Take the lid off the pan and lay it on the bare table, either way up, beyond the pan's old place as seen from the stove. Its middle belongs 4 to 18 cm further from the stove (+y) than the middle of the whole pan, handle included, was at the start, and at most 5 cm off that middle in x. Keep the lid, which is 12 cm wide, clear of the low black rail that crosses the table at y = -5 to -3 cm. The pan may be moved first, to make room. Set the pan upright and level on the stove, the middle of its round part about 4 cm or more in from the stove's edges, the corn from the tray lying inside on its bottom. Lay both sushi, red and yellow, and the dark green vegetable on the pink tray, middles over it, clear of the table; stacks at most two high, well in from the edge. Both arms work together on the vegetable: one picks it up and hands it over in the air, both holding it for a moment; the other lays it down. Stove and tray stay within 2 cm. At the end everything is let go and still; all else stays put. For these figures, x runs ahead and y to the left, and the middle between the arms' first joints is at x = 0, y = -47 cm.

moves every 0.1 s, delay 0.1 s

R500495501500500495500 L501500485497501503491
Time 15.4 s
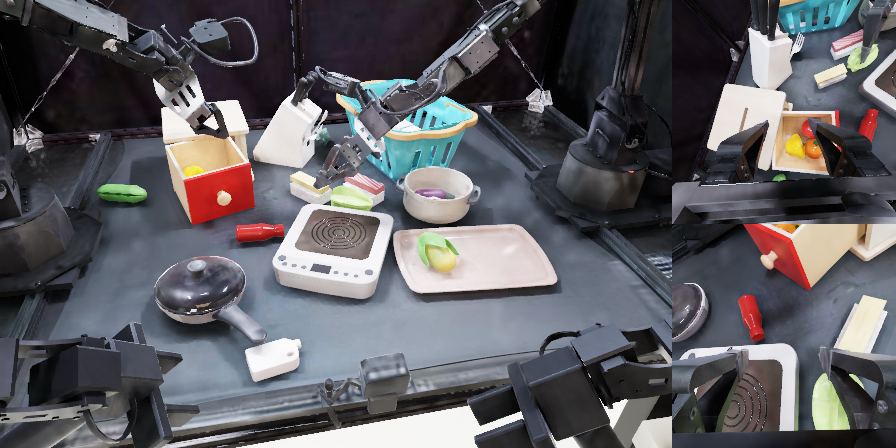C535 R490604431424564492481466408061 L450590453540577551551527419060

R500489502500501490500 L502501469495503507491
R497484502501501490500 L503498466495503507494
R494482504503501492500 L505495465494504507500
R493485506502502492500 L505492465494503507500
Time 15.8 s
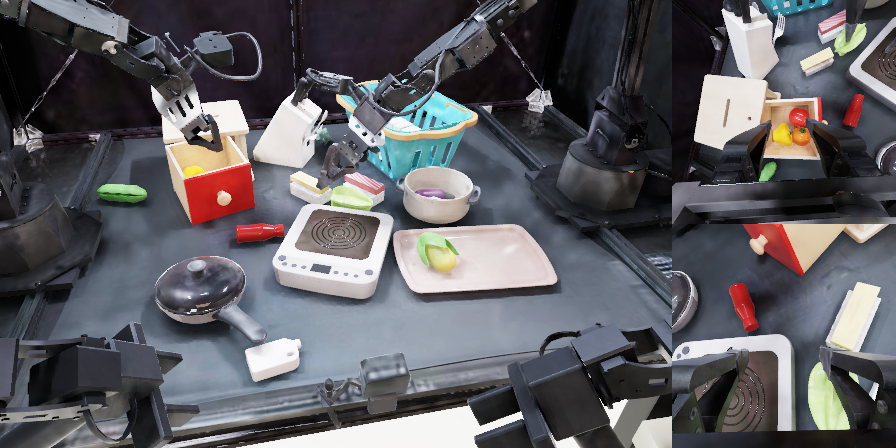C535 R492605432433574493475469408061 L449593442534583544546526415051

R493488507500504492500 L506492463494504507500
R493494509499506491500 L506492461494504507500
R492499512499507491500 L506494461493504507500
R492501513500507492500 L506494462493503507500
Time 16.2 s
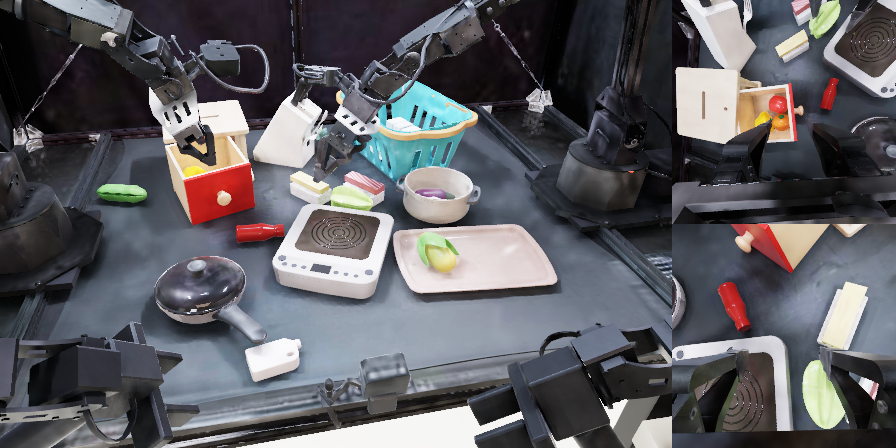C535 R491604434443582497467473410061 L450592429526590535539523411051

R492501512500507492500 L506495461492503507500
R492501512500507492500 L506496460492504507500
R492501511500507492500 L506496461492504506500
R492502512501508492500 L506499460492504506500
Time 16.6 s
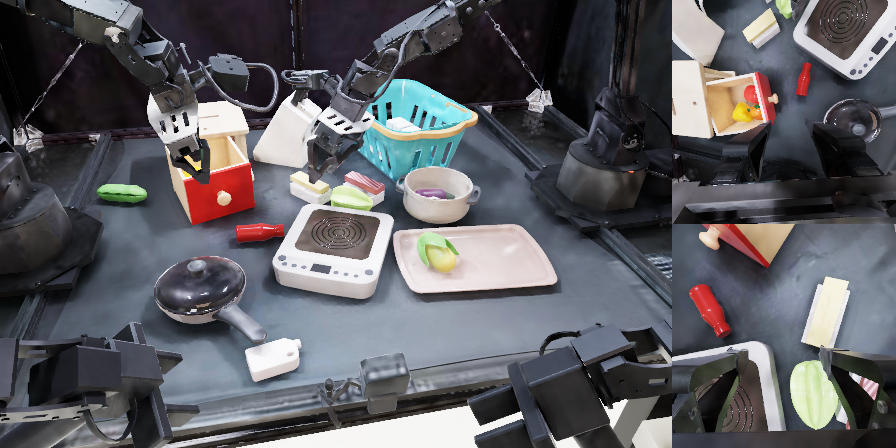C535 R490607439453588501456478413061 L450593414518595525532518407051

R492501513501508492500 L506502460492504507500
R492500512501508493500 L506503461492504507500
R492500513502508493500 L507506462493504506500
R492500513502508493500 L506509462492504505500
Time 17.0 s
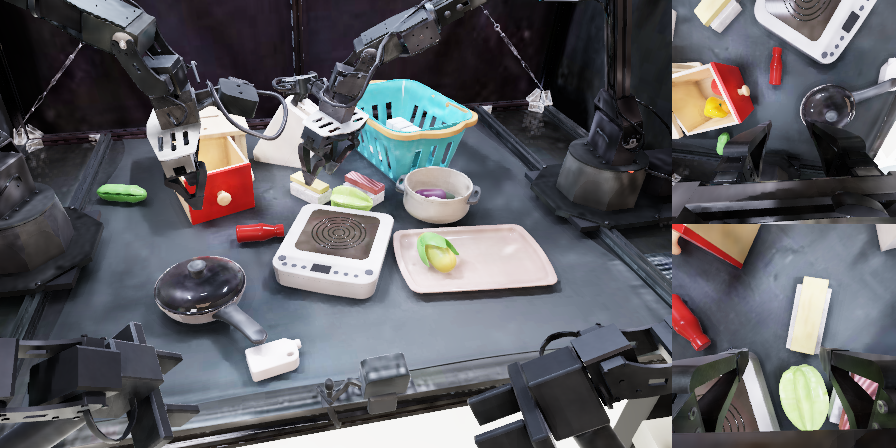C535 R490610443465593506445484418061 L451595400509598515526512404051

R492500511502507493500 L506509465493504505500
R493497508501505496500 L506504476495503503500
R493497507501504497500 L506504481496502502500
R493496506501504498500 L506504483496501501500
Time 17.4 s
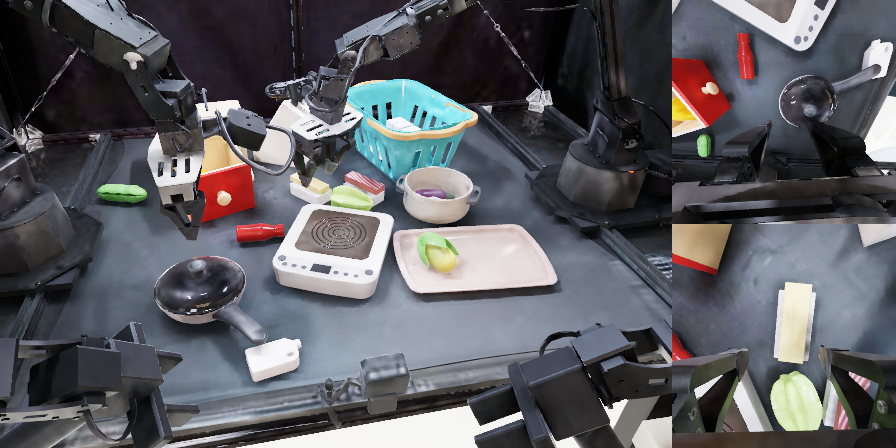C535 R489612446475596510438491422061 L451600390503600508521507403051

R493496507501504498500 L507504483496501501500
R493494506501504499500 L507503486496502500500
R494494505501503499500 L506502488497502500500
R494494505501503500500 L506500490
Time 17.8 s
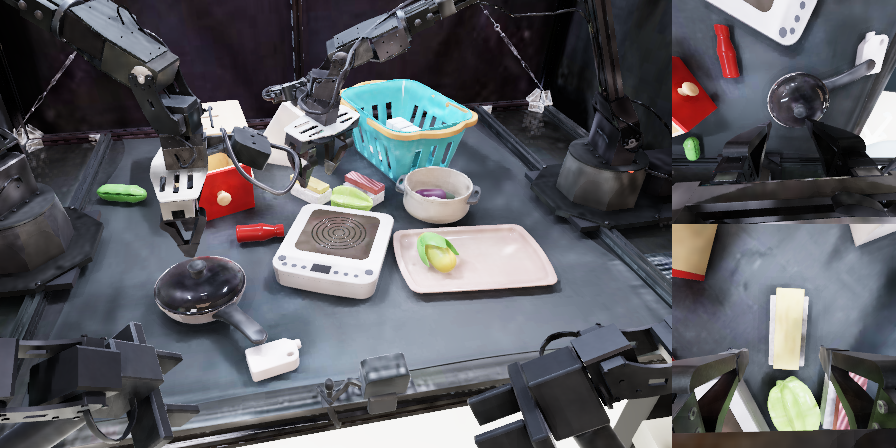C535 R489614448480597511435495425061 L452603385499600504520504402051

R494494504 L506499490498501499500
R494494504501502501500 L506499491498501499500
R494494504501502500500 L506499492498501499500
R494493504501502500500 L505499492498501499500
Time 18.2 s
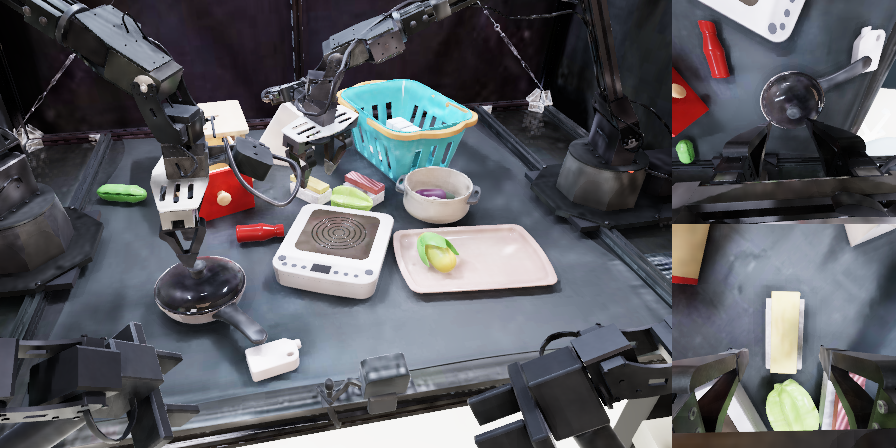C535 R489614449482598512433497426061 L452605382498600502519502402051

R494493502 L506497494
R494492502 L506496497
R495492502 L506495499
R494491501 L505495499
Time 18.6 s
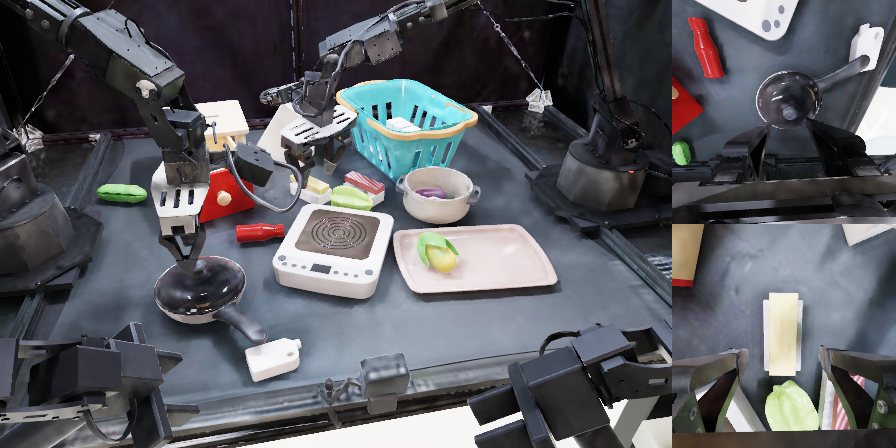C535 R489615449484598513432498427061 L452605380497600501518502402051

R494491502501501503500 L505495499
R496493501 L504496499
R497494501 L503496500
R498495500 L502497500
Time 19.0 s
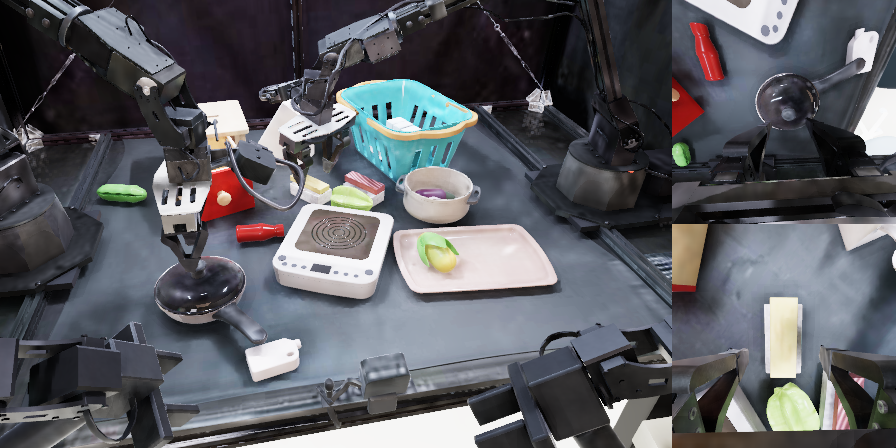C535 R488614450483598514432498427061 L453605380498600501518501402051

R498496499
R498496500
R499496500
R500497500
hold
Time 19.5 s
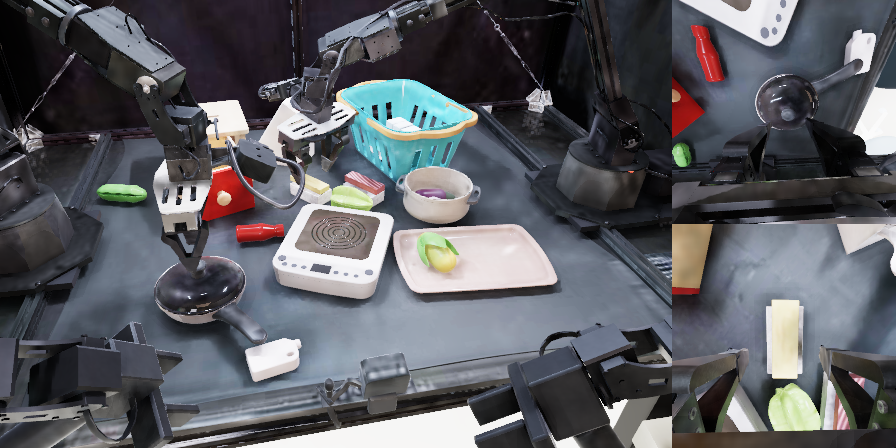C535 R487613450482597514431498427061 L453604380499600501518501402051

hold
hold
hold
R500509501 L500506500
R499515503 L500510500
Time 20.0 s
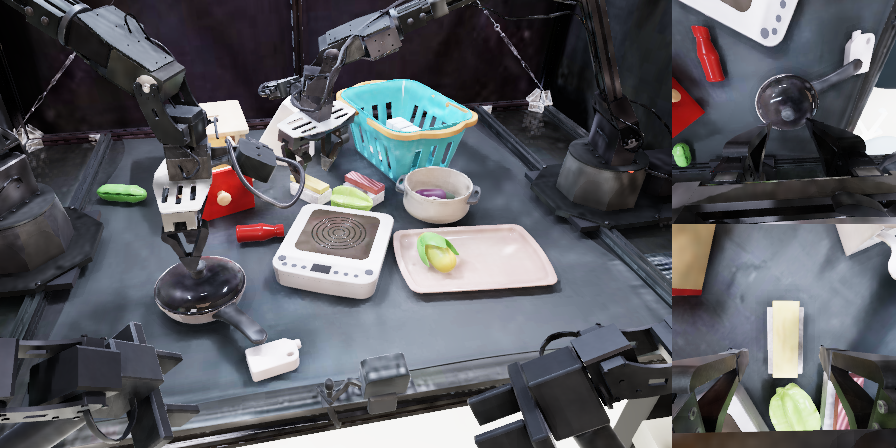C535 R487612450481597514431497427061 L453604380499600500518501402051

R499519503 L500513500
R502523504501500497500 L497516501
R503522503501500496500 L495515501500500503500
R504521502500500496500 L494514502500500503500
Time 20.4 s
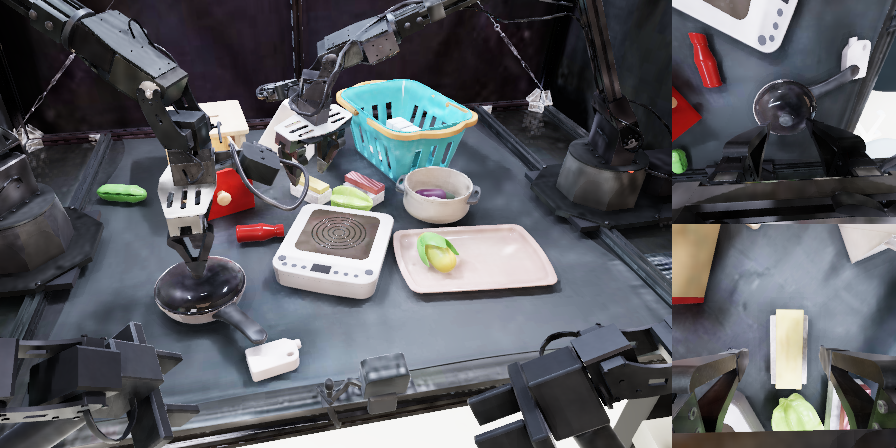C535 R485615451479597514432496427061 L455606379501600500518499402051

R504520502500500497500 L494514502500500503500
R502519502 L494514502
R503520502 L494514503501500503500
R505519501500500496500 L494512504
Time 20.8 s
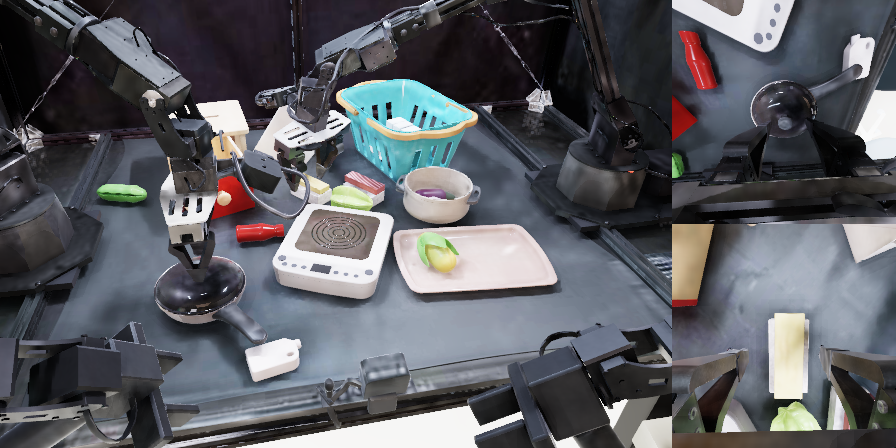C535 R484618451479597514432496427061 L455608379501600499517499402051

R505515501500500496500 L493510504501499503500
R505512501500500497500 L494508503
R505510501 L494508504
R504510501 L494507503
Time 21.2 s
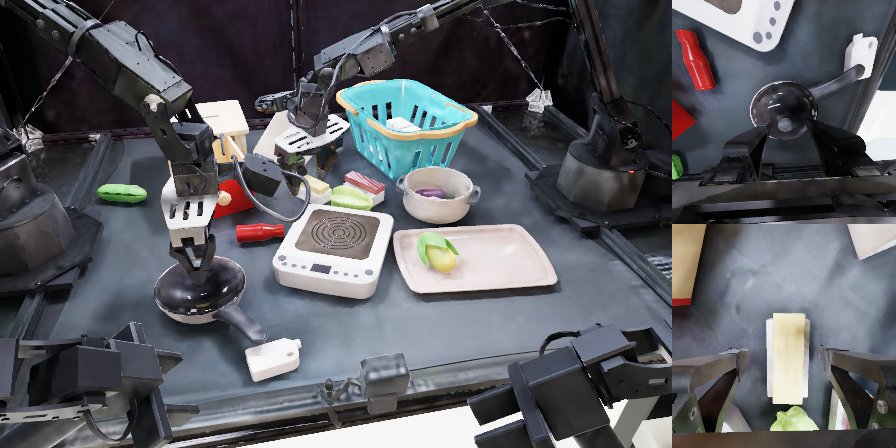C535 R485619451480597514432497427061 L455609379501600499517499402051

R505510500 L494507504
R504508500 L495505503
R504506500 L498503502
R503504500 L499502502
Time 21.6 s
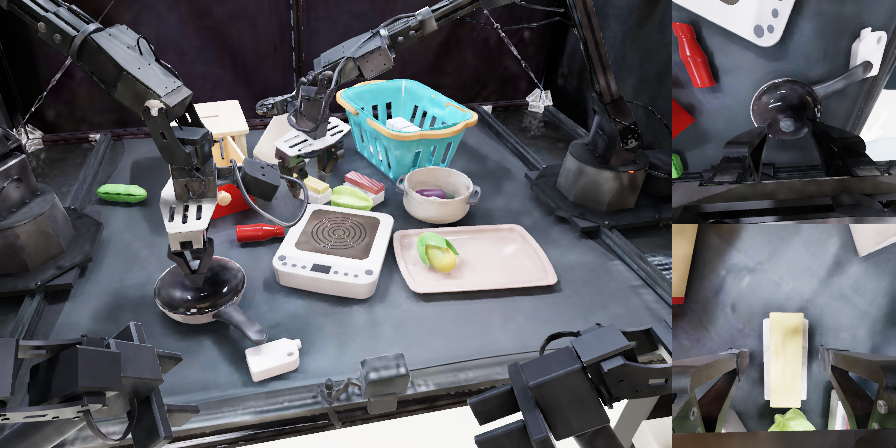C535 R485621452482597514432498427061 L454611379499600500518500402051

R501502500
hold
hold
hold
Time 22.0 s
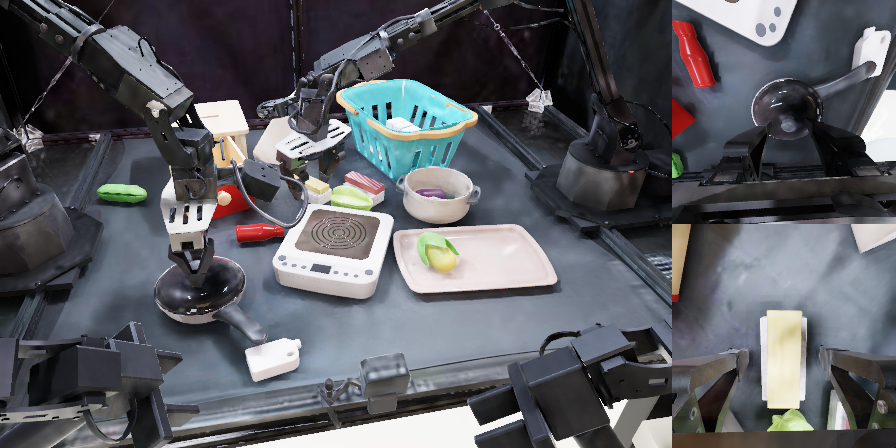C535 R486622452482597514432498427061 L454611380498600500518500402051

hold
R500500500500500500460 L499500500500500500460
R500500500500500500460 L500500499500500500460
R500500500500500500460 L500500499500501500464
R501500500500500500465 L500499499500501499480
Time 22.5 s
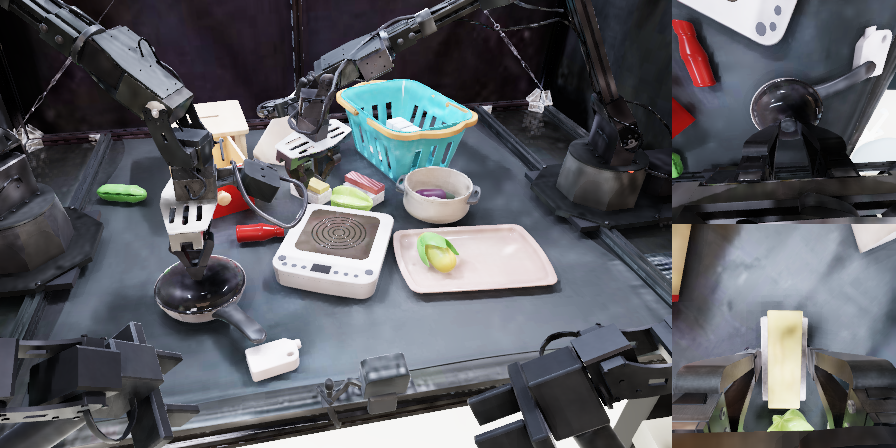C535 R486622451482597514432498427036 L454611380498600500518500402021

R500499500500500500465 L501499499500500499480
R500501501500501500465 L500499500500500500480
R500476500 L500486499
R500453500 L500473499
R497456500 L502476498
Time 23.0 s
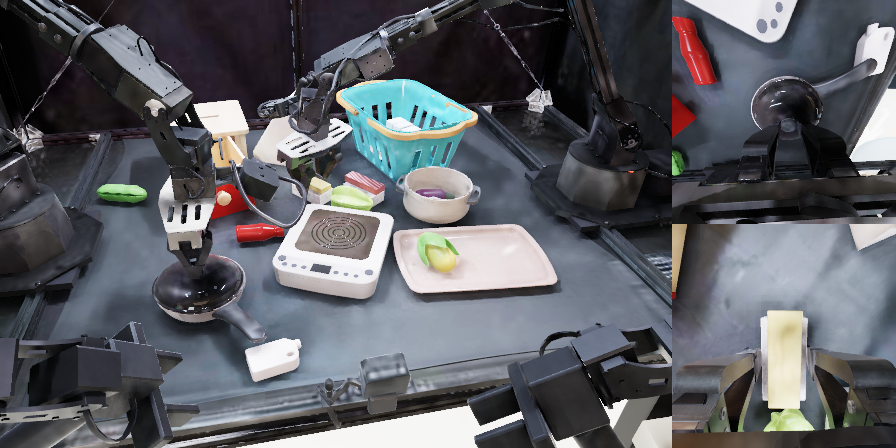C535 R487620452484598514431500427036 L453610380497600500518501402021

R493468500500500503490 L505485498
R494483500 L505492498
R495486500500500503490 L505494498
R494488500500500503490 L505494498
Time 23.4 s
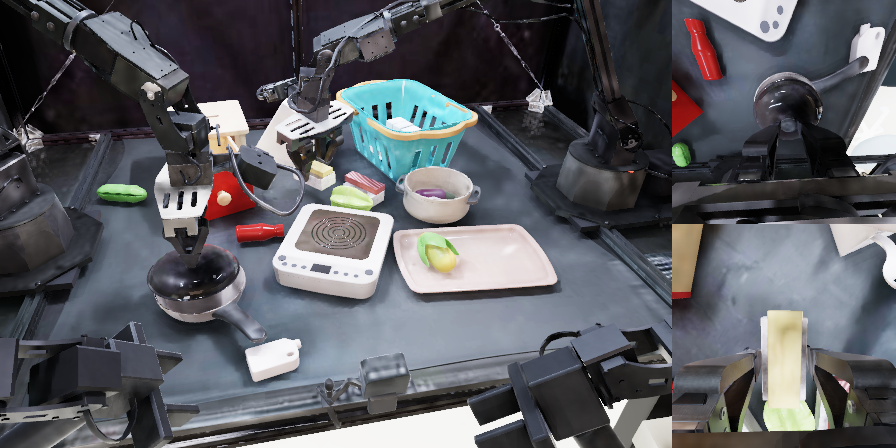C535 R487614452486598514431501428036 L452606380496600501518501402021

R494487500500500504490 L505494498
R495489500 L503495498
R497493500 L502498499
R498497500 L501499499
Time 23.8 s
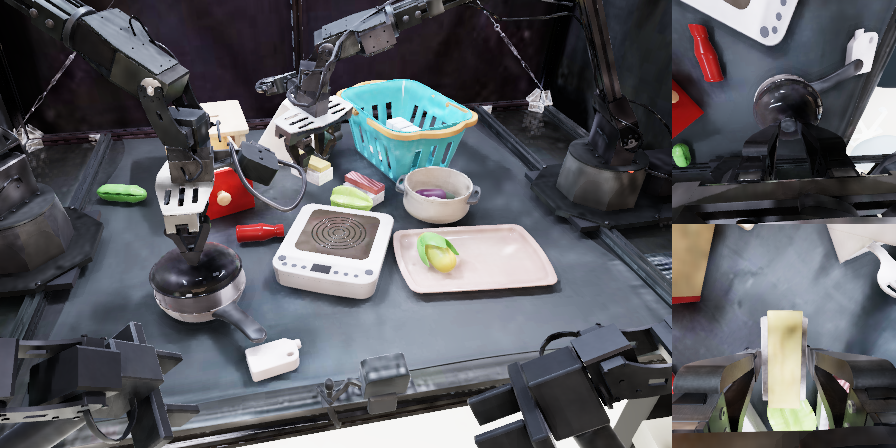C535 R486611452483598514431499428036 L453605380498600500518501402021

hold
hold
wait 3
R510495494500492498490 L496497498500503500490
R519488489500484496490 L492493495500505500490
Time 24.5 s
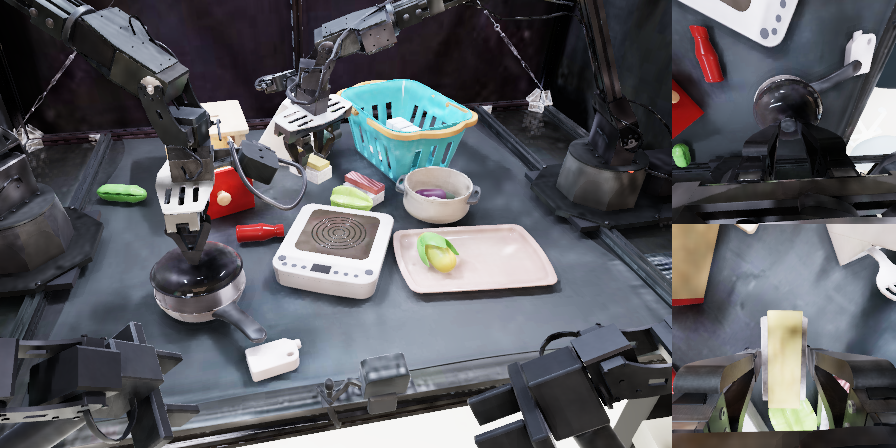C535 R486610451482597514432498427036 L453604380498600500518500402021

R527487484500480495490 L488492492500507500490
R531491480500479494490 L485492492500508500490
R531493478500478494490 L484494492500508501490
R531494478499478494490 L482497493501508502490
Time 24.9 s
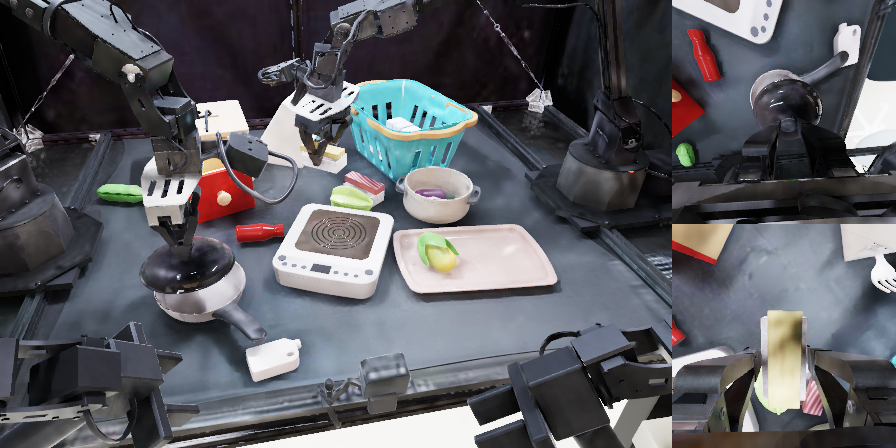C535 R493603448482598511452501412036 L451600377500600499511499401021

R532496478499478494490 L481499493501508502490
R532497478499479494490 L480500493501508502490
R532499478499478494490 L480500493501508502490
R532500478499478494490 L481501493501508502490
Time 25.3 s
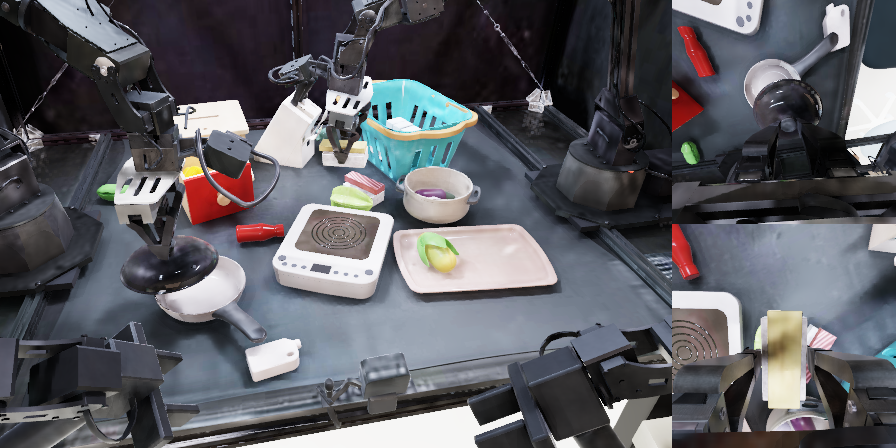C535 R501599441484598506478503403036 L447598374501600500503500400021

R533502479499478494490 L481503493501508502490
R533502480499478494490 L481503493501508502490
R533503479499478495490 L481504494501509502490
R533505479498478495490 L481506494501509503490
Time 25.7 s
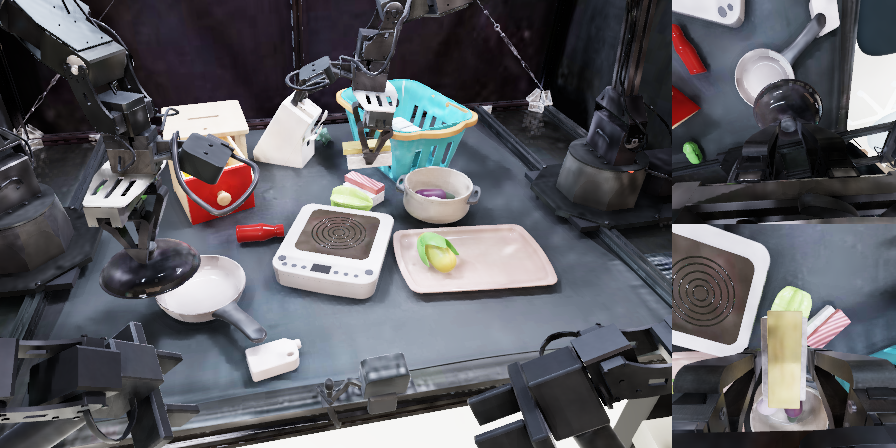C535 R510597435486599502506503400036 L442597371501600500494500400021

R533507479498478495490 L481507494501508502490
R532508480498479495490 L481507494501508502490
R532509480498479495490 L482508494501508502490
R532509479498478495490 L484509495501507502490
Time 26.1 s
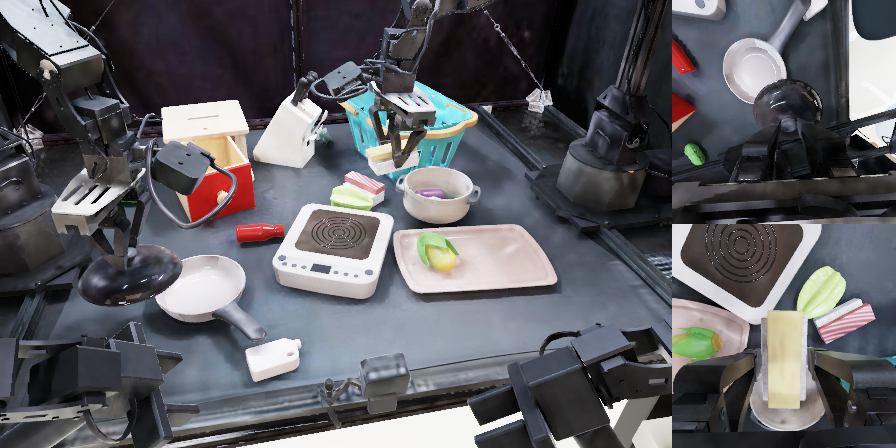C535 R519595429488599497533501406036 L437597368501600500485500401021

R532510479498478496490 L485509496501507502490
R533510480499478496490 L485509497501506502490
R533511480498478496490 L485511497501506502490
R533512480498478495490 L486511496501505502490
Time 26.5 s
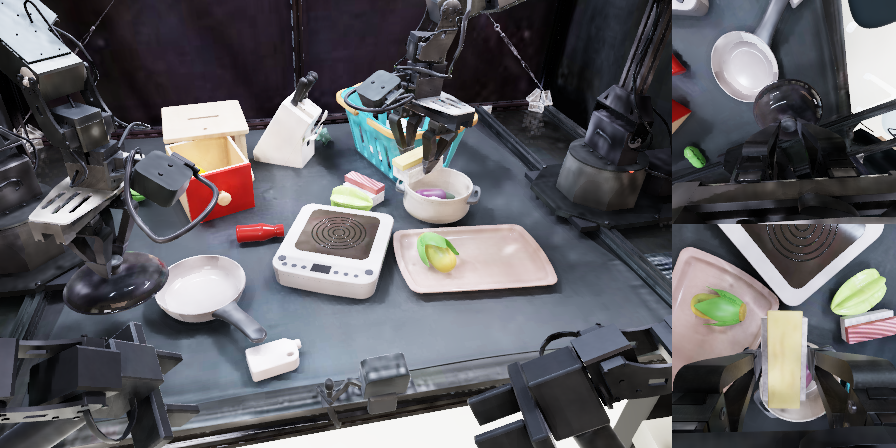C535 R528595422490599493558500418036 L433598366501600500478500402021

R533514480498478495490 L487512497501505502490
R534515480498478496490 L488513498501505502490
R534516480498478496490 L488514498501505502490
R534516480498478496490 L488514498501505502490
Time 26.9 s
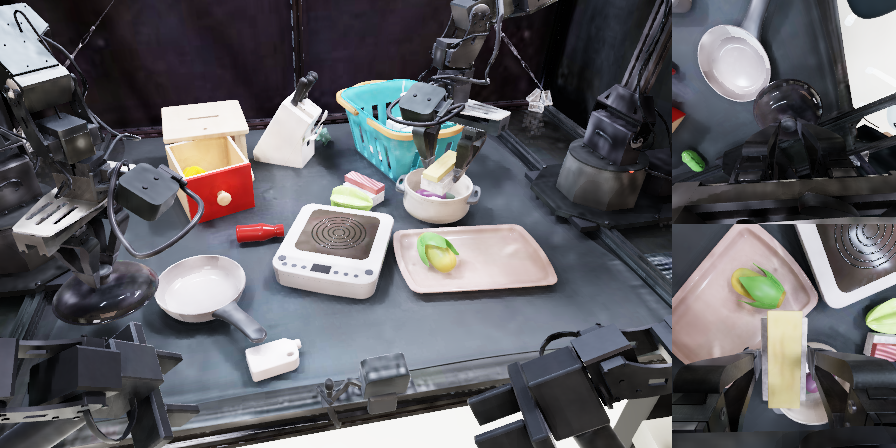C535 R538596416492599488578499438036 L430601364501600499473500404021

R534518481498478496490 L489515498502504502490
R534519481498478497490 L489516499502503503490
R534522481498478497490 L490517500502503503490
R535523482498478497490 L490518502502502503490
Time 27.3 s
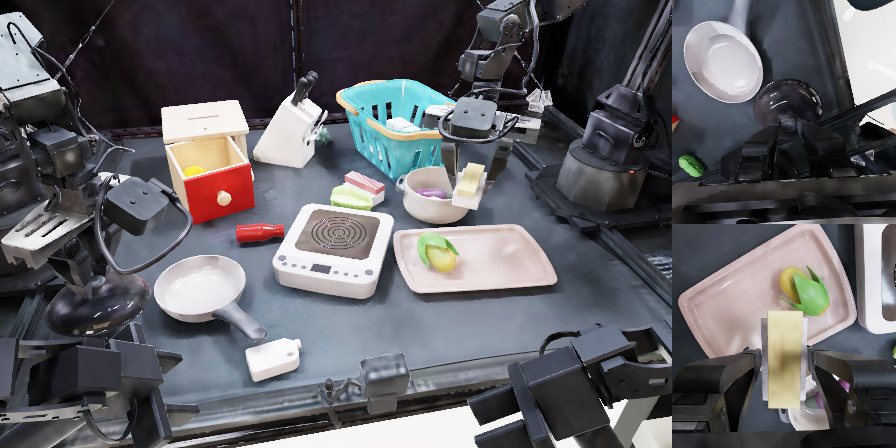C535 R547599409494598484593499462036 L428603362501600499469500405021

R535527483498478497490 L491520502502502503490
R535530482498479497490 L492522502502502502490
R532533484498482497490 L491523502502502503490
R528533488499485496490 L492522503502502503490
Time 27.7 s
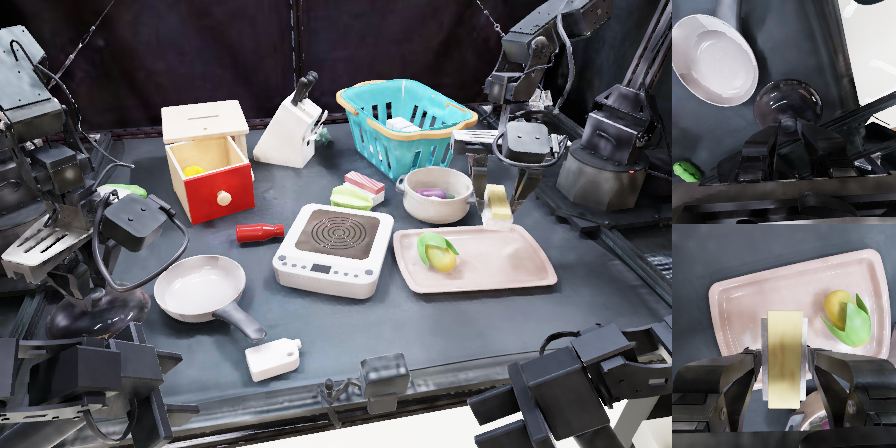C535 R556604402497598479599501489036 L427608361501600499467500406021

R524531492500488496490 L492520503502501503490
R519524496501494495490 L493515503502501502490
R516524498502497495490 L493514504502501502490
R515525500502498494490 L493514504502501503490
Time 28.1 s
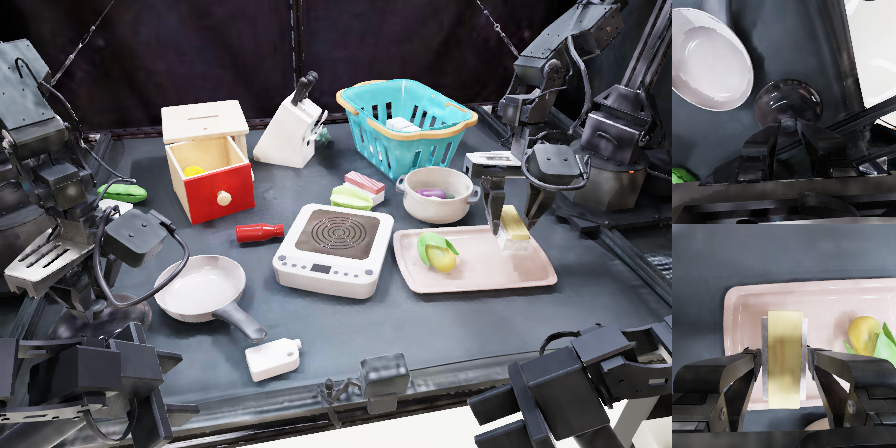C535 R560610399498597476600503501036 L427612361501600499466500406021

R515526501502497494490 L493514505502500503490
R514523501502498494490 L493513505502500503490
R514522501502498495490 L493513505502500503490
R514521501502498495490 L493512505502500503490
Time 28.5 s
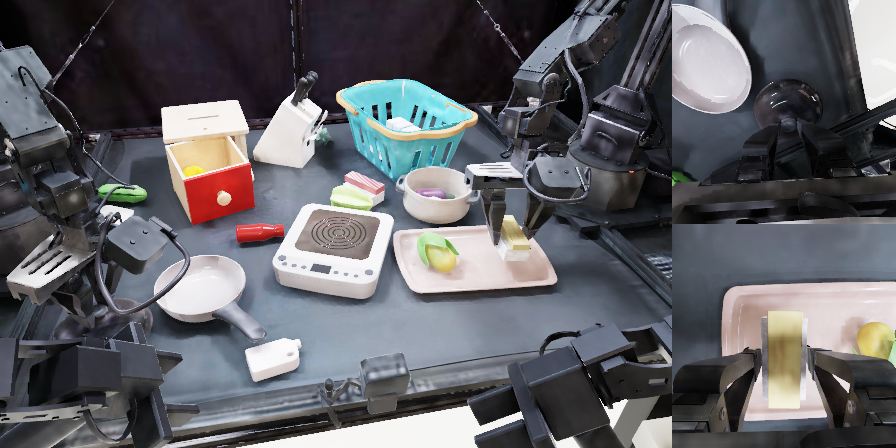C535 R561614398498597476600503504036 L427614361501600499466500406021

R515521501502498494490 L493512505502500503490
R515521501502499494490 L493511505502500503490
R515519503503499494490 L493510505502500503490
R513515503503499495490 L493509505502500502490
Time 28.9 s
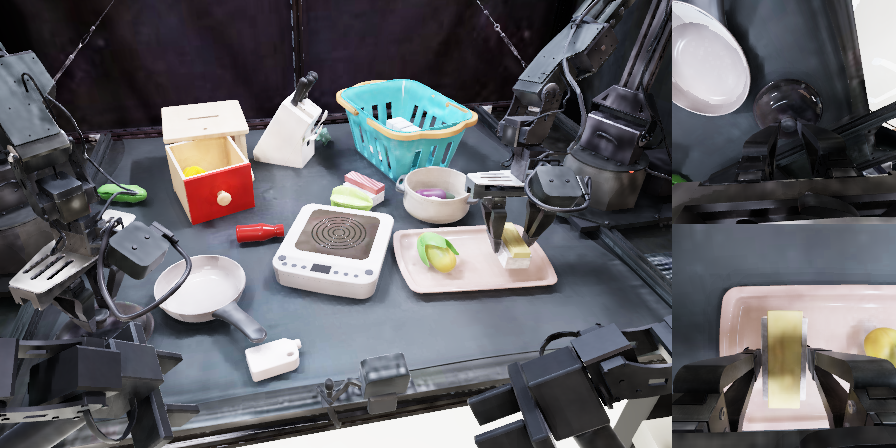C535 R562617397498597475600503506036 L427615361501600499466500406021

R513513503503500494490 L493508505502500502490
R513513503503500494490 L493507505502501503490
R513513504503500494490 L492507505502501503490
R512512503502500495490 L493507505502501503490
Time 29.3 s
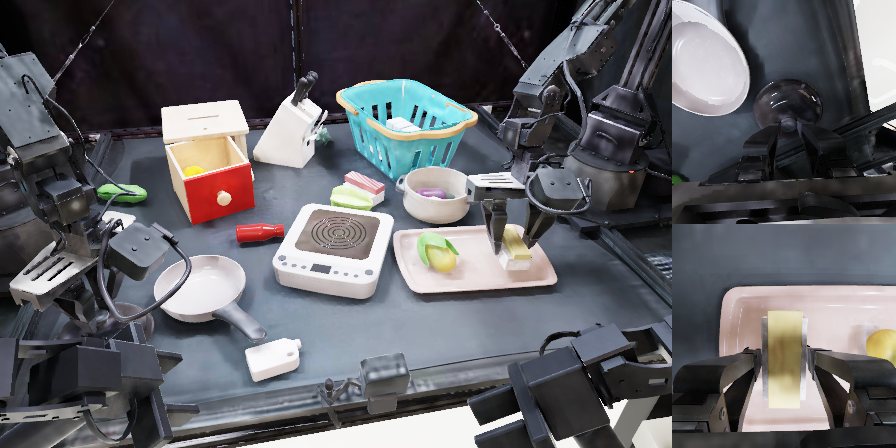C535 R562617397499597476600503506036 L427616361501600499466500406021

R510509502502500496490 L494505505
R506506502 L497503503
R504503501 L498502501
R501501501
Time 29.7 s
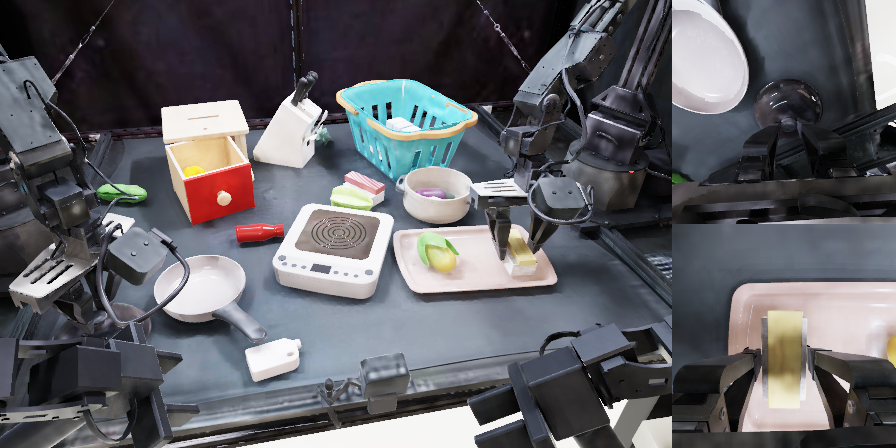C535 R565620398502597478600499506036 L425617362499600501466500406021

hold
hold
hold
R501501501500500500514 L500500500500500499533
R500501500500500500511 L500500500500500499533
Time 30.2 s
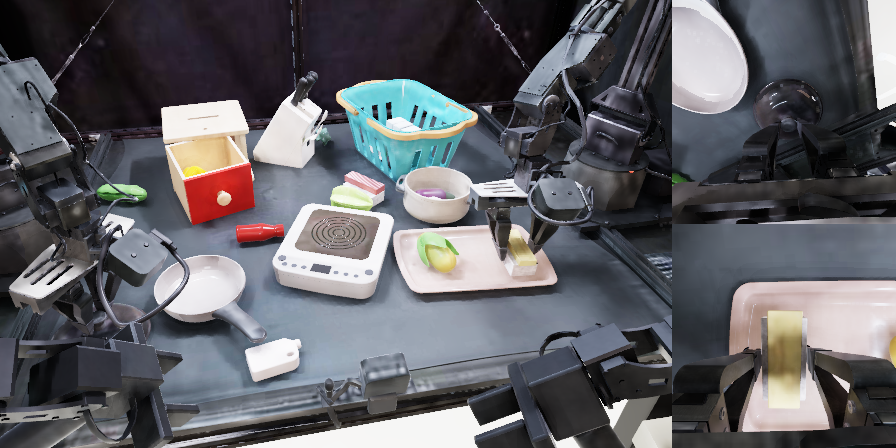C535 R565620398503598478600499506037 L425617362499600501466500406023

R499500500500500500509 L500500500500500500526
L501499500500500500507
hold
hold
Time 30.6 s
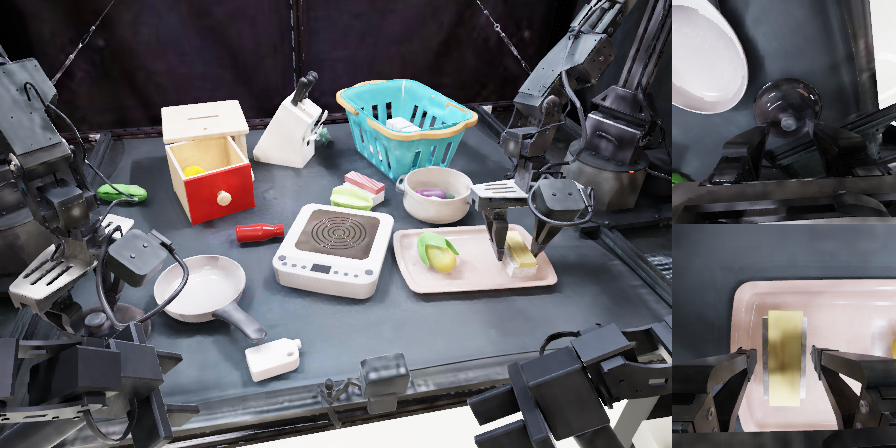C535 R565620398503598478600498506046 L425617362499600501465501406052

hold
R497485503 L502492499
R494471507499499499500 L503486499
R492472505 L504486498
R485474506499499500500 L508485497498501498500
R481474506499496500500 L511484498499502498500
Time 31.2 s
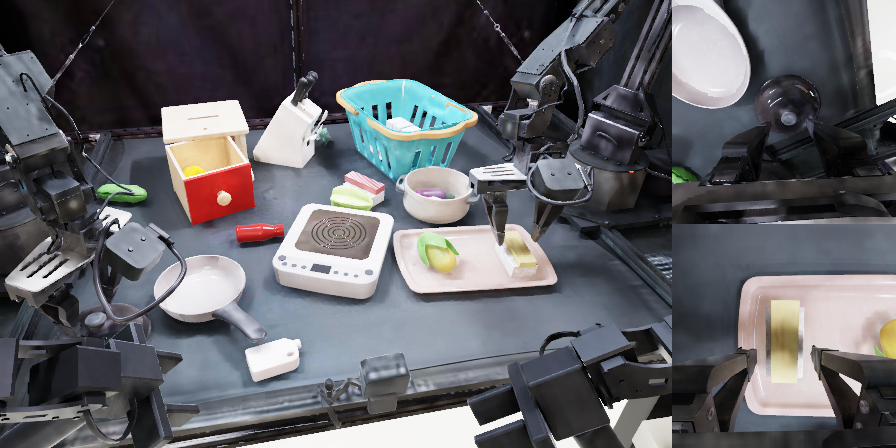C535 R565614400505597478600496507046 L424615362498600502465501406052

R471477509499494499500 L516485498499503499500
R463482510498493497500 L520488498499504499500
R460490512498492496500 L522492498499504499500
R459493514498492495500 L522496498499504499500
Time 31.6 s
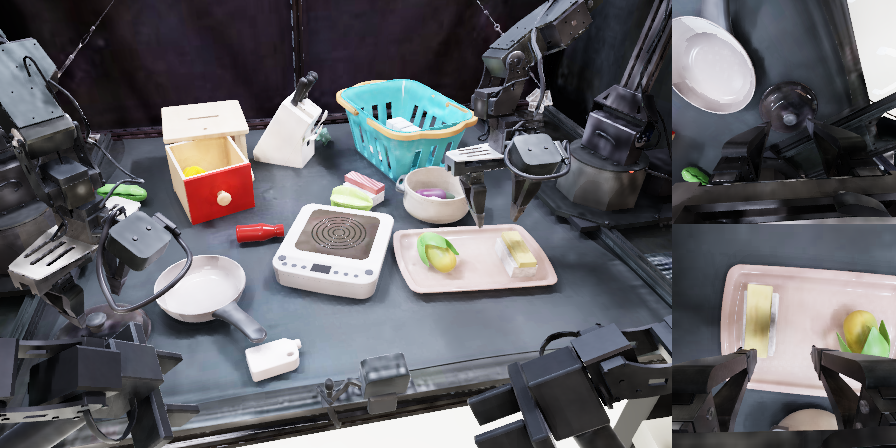C535 R555608403510597478598493516046 L428611362498600502460501408052

R459495515498492495500 L521498499500504499500
R472496510498495497500 L516498499
R473496513498495497500 L518497498499503499500
R469495516497492496500 L522498499499505500500
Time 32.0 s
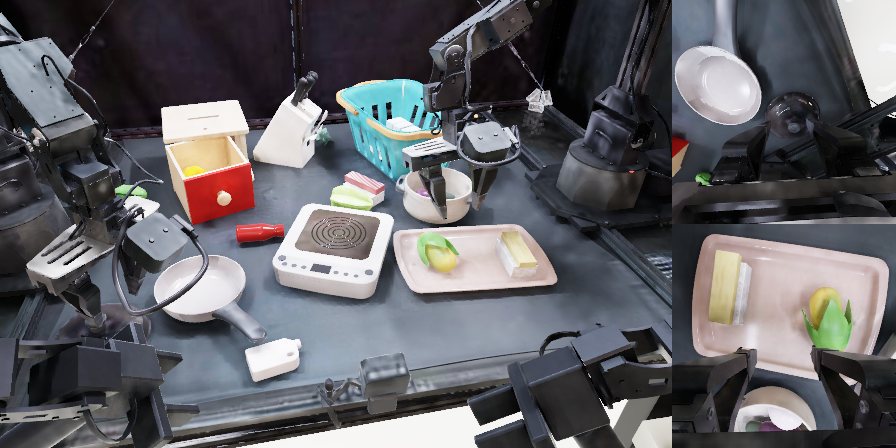C535 R544607408518596478596488525046 L434610362499600502455501411052

R464495522497491495500 L527498499499505499500
R474495517498495497500 L520498499499503499500
R475495517498494497500 L520497498499503499500
R471494520497492497500 L522497498500505499500
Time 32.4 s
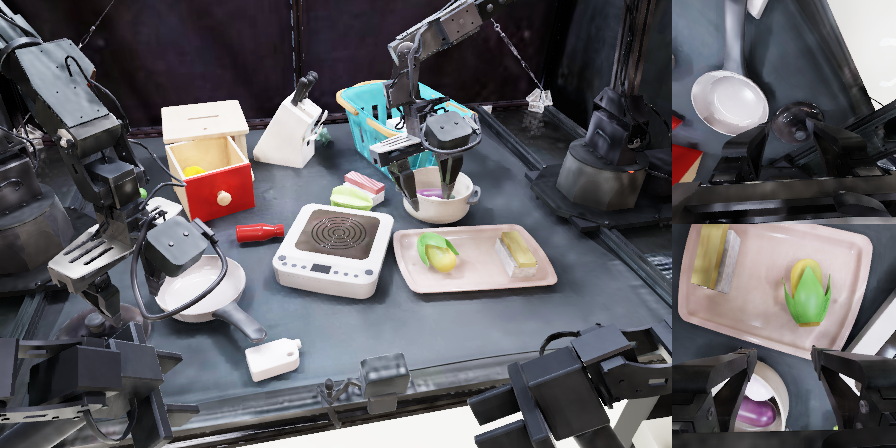C535 R535607414526594477592483534046 L439610361499600502449501414052

R466495525497491496500 L526497499500505499500
R476495520498495497500 L520497500499503499500
R477494520497494497500 L520497500499504499500
R474493523496492497500 L523497499499505499500
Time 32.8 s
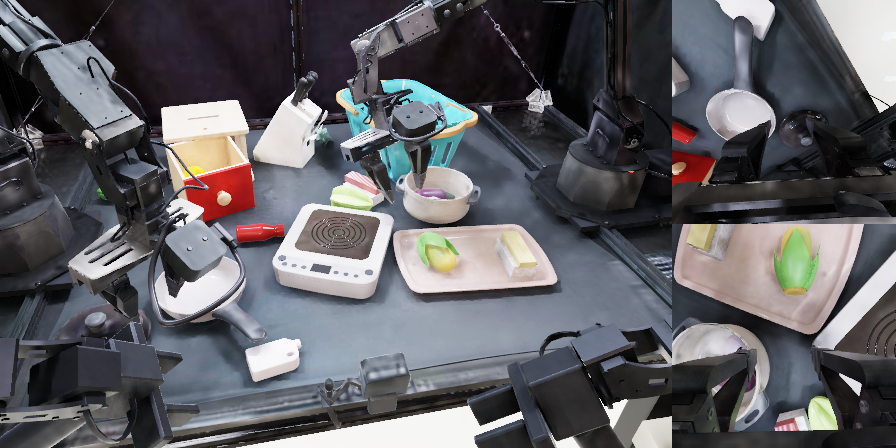C535 R526607421534591477588479543046 L445610361499600502443501417052

R469493529496491496500 L526498499499505499500
R478493522498495497500 L520497499499503499500
R480493523497495498500 L520497500499503499500
R478493527496492497500 L523497499499505499500
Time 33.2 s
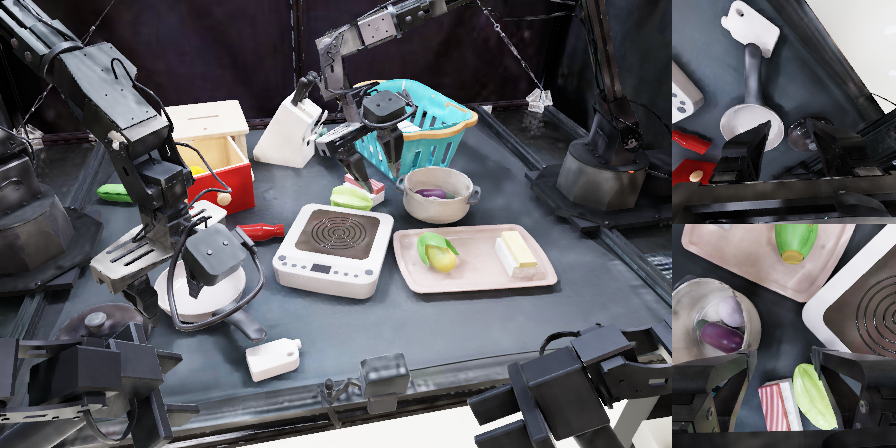C535 R518607429541588477582476552046 L451610361499600502438501422052

R475492534496492496500 L526497500499505499500
R482492527498495498500 L520497500499503499500
R487493524498496499500 L521496500499503498500
R488494522497495499500 L523496499499504498500
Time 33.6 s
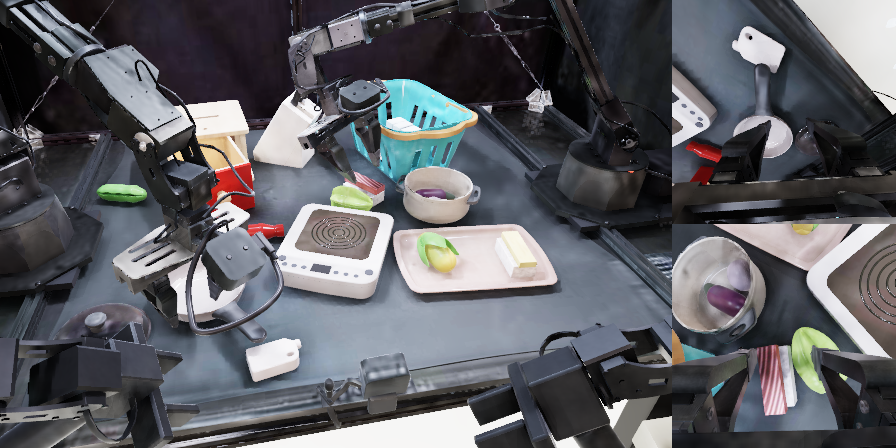C535 R512607438547585477576474559046 L457611361499600502433501426052

R488495522497495499500 L524496499500505499500
R490494520498497499500 L520496500499503499500
R494497515 L518496500499503499500
R496499511499498501500 L518496501499503498500
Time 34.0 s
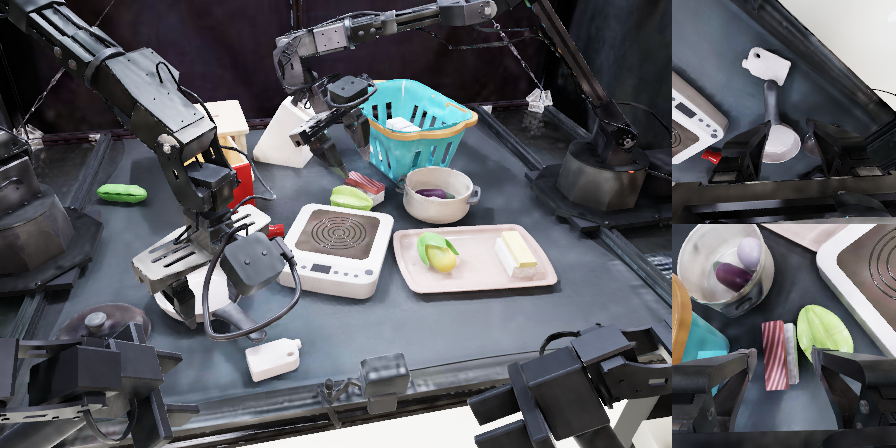C535 R509608444551583477572473563046 L463611360499600502428501430052

R496500509 L517496500499502498500
R496499509 L515496500499502498500
R496498509500499502500 L514495500
R496498508 L514495501499501499500
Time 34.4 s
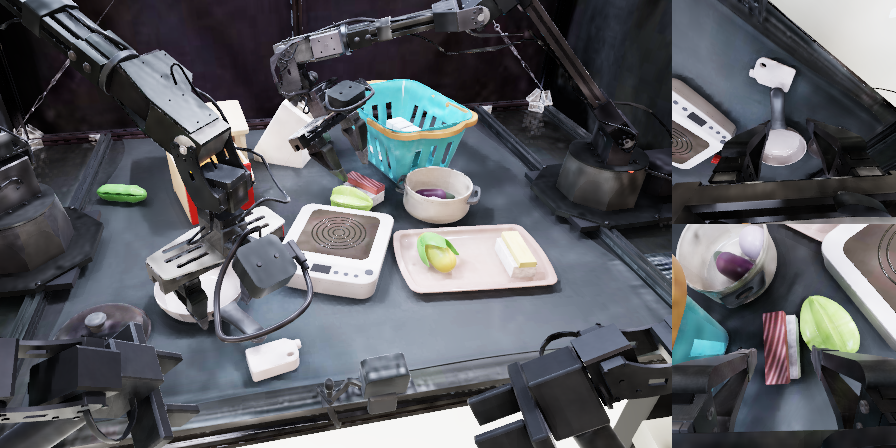C535 R508610446552582477571473565046 L466611360499600502426501433052

R496499508500499501500 L515495500499502499500
R497497507 L512495500
R498494505 L509495501
R497492504 L507495501
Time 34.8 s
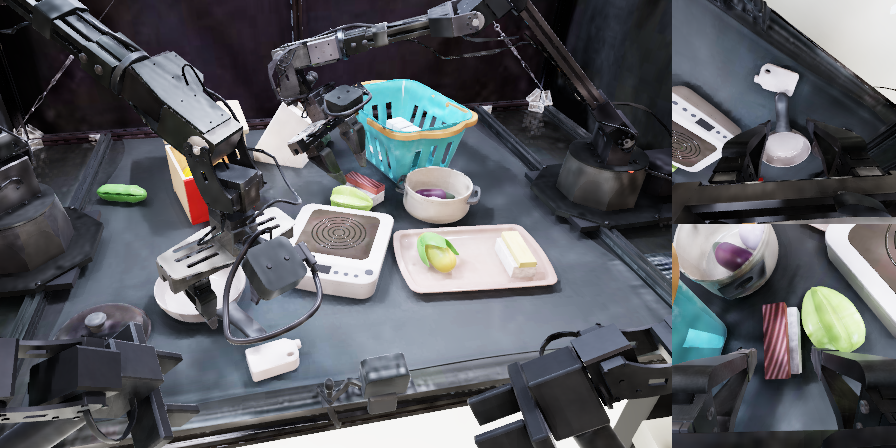C535 R508613447553582477570473566046 L469611360499600502424501435052

R498491503 L507495501
R498491504 L506495501
R498492503 L506495500
R498493502 L505496501
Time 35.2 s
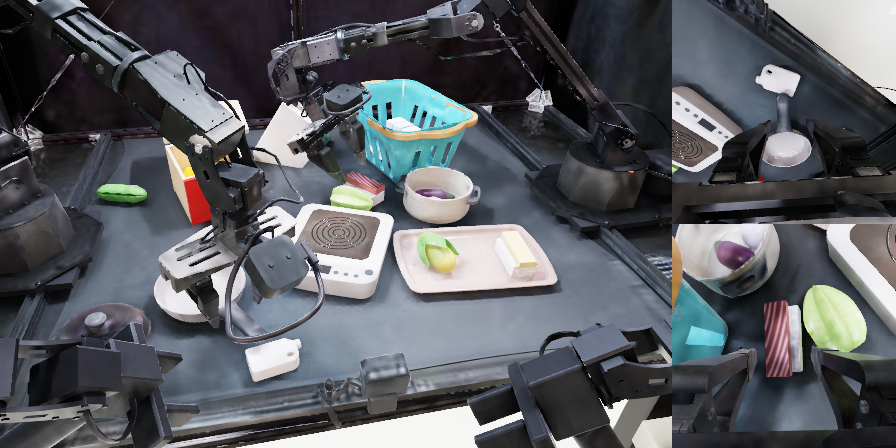C535 R508612448553582477570473566046 L469610360499600502424501435052

R499494501 L503497500
R499494500 L502498500
R499496500
hold
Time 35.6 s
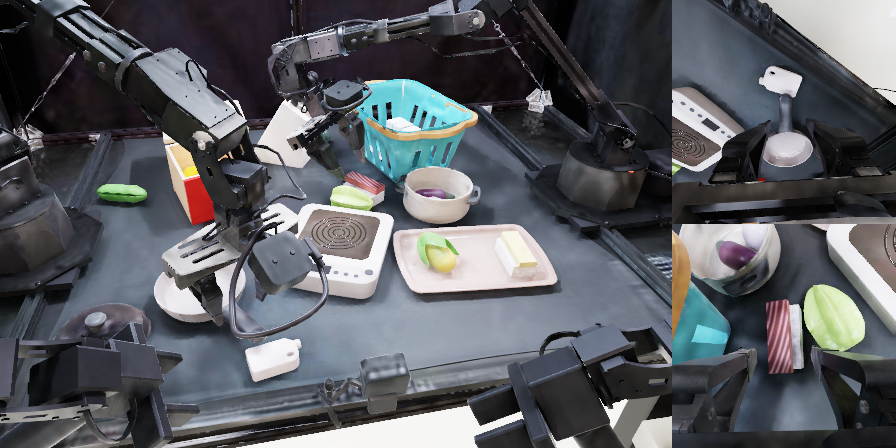C535 R507611448552582477570473566046 L470610360500600502424501435052

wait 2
R501506502500500501508 L501506500
R502513502499500500508 L501511500500499499500
R504517503 L500515501
R505517503 L497517502
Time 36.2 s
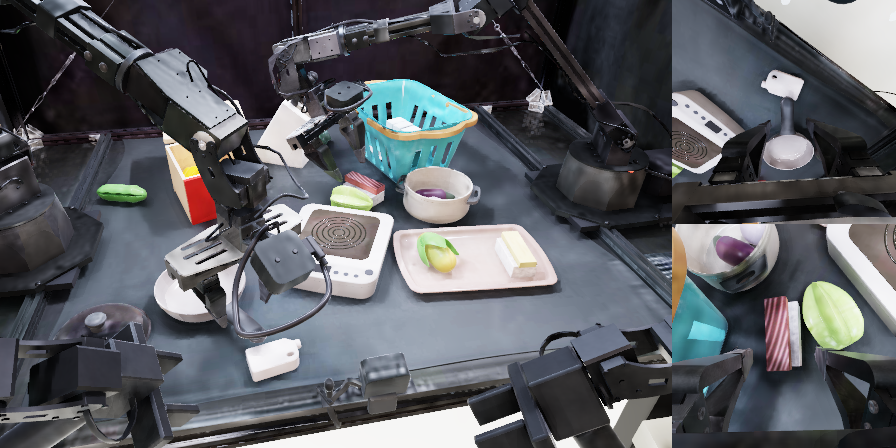C535 R507612449551583477571475566053 L472610360502600500424502435052

R505517501 L495517503
R506517501 L494516503501498502500
R506518501 L495516504501498502500
R506519502 L495515504501498502500
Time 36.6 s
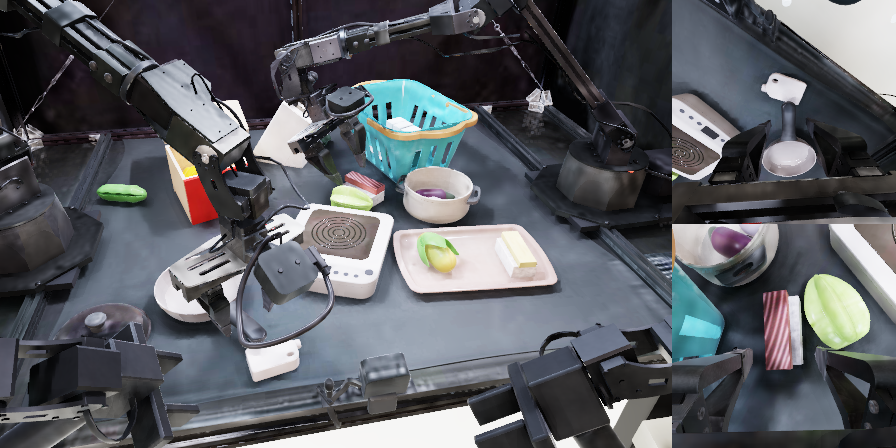C535 R507614449550584477571476566054 L472614359503600500425502434052

R506519501 L494514504501498502500
R506517501 L494512503501498502500
R506515500 L493510503501499503500
R506513500 L493509503501499503500
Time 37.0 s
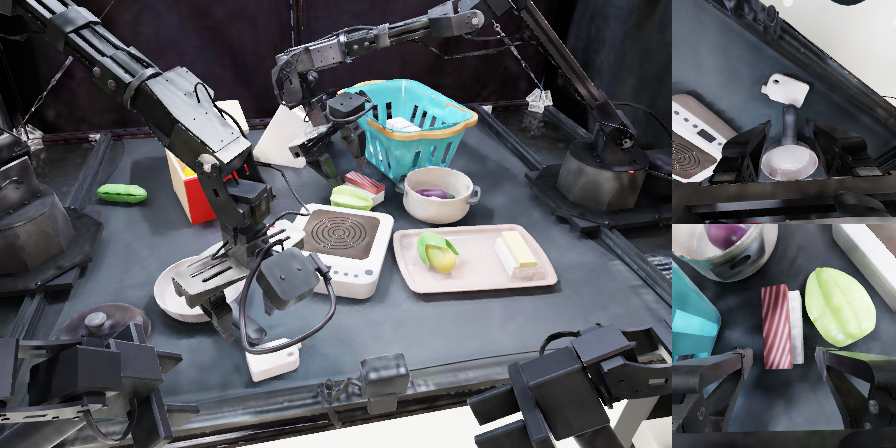C535 R507617450549584477571476566054 L473616360503600500425503433052

R506512500 L494508503
R504508499 L494507503
R502504500 L494507503
R502503500 L495505502
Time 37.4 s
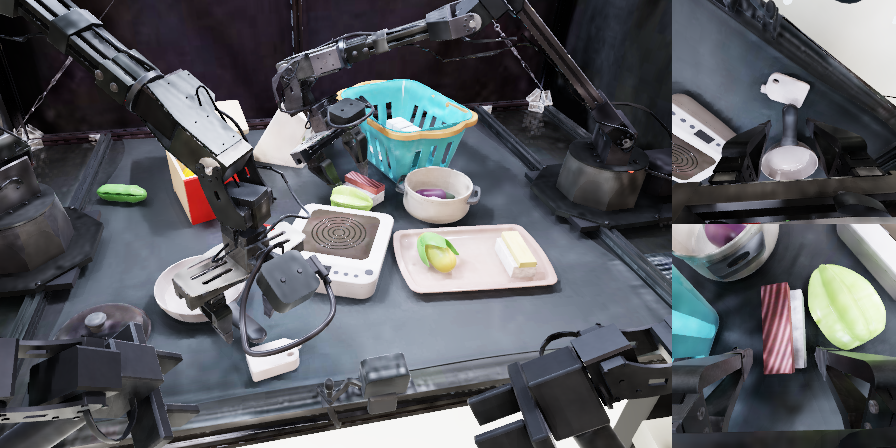C535 R508619450551583477571475566054 L472617360502600500426502433052

L497503502
L498502501
hold
hold
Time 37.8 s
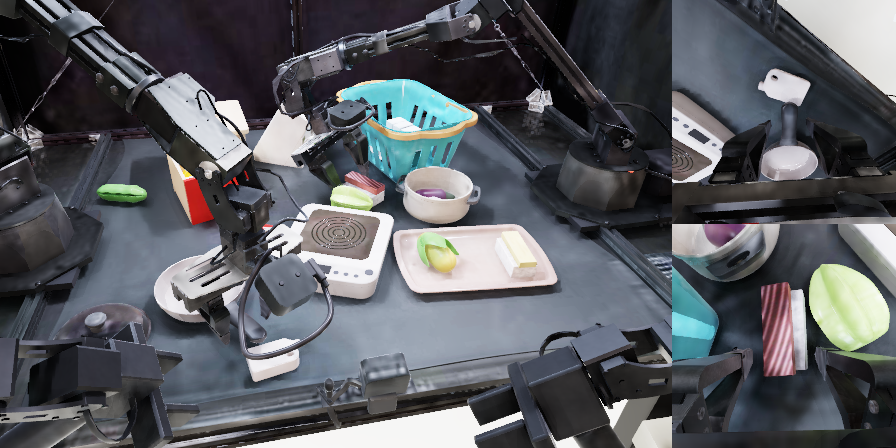C535 R508620450552582477571474566054 L471618361501600501426501433052

hold
hold
R500500500500500501460 L501500500500500500460
R500500500500500501460 L501500500500500500460
R499498500500500501461 L500500500500500500461
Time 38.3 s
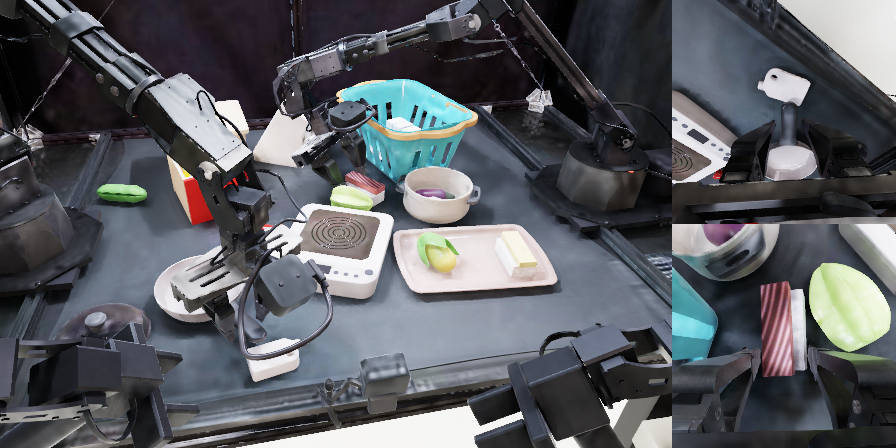C535 R509620450552582477571475566038 L471618361501600501426501433029

R499498500500499501465 L500500500500500500481
R500499500500499500465 L501499499500500500481
R499498500500500501465 L500499499500500500481
R500475500 L500476500
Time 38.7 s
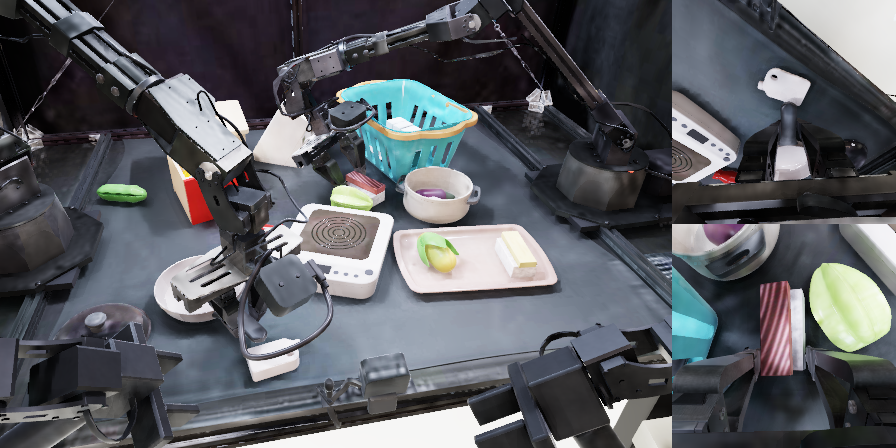C535 R509620450552582477570475566037 L471618361501600501426501433020

R500452500 L500453500
R498456500 L503456498
R497473500 L505472497499501497490
R497489500 L505487497499500497490
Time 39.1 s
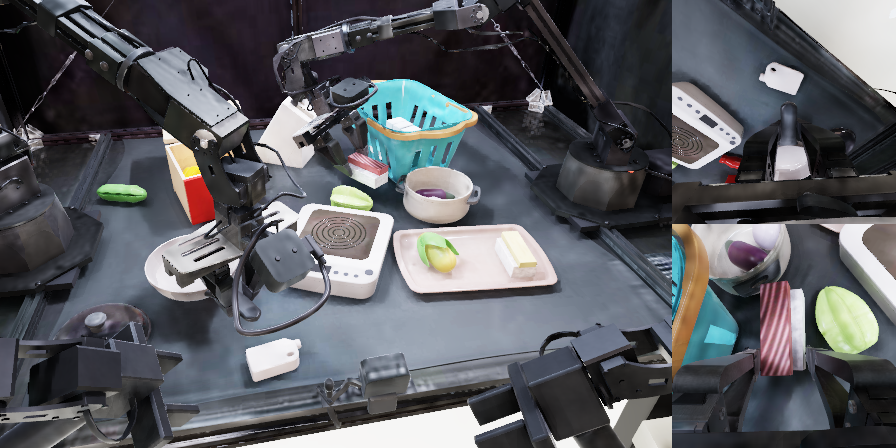C535 R510610450553582477570474567037 L470609361498600502426500433020

R497493500 L505490498499500497490
R497493500 L505490498499500497490
R497493500 L505490497499501497490
R497494500 L504492498
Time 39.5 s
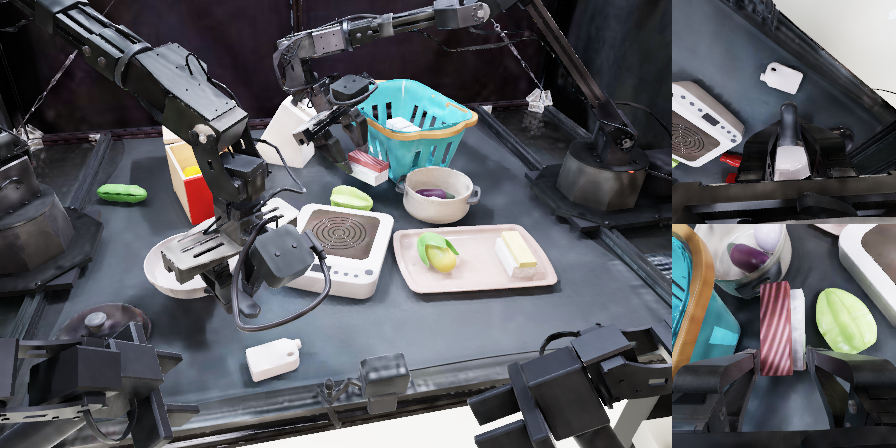C535 R509609450552582477570474567037 L470608361499600502426500433020

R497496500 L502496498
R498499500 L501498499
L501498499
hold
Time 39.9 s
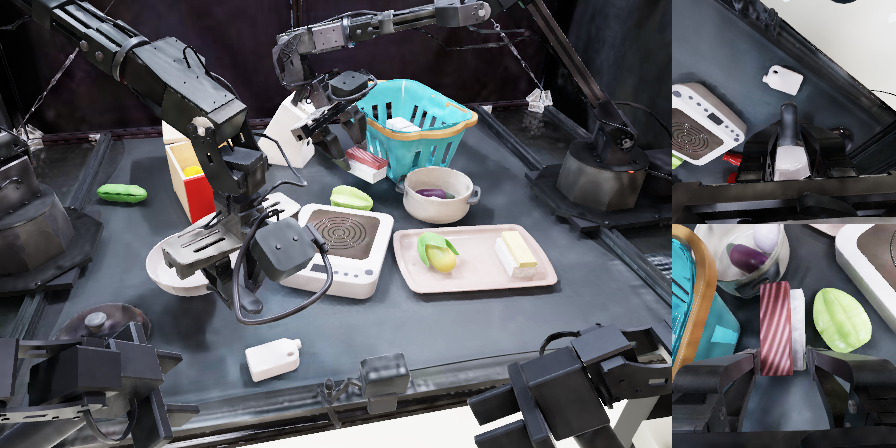C535 R509608450551583477570475567037 L471607361500600501426501433020

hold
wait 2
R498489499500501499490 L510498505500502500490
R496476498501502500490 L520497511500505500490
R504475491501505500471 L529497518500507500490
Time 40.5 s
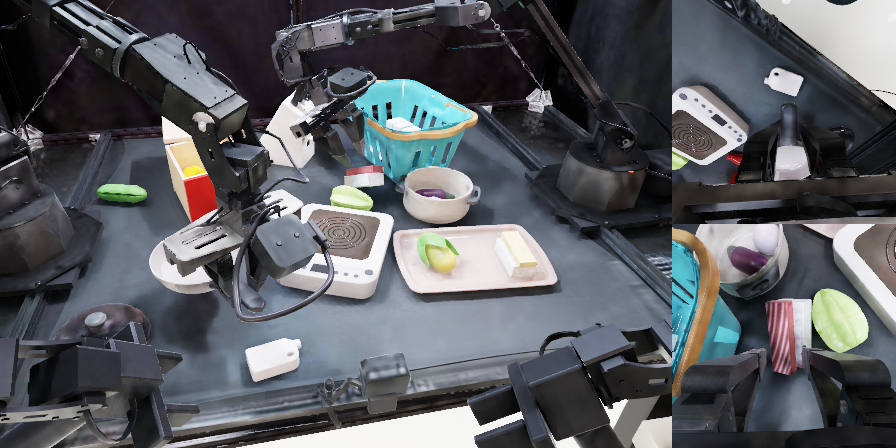C535 R508606450551583477571475566020 L473605361502600501424502435020

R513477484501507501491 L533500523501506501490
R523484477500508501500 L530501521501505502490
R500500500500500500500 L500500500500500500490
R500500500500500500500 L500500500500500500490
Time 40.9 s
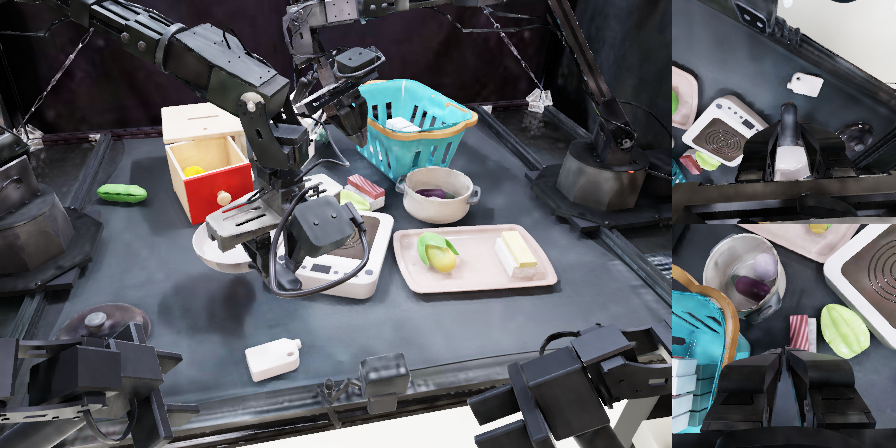C535 R511598447547584473577475559000 L483603366503600501419503441020

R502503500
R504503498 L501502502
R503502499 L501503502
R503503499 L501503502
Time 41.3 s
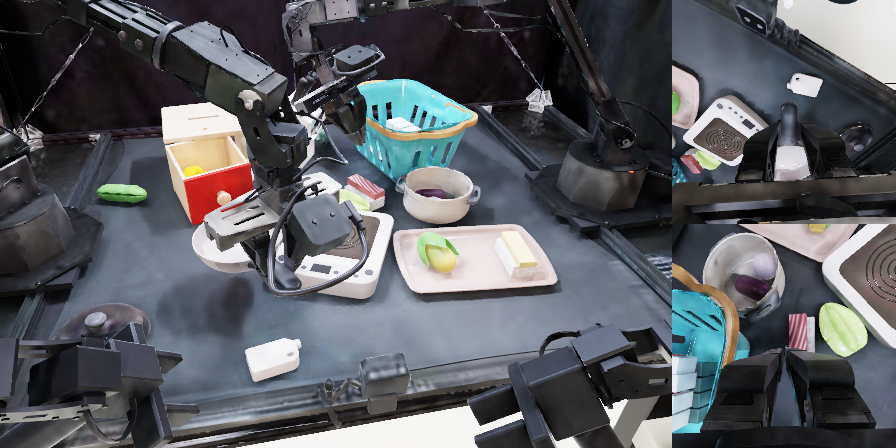C535 R510597447547584474577475559000 L482602366503600501419503441020

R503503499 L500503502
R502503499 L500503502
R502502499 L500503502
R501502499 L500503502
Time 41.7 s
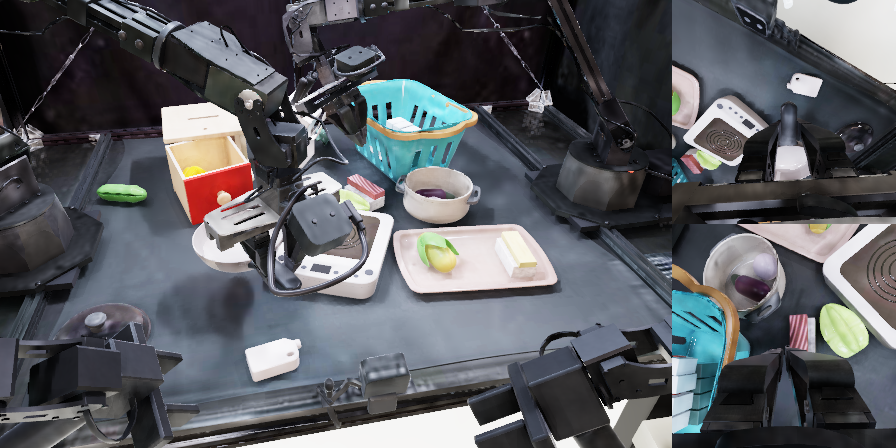C535 R511598447547584474577475559000 L482602366503600501419503441020

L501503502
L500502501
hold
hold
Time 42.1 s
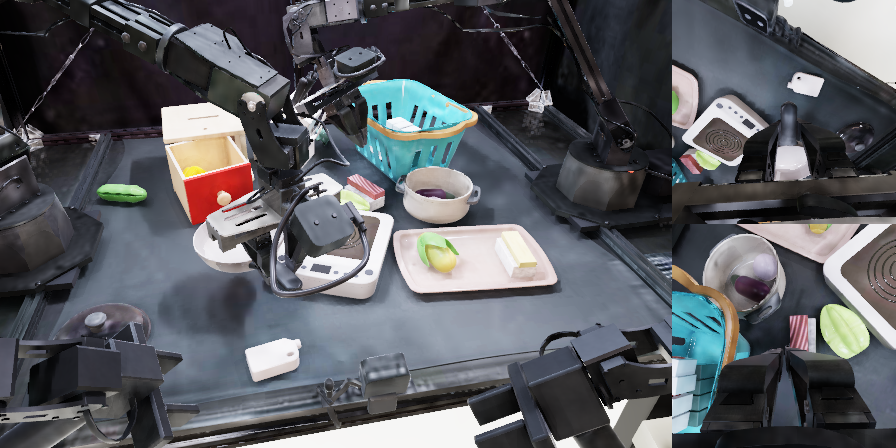C535 R511598447547584473577475559000 L482603366503600501419503441020

hold
R500500500500500500540
R500500500500500500540
R500500500500500500540
R500501500500500500521
R500500500500500500508
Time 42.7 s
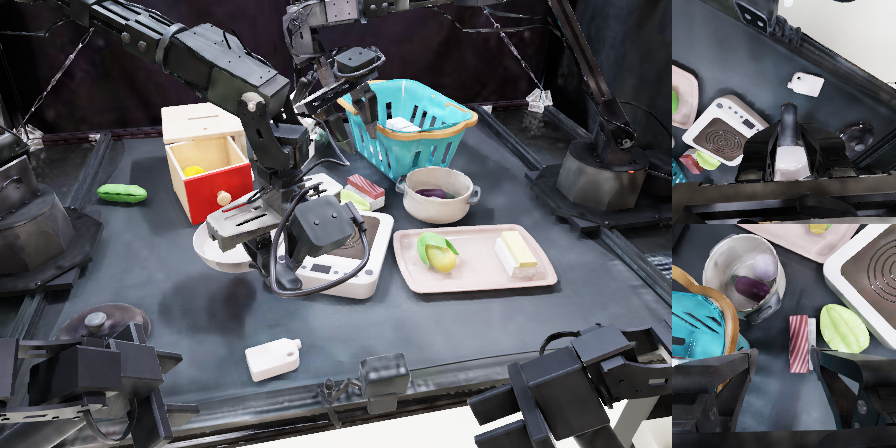C535 R511598447547584473577475559047 L482603366503600501419503441020

hold
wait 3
R498508499499500499500
R496517498
R493524497498499498500
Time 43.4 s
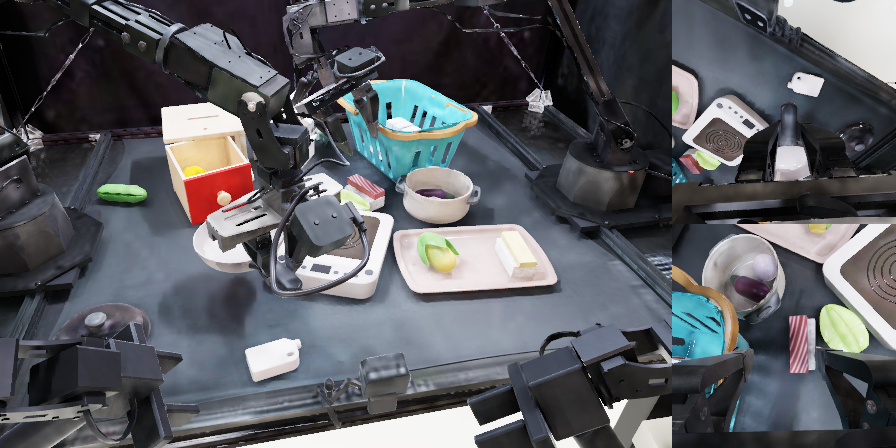C535 R511599447547584473577475559052 L482603366503600501419503441020

R492528497497499497500
R493529497497499498500
R494529498
R496527499499499499500
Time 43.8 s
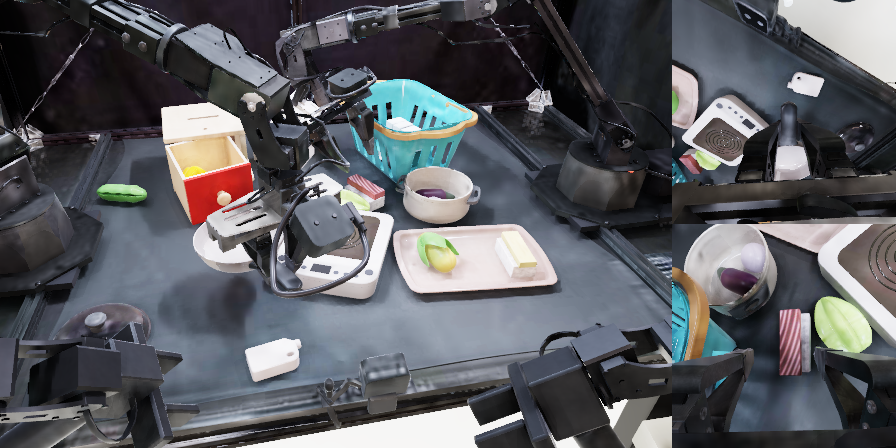C535 R509607446550582471577474559052 L482603366503600501419503441020

R499524500
R501521500
R501516501
R502514501
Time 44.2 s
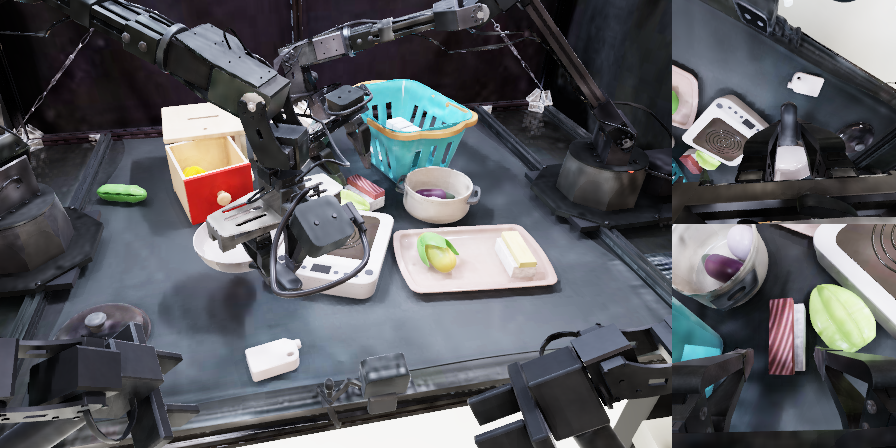C535 R508613446550582471577474559052 L482603366503600501419503441020

R502513501
R503514501
R503515501
R503514502
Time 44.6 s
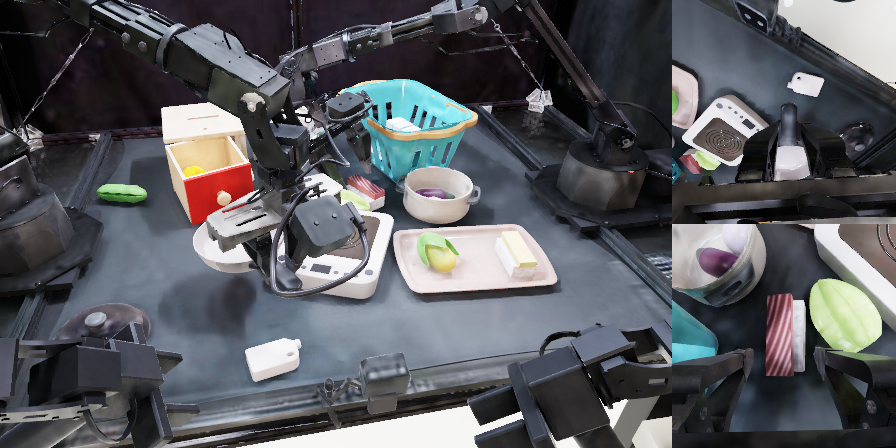C535 R509616446550582471576474559052 L482603366503600501419503441020

R503514502
R503512502
R502508501
R501506501
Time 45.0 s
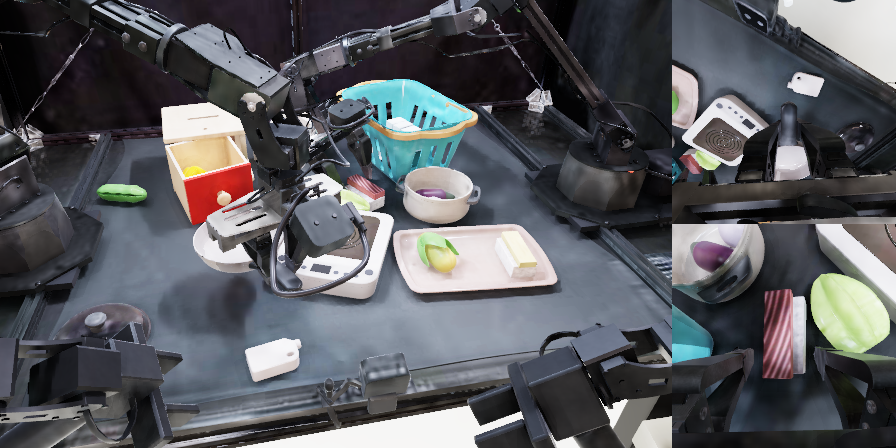C535 R509618446550582471576474559052 L482603366503600501419503441020

R502506501
R502506501
R501506501
R501505501
R500502501
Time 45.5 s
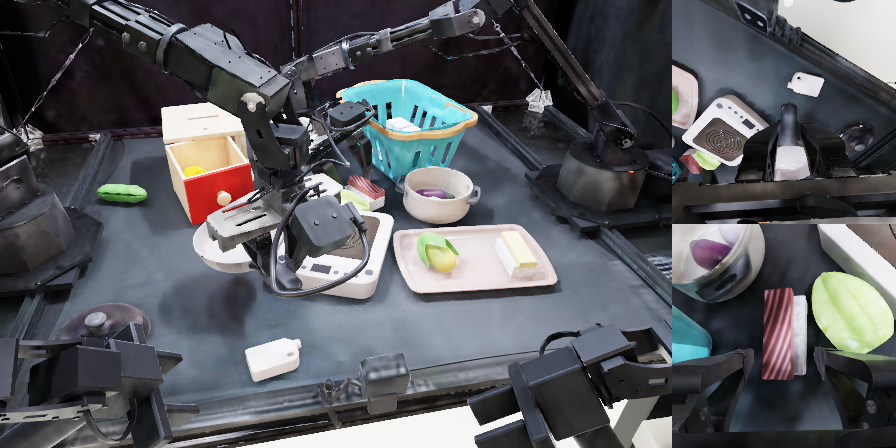C535 R510619446551581471576474560052 L482603366503600501419503441020

hold
hold
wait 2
R500500500499500500460
R500500500499500500460
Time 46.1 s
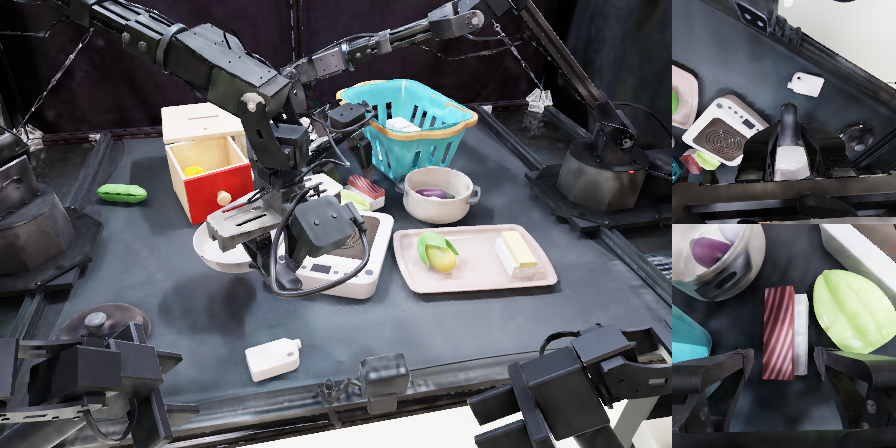C535 R510620446551581471576474560045 L482603366503600501419503441020

R499499500500500500462
R500499499500500500464
R500500499500500500464
R499500500500500501464
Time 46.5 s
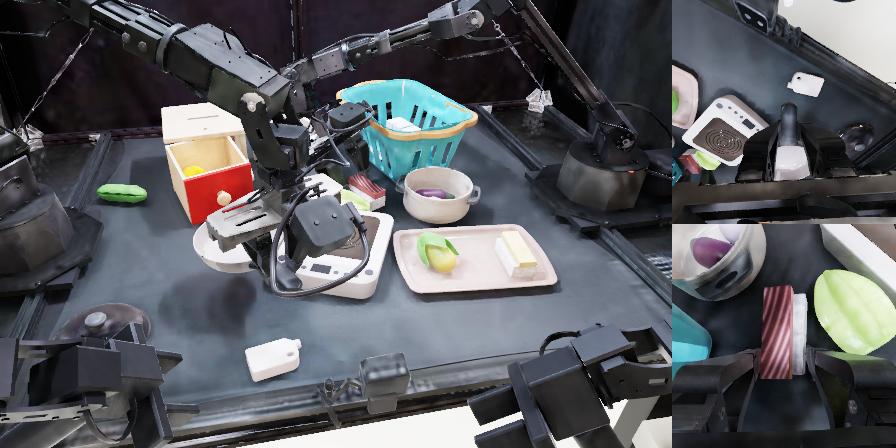C535 R510620446551581471575474560037 L482603366503600501419503441020

R499476501
R499453500
R499457500
R498472500
R498488500
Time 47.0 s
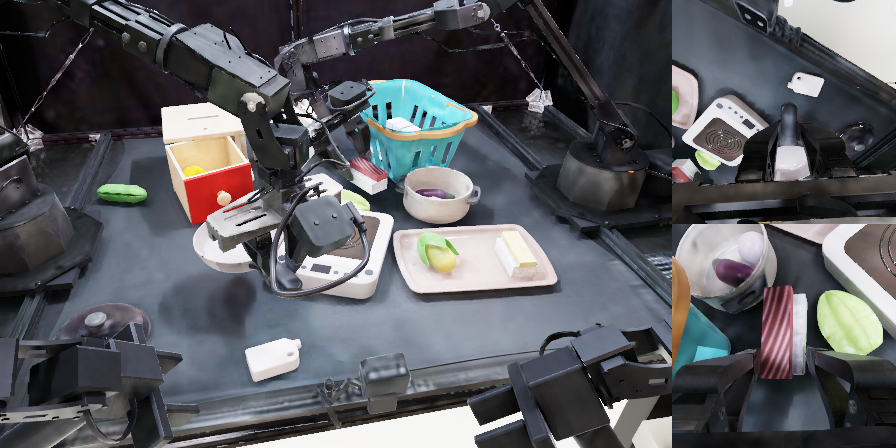C535 R510611446552580471575474561037 L482603366503600501419503441020

R498491500
R498491500
R498491500
R499493500
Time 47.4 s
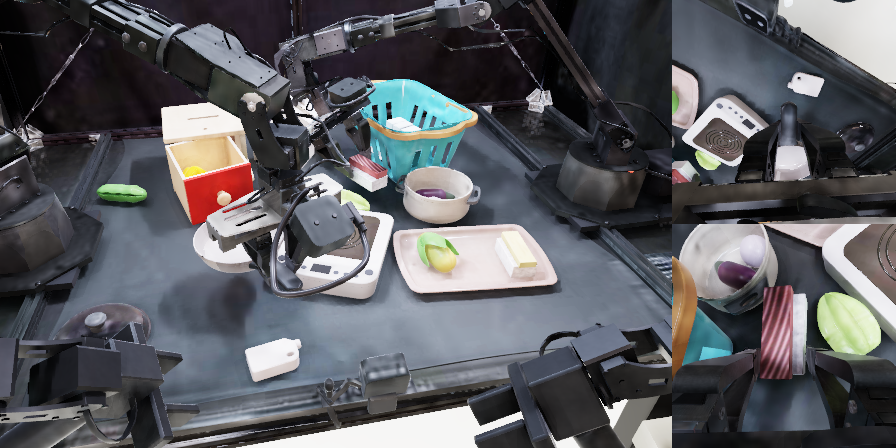C535 R510610446552580471575474561037 L482603366503600501419503441020

R499497500
hold
hold
hold
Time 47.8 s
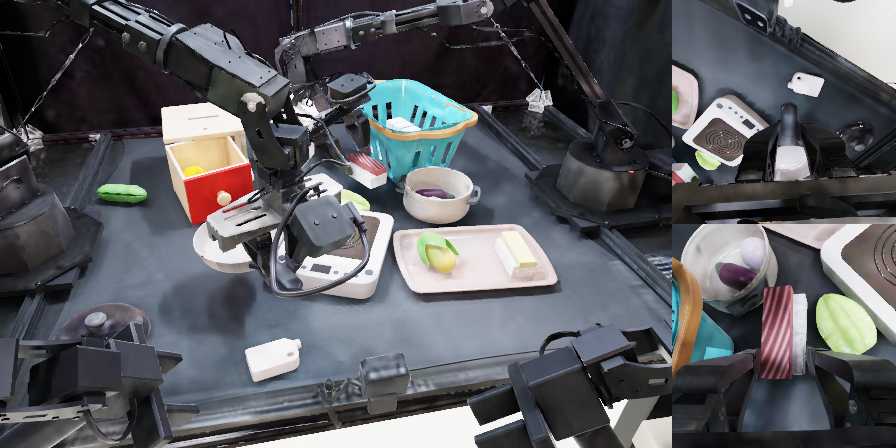C535 R510608446551581471575474561037 L482603366503600501419503441020

R498488501500501500490 L508499505500502500490
R495477500500502500490 L515498509500504501490
R503474494500505500490 L522497514500504501490
R512476486501506501490 L525497516500505500490
R523483479501508501490 L524497515500505500490
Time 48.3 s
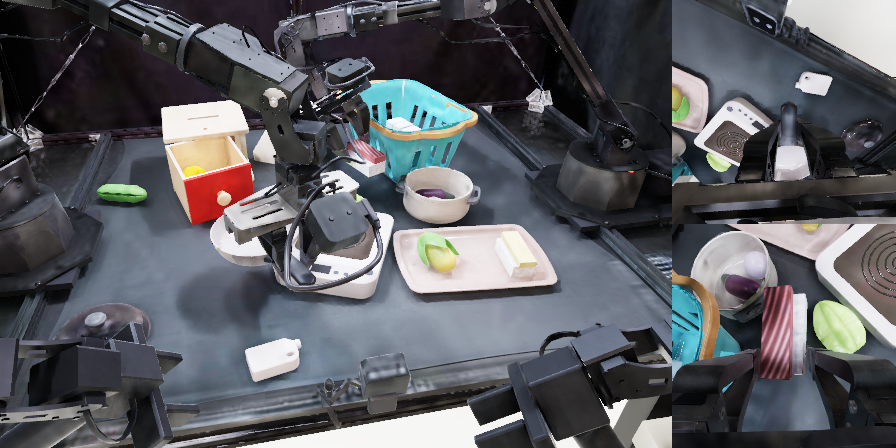C535 R510601446549581469578475557037 L487603369502600502416502446020

R529490472500508500490 L521496513500504500490
R530495470500507500490 L519496511500503500490
R530498468499507499490 L518496510500503500490
R532501468499508499490 L519496511500504500490
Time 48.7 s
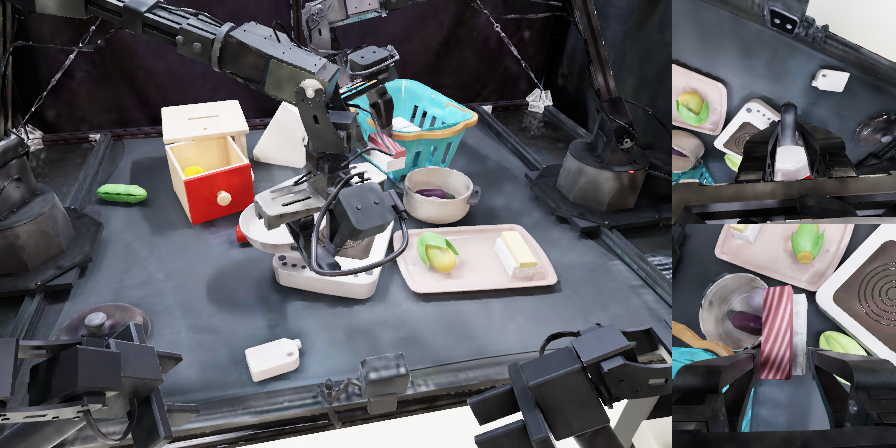C535 R518596438544583464585476548037 L495602374501600502413502451020

R533503468499509499490 L518496511500504500490
R533505468499509499490 L518496511500504500490
R534507468499509498490 L519496511500504500490
R534508468499509498490 L519495510500503500490
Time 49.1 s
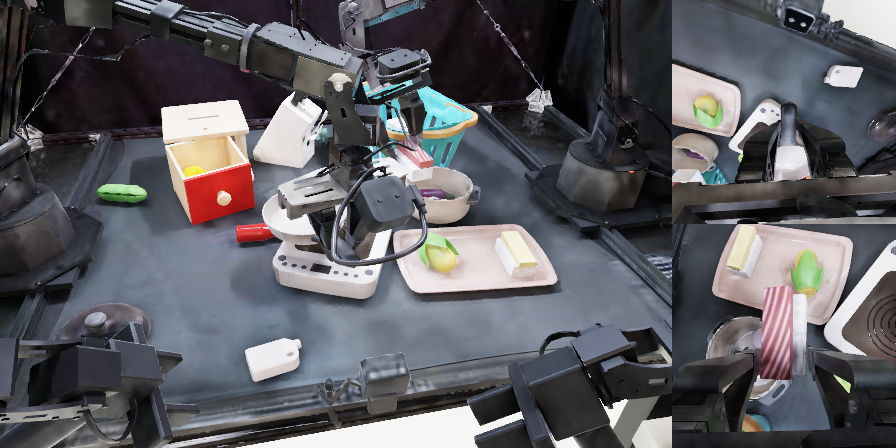C535 R528594428538583459590477537037 L501602377501600502410502456020

R534512469499509498490 L516495509499503500490
R533515469499508497490 L513495508
R533517470499508497490 L511496507500502500490
R531523471499508497490 L510499506
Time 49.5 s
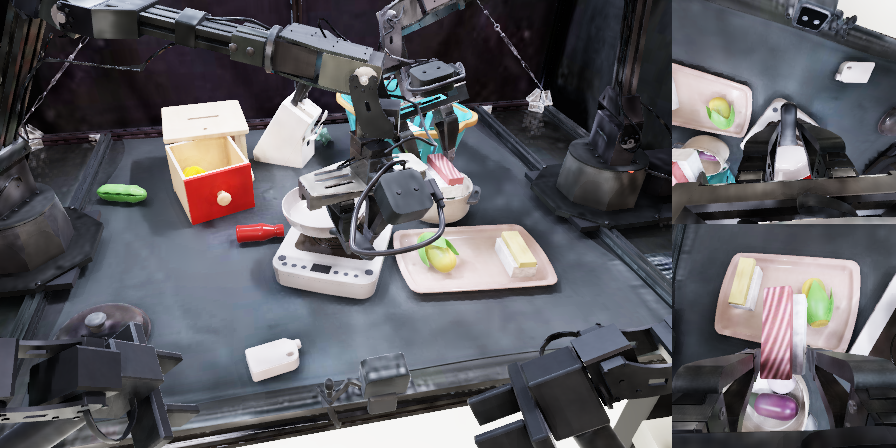C535 R538596418533583454594477526037 L506602380500600502409501459020

R530528472499508497490 L510503506500502499490
R524526479499506497490 L508503505
R521527483499504497490 L507505504
R518530486499504497490 L505506503
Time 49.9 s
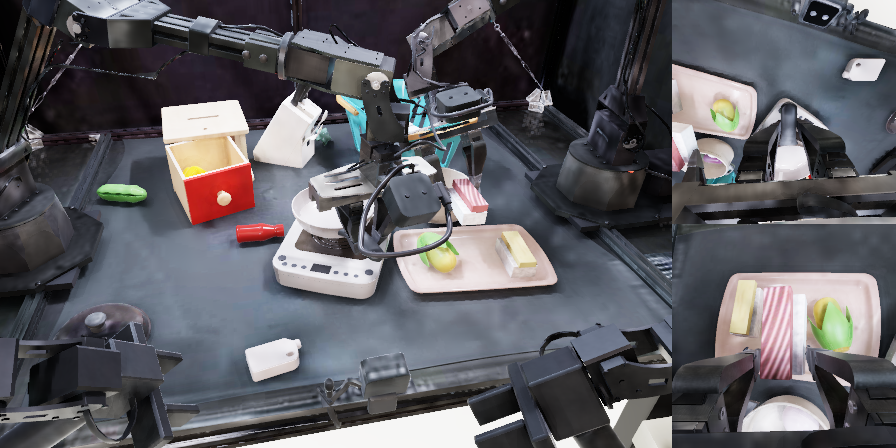C535 R546602410528582450596478518037 L508604382500600502408500461020

R517529488499503496490 L505505502500501499490
R514528491500501496490 L503507502
R511526493500500496490 L502506501
R510525495500500496490 L502505501
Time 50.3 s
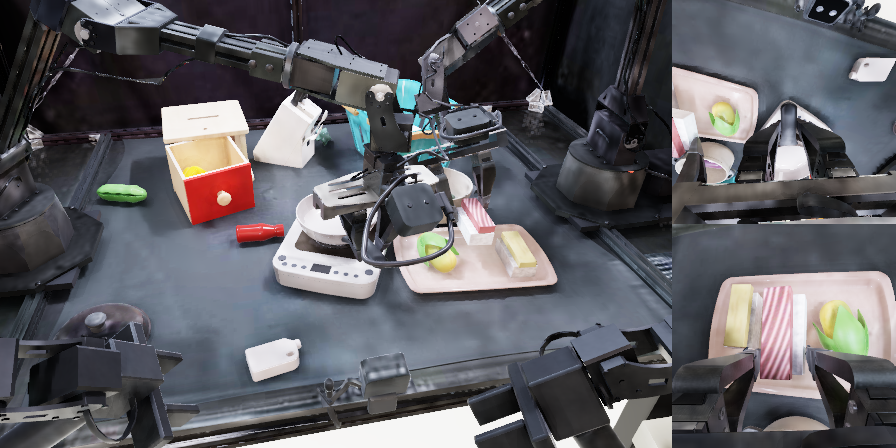C535 R549609407526582448597478514037 L510607382500600502408500462020

R510523496500499496490 L501505502
R510520497500499496490 L500504502
R511519497500499496490 L499504502
R510519497500499496490 L498505502
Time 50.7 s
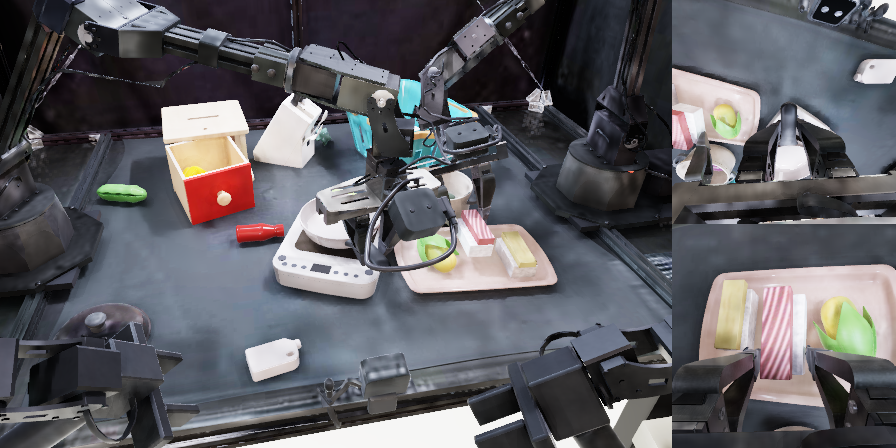C535 R549613406525582448597478513037 L511608382501600501408501462020

R510519497500499496490 L498506502
R510518497500499496490 L498505502
R510515498500499495490 L497503502
R510512498500499496490 L497502502
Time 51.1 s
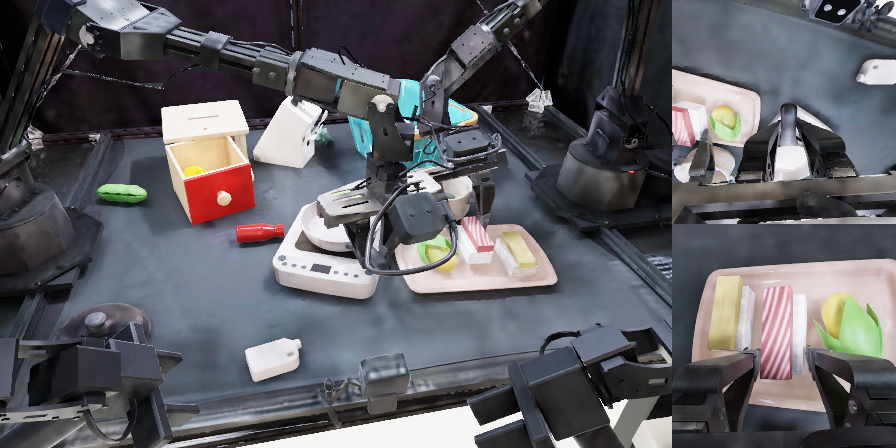C535 R549615406525581448597478513037 L511609382501600501408502462020

R510511499500499496490 L497502502
R510510499501499496490 L497502502
R510510498501499496490 L497502502
R509509499501498496490 L497501502
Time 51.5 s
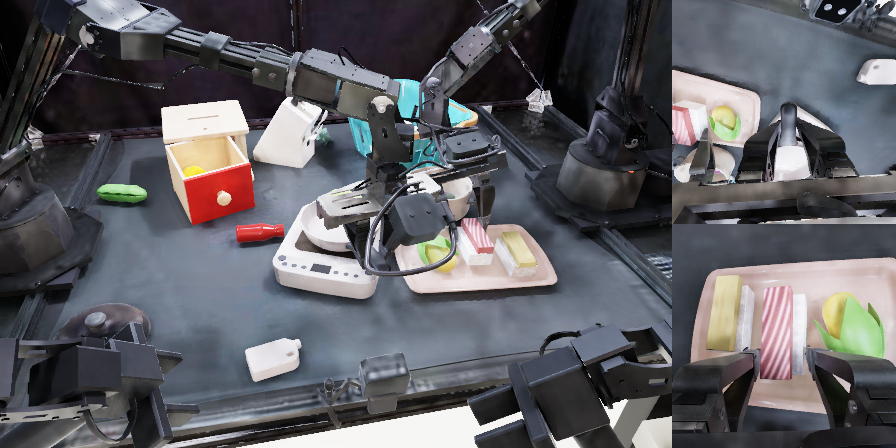C535 R549616405525581448597478513037 L511610382501600501408502462020

R507508499500499497490 L498500502
R505505500 L500498501
R502502500 L500498501
L500498501
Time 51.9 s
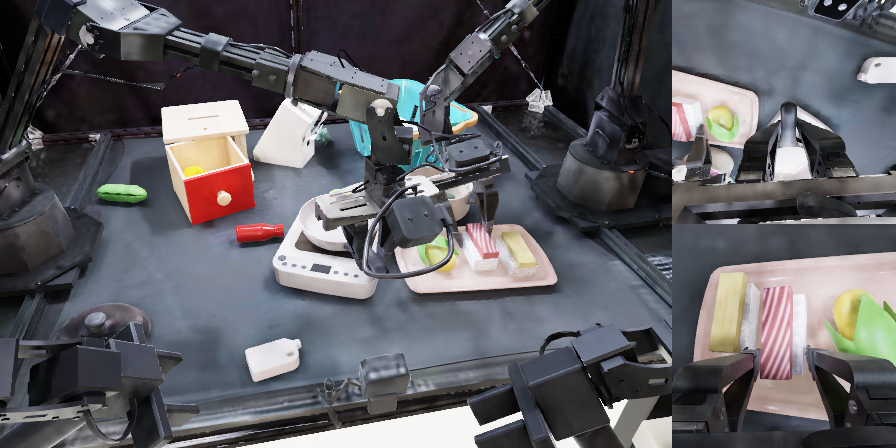C535 R551618405528581448596475513037 L510611383500600502408501462020

L500498500
L500498500
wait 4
R500500500500500499514 L501498500500500499532
R500500500500500500511 L501498499500500499532
R500500500500500500509 L501499500500501499525
L501498498500501499506
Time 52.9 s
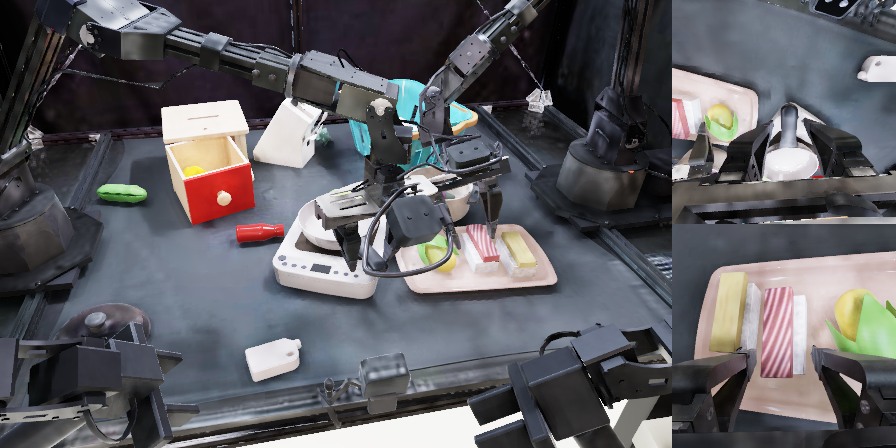C535 R552618405529580448596475514047 L510611383500600502408501462047

hold
L501499498
hold
R498495502 L499486503500498500500
R497492505 L499471508500496499500
R496491505 L499472509500495499500
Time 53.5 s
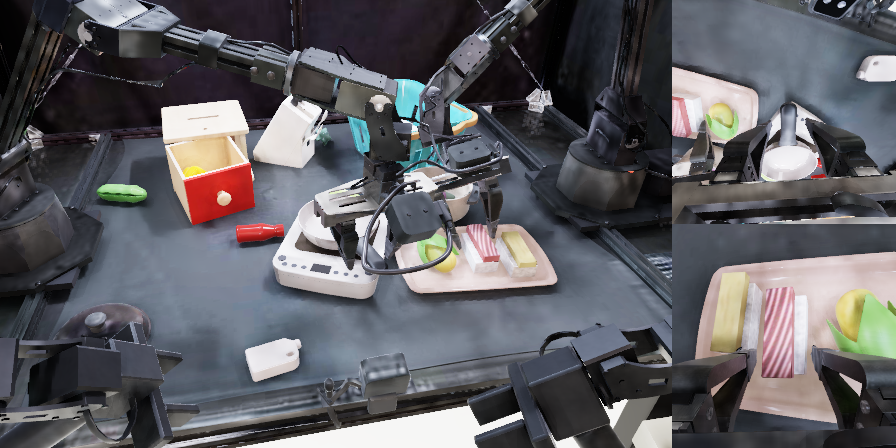C535 R552618405530580448596474514047 L509608383500600502408501461050

R493490505 L501469516500492498500
R492489505501500502500 L500468522501490498500
R492489505 L499463526501488497500
R493491504 L501473520501491497500
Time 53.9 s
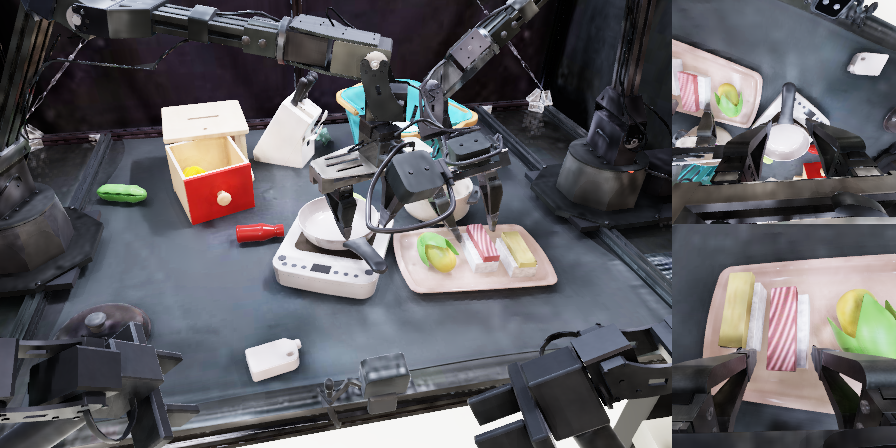C535 R552616406530580449595474515047 L508598388501600502412502453050

R493491503 L500474520501490498500
R493491503 L499471523500489498500
R492490503501500502500 L498466527500487497500
R493492503 L499474523500490497500
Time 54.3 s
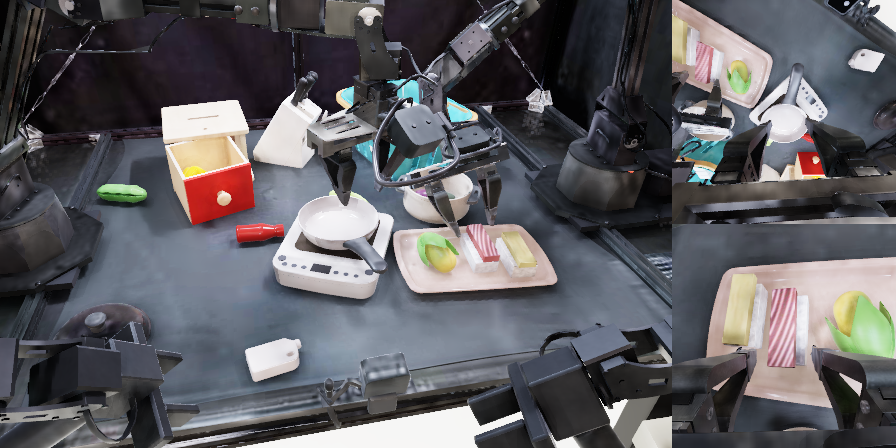C535 R551614407530581449595474516047 L507589395502600503418504443050

R493492502 L499476524501489497500
R493491503501500503500 L498475526501487497500
R492490502501500503500 L498472531501485497500
R492489502501499503500 L497473536501483496500
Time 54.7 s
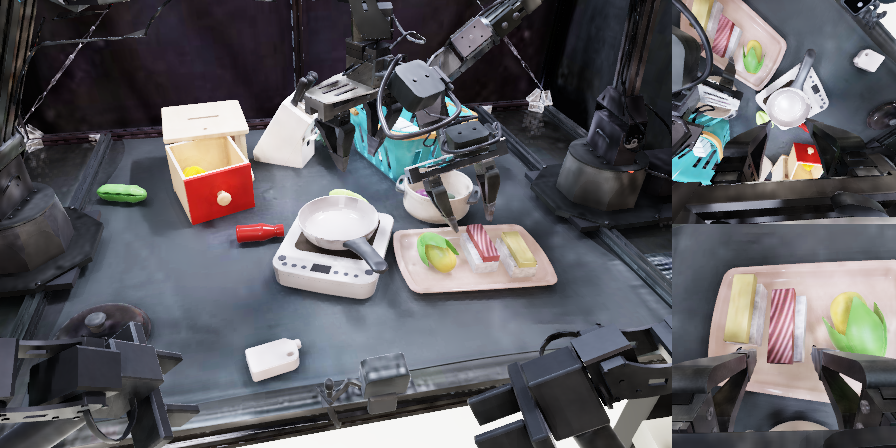C535 R550612408530581450595475516047 L506581404504600504427506432050

R492488501501499503500 L496475538501482496500
R493490501501499503500 L497479533501485496500
R492490500501499504500 L496483534500485496500
R493489499501498504500 L496485536500483496500
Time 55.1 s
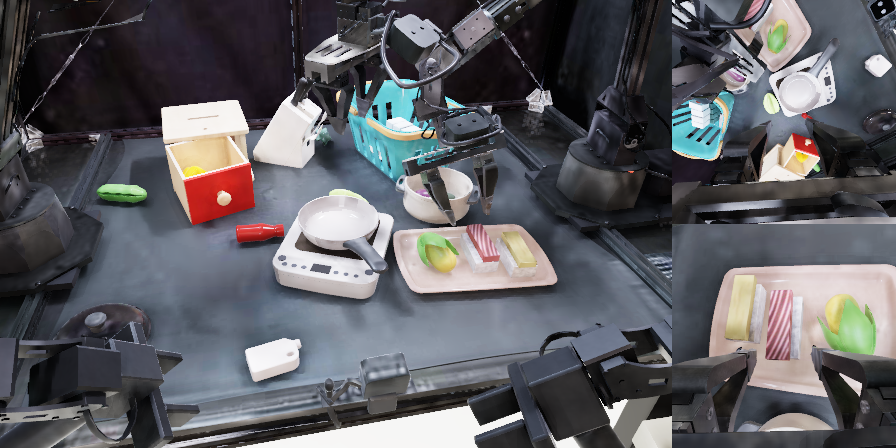C535 R549609408529582451596477517047 L504573416507600506442509419050

R493489498501498504500 L497488531500485497500
R493490497501497504500 L497490534500484496500
R491489497502497504500 L496492536500483496500
R492491497502497504500 L497494530500486496500
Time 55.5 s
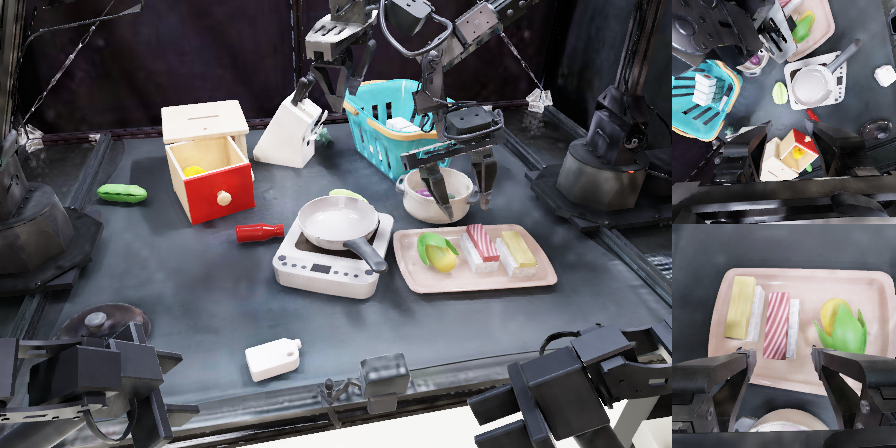C535 R548607408528584453596480520047 L503570427509599507459510409050

R492491497502497504500 L497497534500484496500
R491492497502496505500 L496498537500483496500
R492493497501497504500 L496500530500486497500
R491493497502497505500 L495501534500485497500
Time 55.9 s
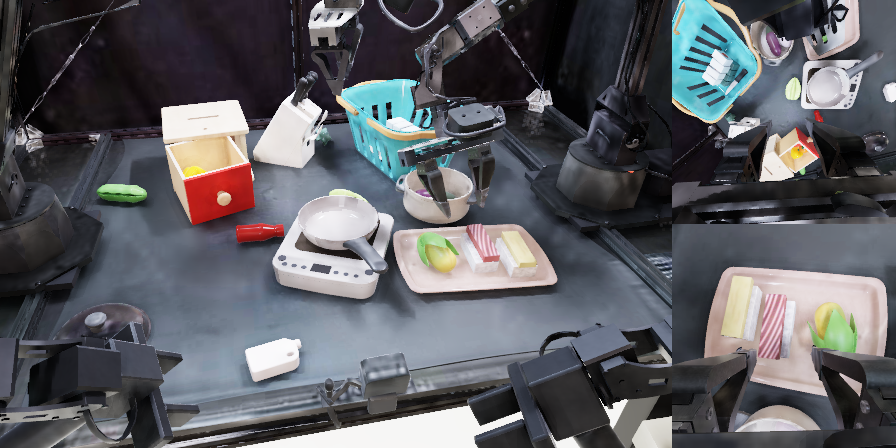C535 R546605407527586456596482523047 L501568438512599509478512403050

R491493498502497505500 L495502536499483496500
R491493497501497505500 L496503530499486497500
R491495497502497505500 L494502534499485497500
R490495497502496505500 L494503535498483496500
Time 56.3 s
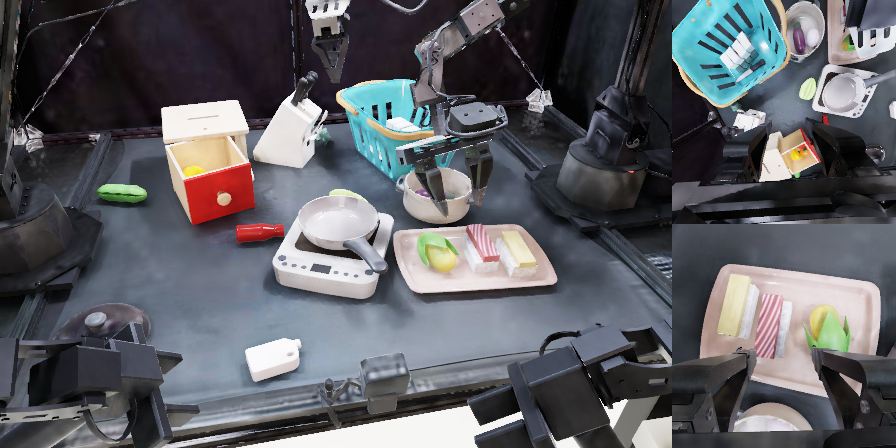C535 R545605407526587459595485527047 L499567450515598511496512401050

R491495497502497504500 L496504530498486497500
R491496497502497505500 L497504534499485497500
R490497497502496505500 L497505537499483496500
R491497497502497504500 L499507531498486497500
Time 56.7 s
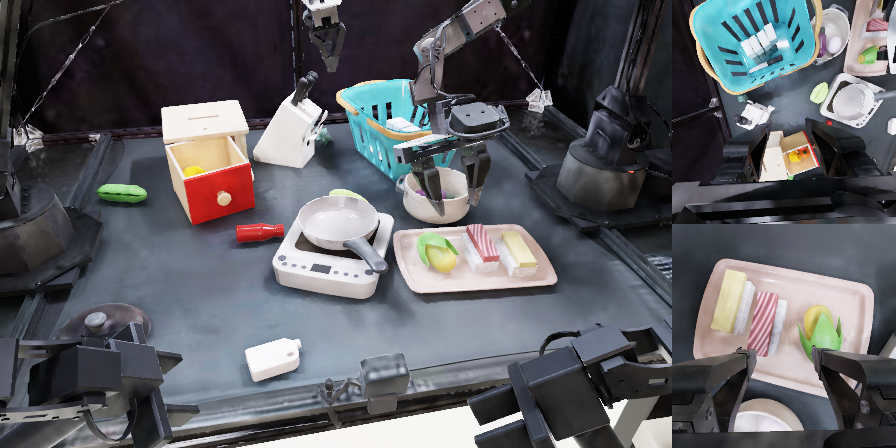C535 R543604406524589462595488530047 L497567460517598513515510402050

R491497497502496504500 L498509535498485496500
R491499496502496504500 L498510538498483496500
R491499496501497504500 L499510532498486497500
R491501497502496504500 L498511535498485496500
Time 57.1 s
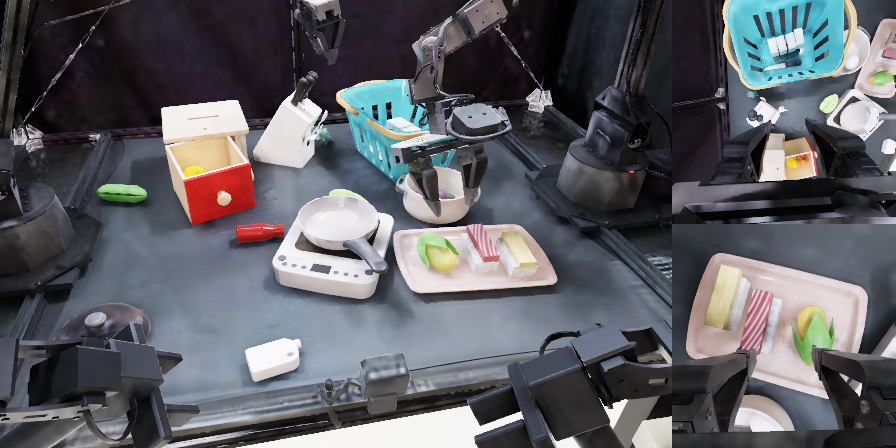C535 R542604405522591465594490534047 L495567471519597514533507406050

R490501497502495504500 L498512538498484495500
R491501497502496504500 L498513533498486497500
R491501496502496504500 L497514535497486497500
R490502496502496504500 L497516537497484496500
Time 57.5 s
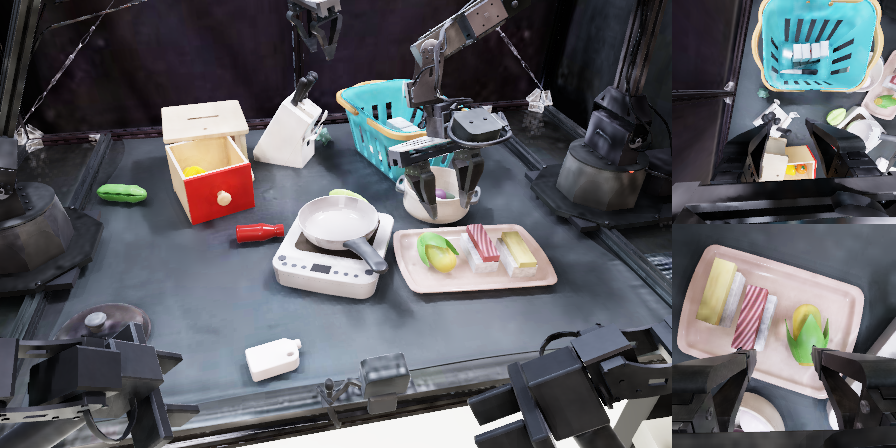C535 R540605405521592468592492538047 L493569482522596516550503413050

R491502497501496504500 L498515532498486496500
R491502497502496504500 L497517535498486496500
R490503497502496504500 L498519537497485495500
R492502496502496503500 L498519533497486496500
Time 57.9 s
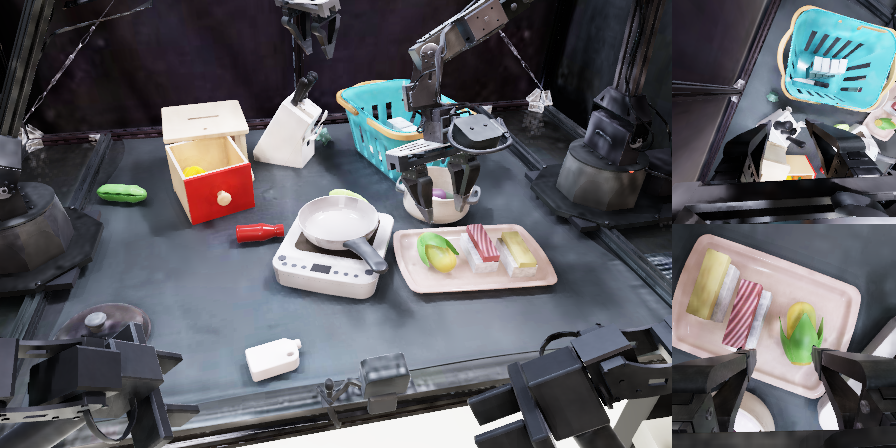C535 R539606404519594471591494542047 L492573493524596517564497423050

R492503497502497503500 L497520532498487496500
R492503497502497503500 L499520528498489496500
R492503497501497503500 L500520525498490497500
R492501497501497503500 L500517520499492497500
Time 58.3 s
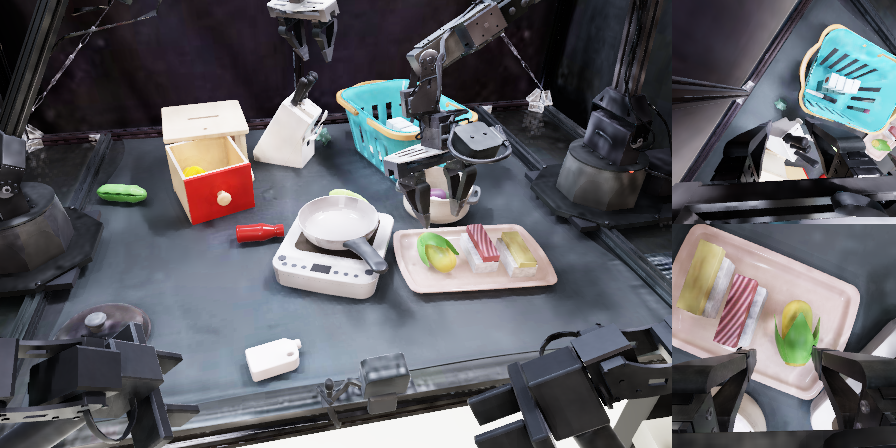C535 R537608403519595473589495545047 L490578503526595518575492434050

R492501497501497503500 L501517516499495498500
R493501497501497503500 L502517511499496499500
R493502497501498503500 L501519508499497500500
R493501497501498503500 L501517508
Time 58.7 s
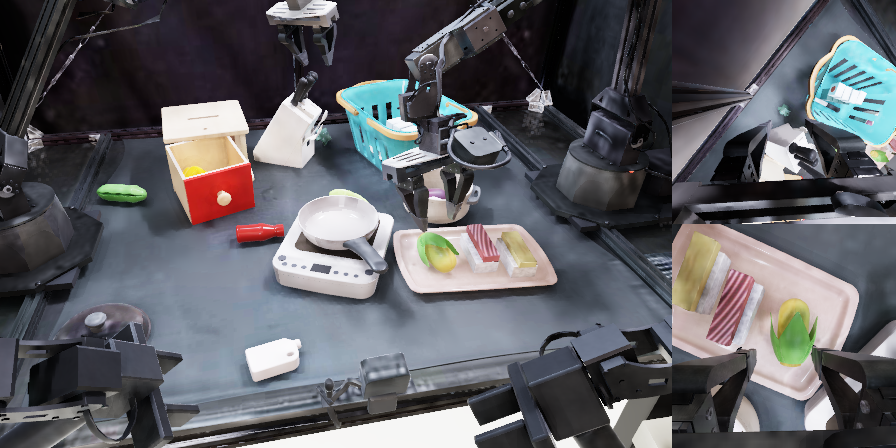C535 R537609403518595475588496547047 L490581507527594519578489439050

R493500498501498502500 L500517507499498500500
R494500498 L499519507498497501500
R494500498500498502500 L499519507498497501500
R494500498500498502500 L498518506498498501500
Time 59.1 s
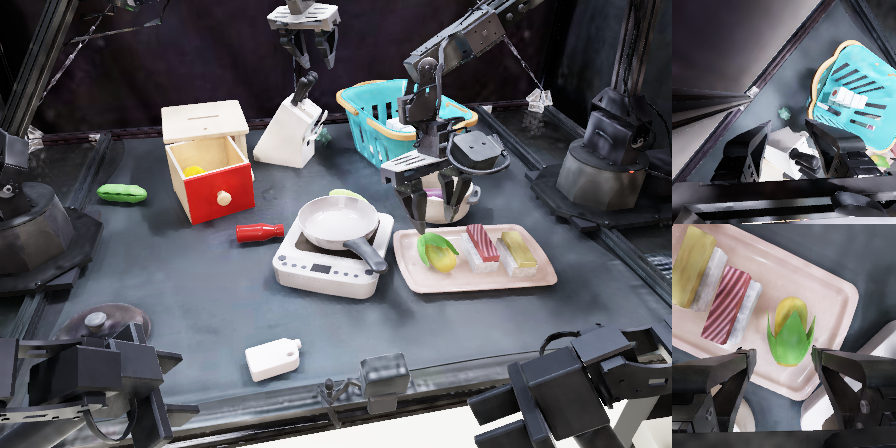C535 R536610403517596476587496548047 L491584509528594519579489440050

R494499498 L499513504
R495498497 L499511504
R495498498 L499512502
R495498498 L499512502
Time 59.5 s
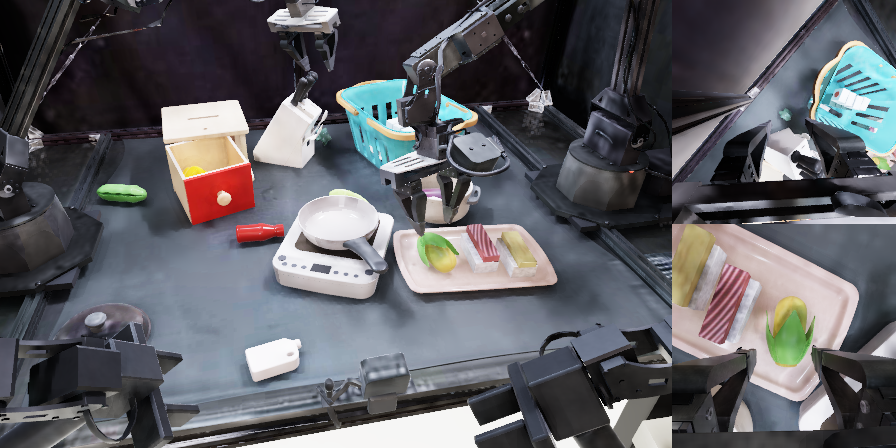C535 R536610403517596477587496549047 L491585509528594519580488441050

R495498498 L499511502
R497498499 L499508502
R499499499 L500506501
hold
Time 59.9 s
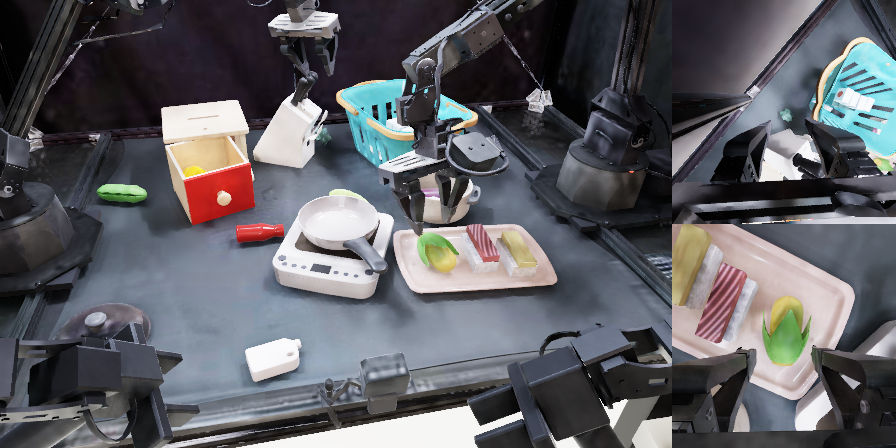C535 R535610402516596477587497550047 L490587510527594518580488441050

hold
hold
hold
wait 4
R501507499500500500513 L500512500499499500500
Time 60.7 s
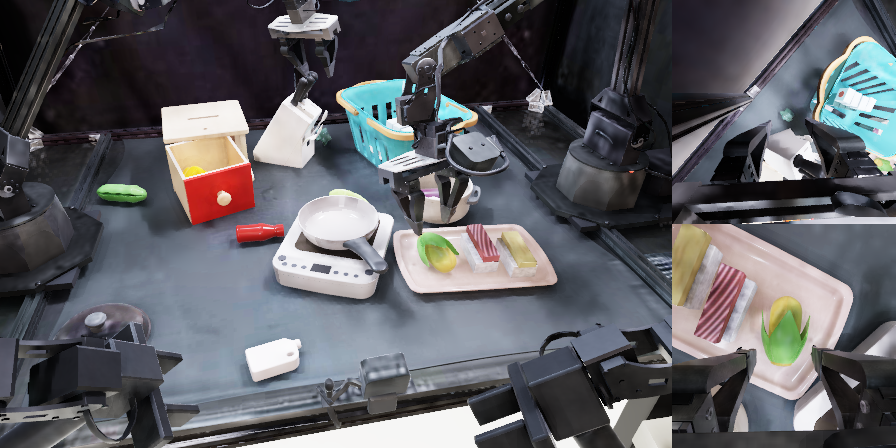C535 R535610402516596477587498550047 L490588510527595518580488442050

R502514497500501501513 L501526500
R503512497500500500507 L500524500
R506514497 L500526498497499500500
R507515498 L500526497497499500500
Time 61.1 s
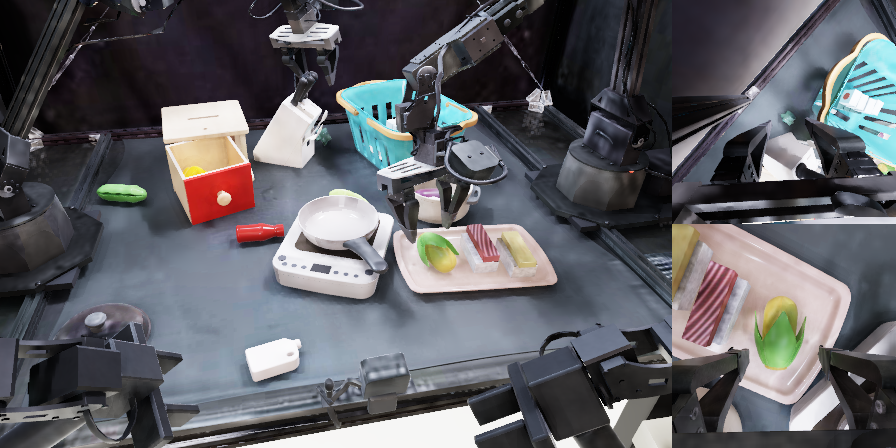C535 R534613401514596476587499550059 L491593510528594518581487442050

R506515498 L500528497497499500500
R506511499 L499520498
R506510499 L499516497498500501500
R506509500 L499516497497500501500
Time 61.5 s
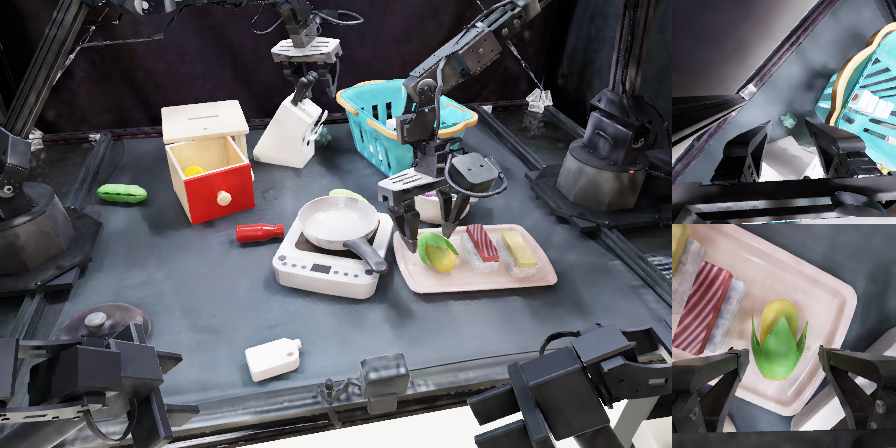C535 R534616400514596476587499549059 L491600510528595516581486444050

R506508499 L499516497
R506508499500501499500 L499514497498499500500
R506508499 L499513497
R506507500 L499513497498500500500
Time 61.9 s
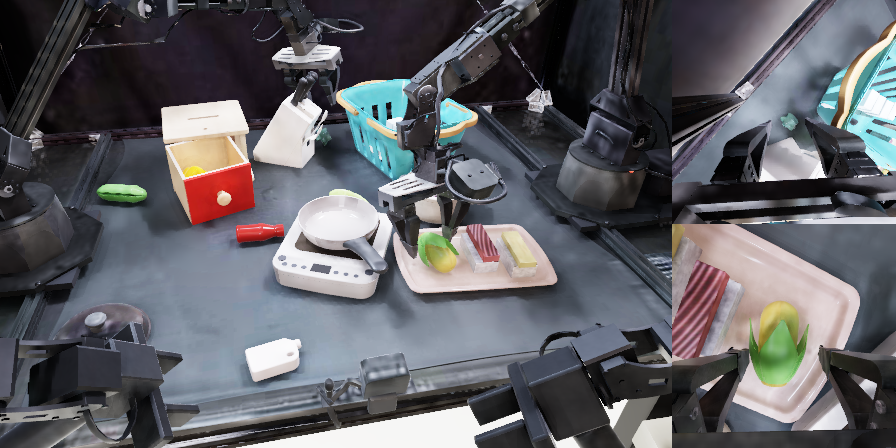C535 R534618400514596476587499549059 L492603510528595515582484444050

R506507500 L499513497
R506506500 L498512497
R506506501 L498509497
R505504501 L498506497
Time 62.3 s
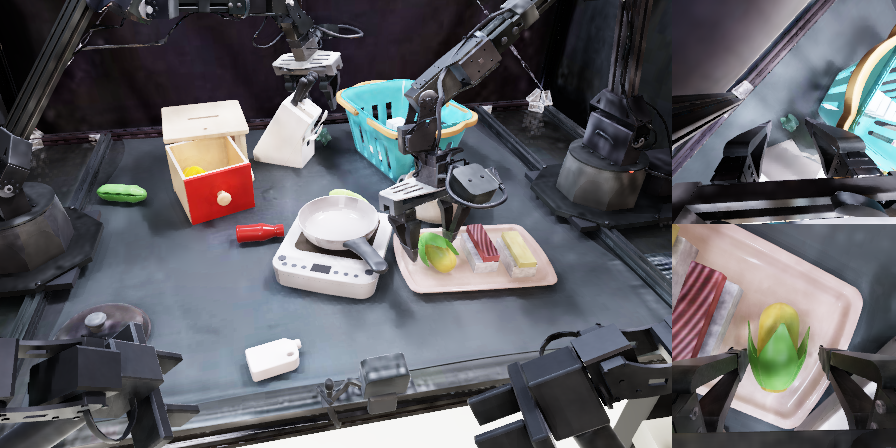C535 R535619399514596476587500549059 L492606509529595514582483445050

R506503501 L498505498
R505503501 L499504498
R506503501 L498504498
R504503501 L499503498
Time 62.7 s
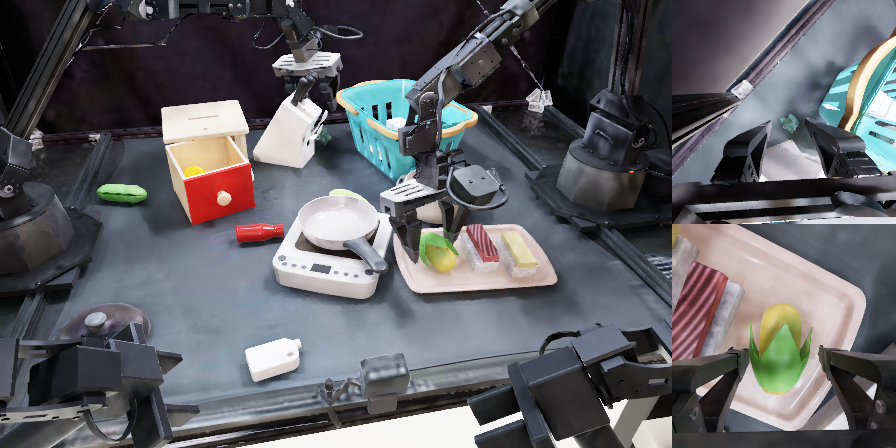C535 R535620399514596476587499549059 L492607509529595514582483445050

R502501500 L499504498
L499502498
L500502499
hold
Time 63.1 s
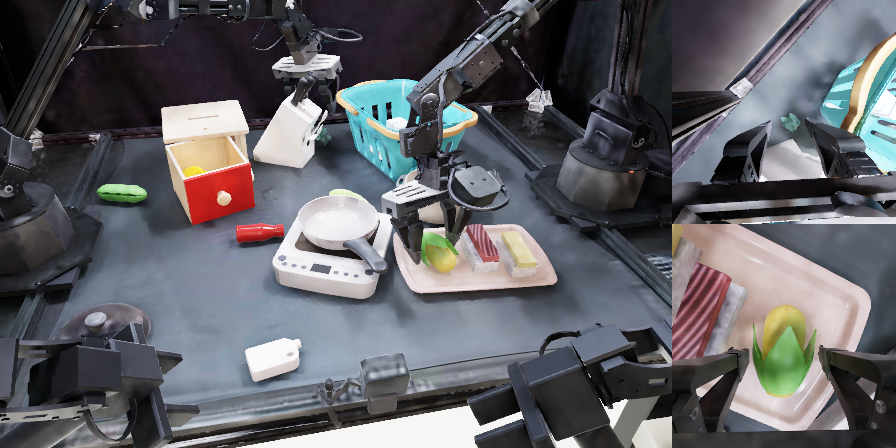C535 R536620399515596476587498549059 L491608509528595513582483445050

hold
hold
R500500500500500500460
R501500500500500500460
R500500500500500500460
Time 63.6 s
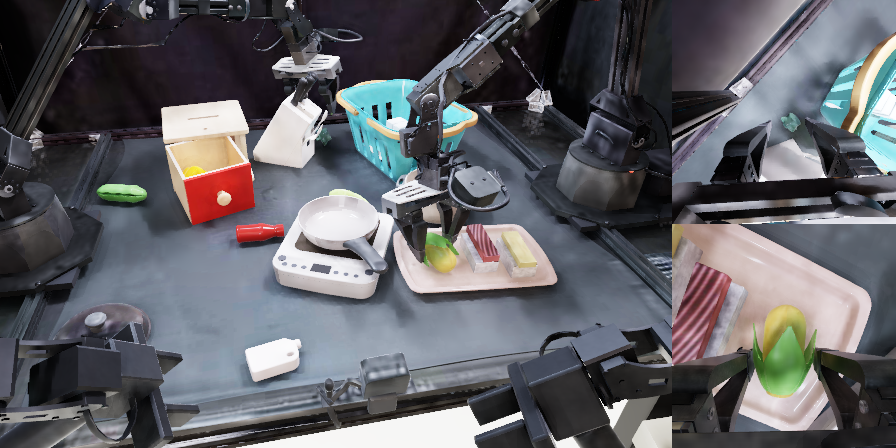C535 R536620399515596476587498549042 L491608509528595513582483445050

R500500500500500500463
R500500500500500500463
R500500500500500500464
R500494500 L502505497497498499500
R501488500 L503511494495497499500
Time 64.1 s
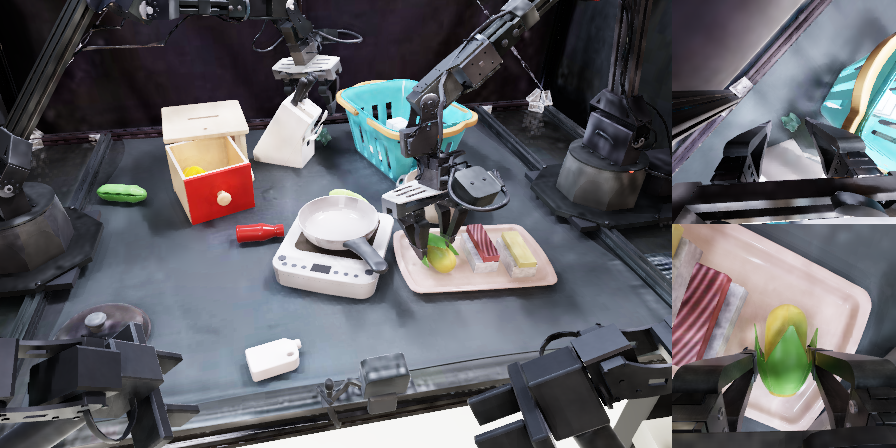C535 R536620399515596476587498549037 L491608508528595512582483445050

R500483500 L503515493493496499500
R497479499 L502516492493496499500
R494483498 L501511495495497499500
R493484498 L500509495495496498500
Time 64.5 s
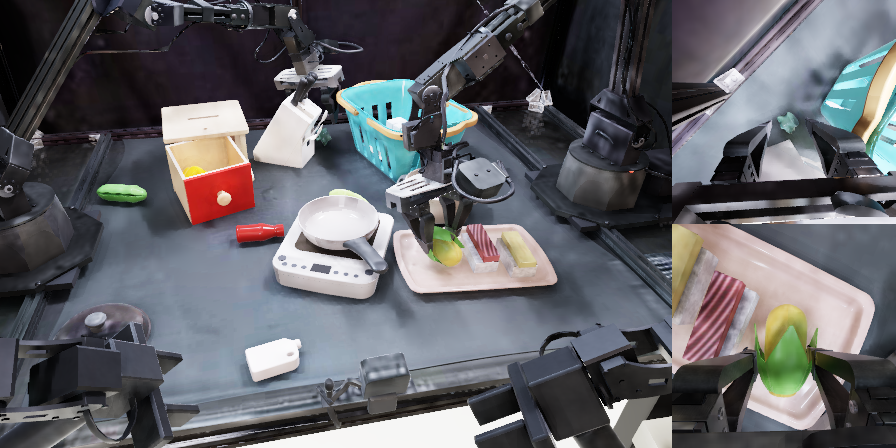C535 R538617400518596477587496549037 L493613506528596506583479449050

R493483499 L500511495494496498500
R494482498 L499513494493496499500
R494486498499500503490 L497511496495497500500
R493487499499500503490 L497508496495497500500
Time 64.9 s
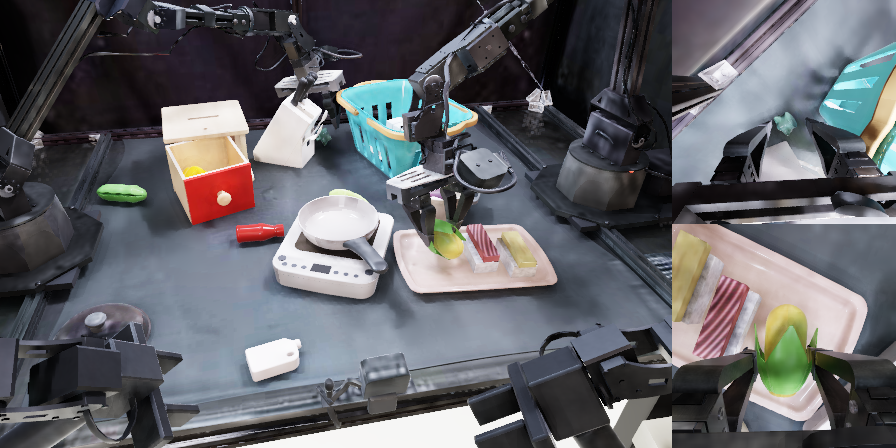C535 R538614400518596477587496549037 L493616504531595502584474453050

R493487499 L498508496494497499500
R493485498 L497509496494496498500
R494486499 L498508496494496498500
R493486499 L497507497494496499500
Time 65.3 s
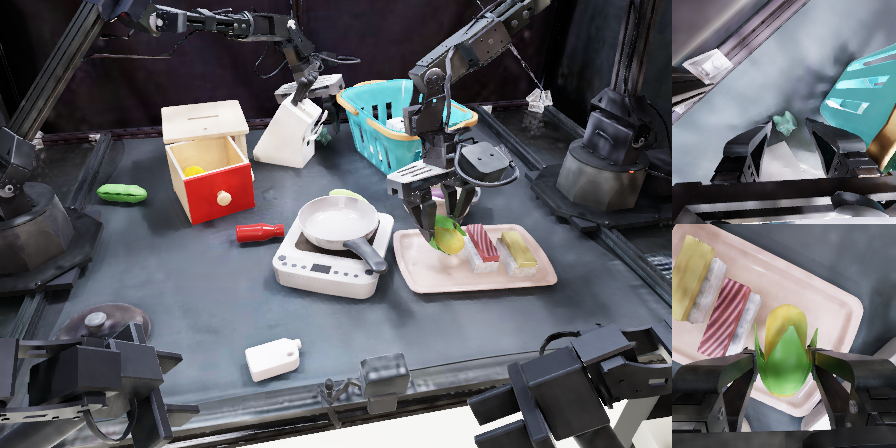C535 R538612400518596477587496550037 L494618503532595497585470456050

R493489499 L497506497496497500500
R494491498 L497504498498498500500
R494492498 L498501500
R493492499 L496503500
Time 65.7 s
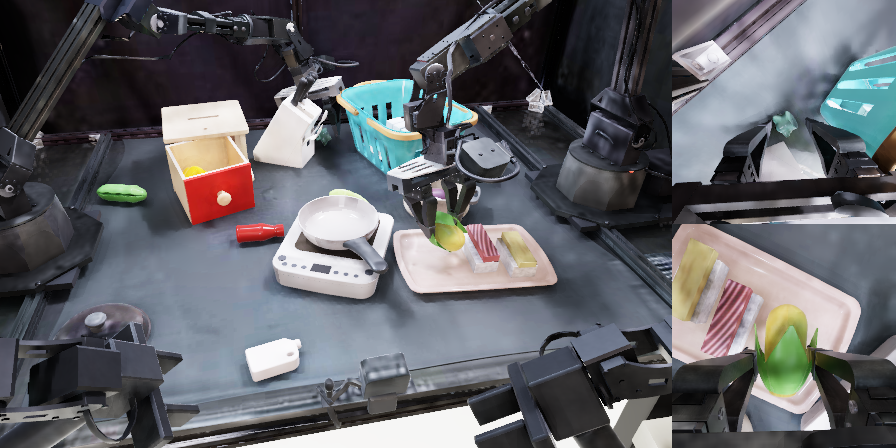C535 R538611400518596477587496550037 L494619502533594495585468459050

R494492499 L497502499
R494492499 L497502500
R495494499 L496501500
R496497500 L497501500
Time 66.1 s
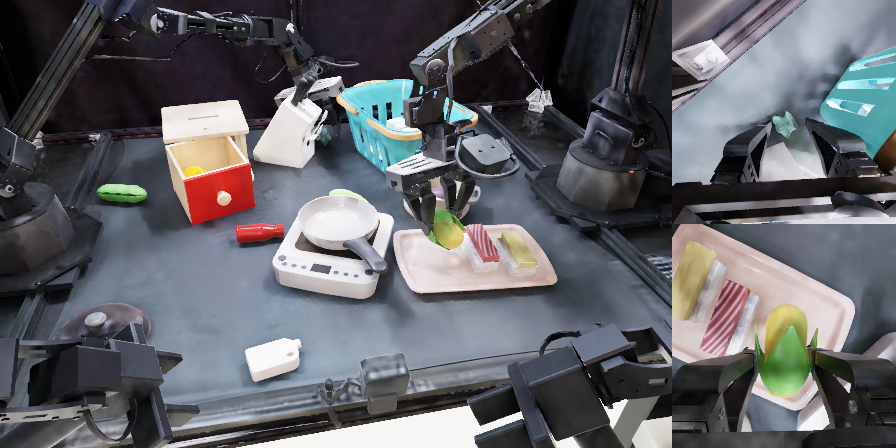C535 R537609399516596476587498549037 L494619502534594495585467459050

R498499500 L497500500
L497500500
L497500501
L496500501
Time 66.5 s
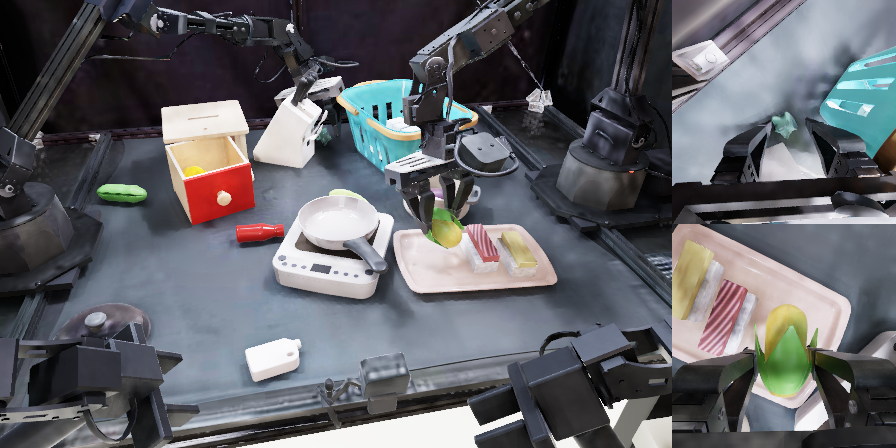C535 R536609399515596476587498549037 L494619502534594495585467459050

L496500501
L496500501
L496500501
L497500501499499501460
L496500501499499501460
L497500500499499501464
L496501500499499501468
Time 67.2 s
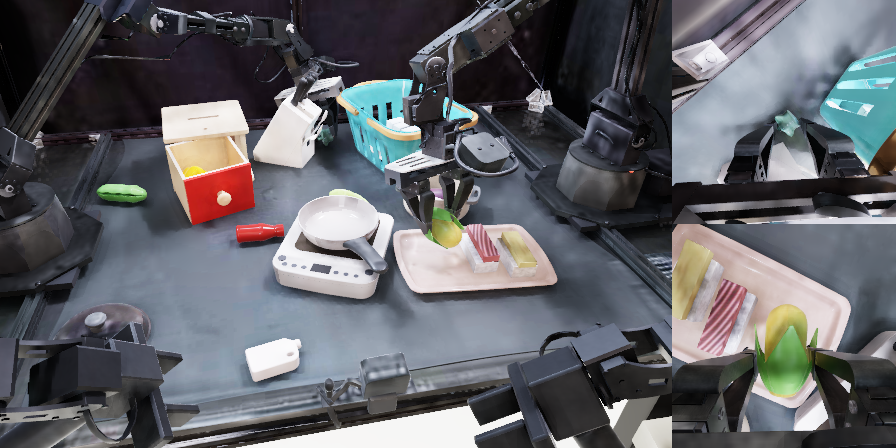C535 R536609399515596476587498549037 L494619502534594495585467459033

L496500500499499501468
L497501500499499501468
R487492503501507500490 L497500501
R475484505501514500490 L497500501
R475485506501513500490 L497500500
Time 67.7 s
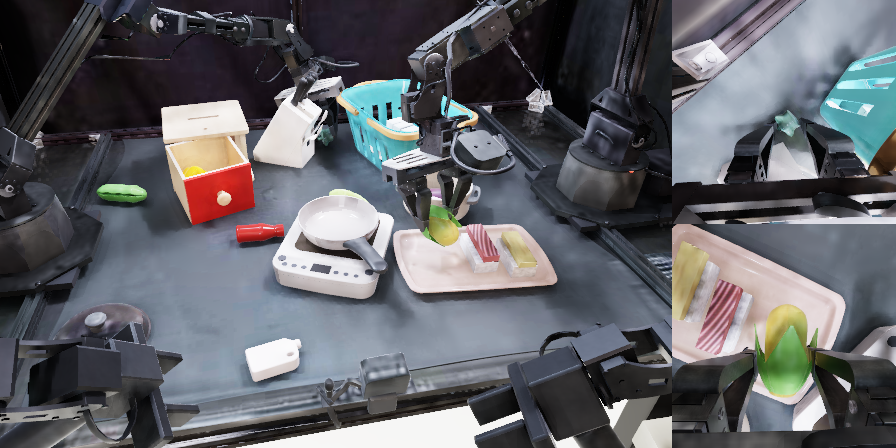C535 R534607399514596476589499545037 L494619502534594495585467459033

R472490507501514500490 L496501500
R468492507501517499490 L496501500
R475494505500513499490 L497500501
R473498506500514499490 L497500501
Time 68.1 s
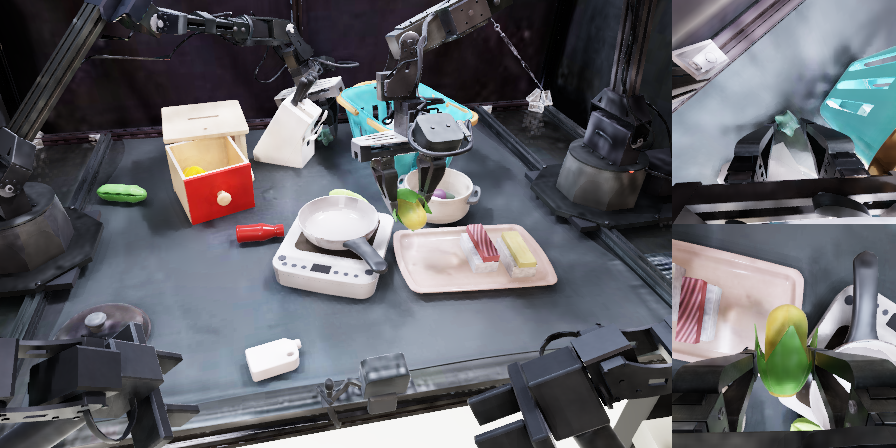C535 R523602402508596474596499526037 L494619502534594495585467459033

R467499507500517500490 L496500500
R461501507499520500490 L496500501
R459501509499521500490 L496501500
R472501506499514500490 L497501501
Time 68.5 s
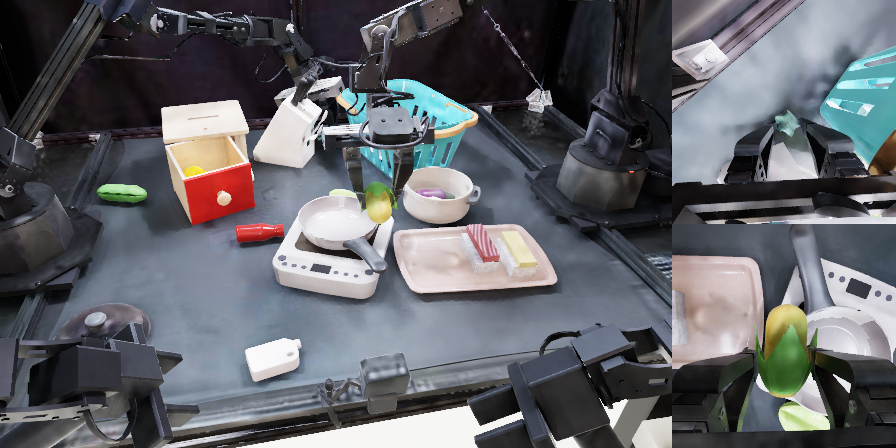C535 R511601404503596473600498504037 L494619502534594495585467459033

R477505504499512499490 L497500500
R477508503499512499490 L496500501
R479508503499510500490 L497501500
R486511502499506500490 L497501501
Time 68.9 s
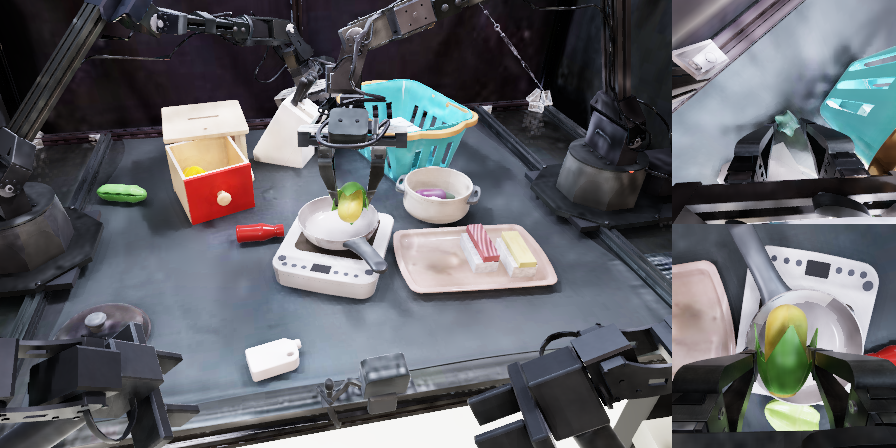C535 R503603407499596472599497488037 L494619502534594495585467459033

R492514501499503500490 L496501500
R495513499 L496501500
R497512499 L496501500
R498511500500501500490 L497500501
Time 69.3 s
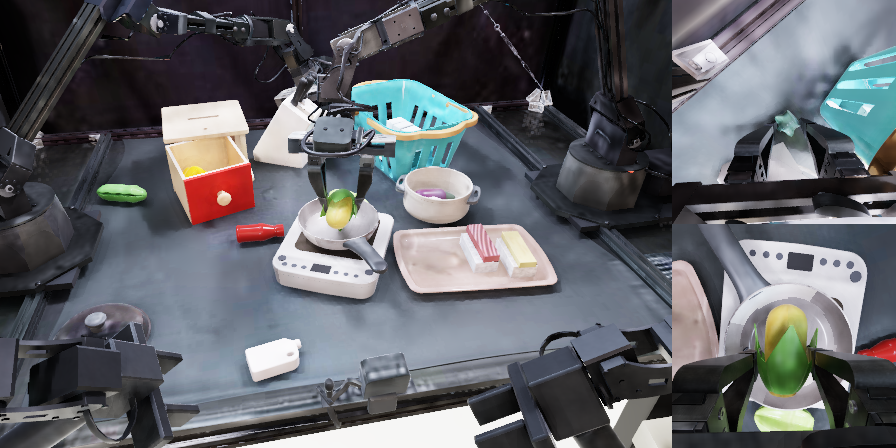C535 R499606407498596471599498484037 L494619502534594495585467459033

R499511500 L497500501
R501512500500501499490 L497501501
R502513500 L497501501
R502511500 L497501501
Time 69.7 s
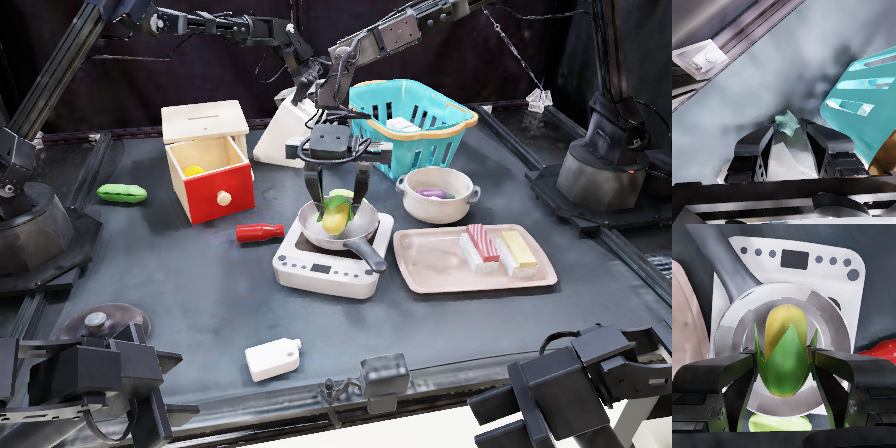C535 R498609407496596472599499483037 L494619502534594495585467459033

R502508501 L496500501
R503506500 L496501500
R503505500 L496501500
R503505500 L497500501
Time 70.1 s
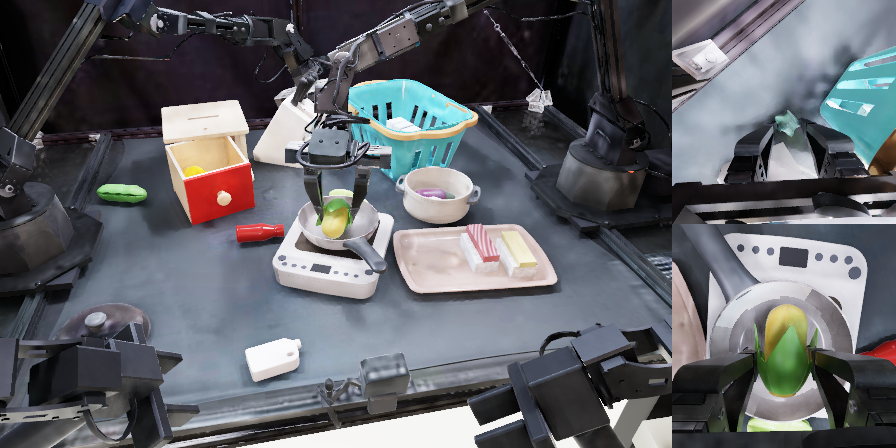C535 R498610407497596472598498483037 L494619502534594495585467459033

R502503500 L497500501
R502502500 L497500501
L497500500
L496500501
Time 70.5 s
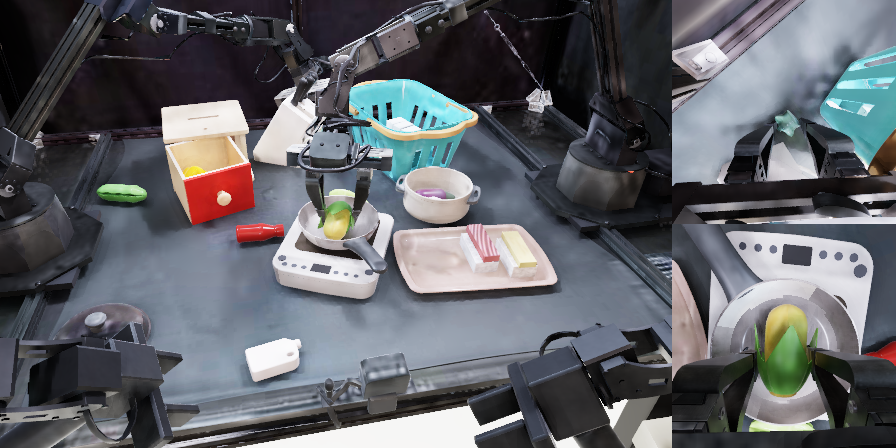C535 R499611407497596471598497482037 L494619502534594495585467459033

L496501500
L496501500
L497500501
L497500501
L497500501
L496501500
L496500501
L497501501
L497500501
L496501500
L497500500
R500500500500501500524 L497501501
R500500500500501500524 L497500501
R499500501500501500520 L496500501
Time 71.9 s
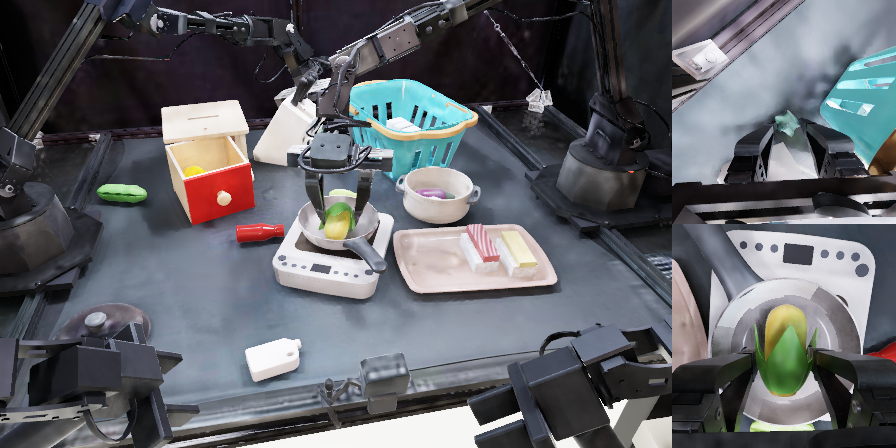C535 R499612407498596471598497482048 L494619502534594495585467459033

L496501500
L496501500
L497501501
L497500501
R500487504 L496494505504501503490
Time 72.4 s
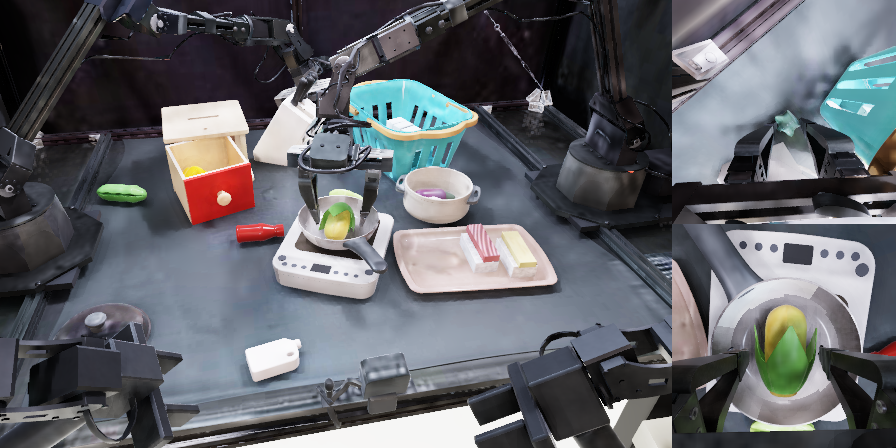C535 R499612407498596471598497482059 L494619502534594495585467459033

R502474506 L496487509509503504490
R502460510499502503500 L495480513513505505490
R502451511499503505500 L497472515515507504490
R503449512499505506500 L499463515514507502490
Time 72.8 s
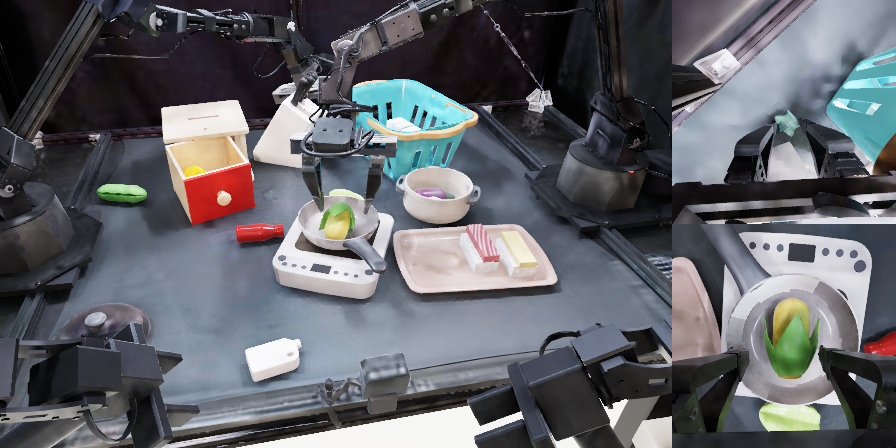C535 R500605409498596471598496481059 L491618505528596501585475454033

R506451512499506505500 L502457514514507500490
R509452512498507505500 L504450511513506499490
R511454513498508506500 L506444509512506499490
R513458513497510506500 L506439506509505499490
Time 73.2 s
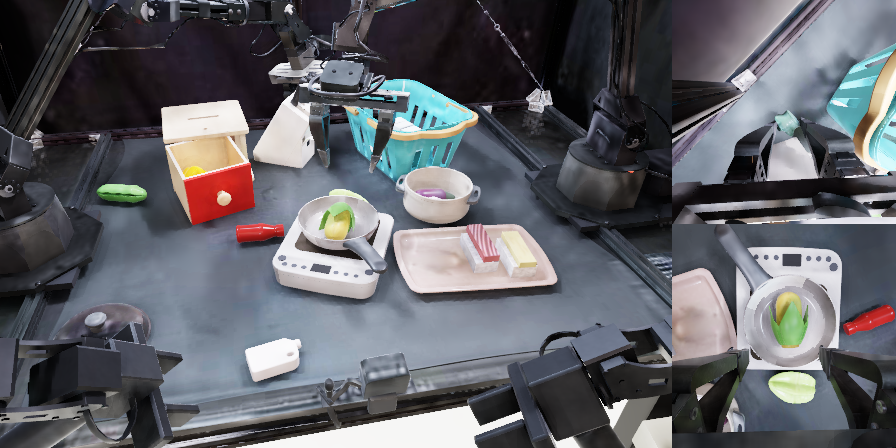C535 R502589414491595470596501473059 L489609508525596511584484447033

R513461513497511507500 L506435503508504498490
R511469513496511506500 L507437499507504498490
R509476512496510506500 L508439496506503497490
R506484511497509504500 L509445494505502497490
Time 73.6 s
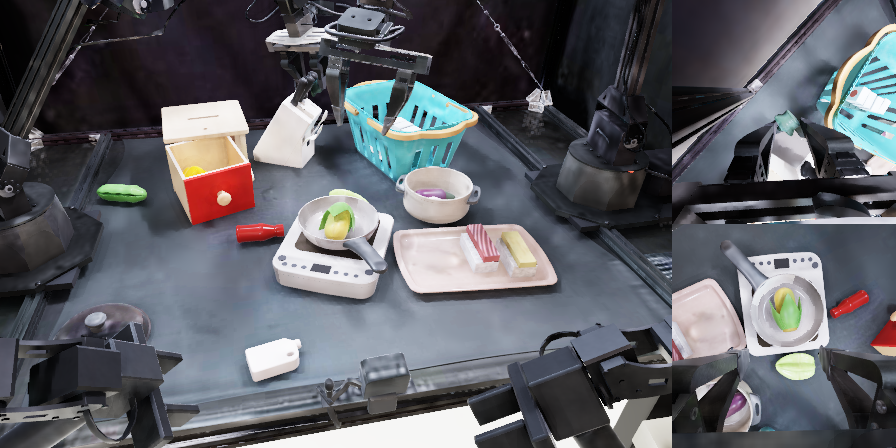C535 R506577419480593468592506460059 L488593510525596515582487445033

R504487510497508504500 L509447488504500495490
R504490510497508504500 L508446484503497494490
R503491509497508505500 L507444482503496493490
R502493507497506504500 L505455488504498494490
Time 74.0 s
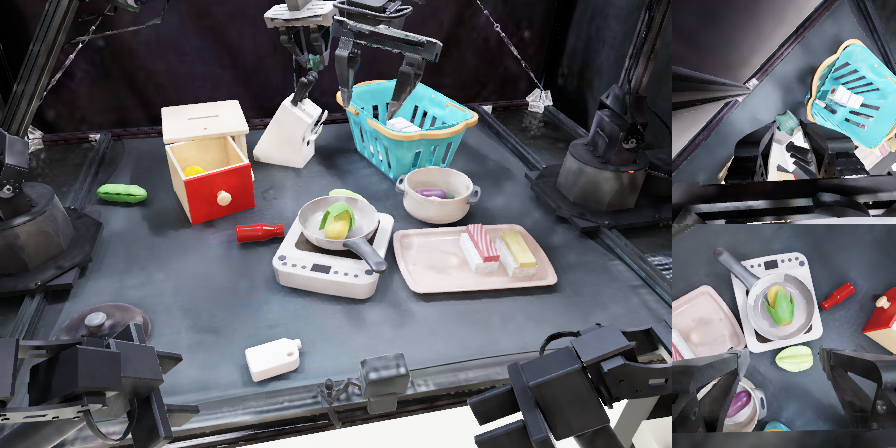C535 R508572422473590467587508451059 L489580506527595516584485447033

R502495508497506503500 L506459482503496493490
R502496509497507504500 L506461475501493491490
R502495510496508504500 L507459469501493490490
R501496512495509505500 L507463464501491488490
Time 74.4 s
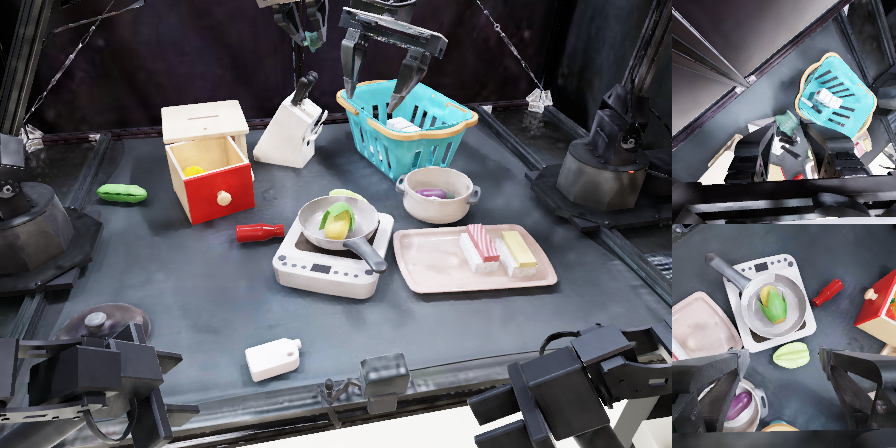C535 R509570425466588466582510444059 L488568501532593519587479456033

R501498514494510505500 L507468461500489487490
R500499511496508504500 L507477467500493489490
R499499511495508504500 L506482465499493489490
R499500512494509505500 L505486461498490487490
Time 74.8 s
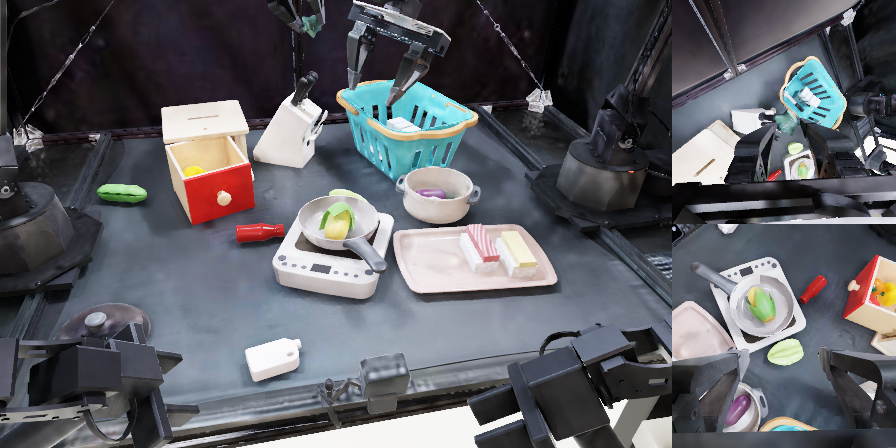C535 R509569430458584465575511435059 L489559490541588523589467469033

R499500510495507504500 L506488470499493490490
R498500512495508504500 L507491467499493489490
R497500512494509505500 L506495462497491488490
R497500510495507504500 L506495470499494491490
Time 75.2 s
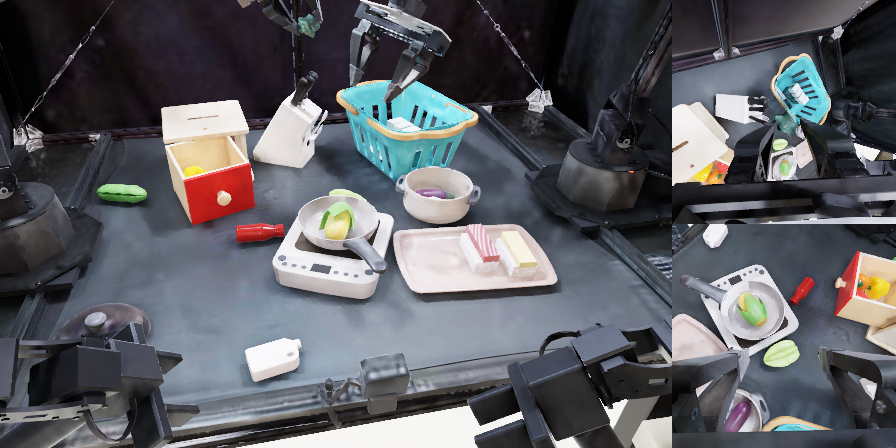C535 R508569434450579464568509427059 L488557480549584525587454485033

R496500512495507504500 L507496468498494490490
R495500513493508505500 L505500463496491488490
R496500510495506504500 L505500471498495491490
R495500512494506504500 L506501469498495490490
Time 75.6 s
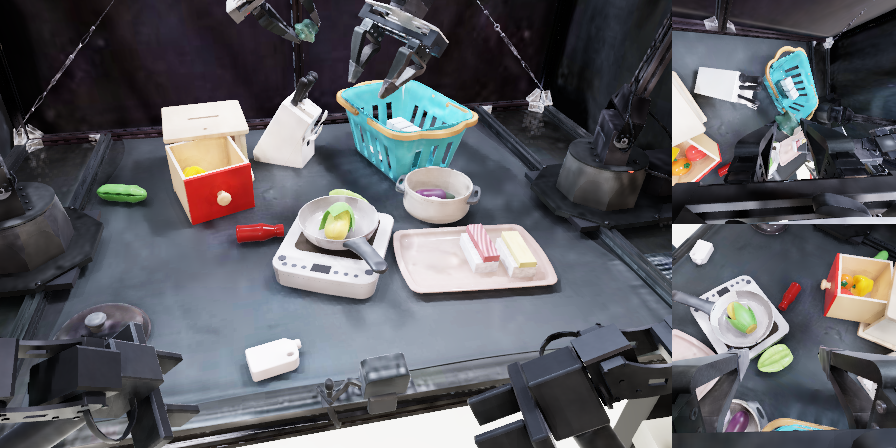C535 R507568439443574464560507420059 L488556470556578528581442499033

R493500513493507505500 L505504465496492488490
R494501511495506503500 L506503471498495491490
R494500511494506503500 L506504471498497491490
R493502509494506503500 L505507471497495491490
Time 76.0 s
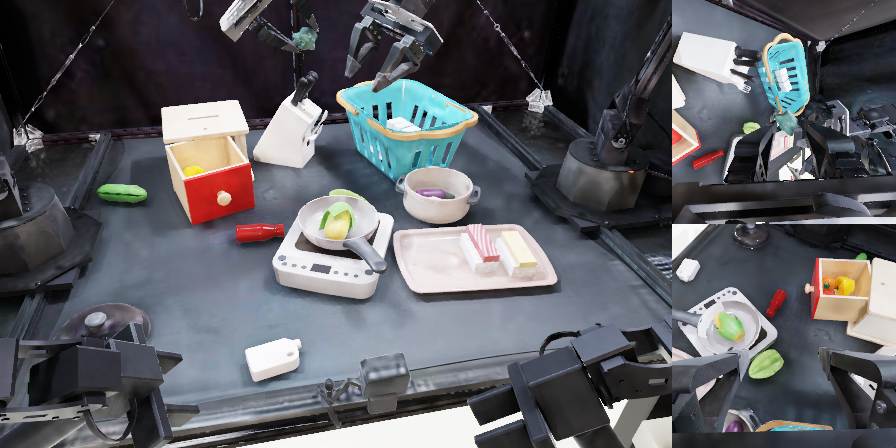C535 R505568443437568463553504415059 L488557460563572530573432511033

R493503512494506503500 L505507471497495491490
R495504508496504501500 L506505479500499495490
R495504507497503501500 L505505483500500496490
R495504505497503501500 L505506485499499496490
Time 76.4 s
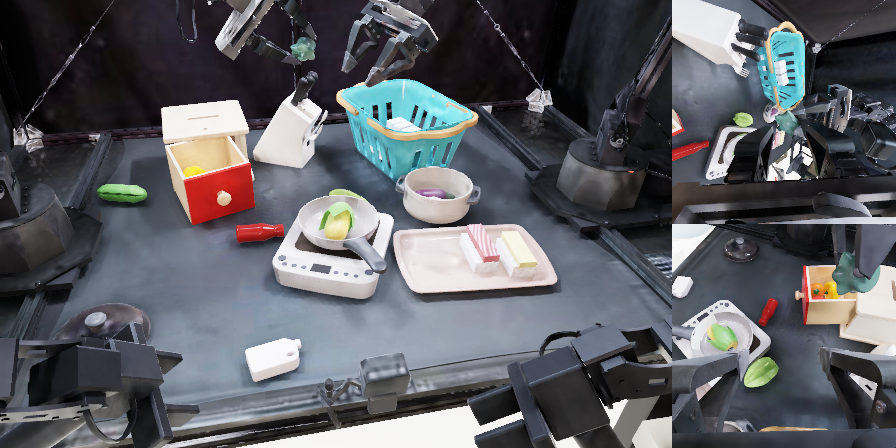C535 R503567446432563463548500412059 L487559453567567532564426520033

R495505506496503501500 L505506483499500496490
R495505506497502501500 L506505484500501497490
R496505506497502501500 L505505487500501498490
R497505505 L505505487500501498490
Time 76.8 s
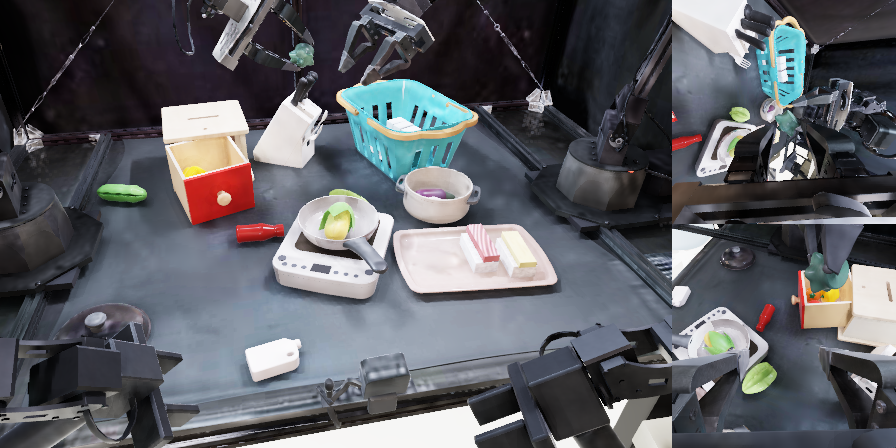C535 R502567448430560463545498411059 L487560449570564532559423525033

R496504504498502500500 L506505487500501498490
R496505504 L506505487500501498490
R497504504498501500500 L506504489501501499490
R498504503 L506503492
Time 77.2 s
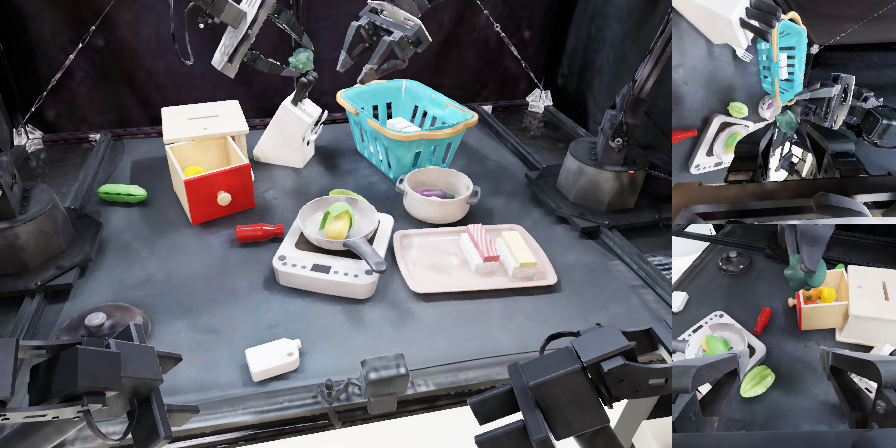C535 R501567449428559463544496410059 L487561446571562533555422529033

R498504502 L505503494502503501490
R499504501 L505503495502503501490
R499505500 L505503495502503501490
R499503500 L506502495502503501490
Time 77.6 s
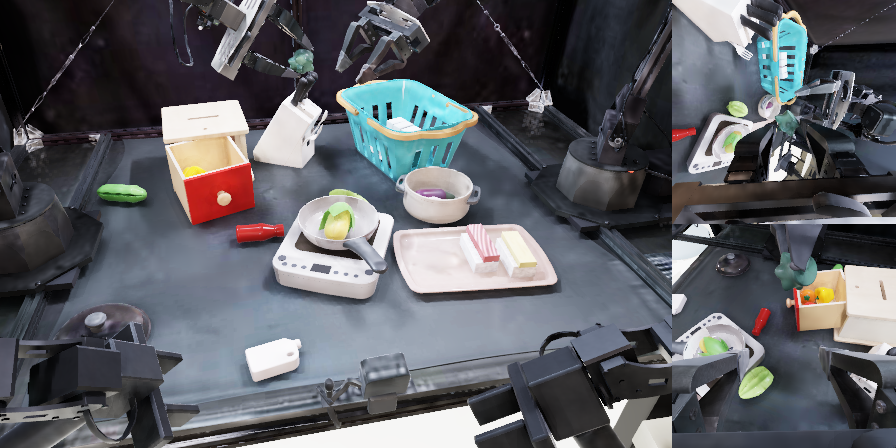C535 R501567450428558463543496410059 L487561445572562533554421529033

L505503496
L503504498
L502502500
hold
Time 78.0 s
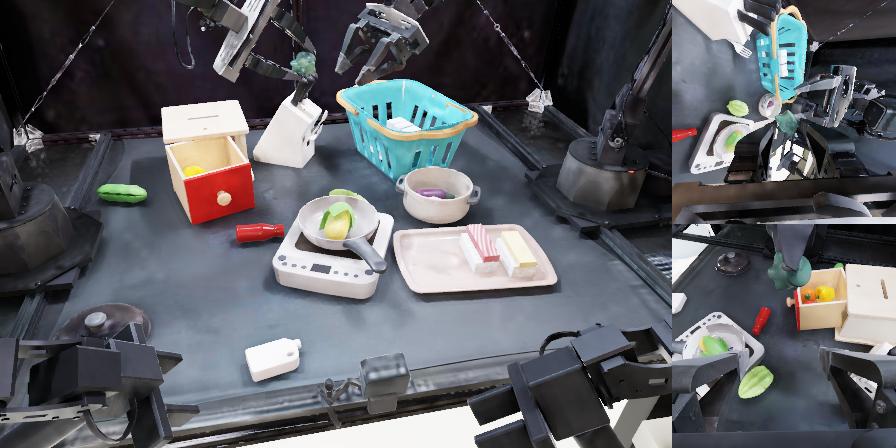C535 R500568450428559463543495410059 L488562444572562532556421527033

hold
hold
L501498500
L501498500
L501498501
L501498500
hold
L501498500
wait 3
R489496495
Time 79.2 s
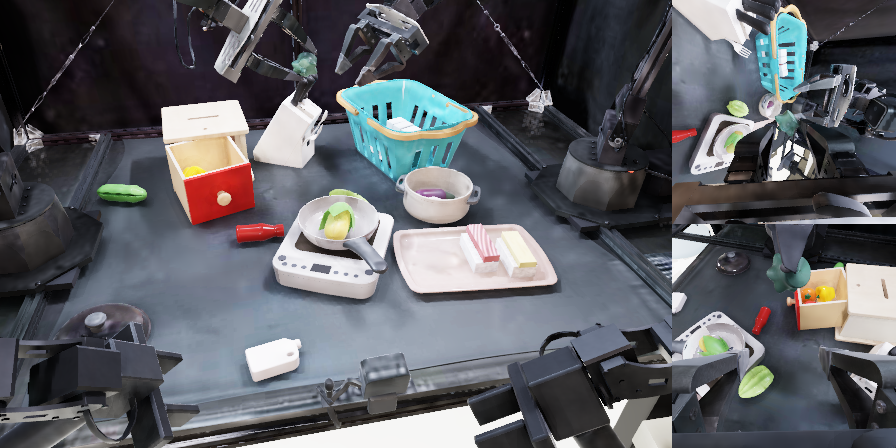C535 R500568450428559463543495410059 L488562444572562532556421526033

R478492490
R480490491
R479488491
R478487493
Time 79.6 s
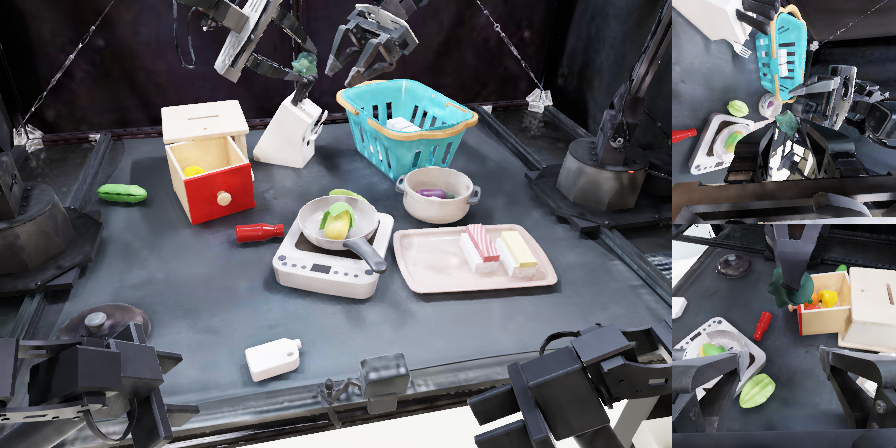C535 R496567447429559462543494410059 L488562444572562532556421526033

R478487492502500501500
R485489494
R487490495
R487490496
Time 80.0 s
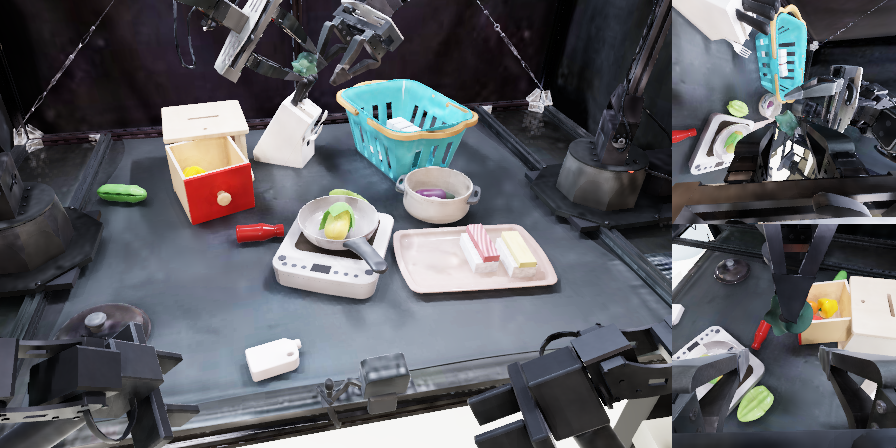C535 R490566445430560463543495410059 L488562444572562532556421526033

R487490495
R488490495
R489489496
R489490496
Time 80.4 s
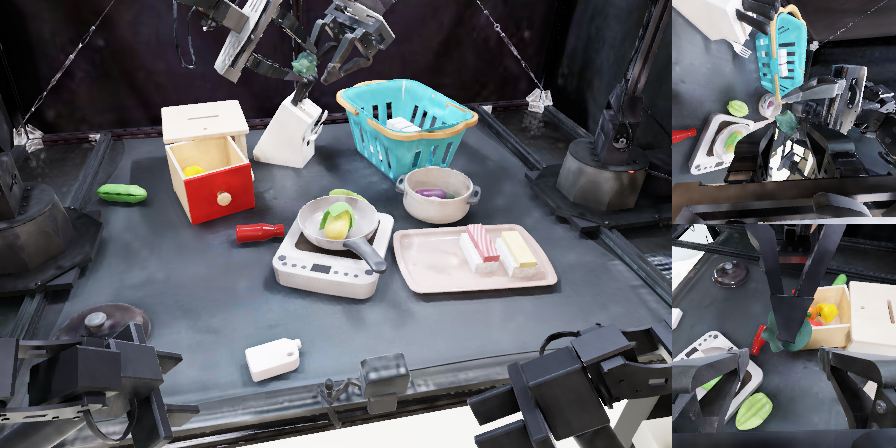C535 R487565444430561463543495410059 L488562444572562532556421526033

R489490496
R491491496
R494491498
R495491499
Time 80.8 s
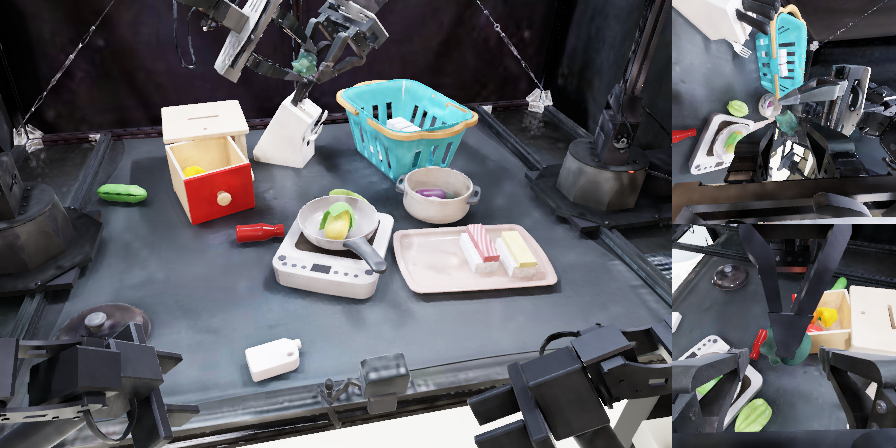C535 R485564443430561463543495410059 L488562444572562532556421526033

R496491499
R497492499
R497493499
R498494499
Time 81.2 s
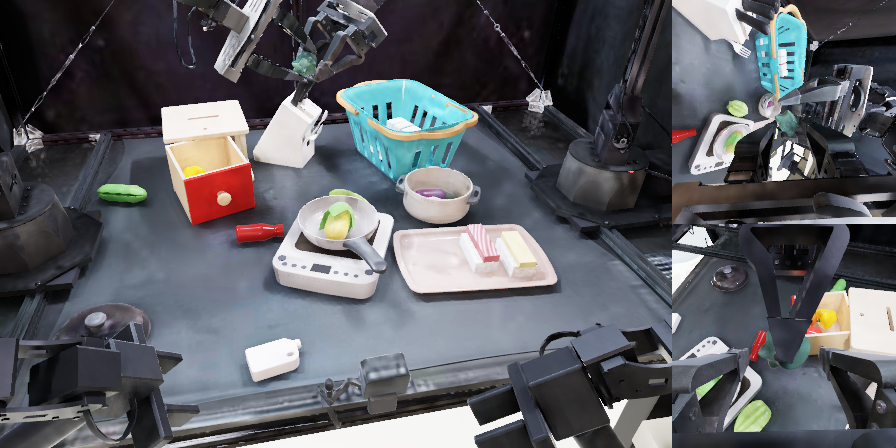C535 R484564443429560463543495410059 L489561444572562532556421526033

R499495499
R499497499
R499498500
hold
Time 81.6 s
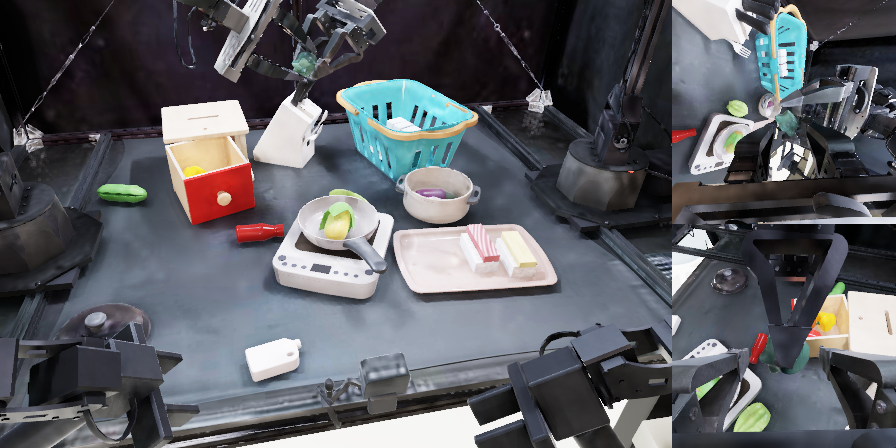C535 R484562443429560463543496410059 L489561444572562532556421526033

hold
hold
R500499500500500500460
R500499500500500500460
R500500500500500500460
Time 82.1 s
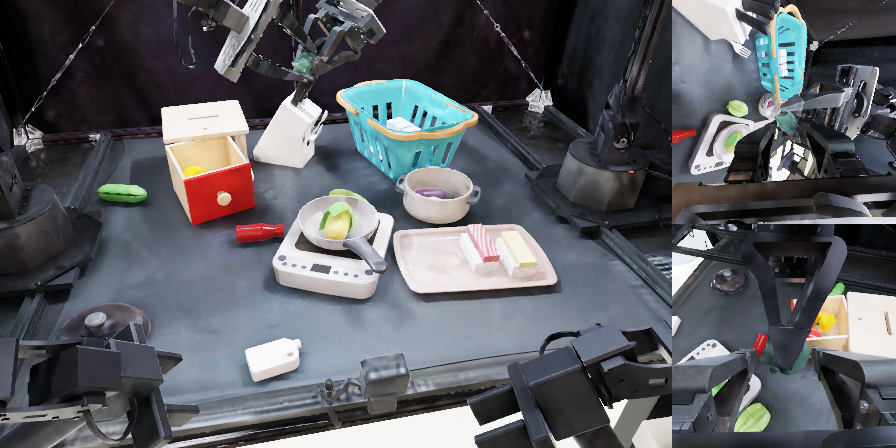C535 R484562443429560463543496410042 L489561444572562532556421526033

R501500499499500500463
R501500500500500500463
R501500500500500500463
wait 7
L499500500500500500525
L500500500500500500525
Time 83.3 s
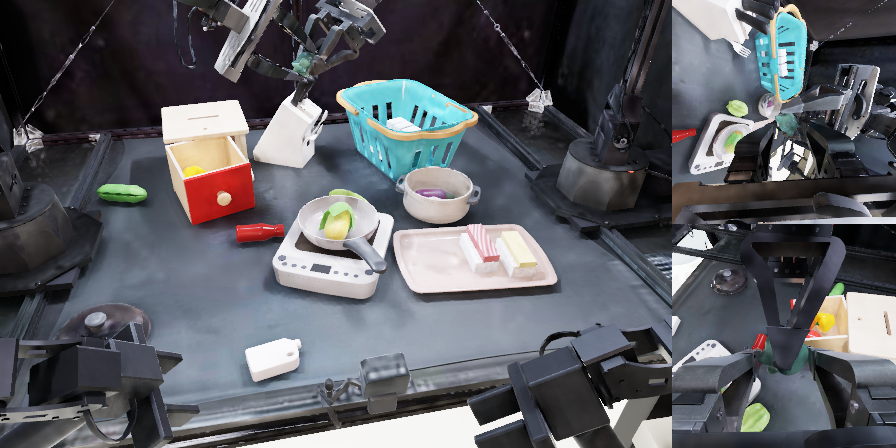C535 R484562443429560463543496410038 L489561444572562532556421526035

L500500500500500500521
R500503500
R500503501
R500503501
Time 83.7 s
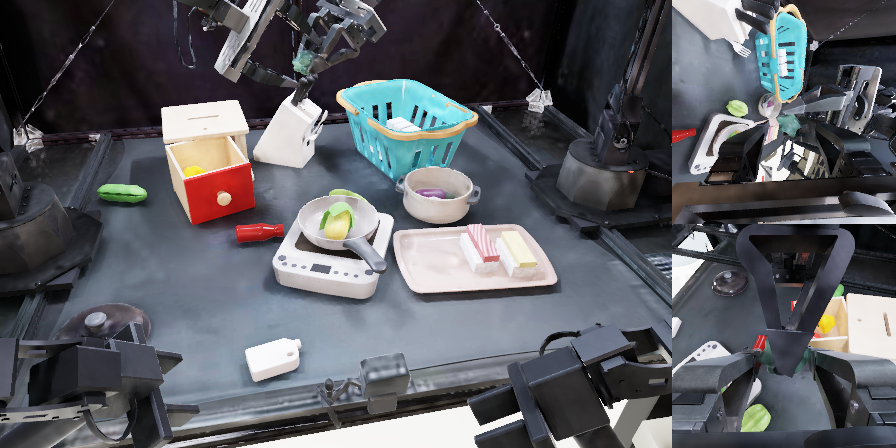C535 R484562442428559463543496410038 L489561444572562532556421526057

R500502501
R510510503 L491492496
R520520504501500498490 L482485491
R525521502501501497490 L475479488
R525521498502502496490 L473479485
R525521489503501494490 L476484486
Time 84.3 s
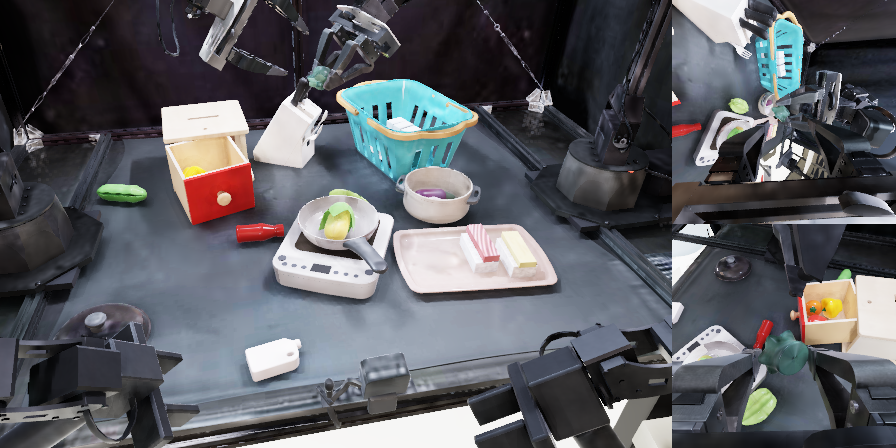C535 R491568442431562464543496410038 L483555442572561533555421526057

R526522481504500492490 L478488487
R524520477504499492490 L482491489
R524520477504499492490 L489496492
R525522477505500492490 L494502495
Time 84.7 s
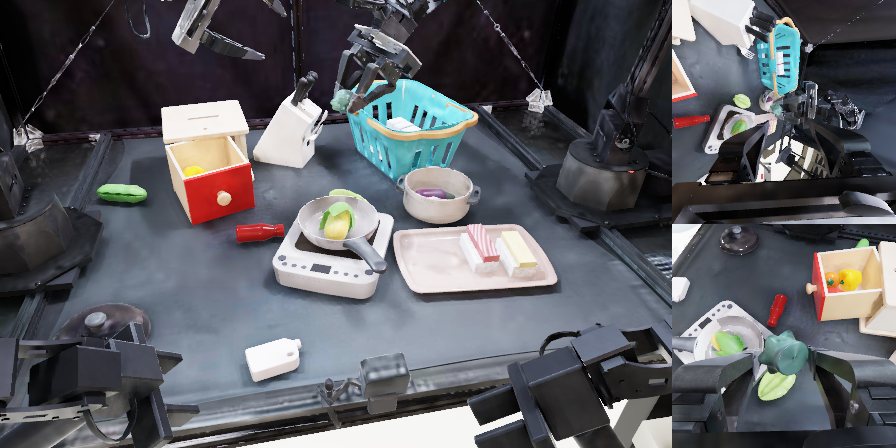C535 R499576436437570466542495410038 L476549439572561533555421526057

R526524477505500491490 L498505496
R526523476505499491490 L499505496
R526523476506499491490 L499505497
R526523476506499491490 L499505498
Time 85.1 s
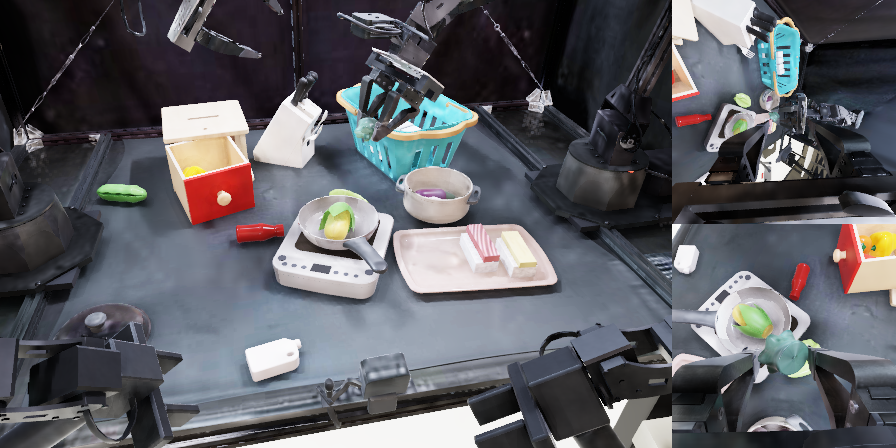C535 R509584428445578470541495409038 L475549438572561533555421526057

R525523476506499491490 L499503499
R525523477506499491490 L499503499
R525524477506499491490
R525523478506499492490
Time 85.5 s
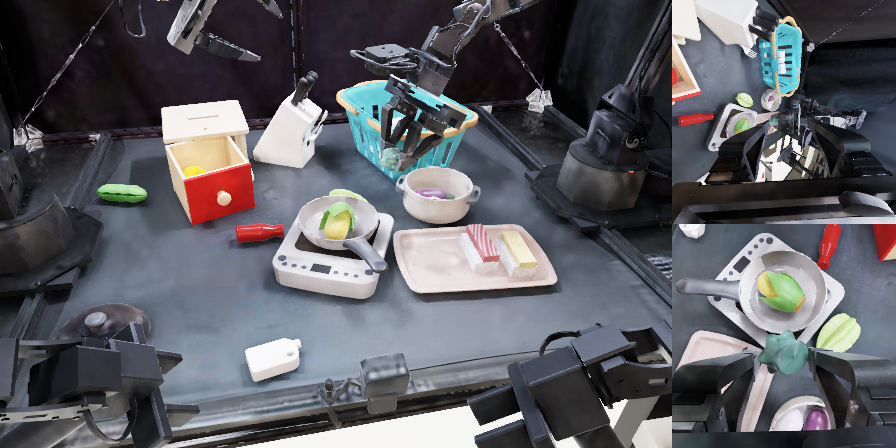C535 R518592419454585475541495409038 L475550438572562533556421526057

R527524477505499491490
R526525477505499491490
R526527477506499490490
R526528477506498490490
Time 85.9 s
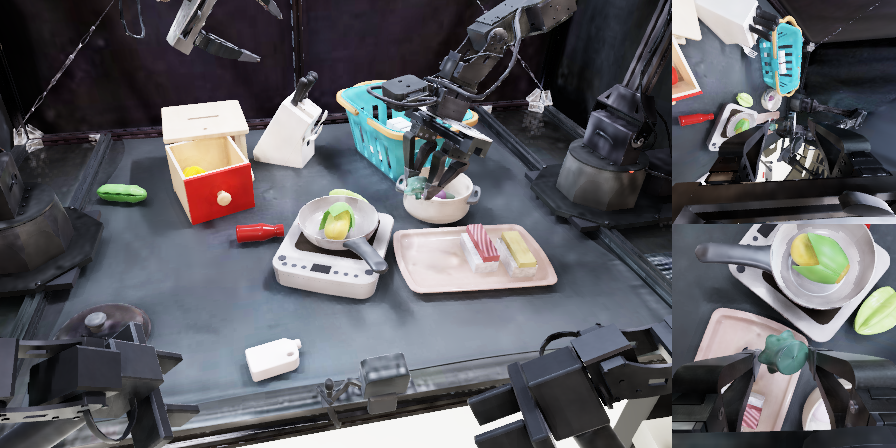C535 R527599410463591479540495408038 L475550438572562532556421526057

R522524481505498491490
R518525486505499493490
R513526490504500495490
R510523493503499496490
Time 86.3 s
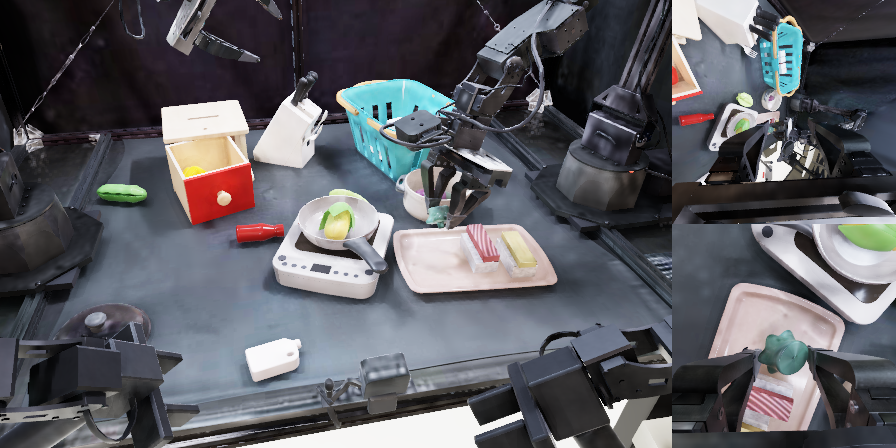C535 R535607403472595483540496408038 L475550438572562532556421526057

R506520495502499497490
R503519498
R502518499
R502515499
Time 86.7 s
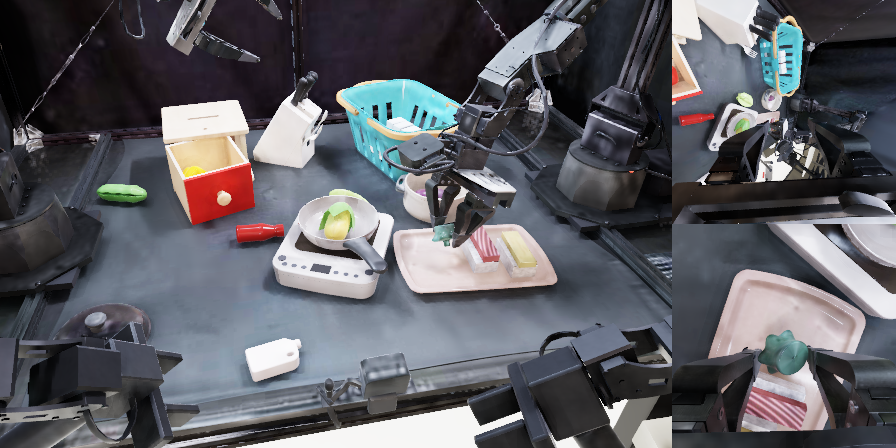C535 R536613401475596485540496409038 L475550438572562532556421526057

R502514499
R503513499
R503513500502500498490
R502512500
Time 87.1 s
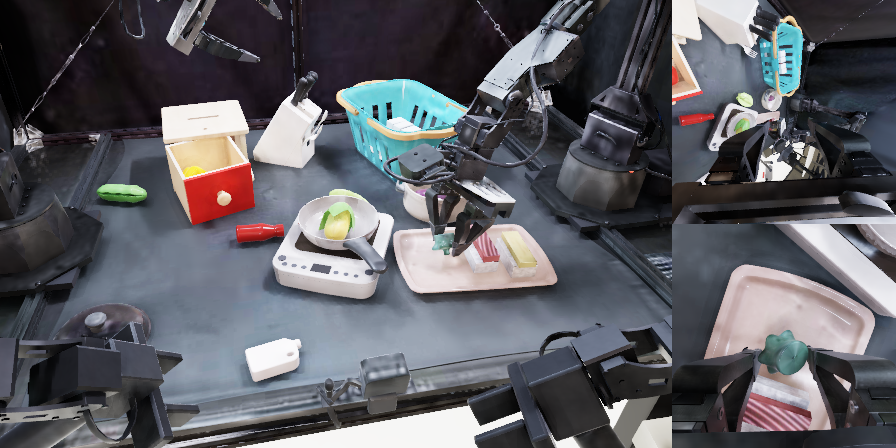C535 R537616401475596485540496408038 L475550438572562532556421526057

R502511500
R501507500
R501505501
R501505501
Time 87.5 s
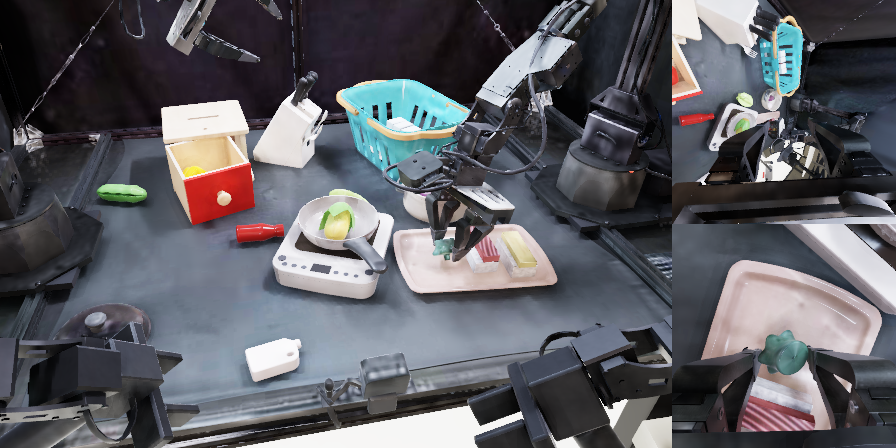C535 R537618400476596486540496408038 L475550438572562532556421526057

R501505501
R501505501
R501503501
hold
hold
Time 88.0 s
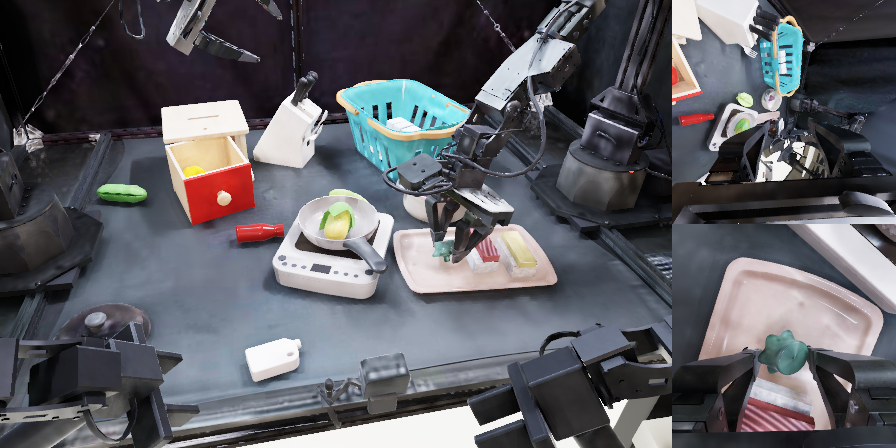C535 R537619401476596486540497408038 L475550438572562532556421526057

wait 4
R500500500500500500521
R500500500500500500521
R500500500500500500517
hold
hold
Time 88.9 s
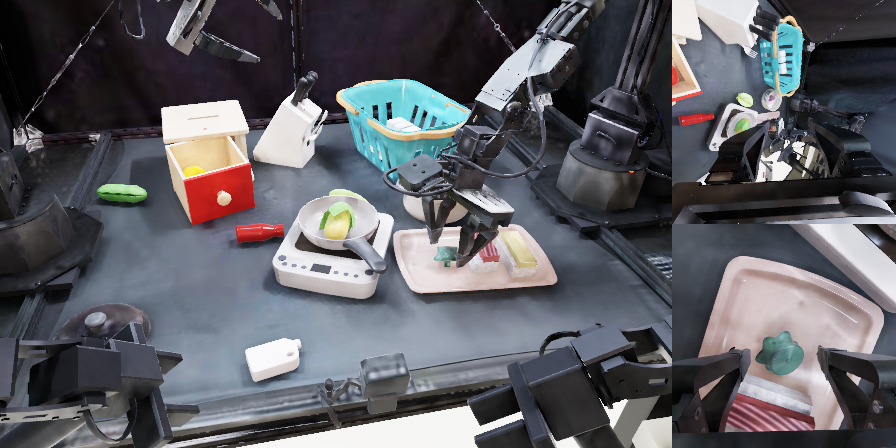C535 R537619401476596486540497408057 L475550438572562532556421526057

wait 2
R500478500
R500455500
R498437498
R496430496
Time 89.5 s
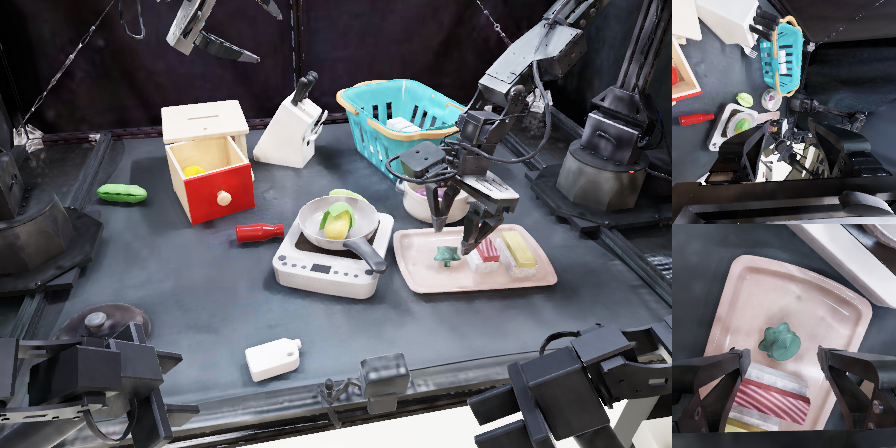C535 R539612402478597488540497408057 L475550438572562532556421526057

R496452496498499502500
R497475497
R497489497
R496491497
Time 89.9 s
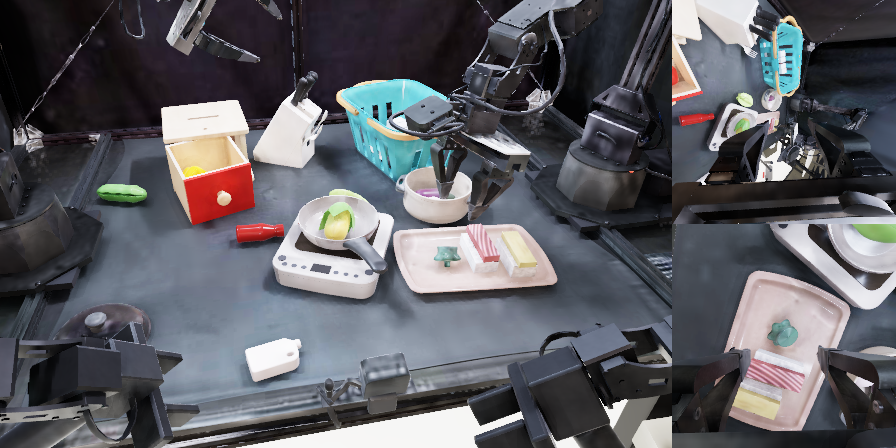C535 R539599401478597487540497408057 L475550438572562532556421526057

R495491497
R494491498
R496494499
R498497500
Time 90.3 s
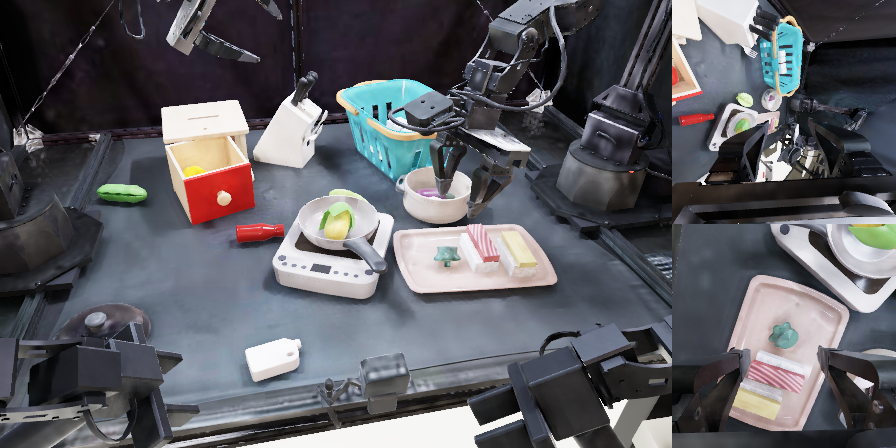C535 R538597401477596486541496409057 L475550438572562532556421526057

R498498500
hold
hold
hold
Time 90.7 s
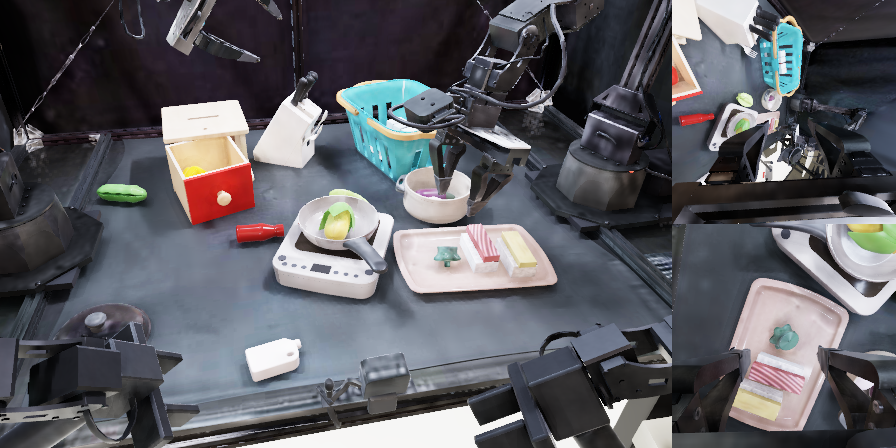C535 R538597400477596486541496409057 L475550438572562532556421526057

hold
hold
hold
hold
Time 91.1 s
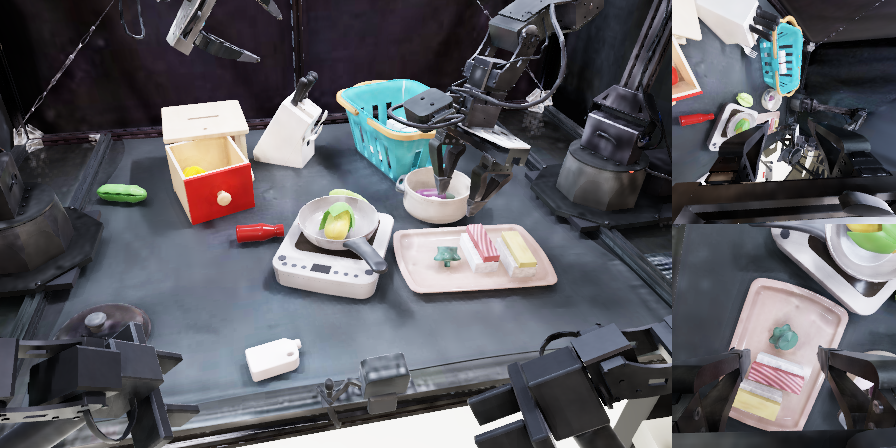C535 R538597401477596486541496409057 L475550438572562532556421526057

hold
hold
hold
hold
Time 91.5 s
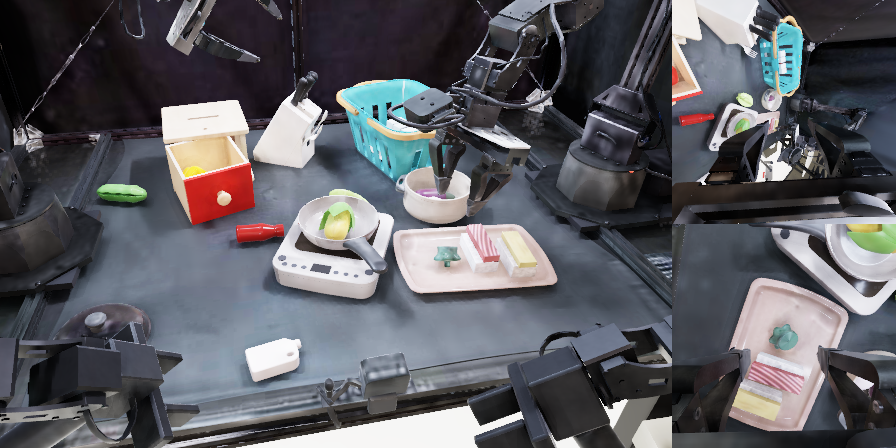C535 R538597401477596486541496409057 L475550438572562532556421526057

hold
hold
hold
hold
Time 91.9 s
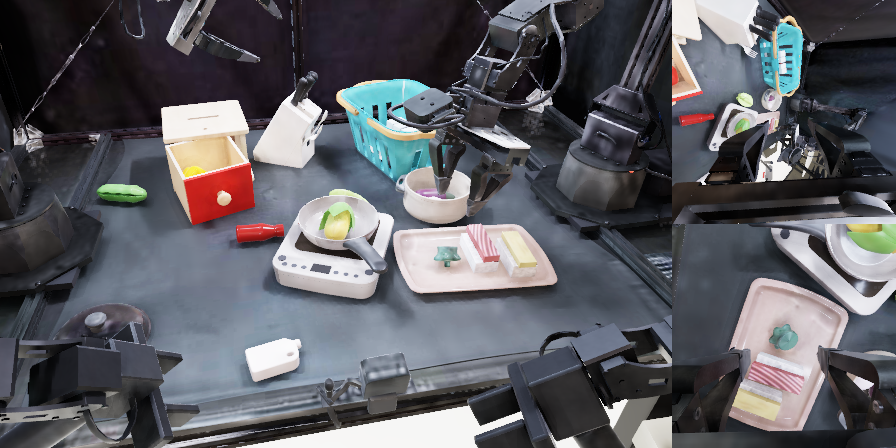C535 R538597401477596486541496409057 L475550438572562532556421526057

done
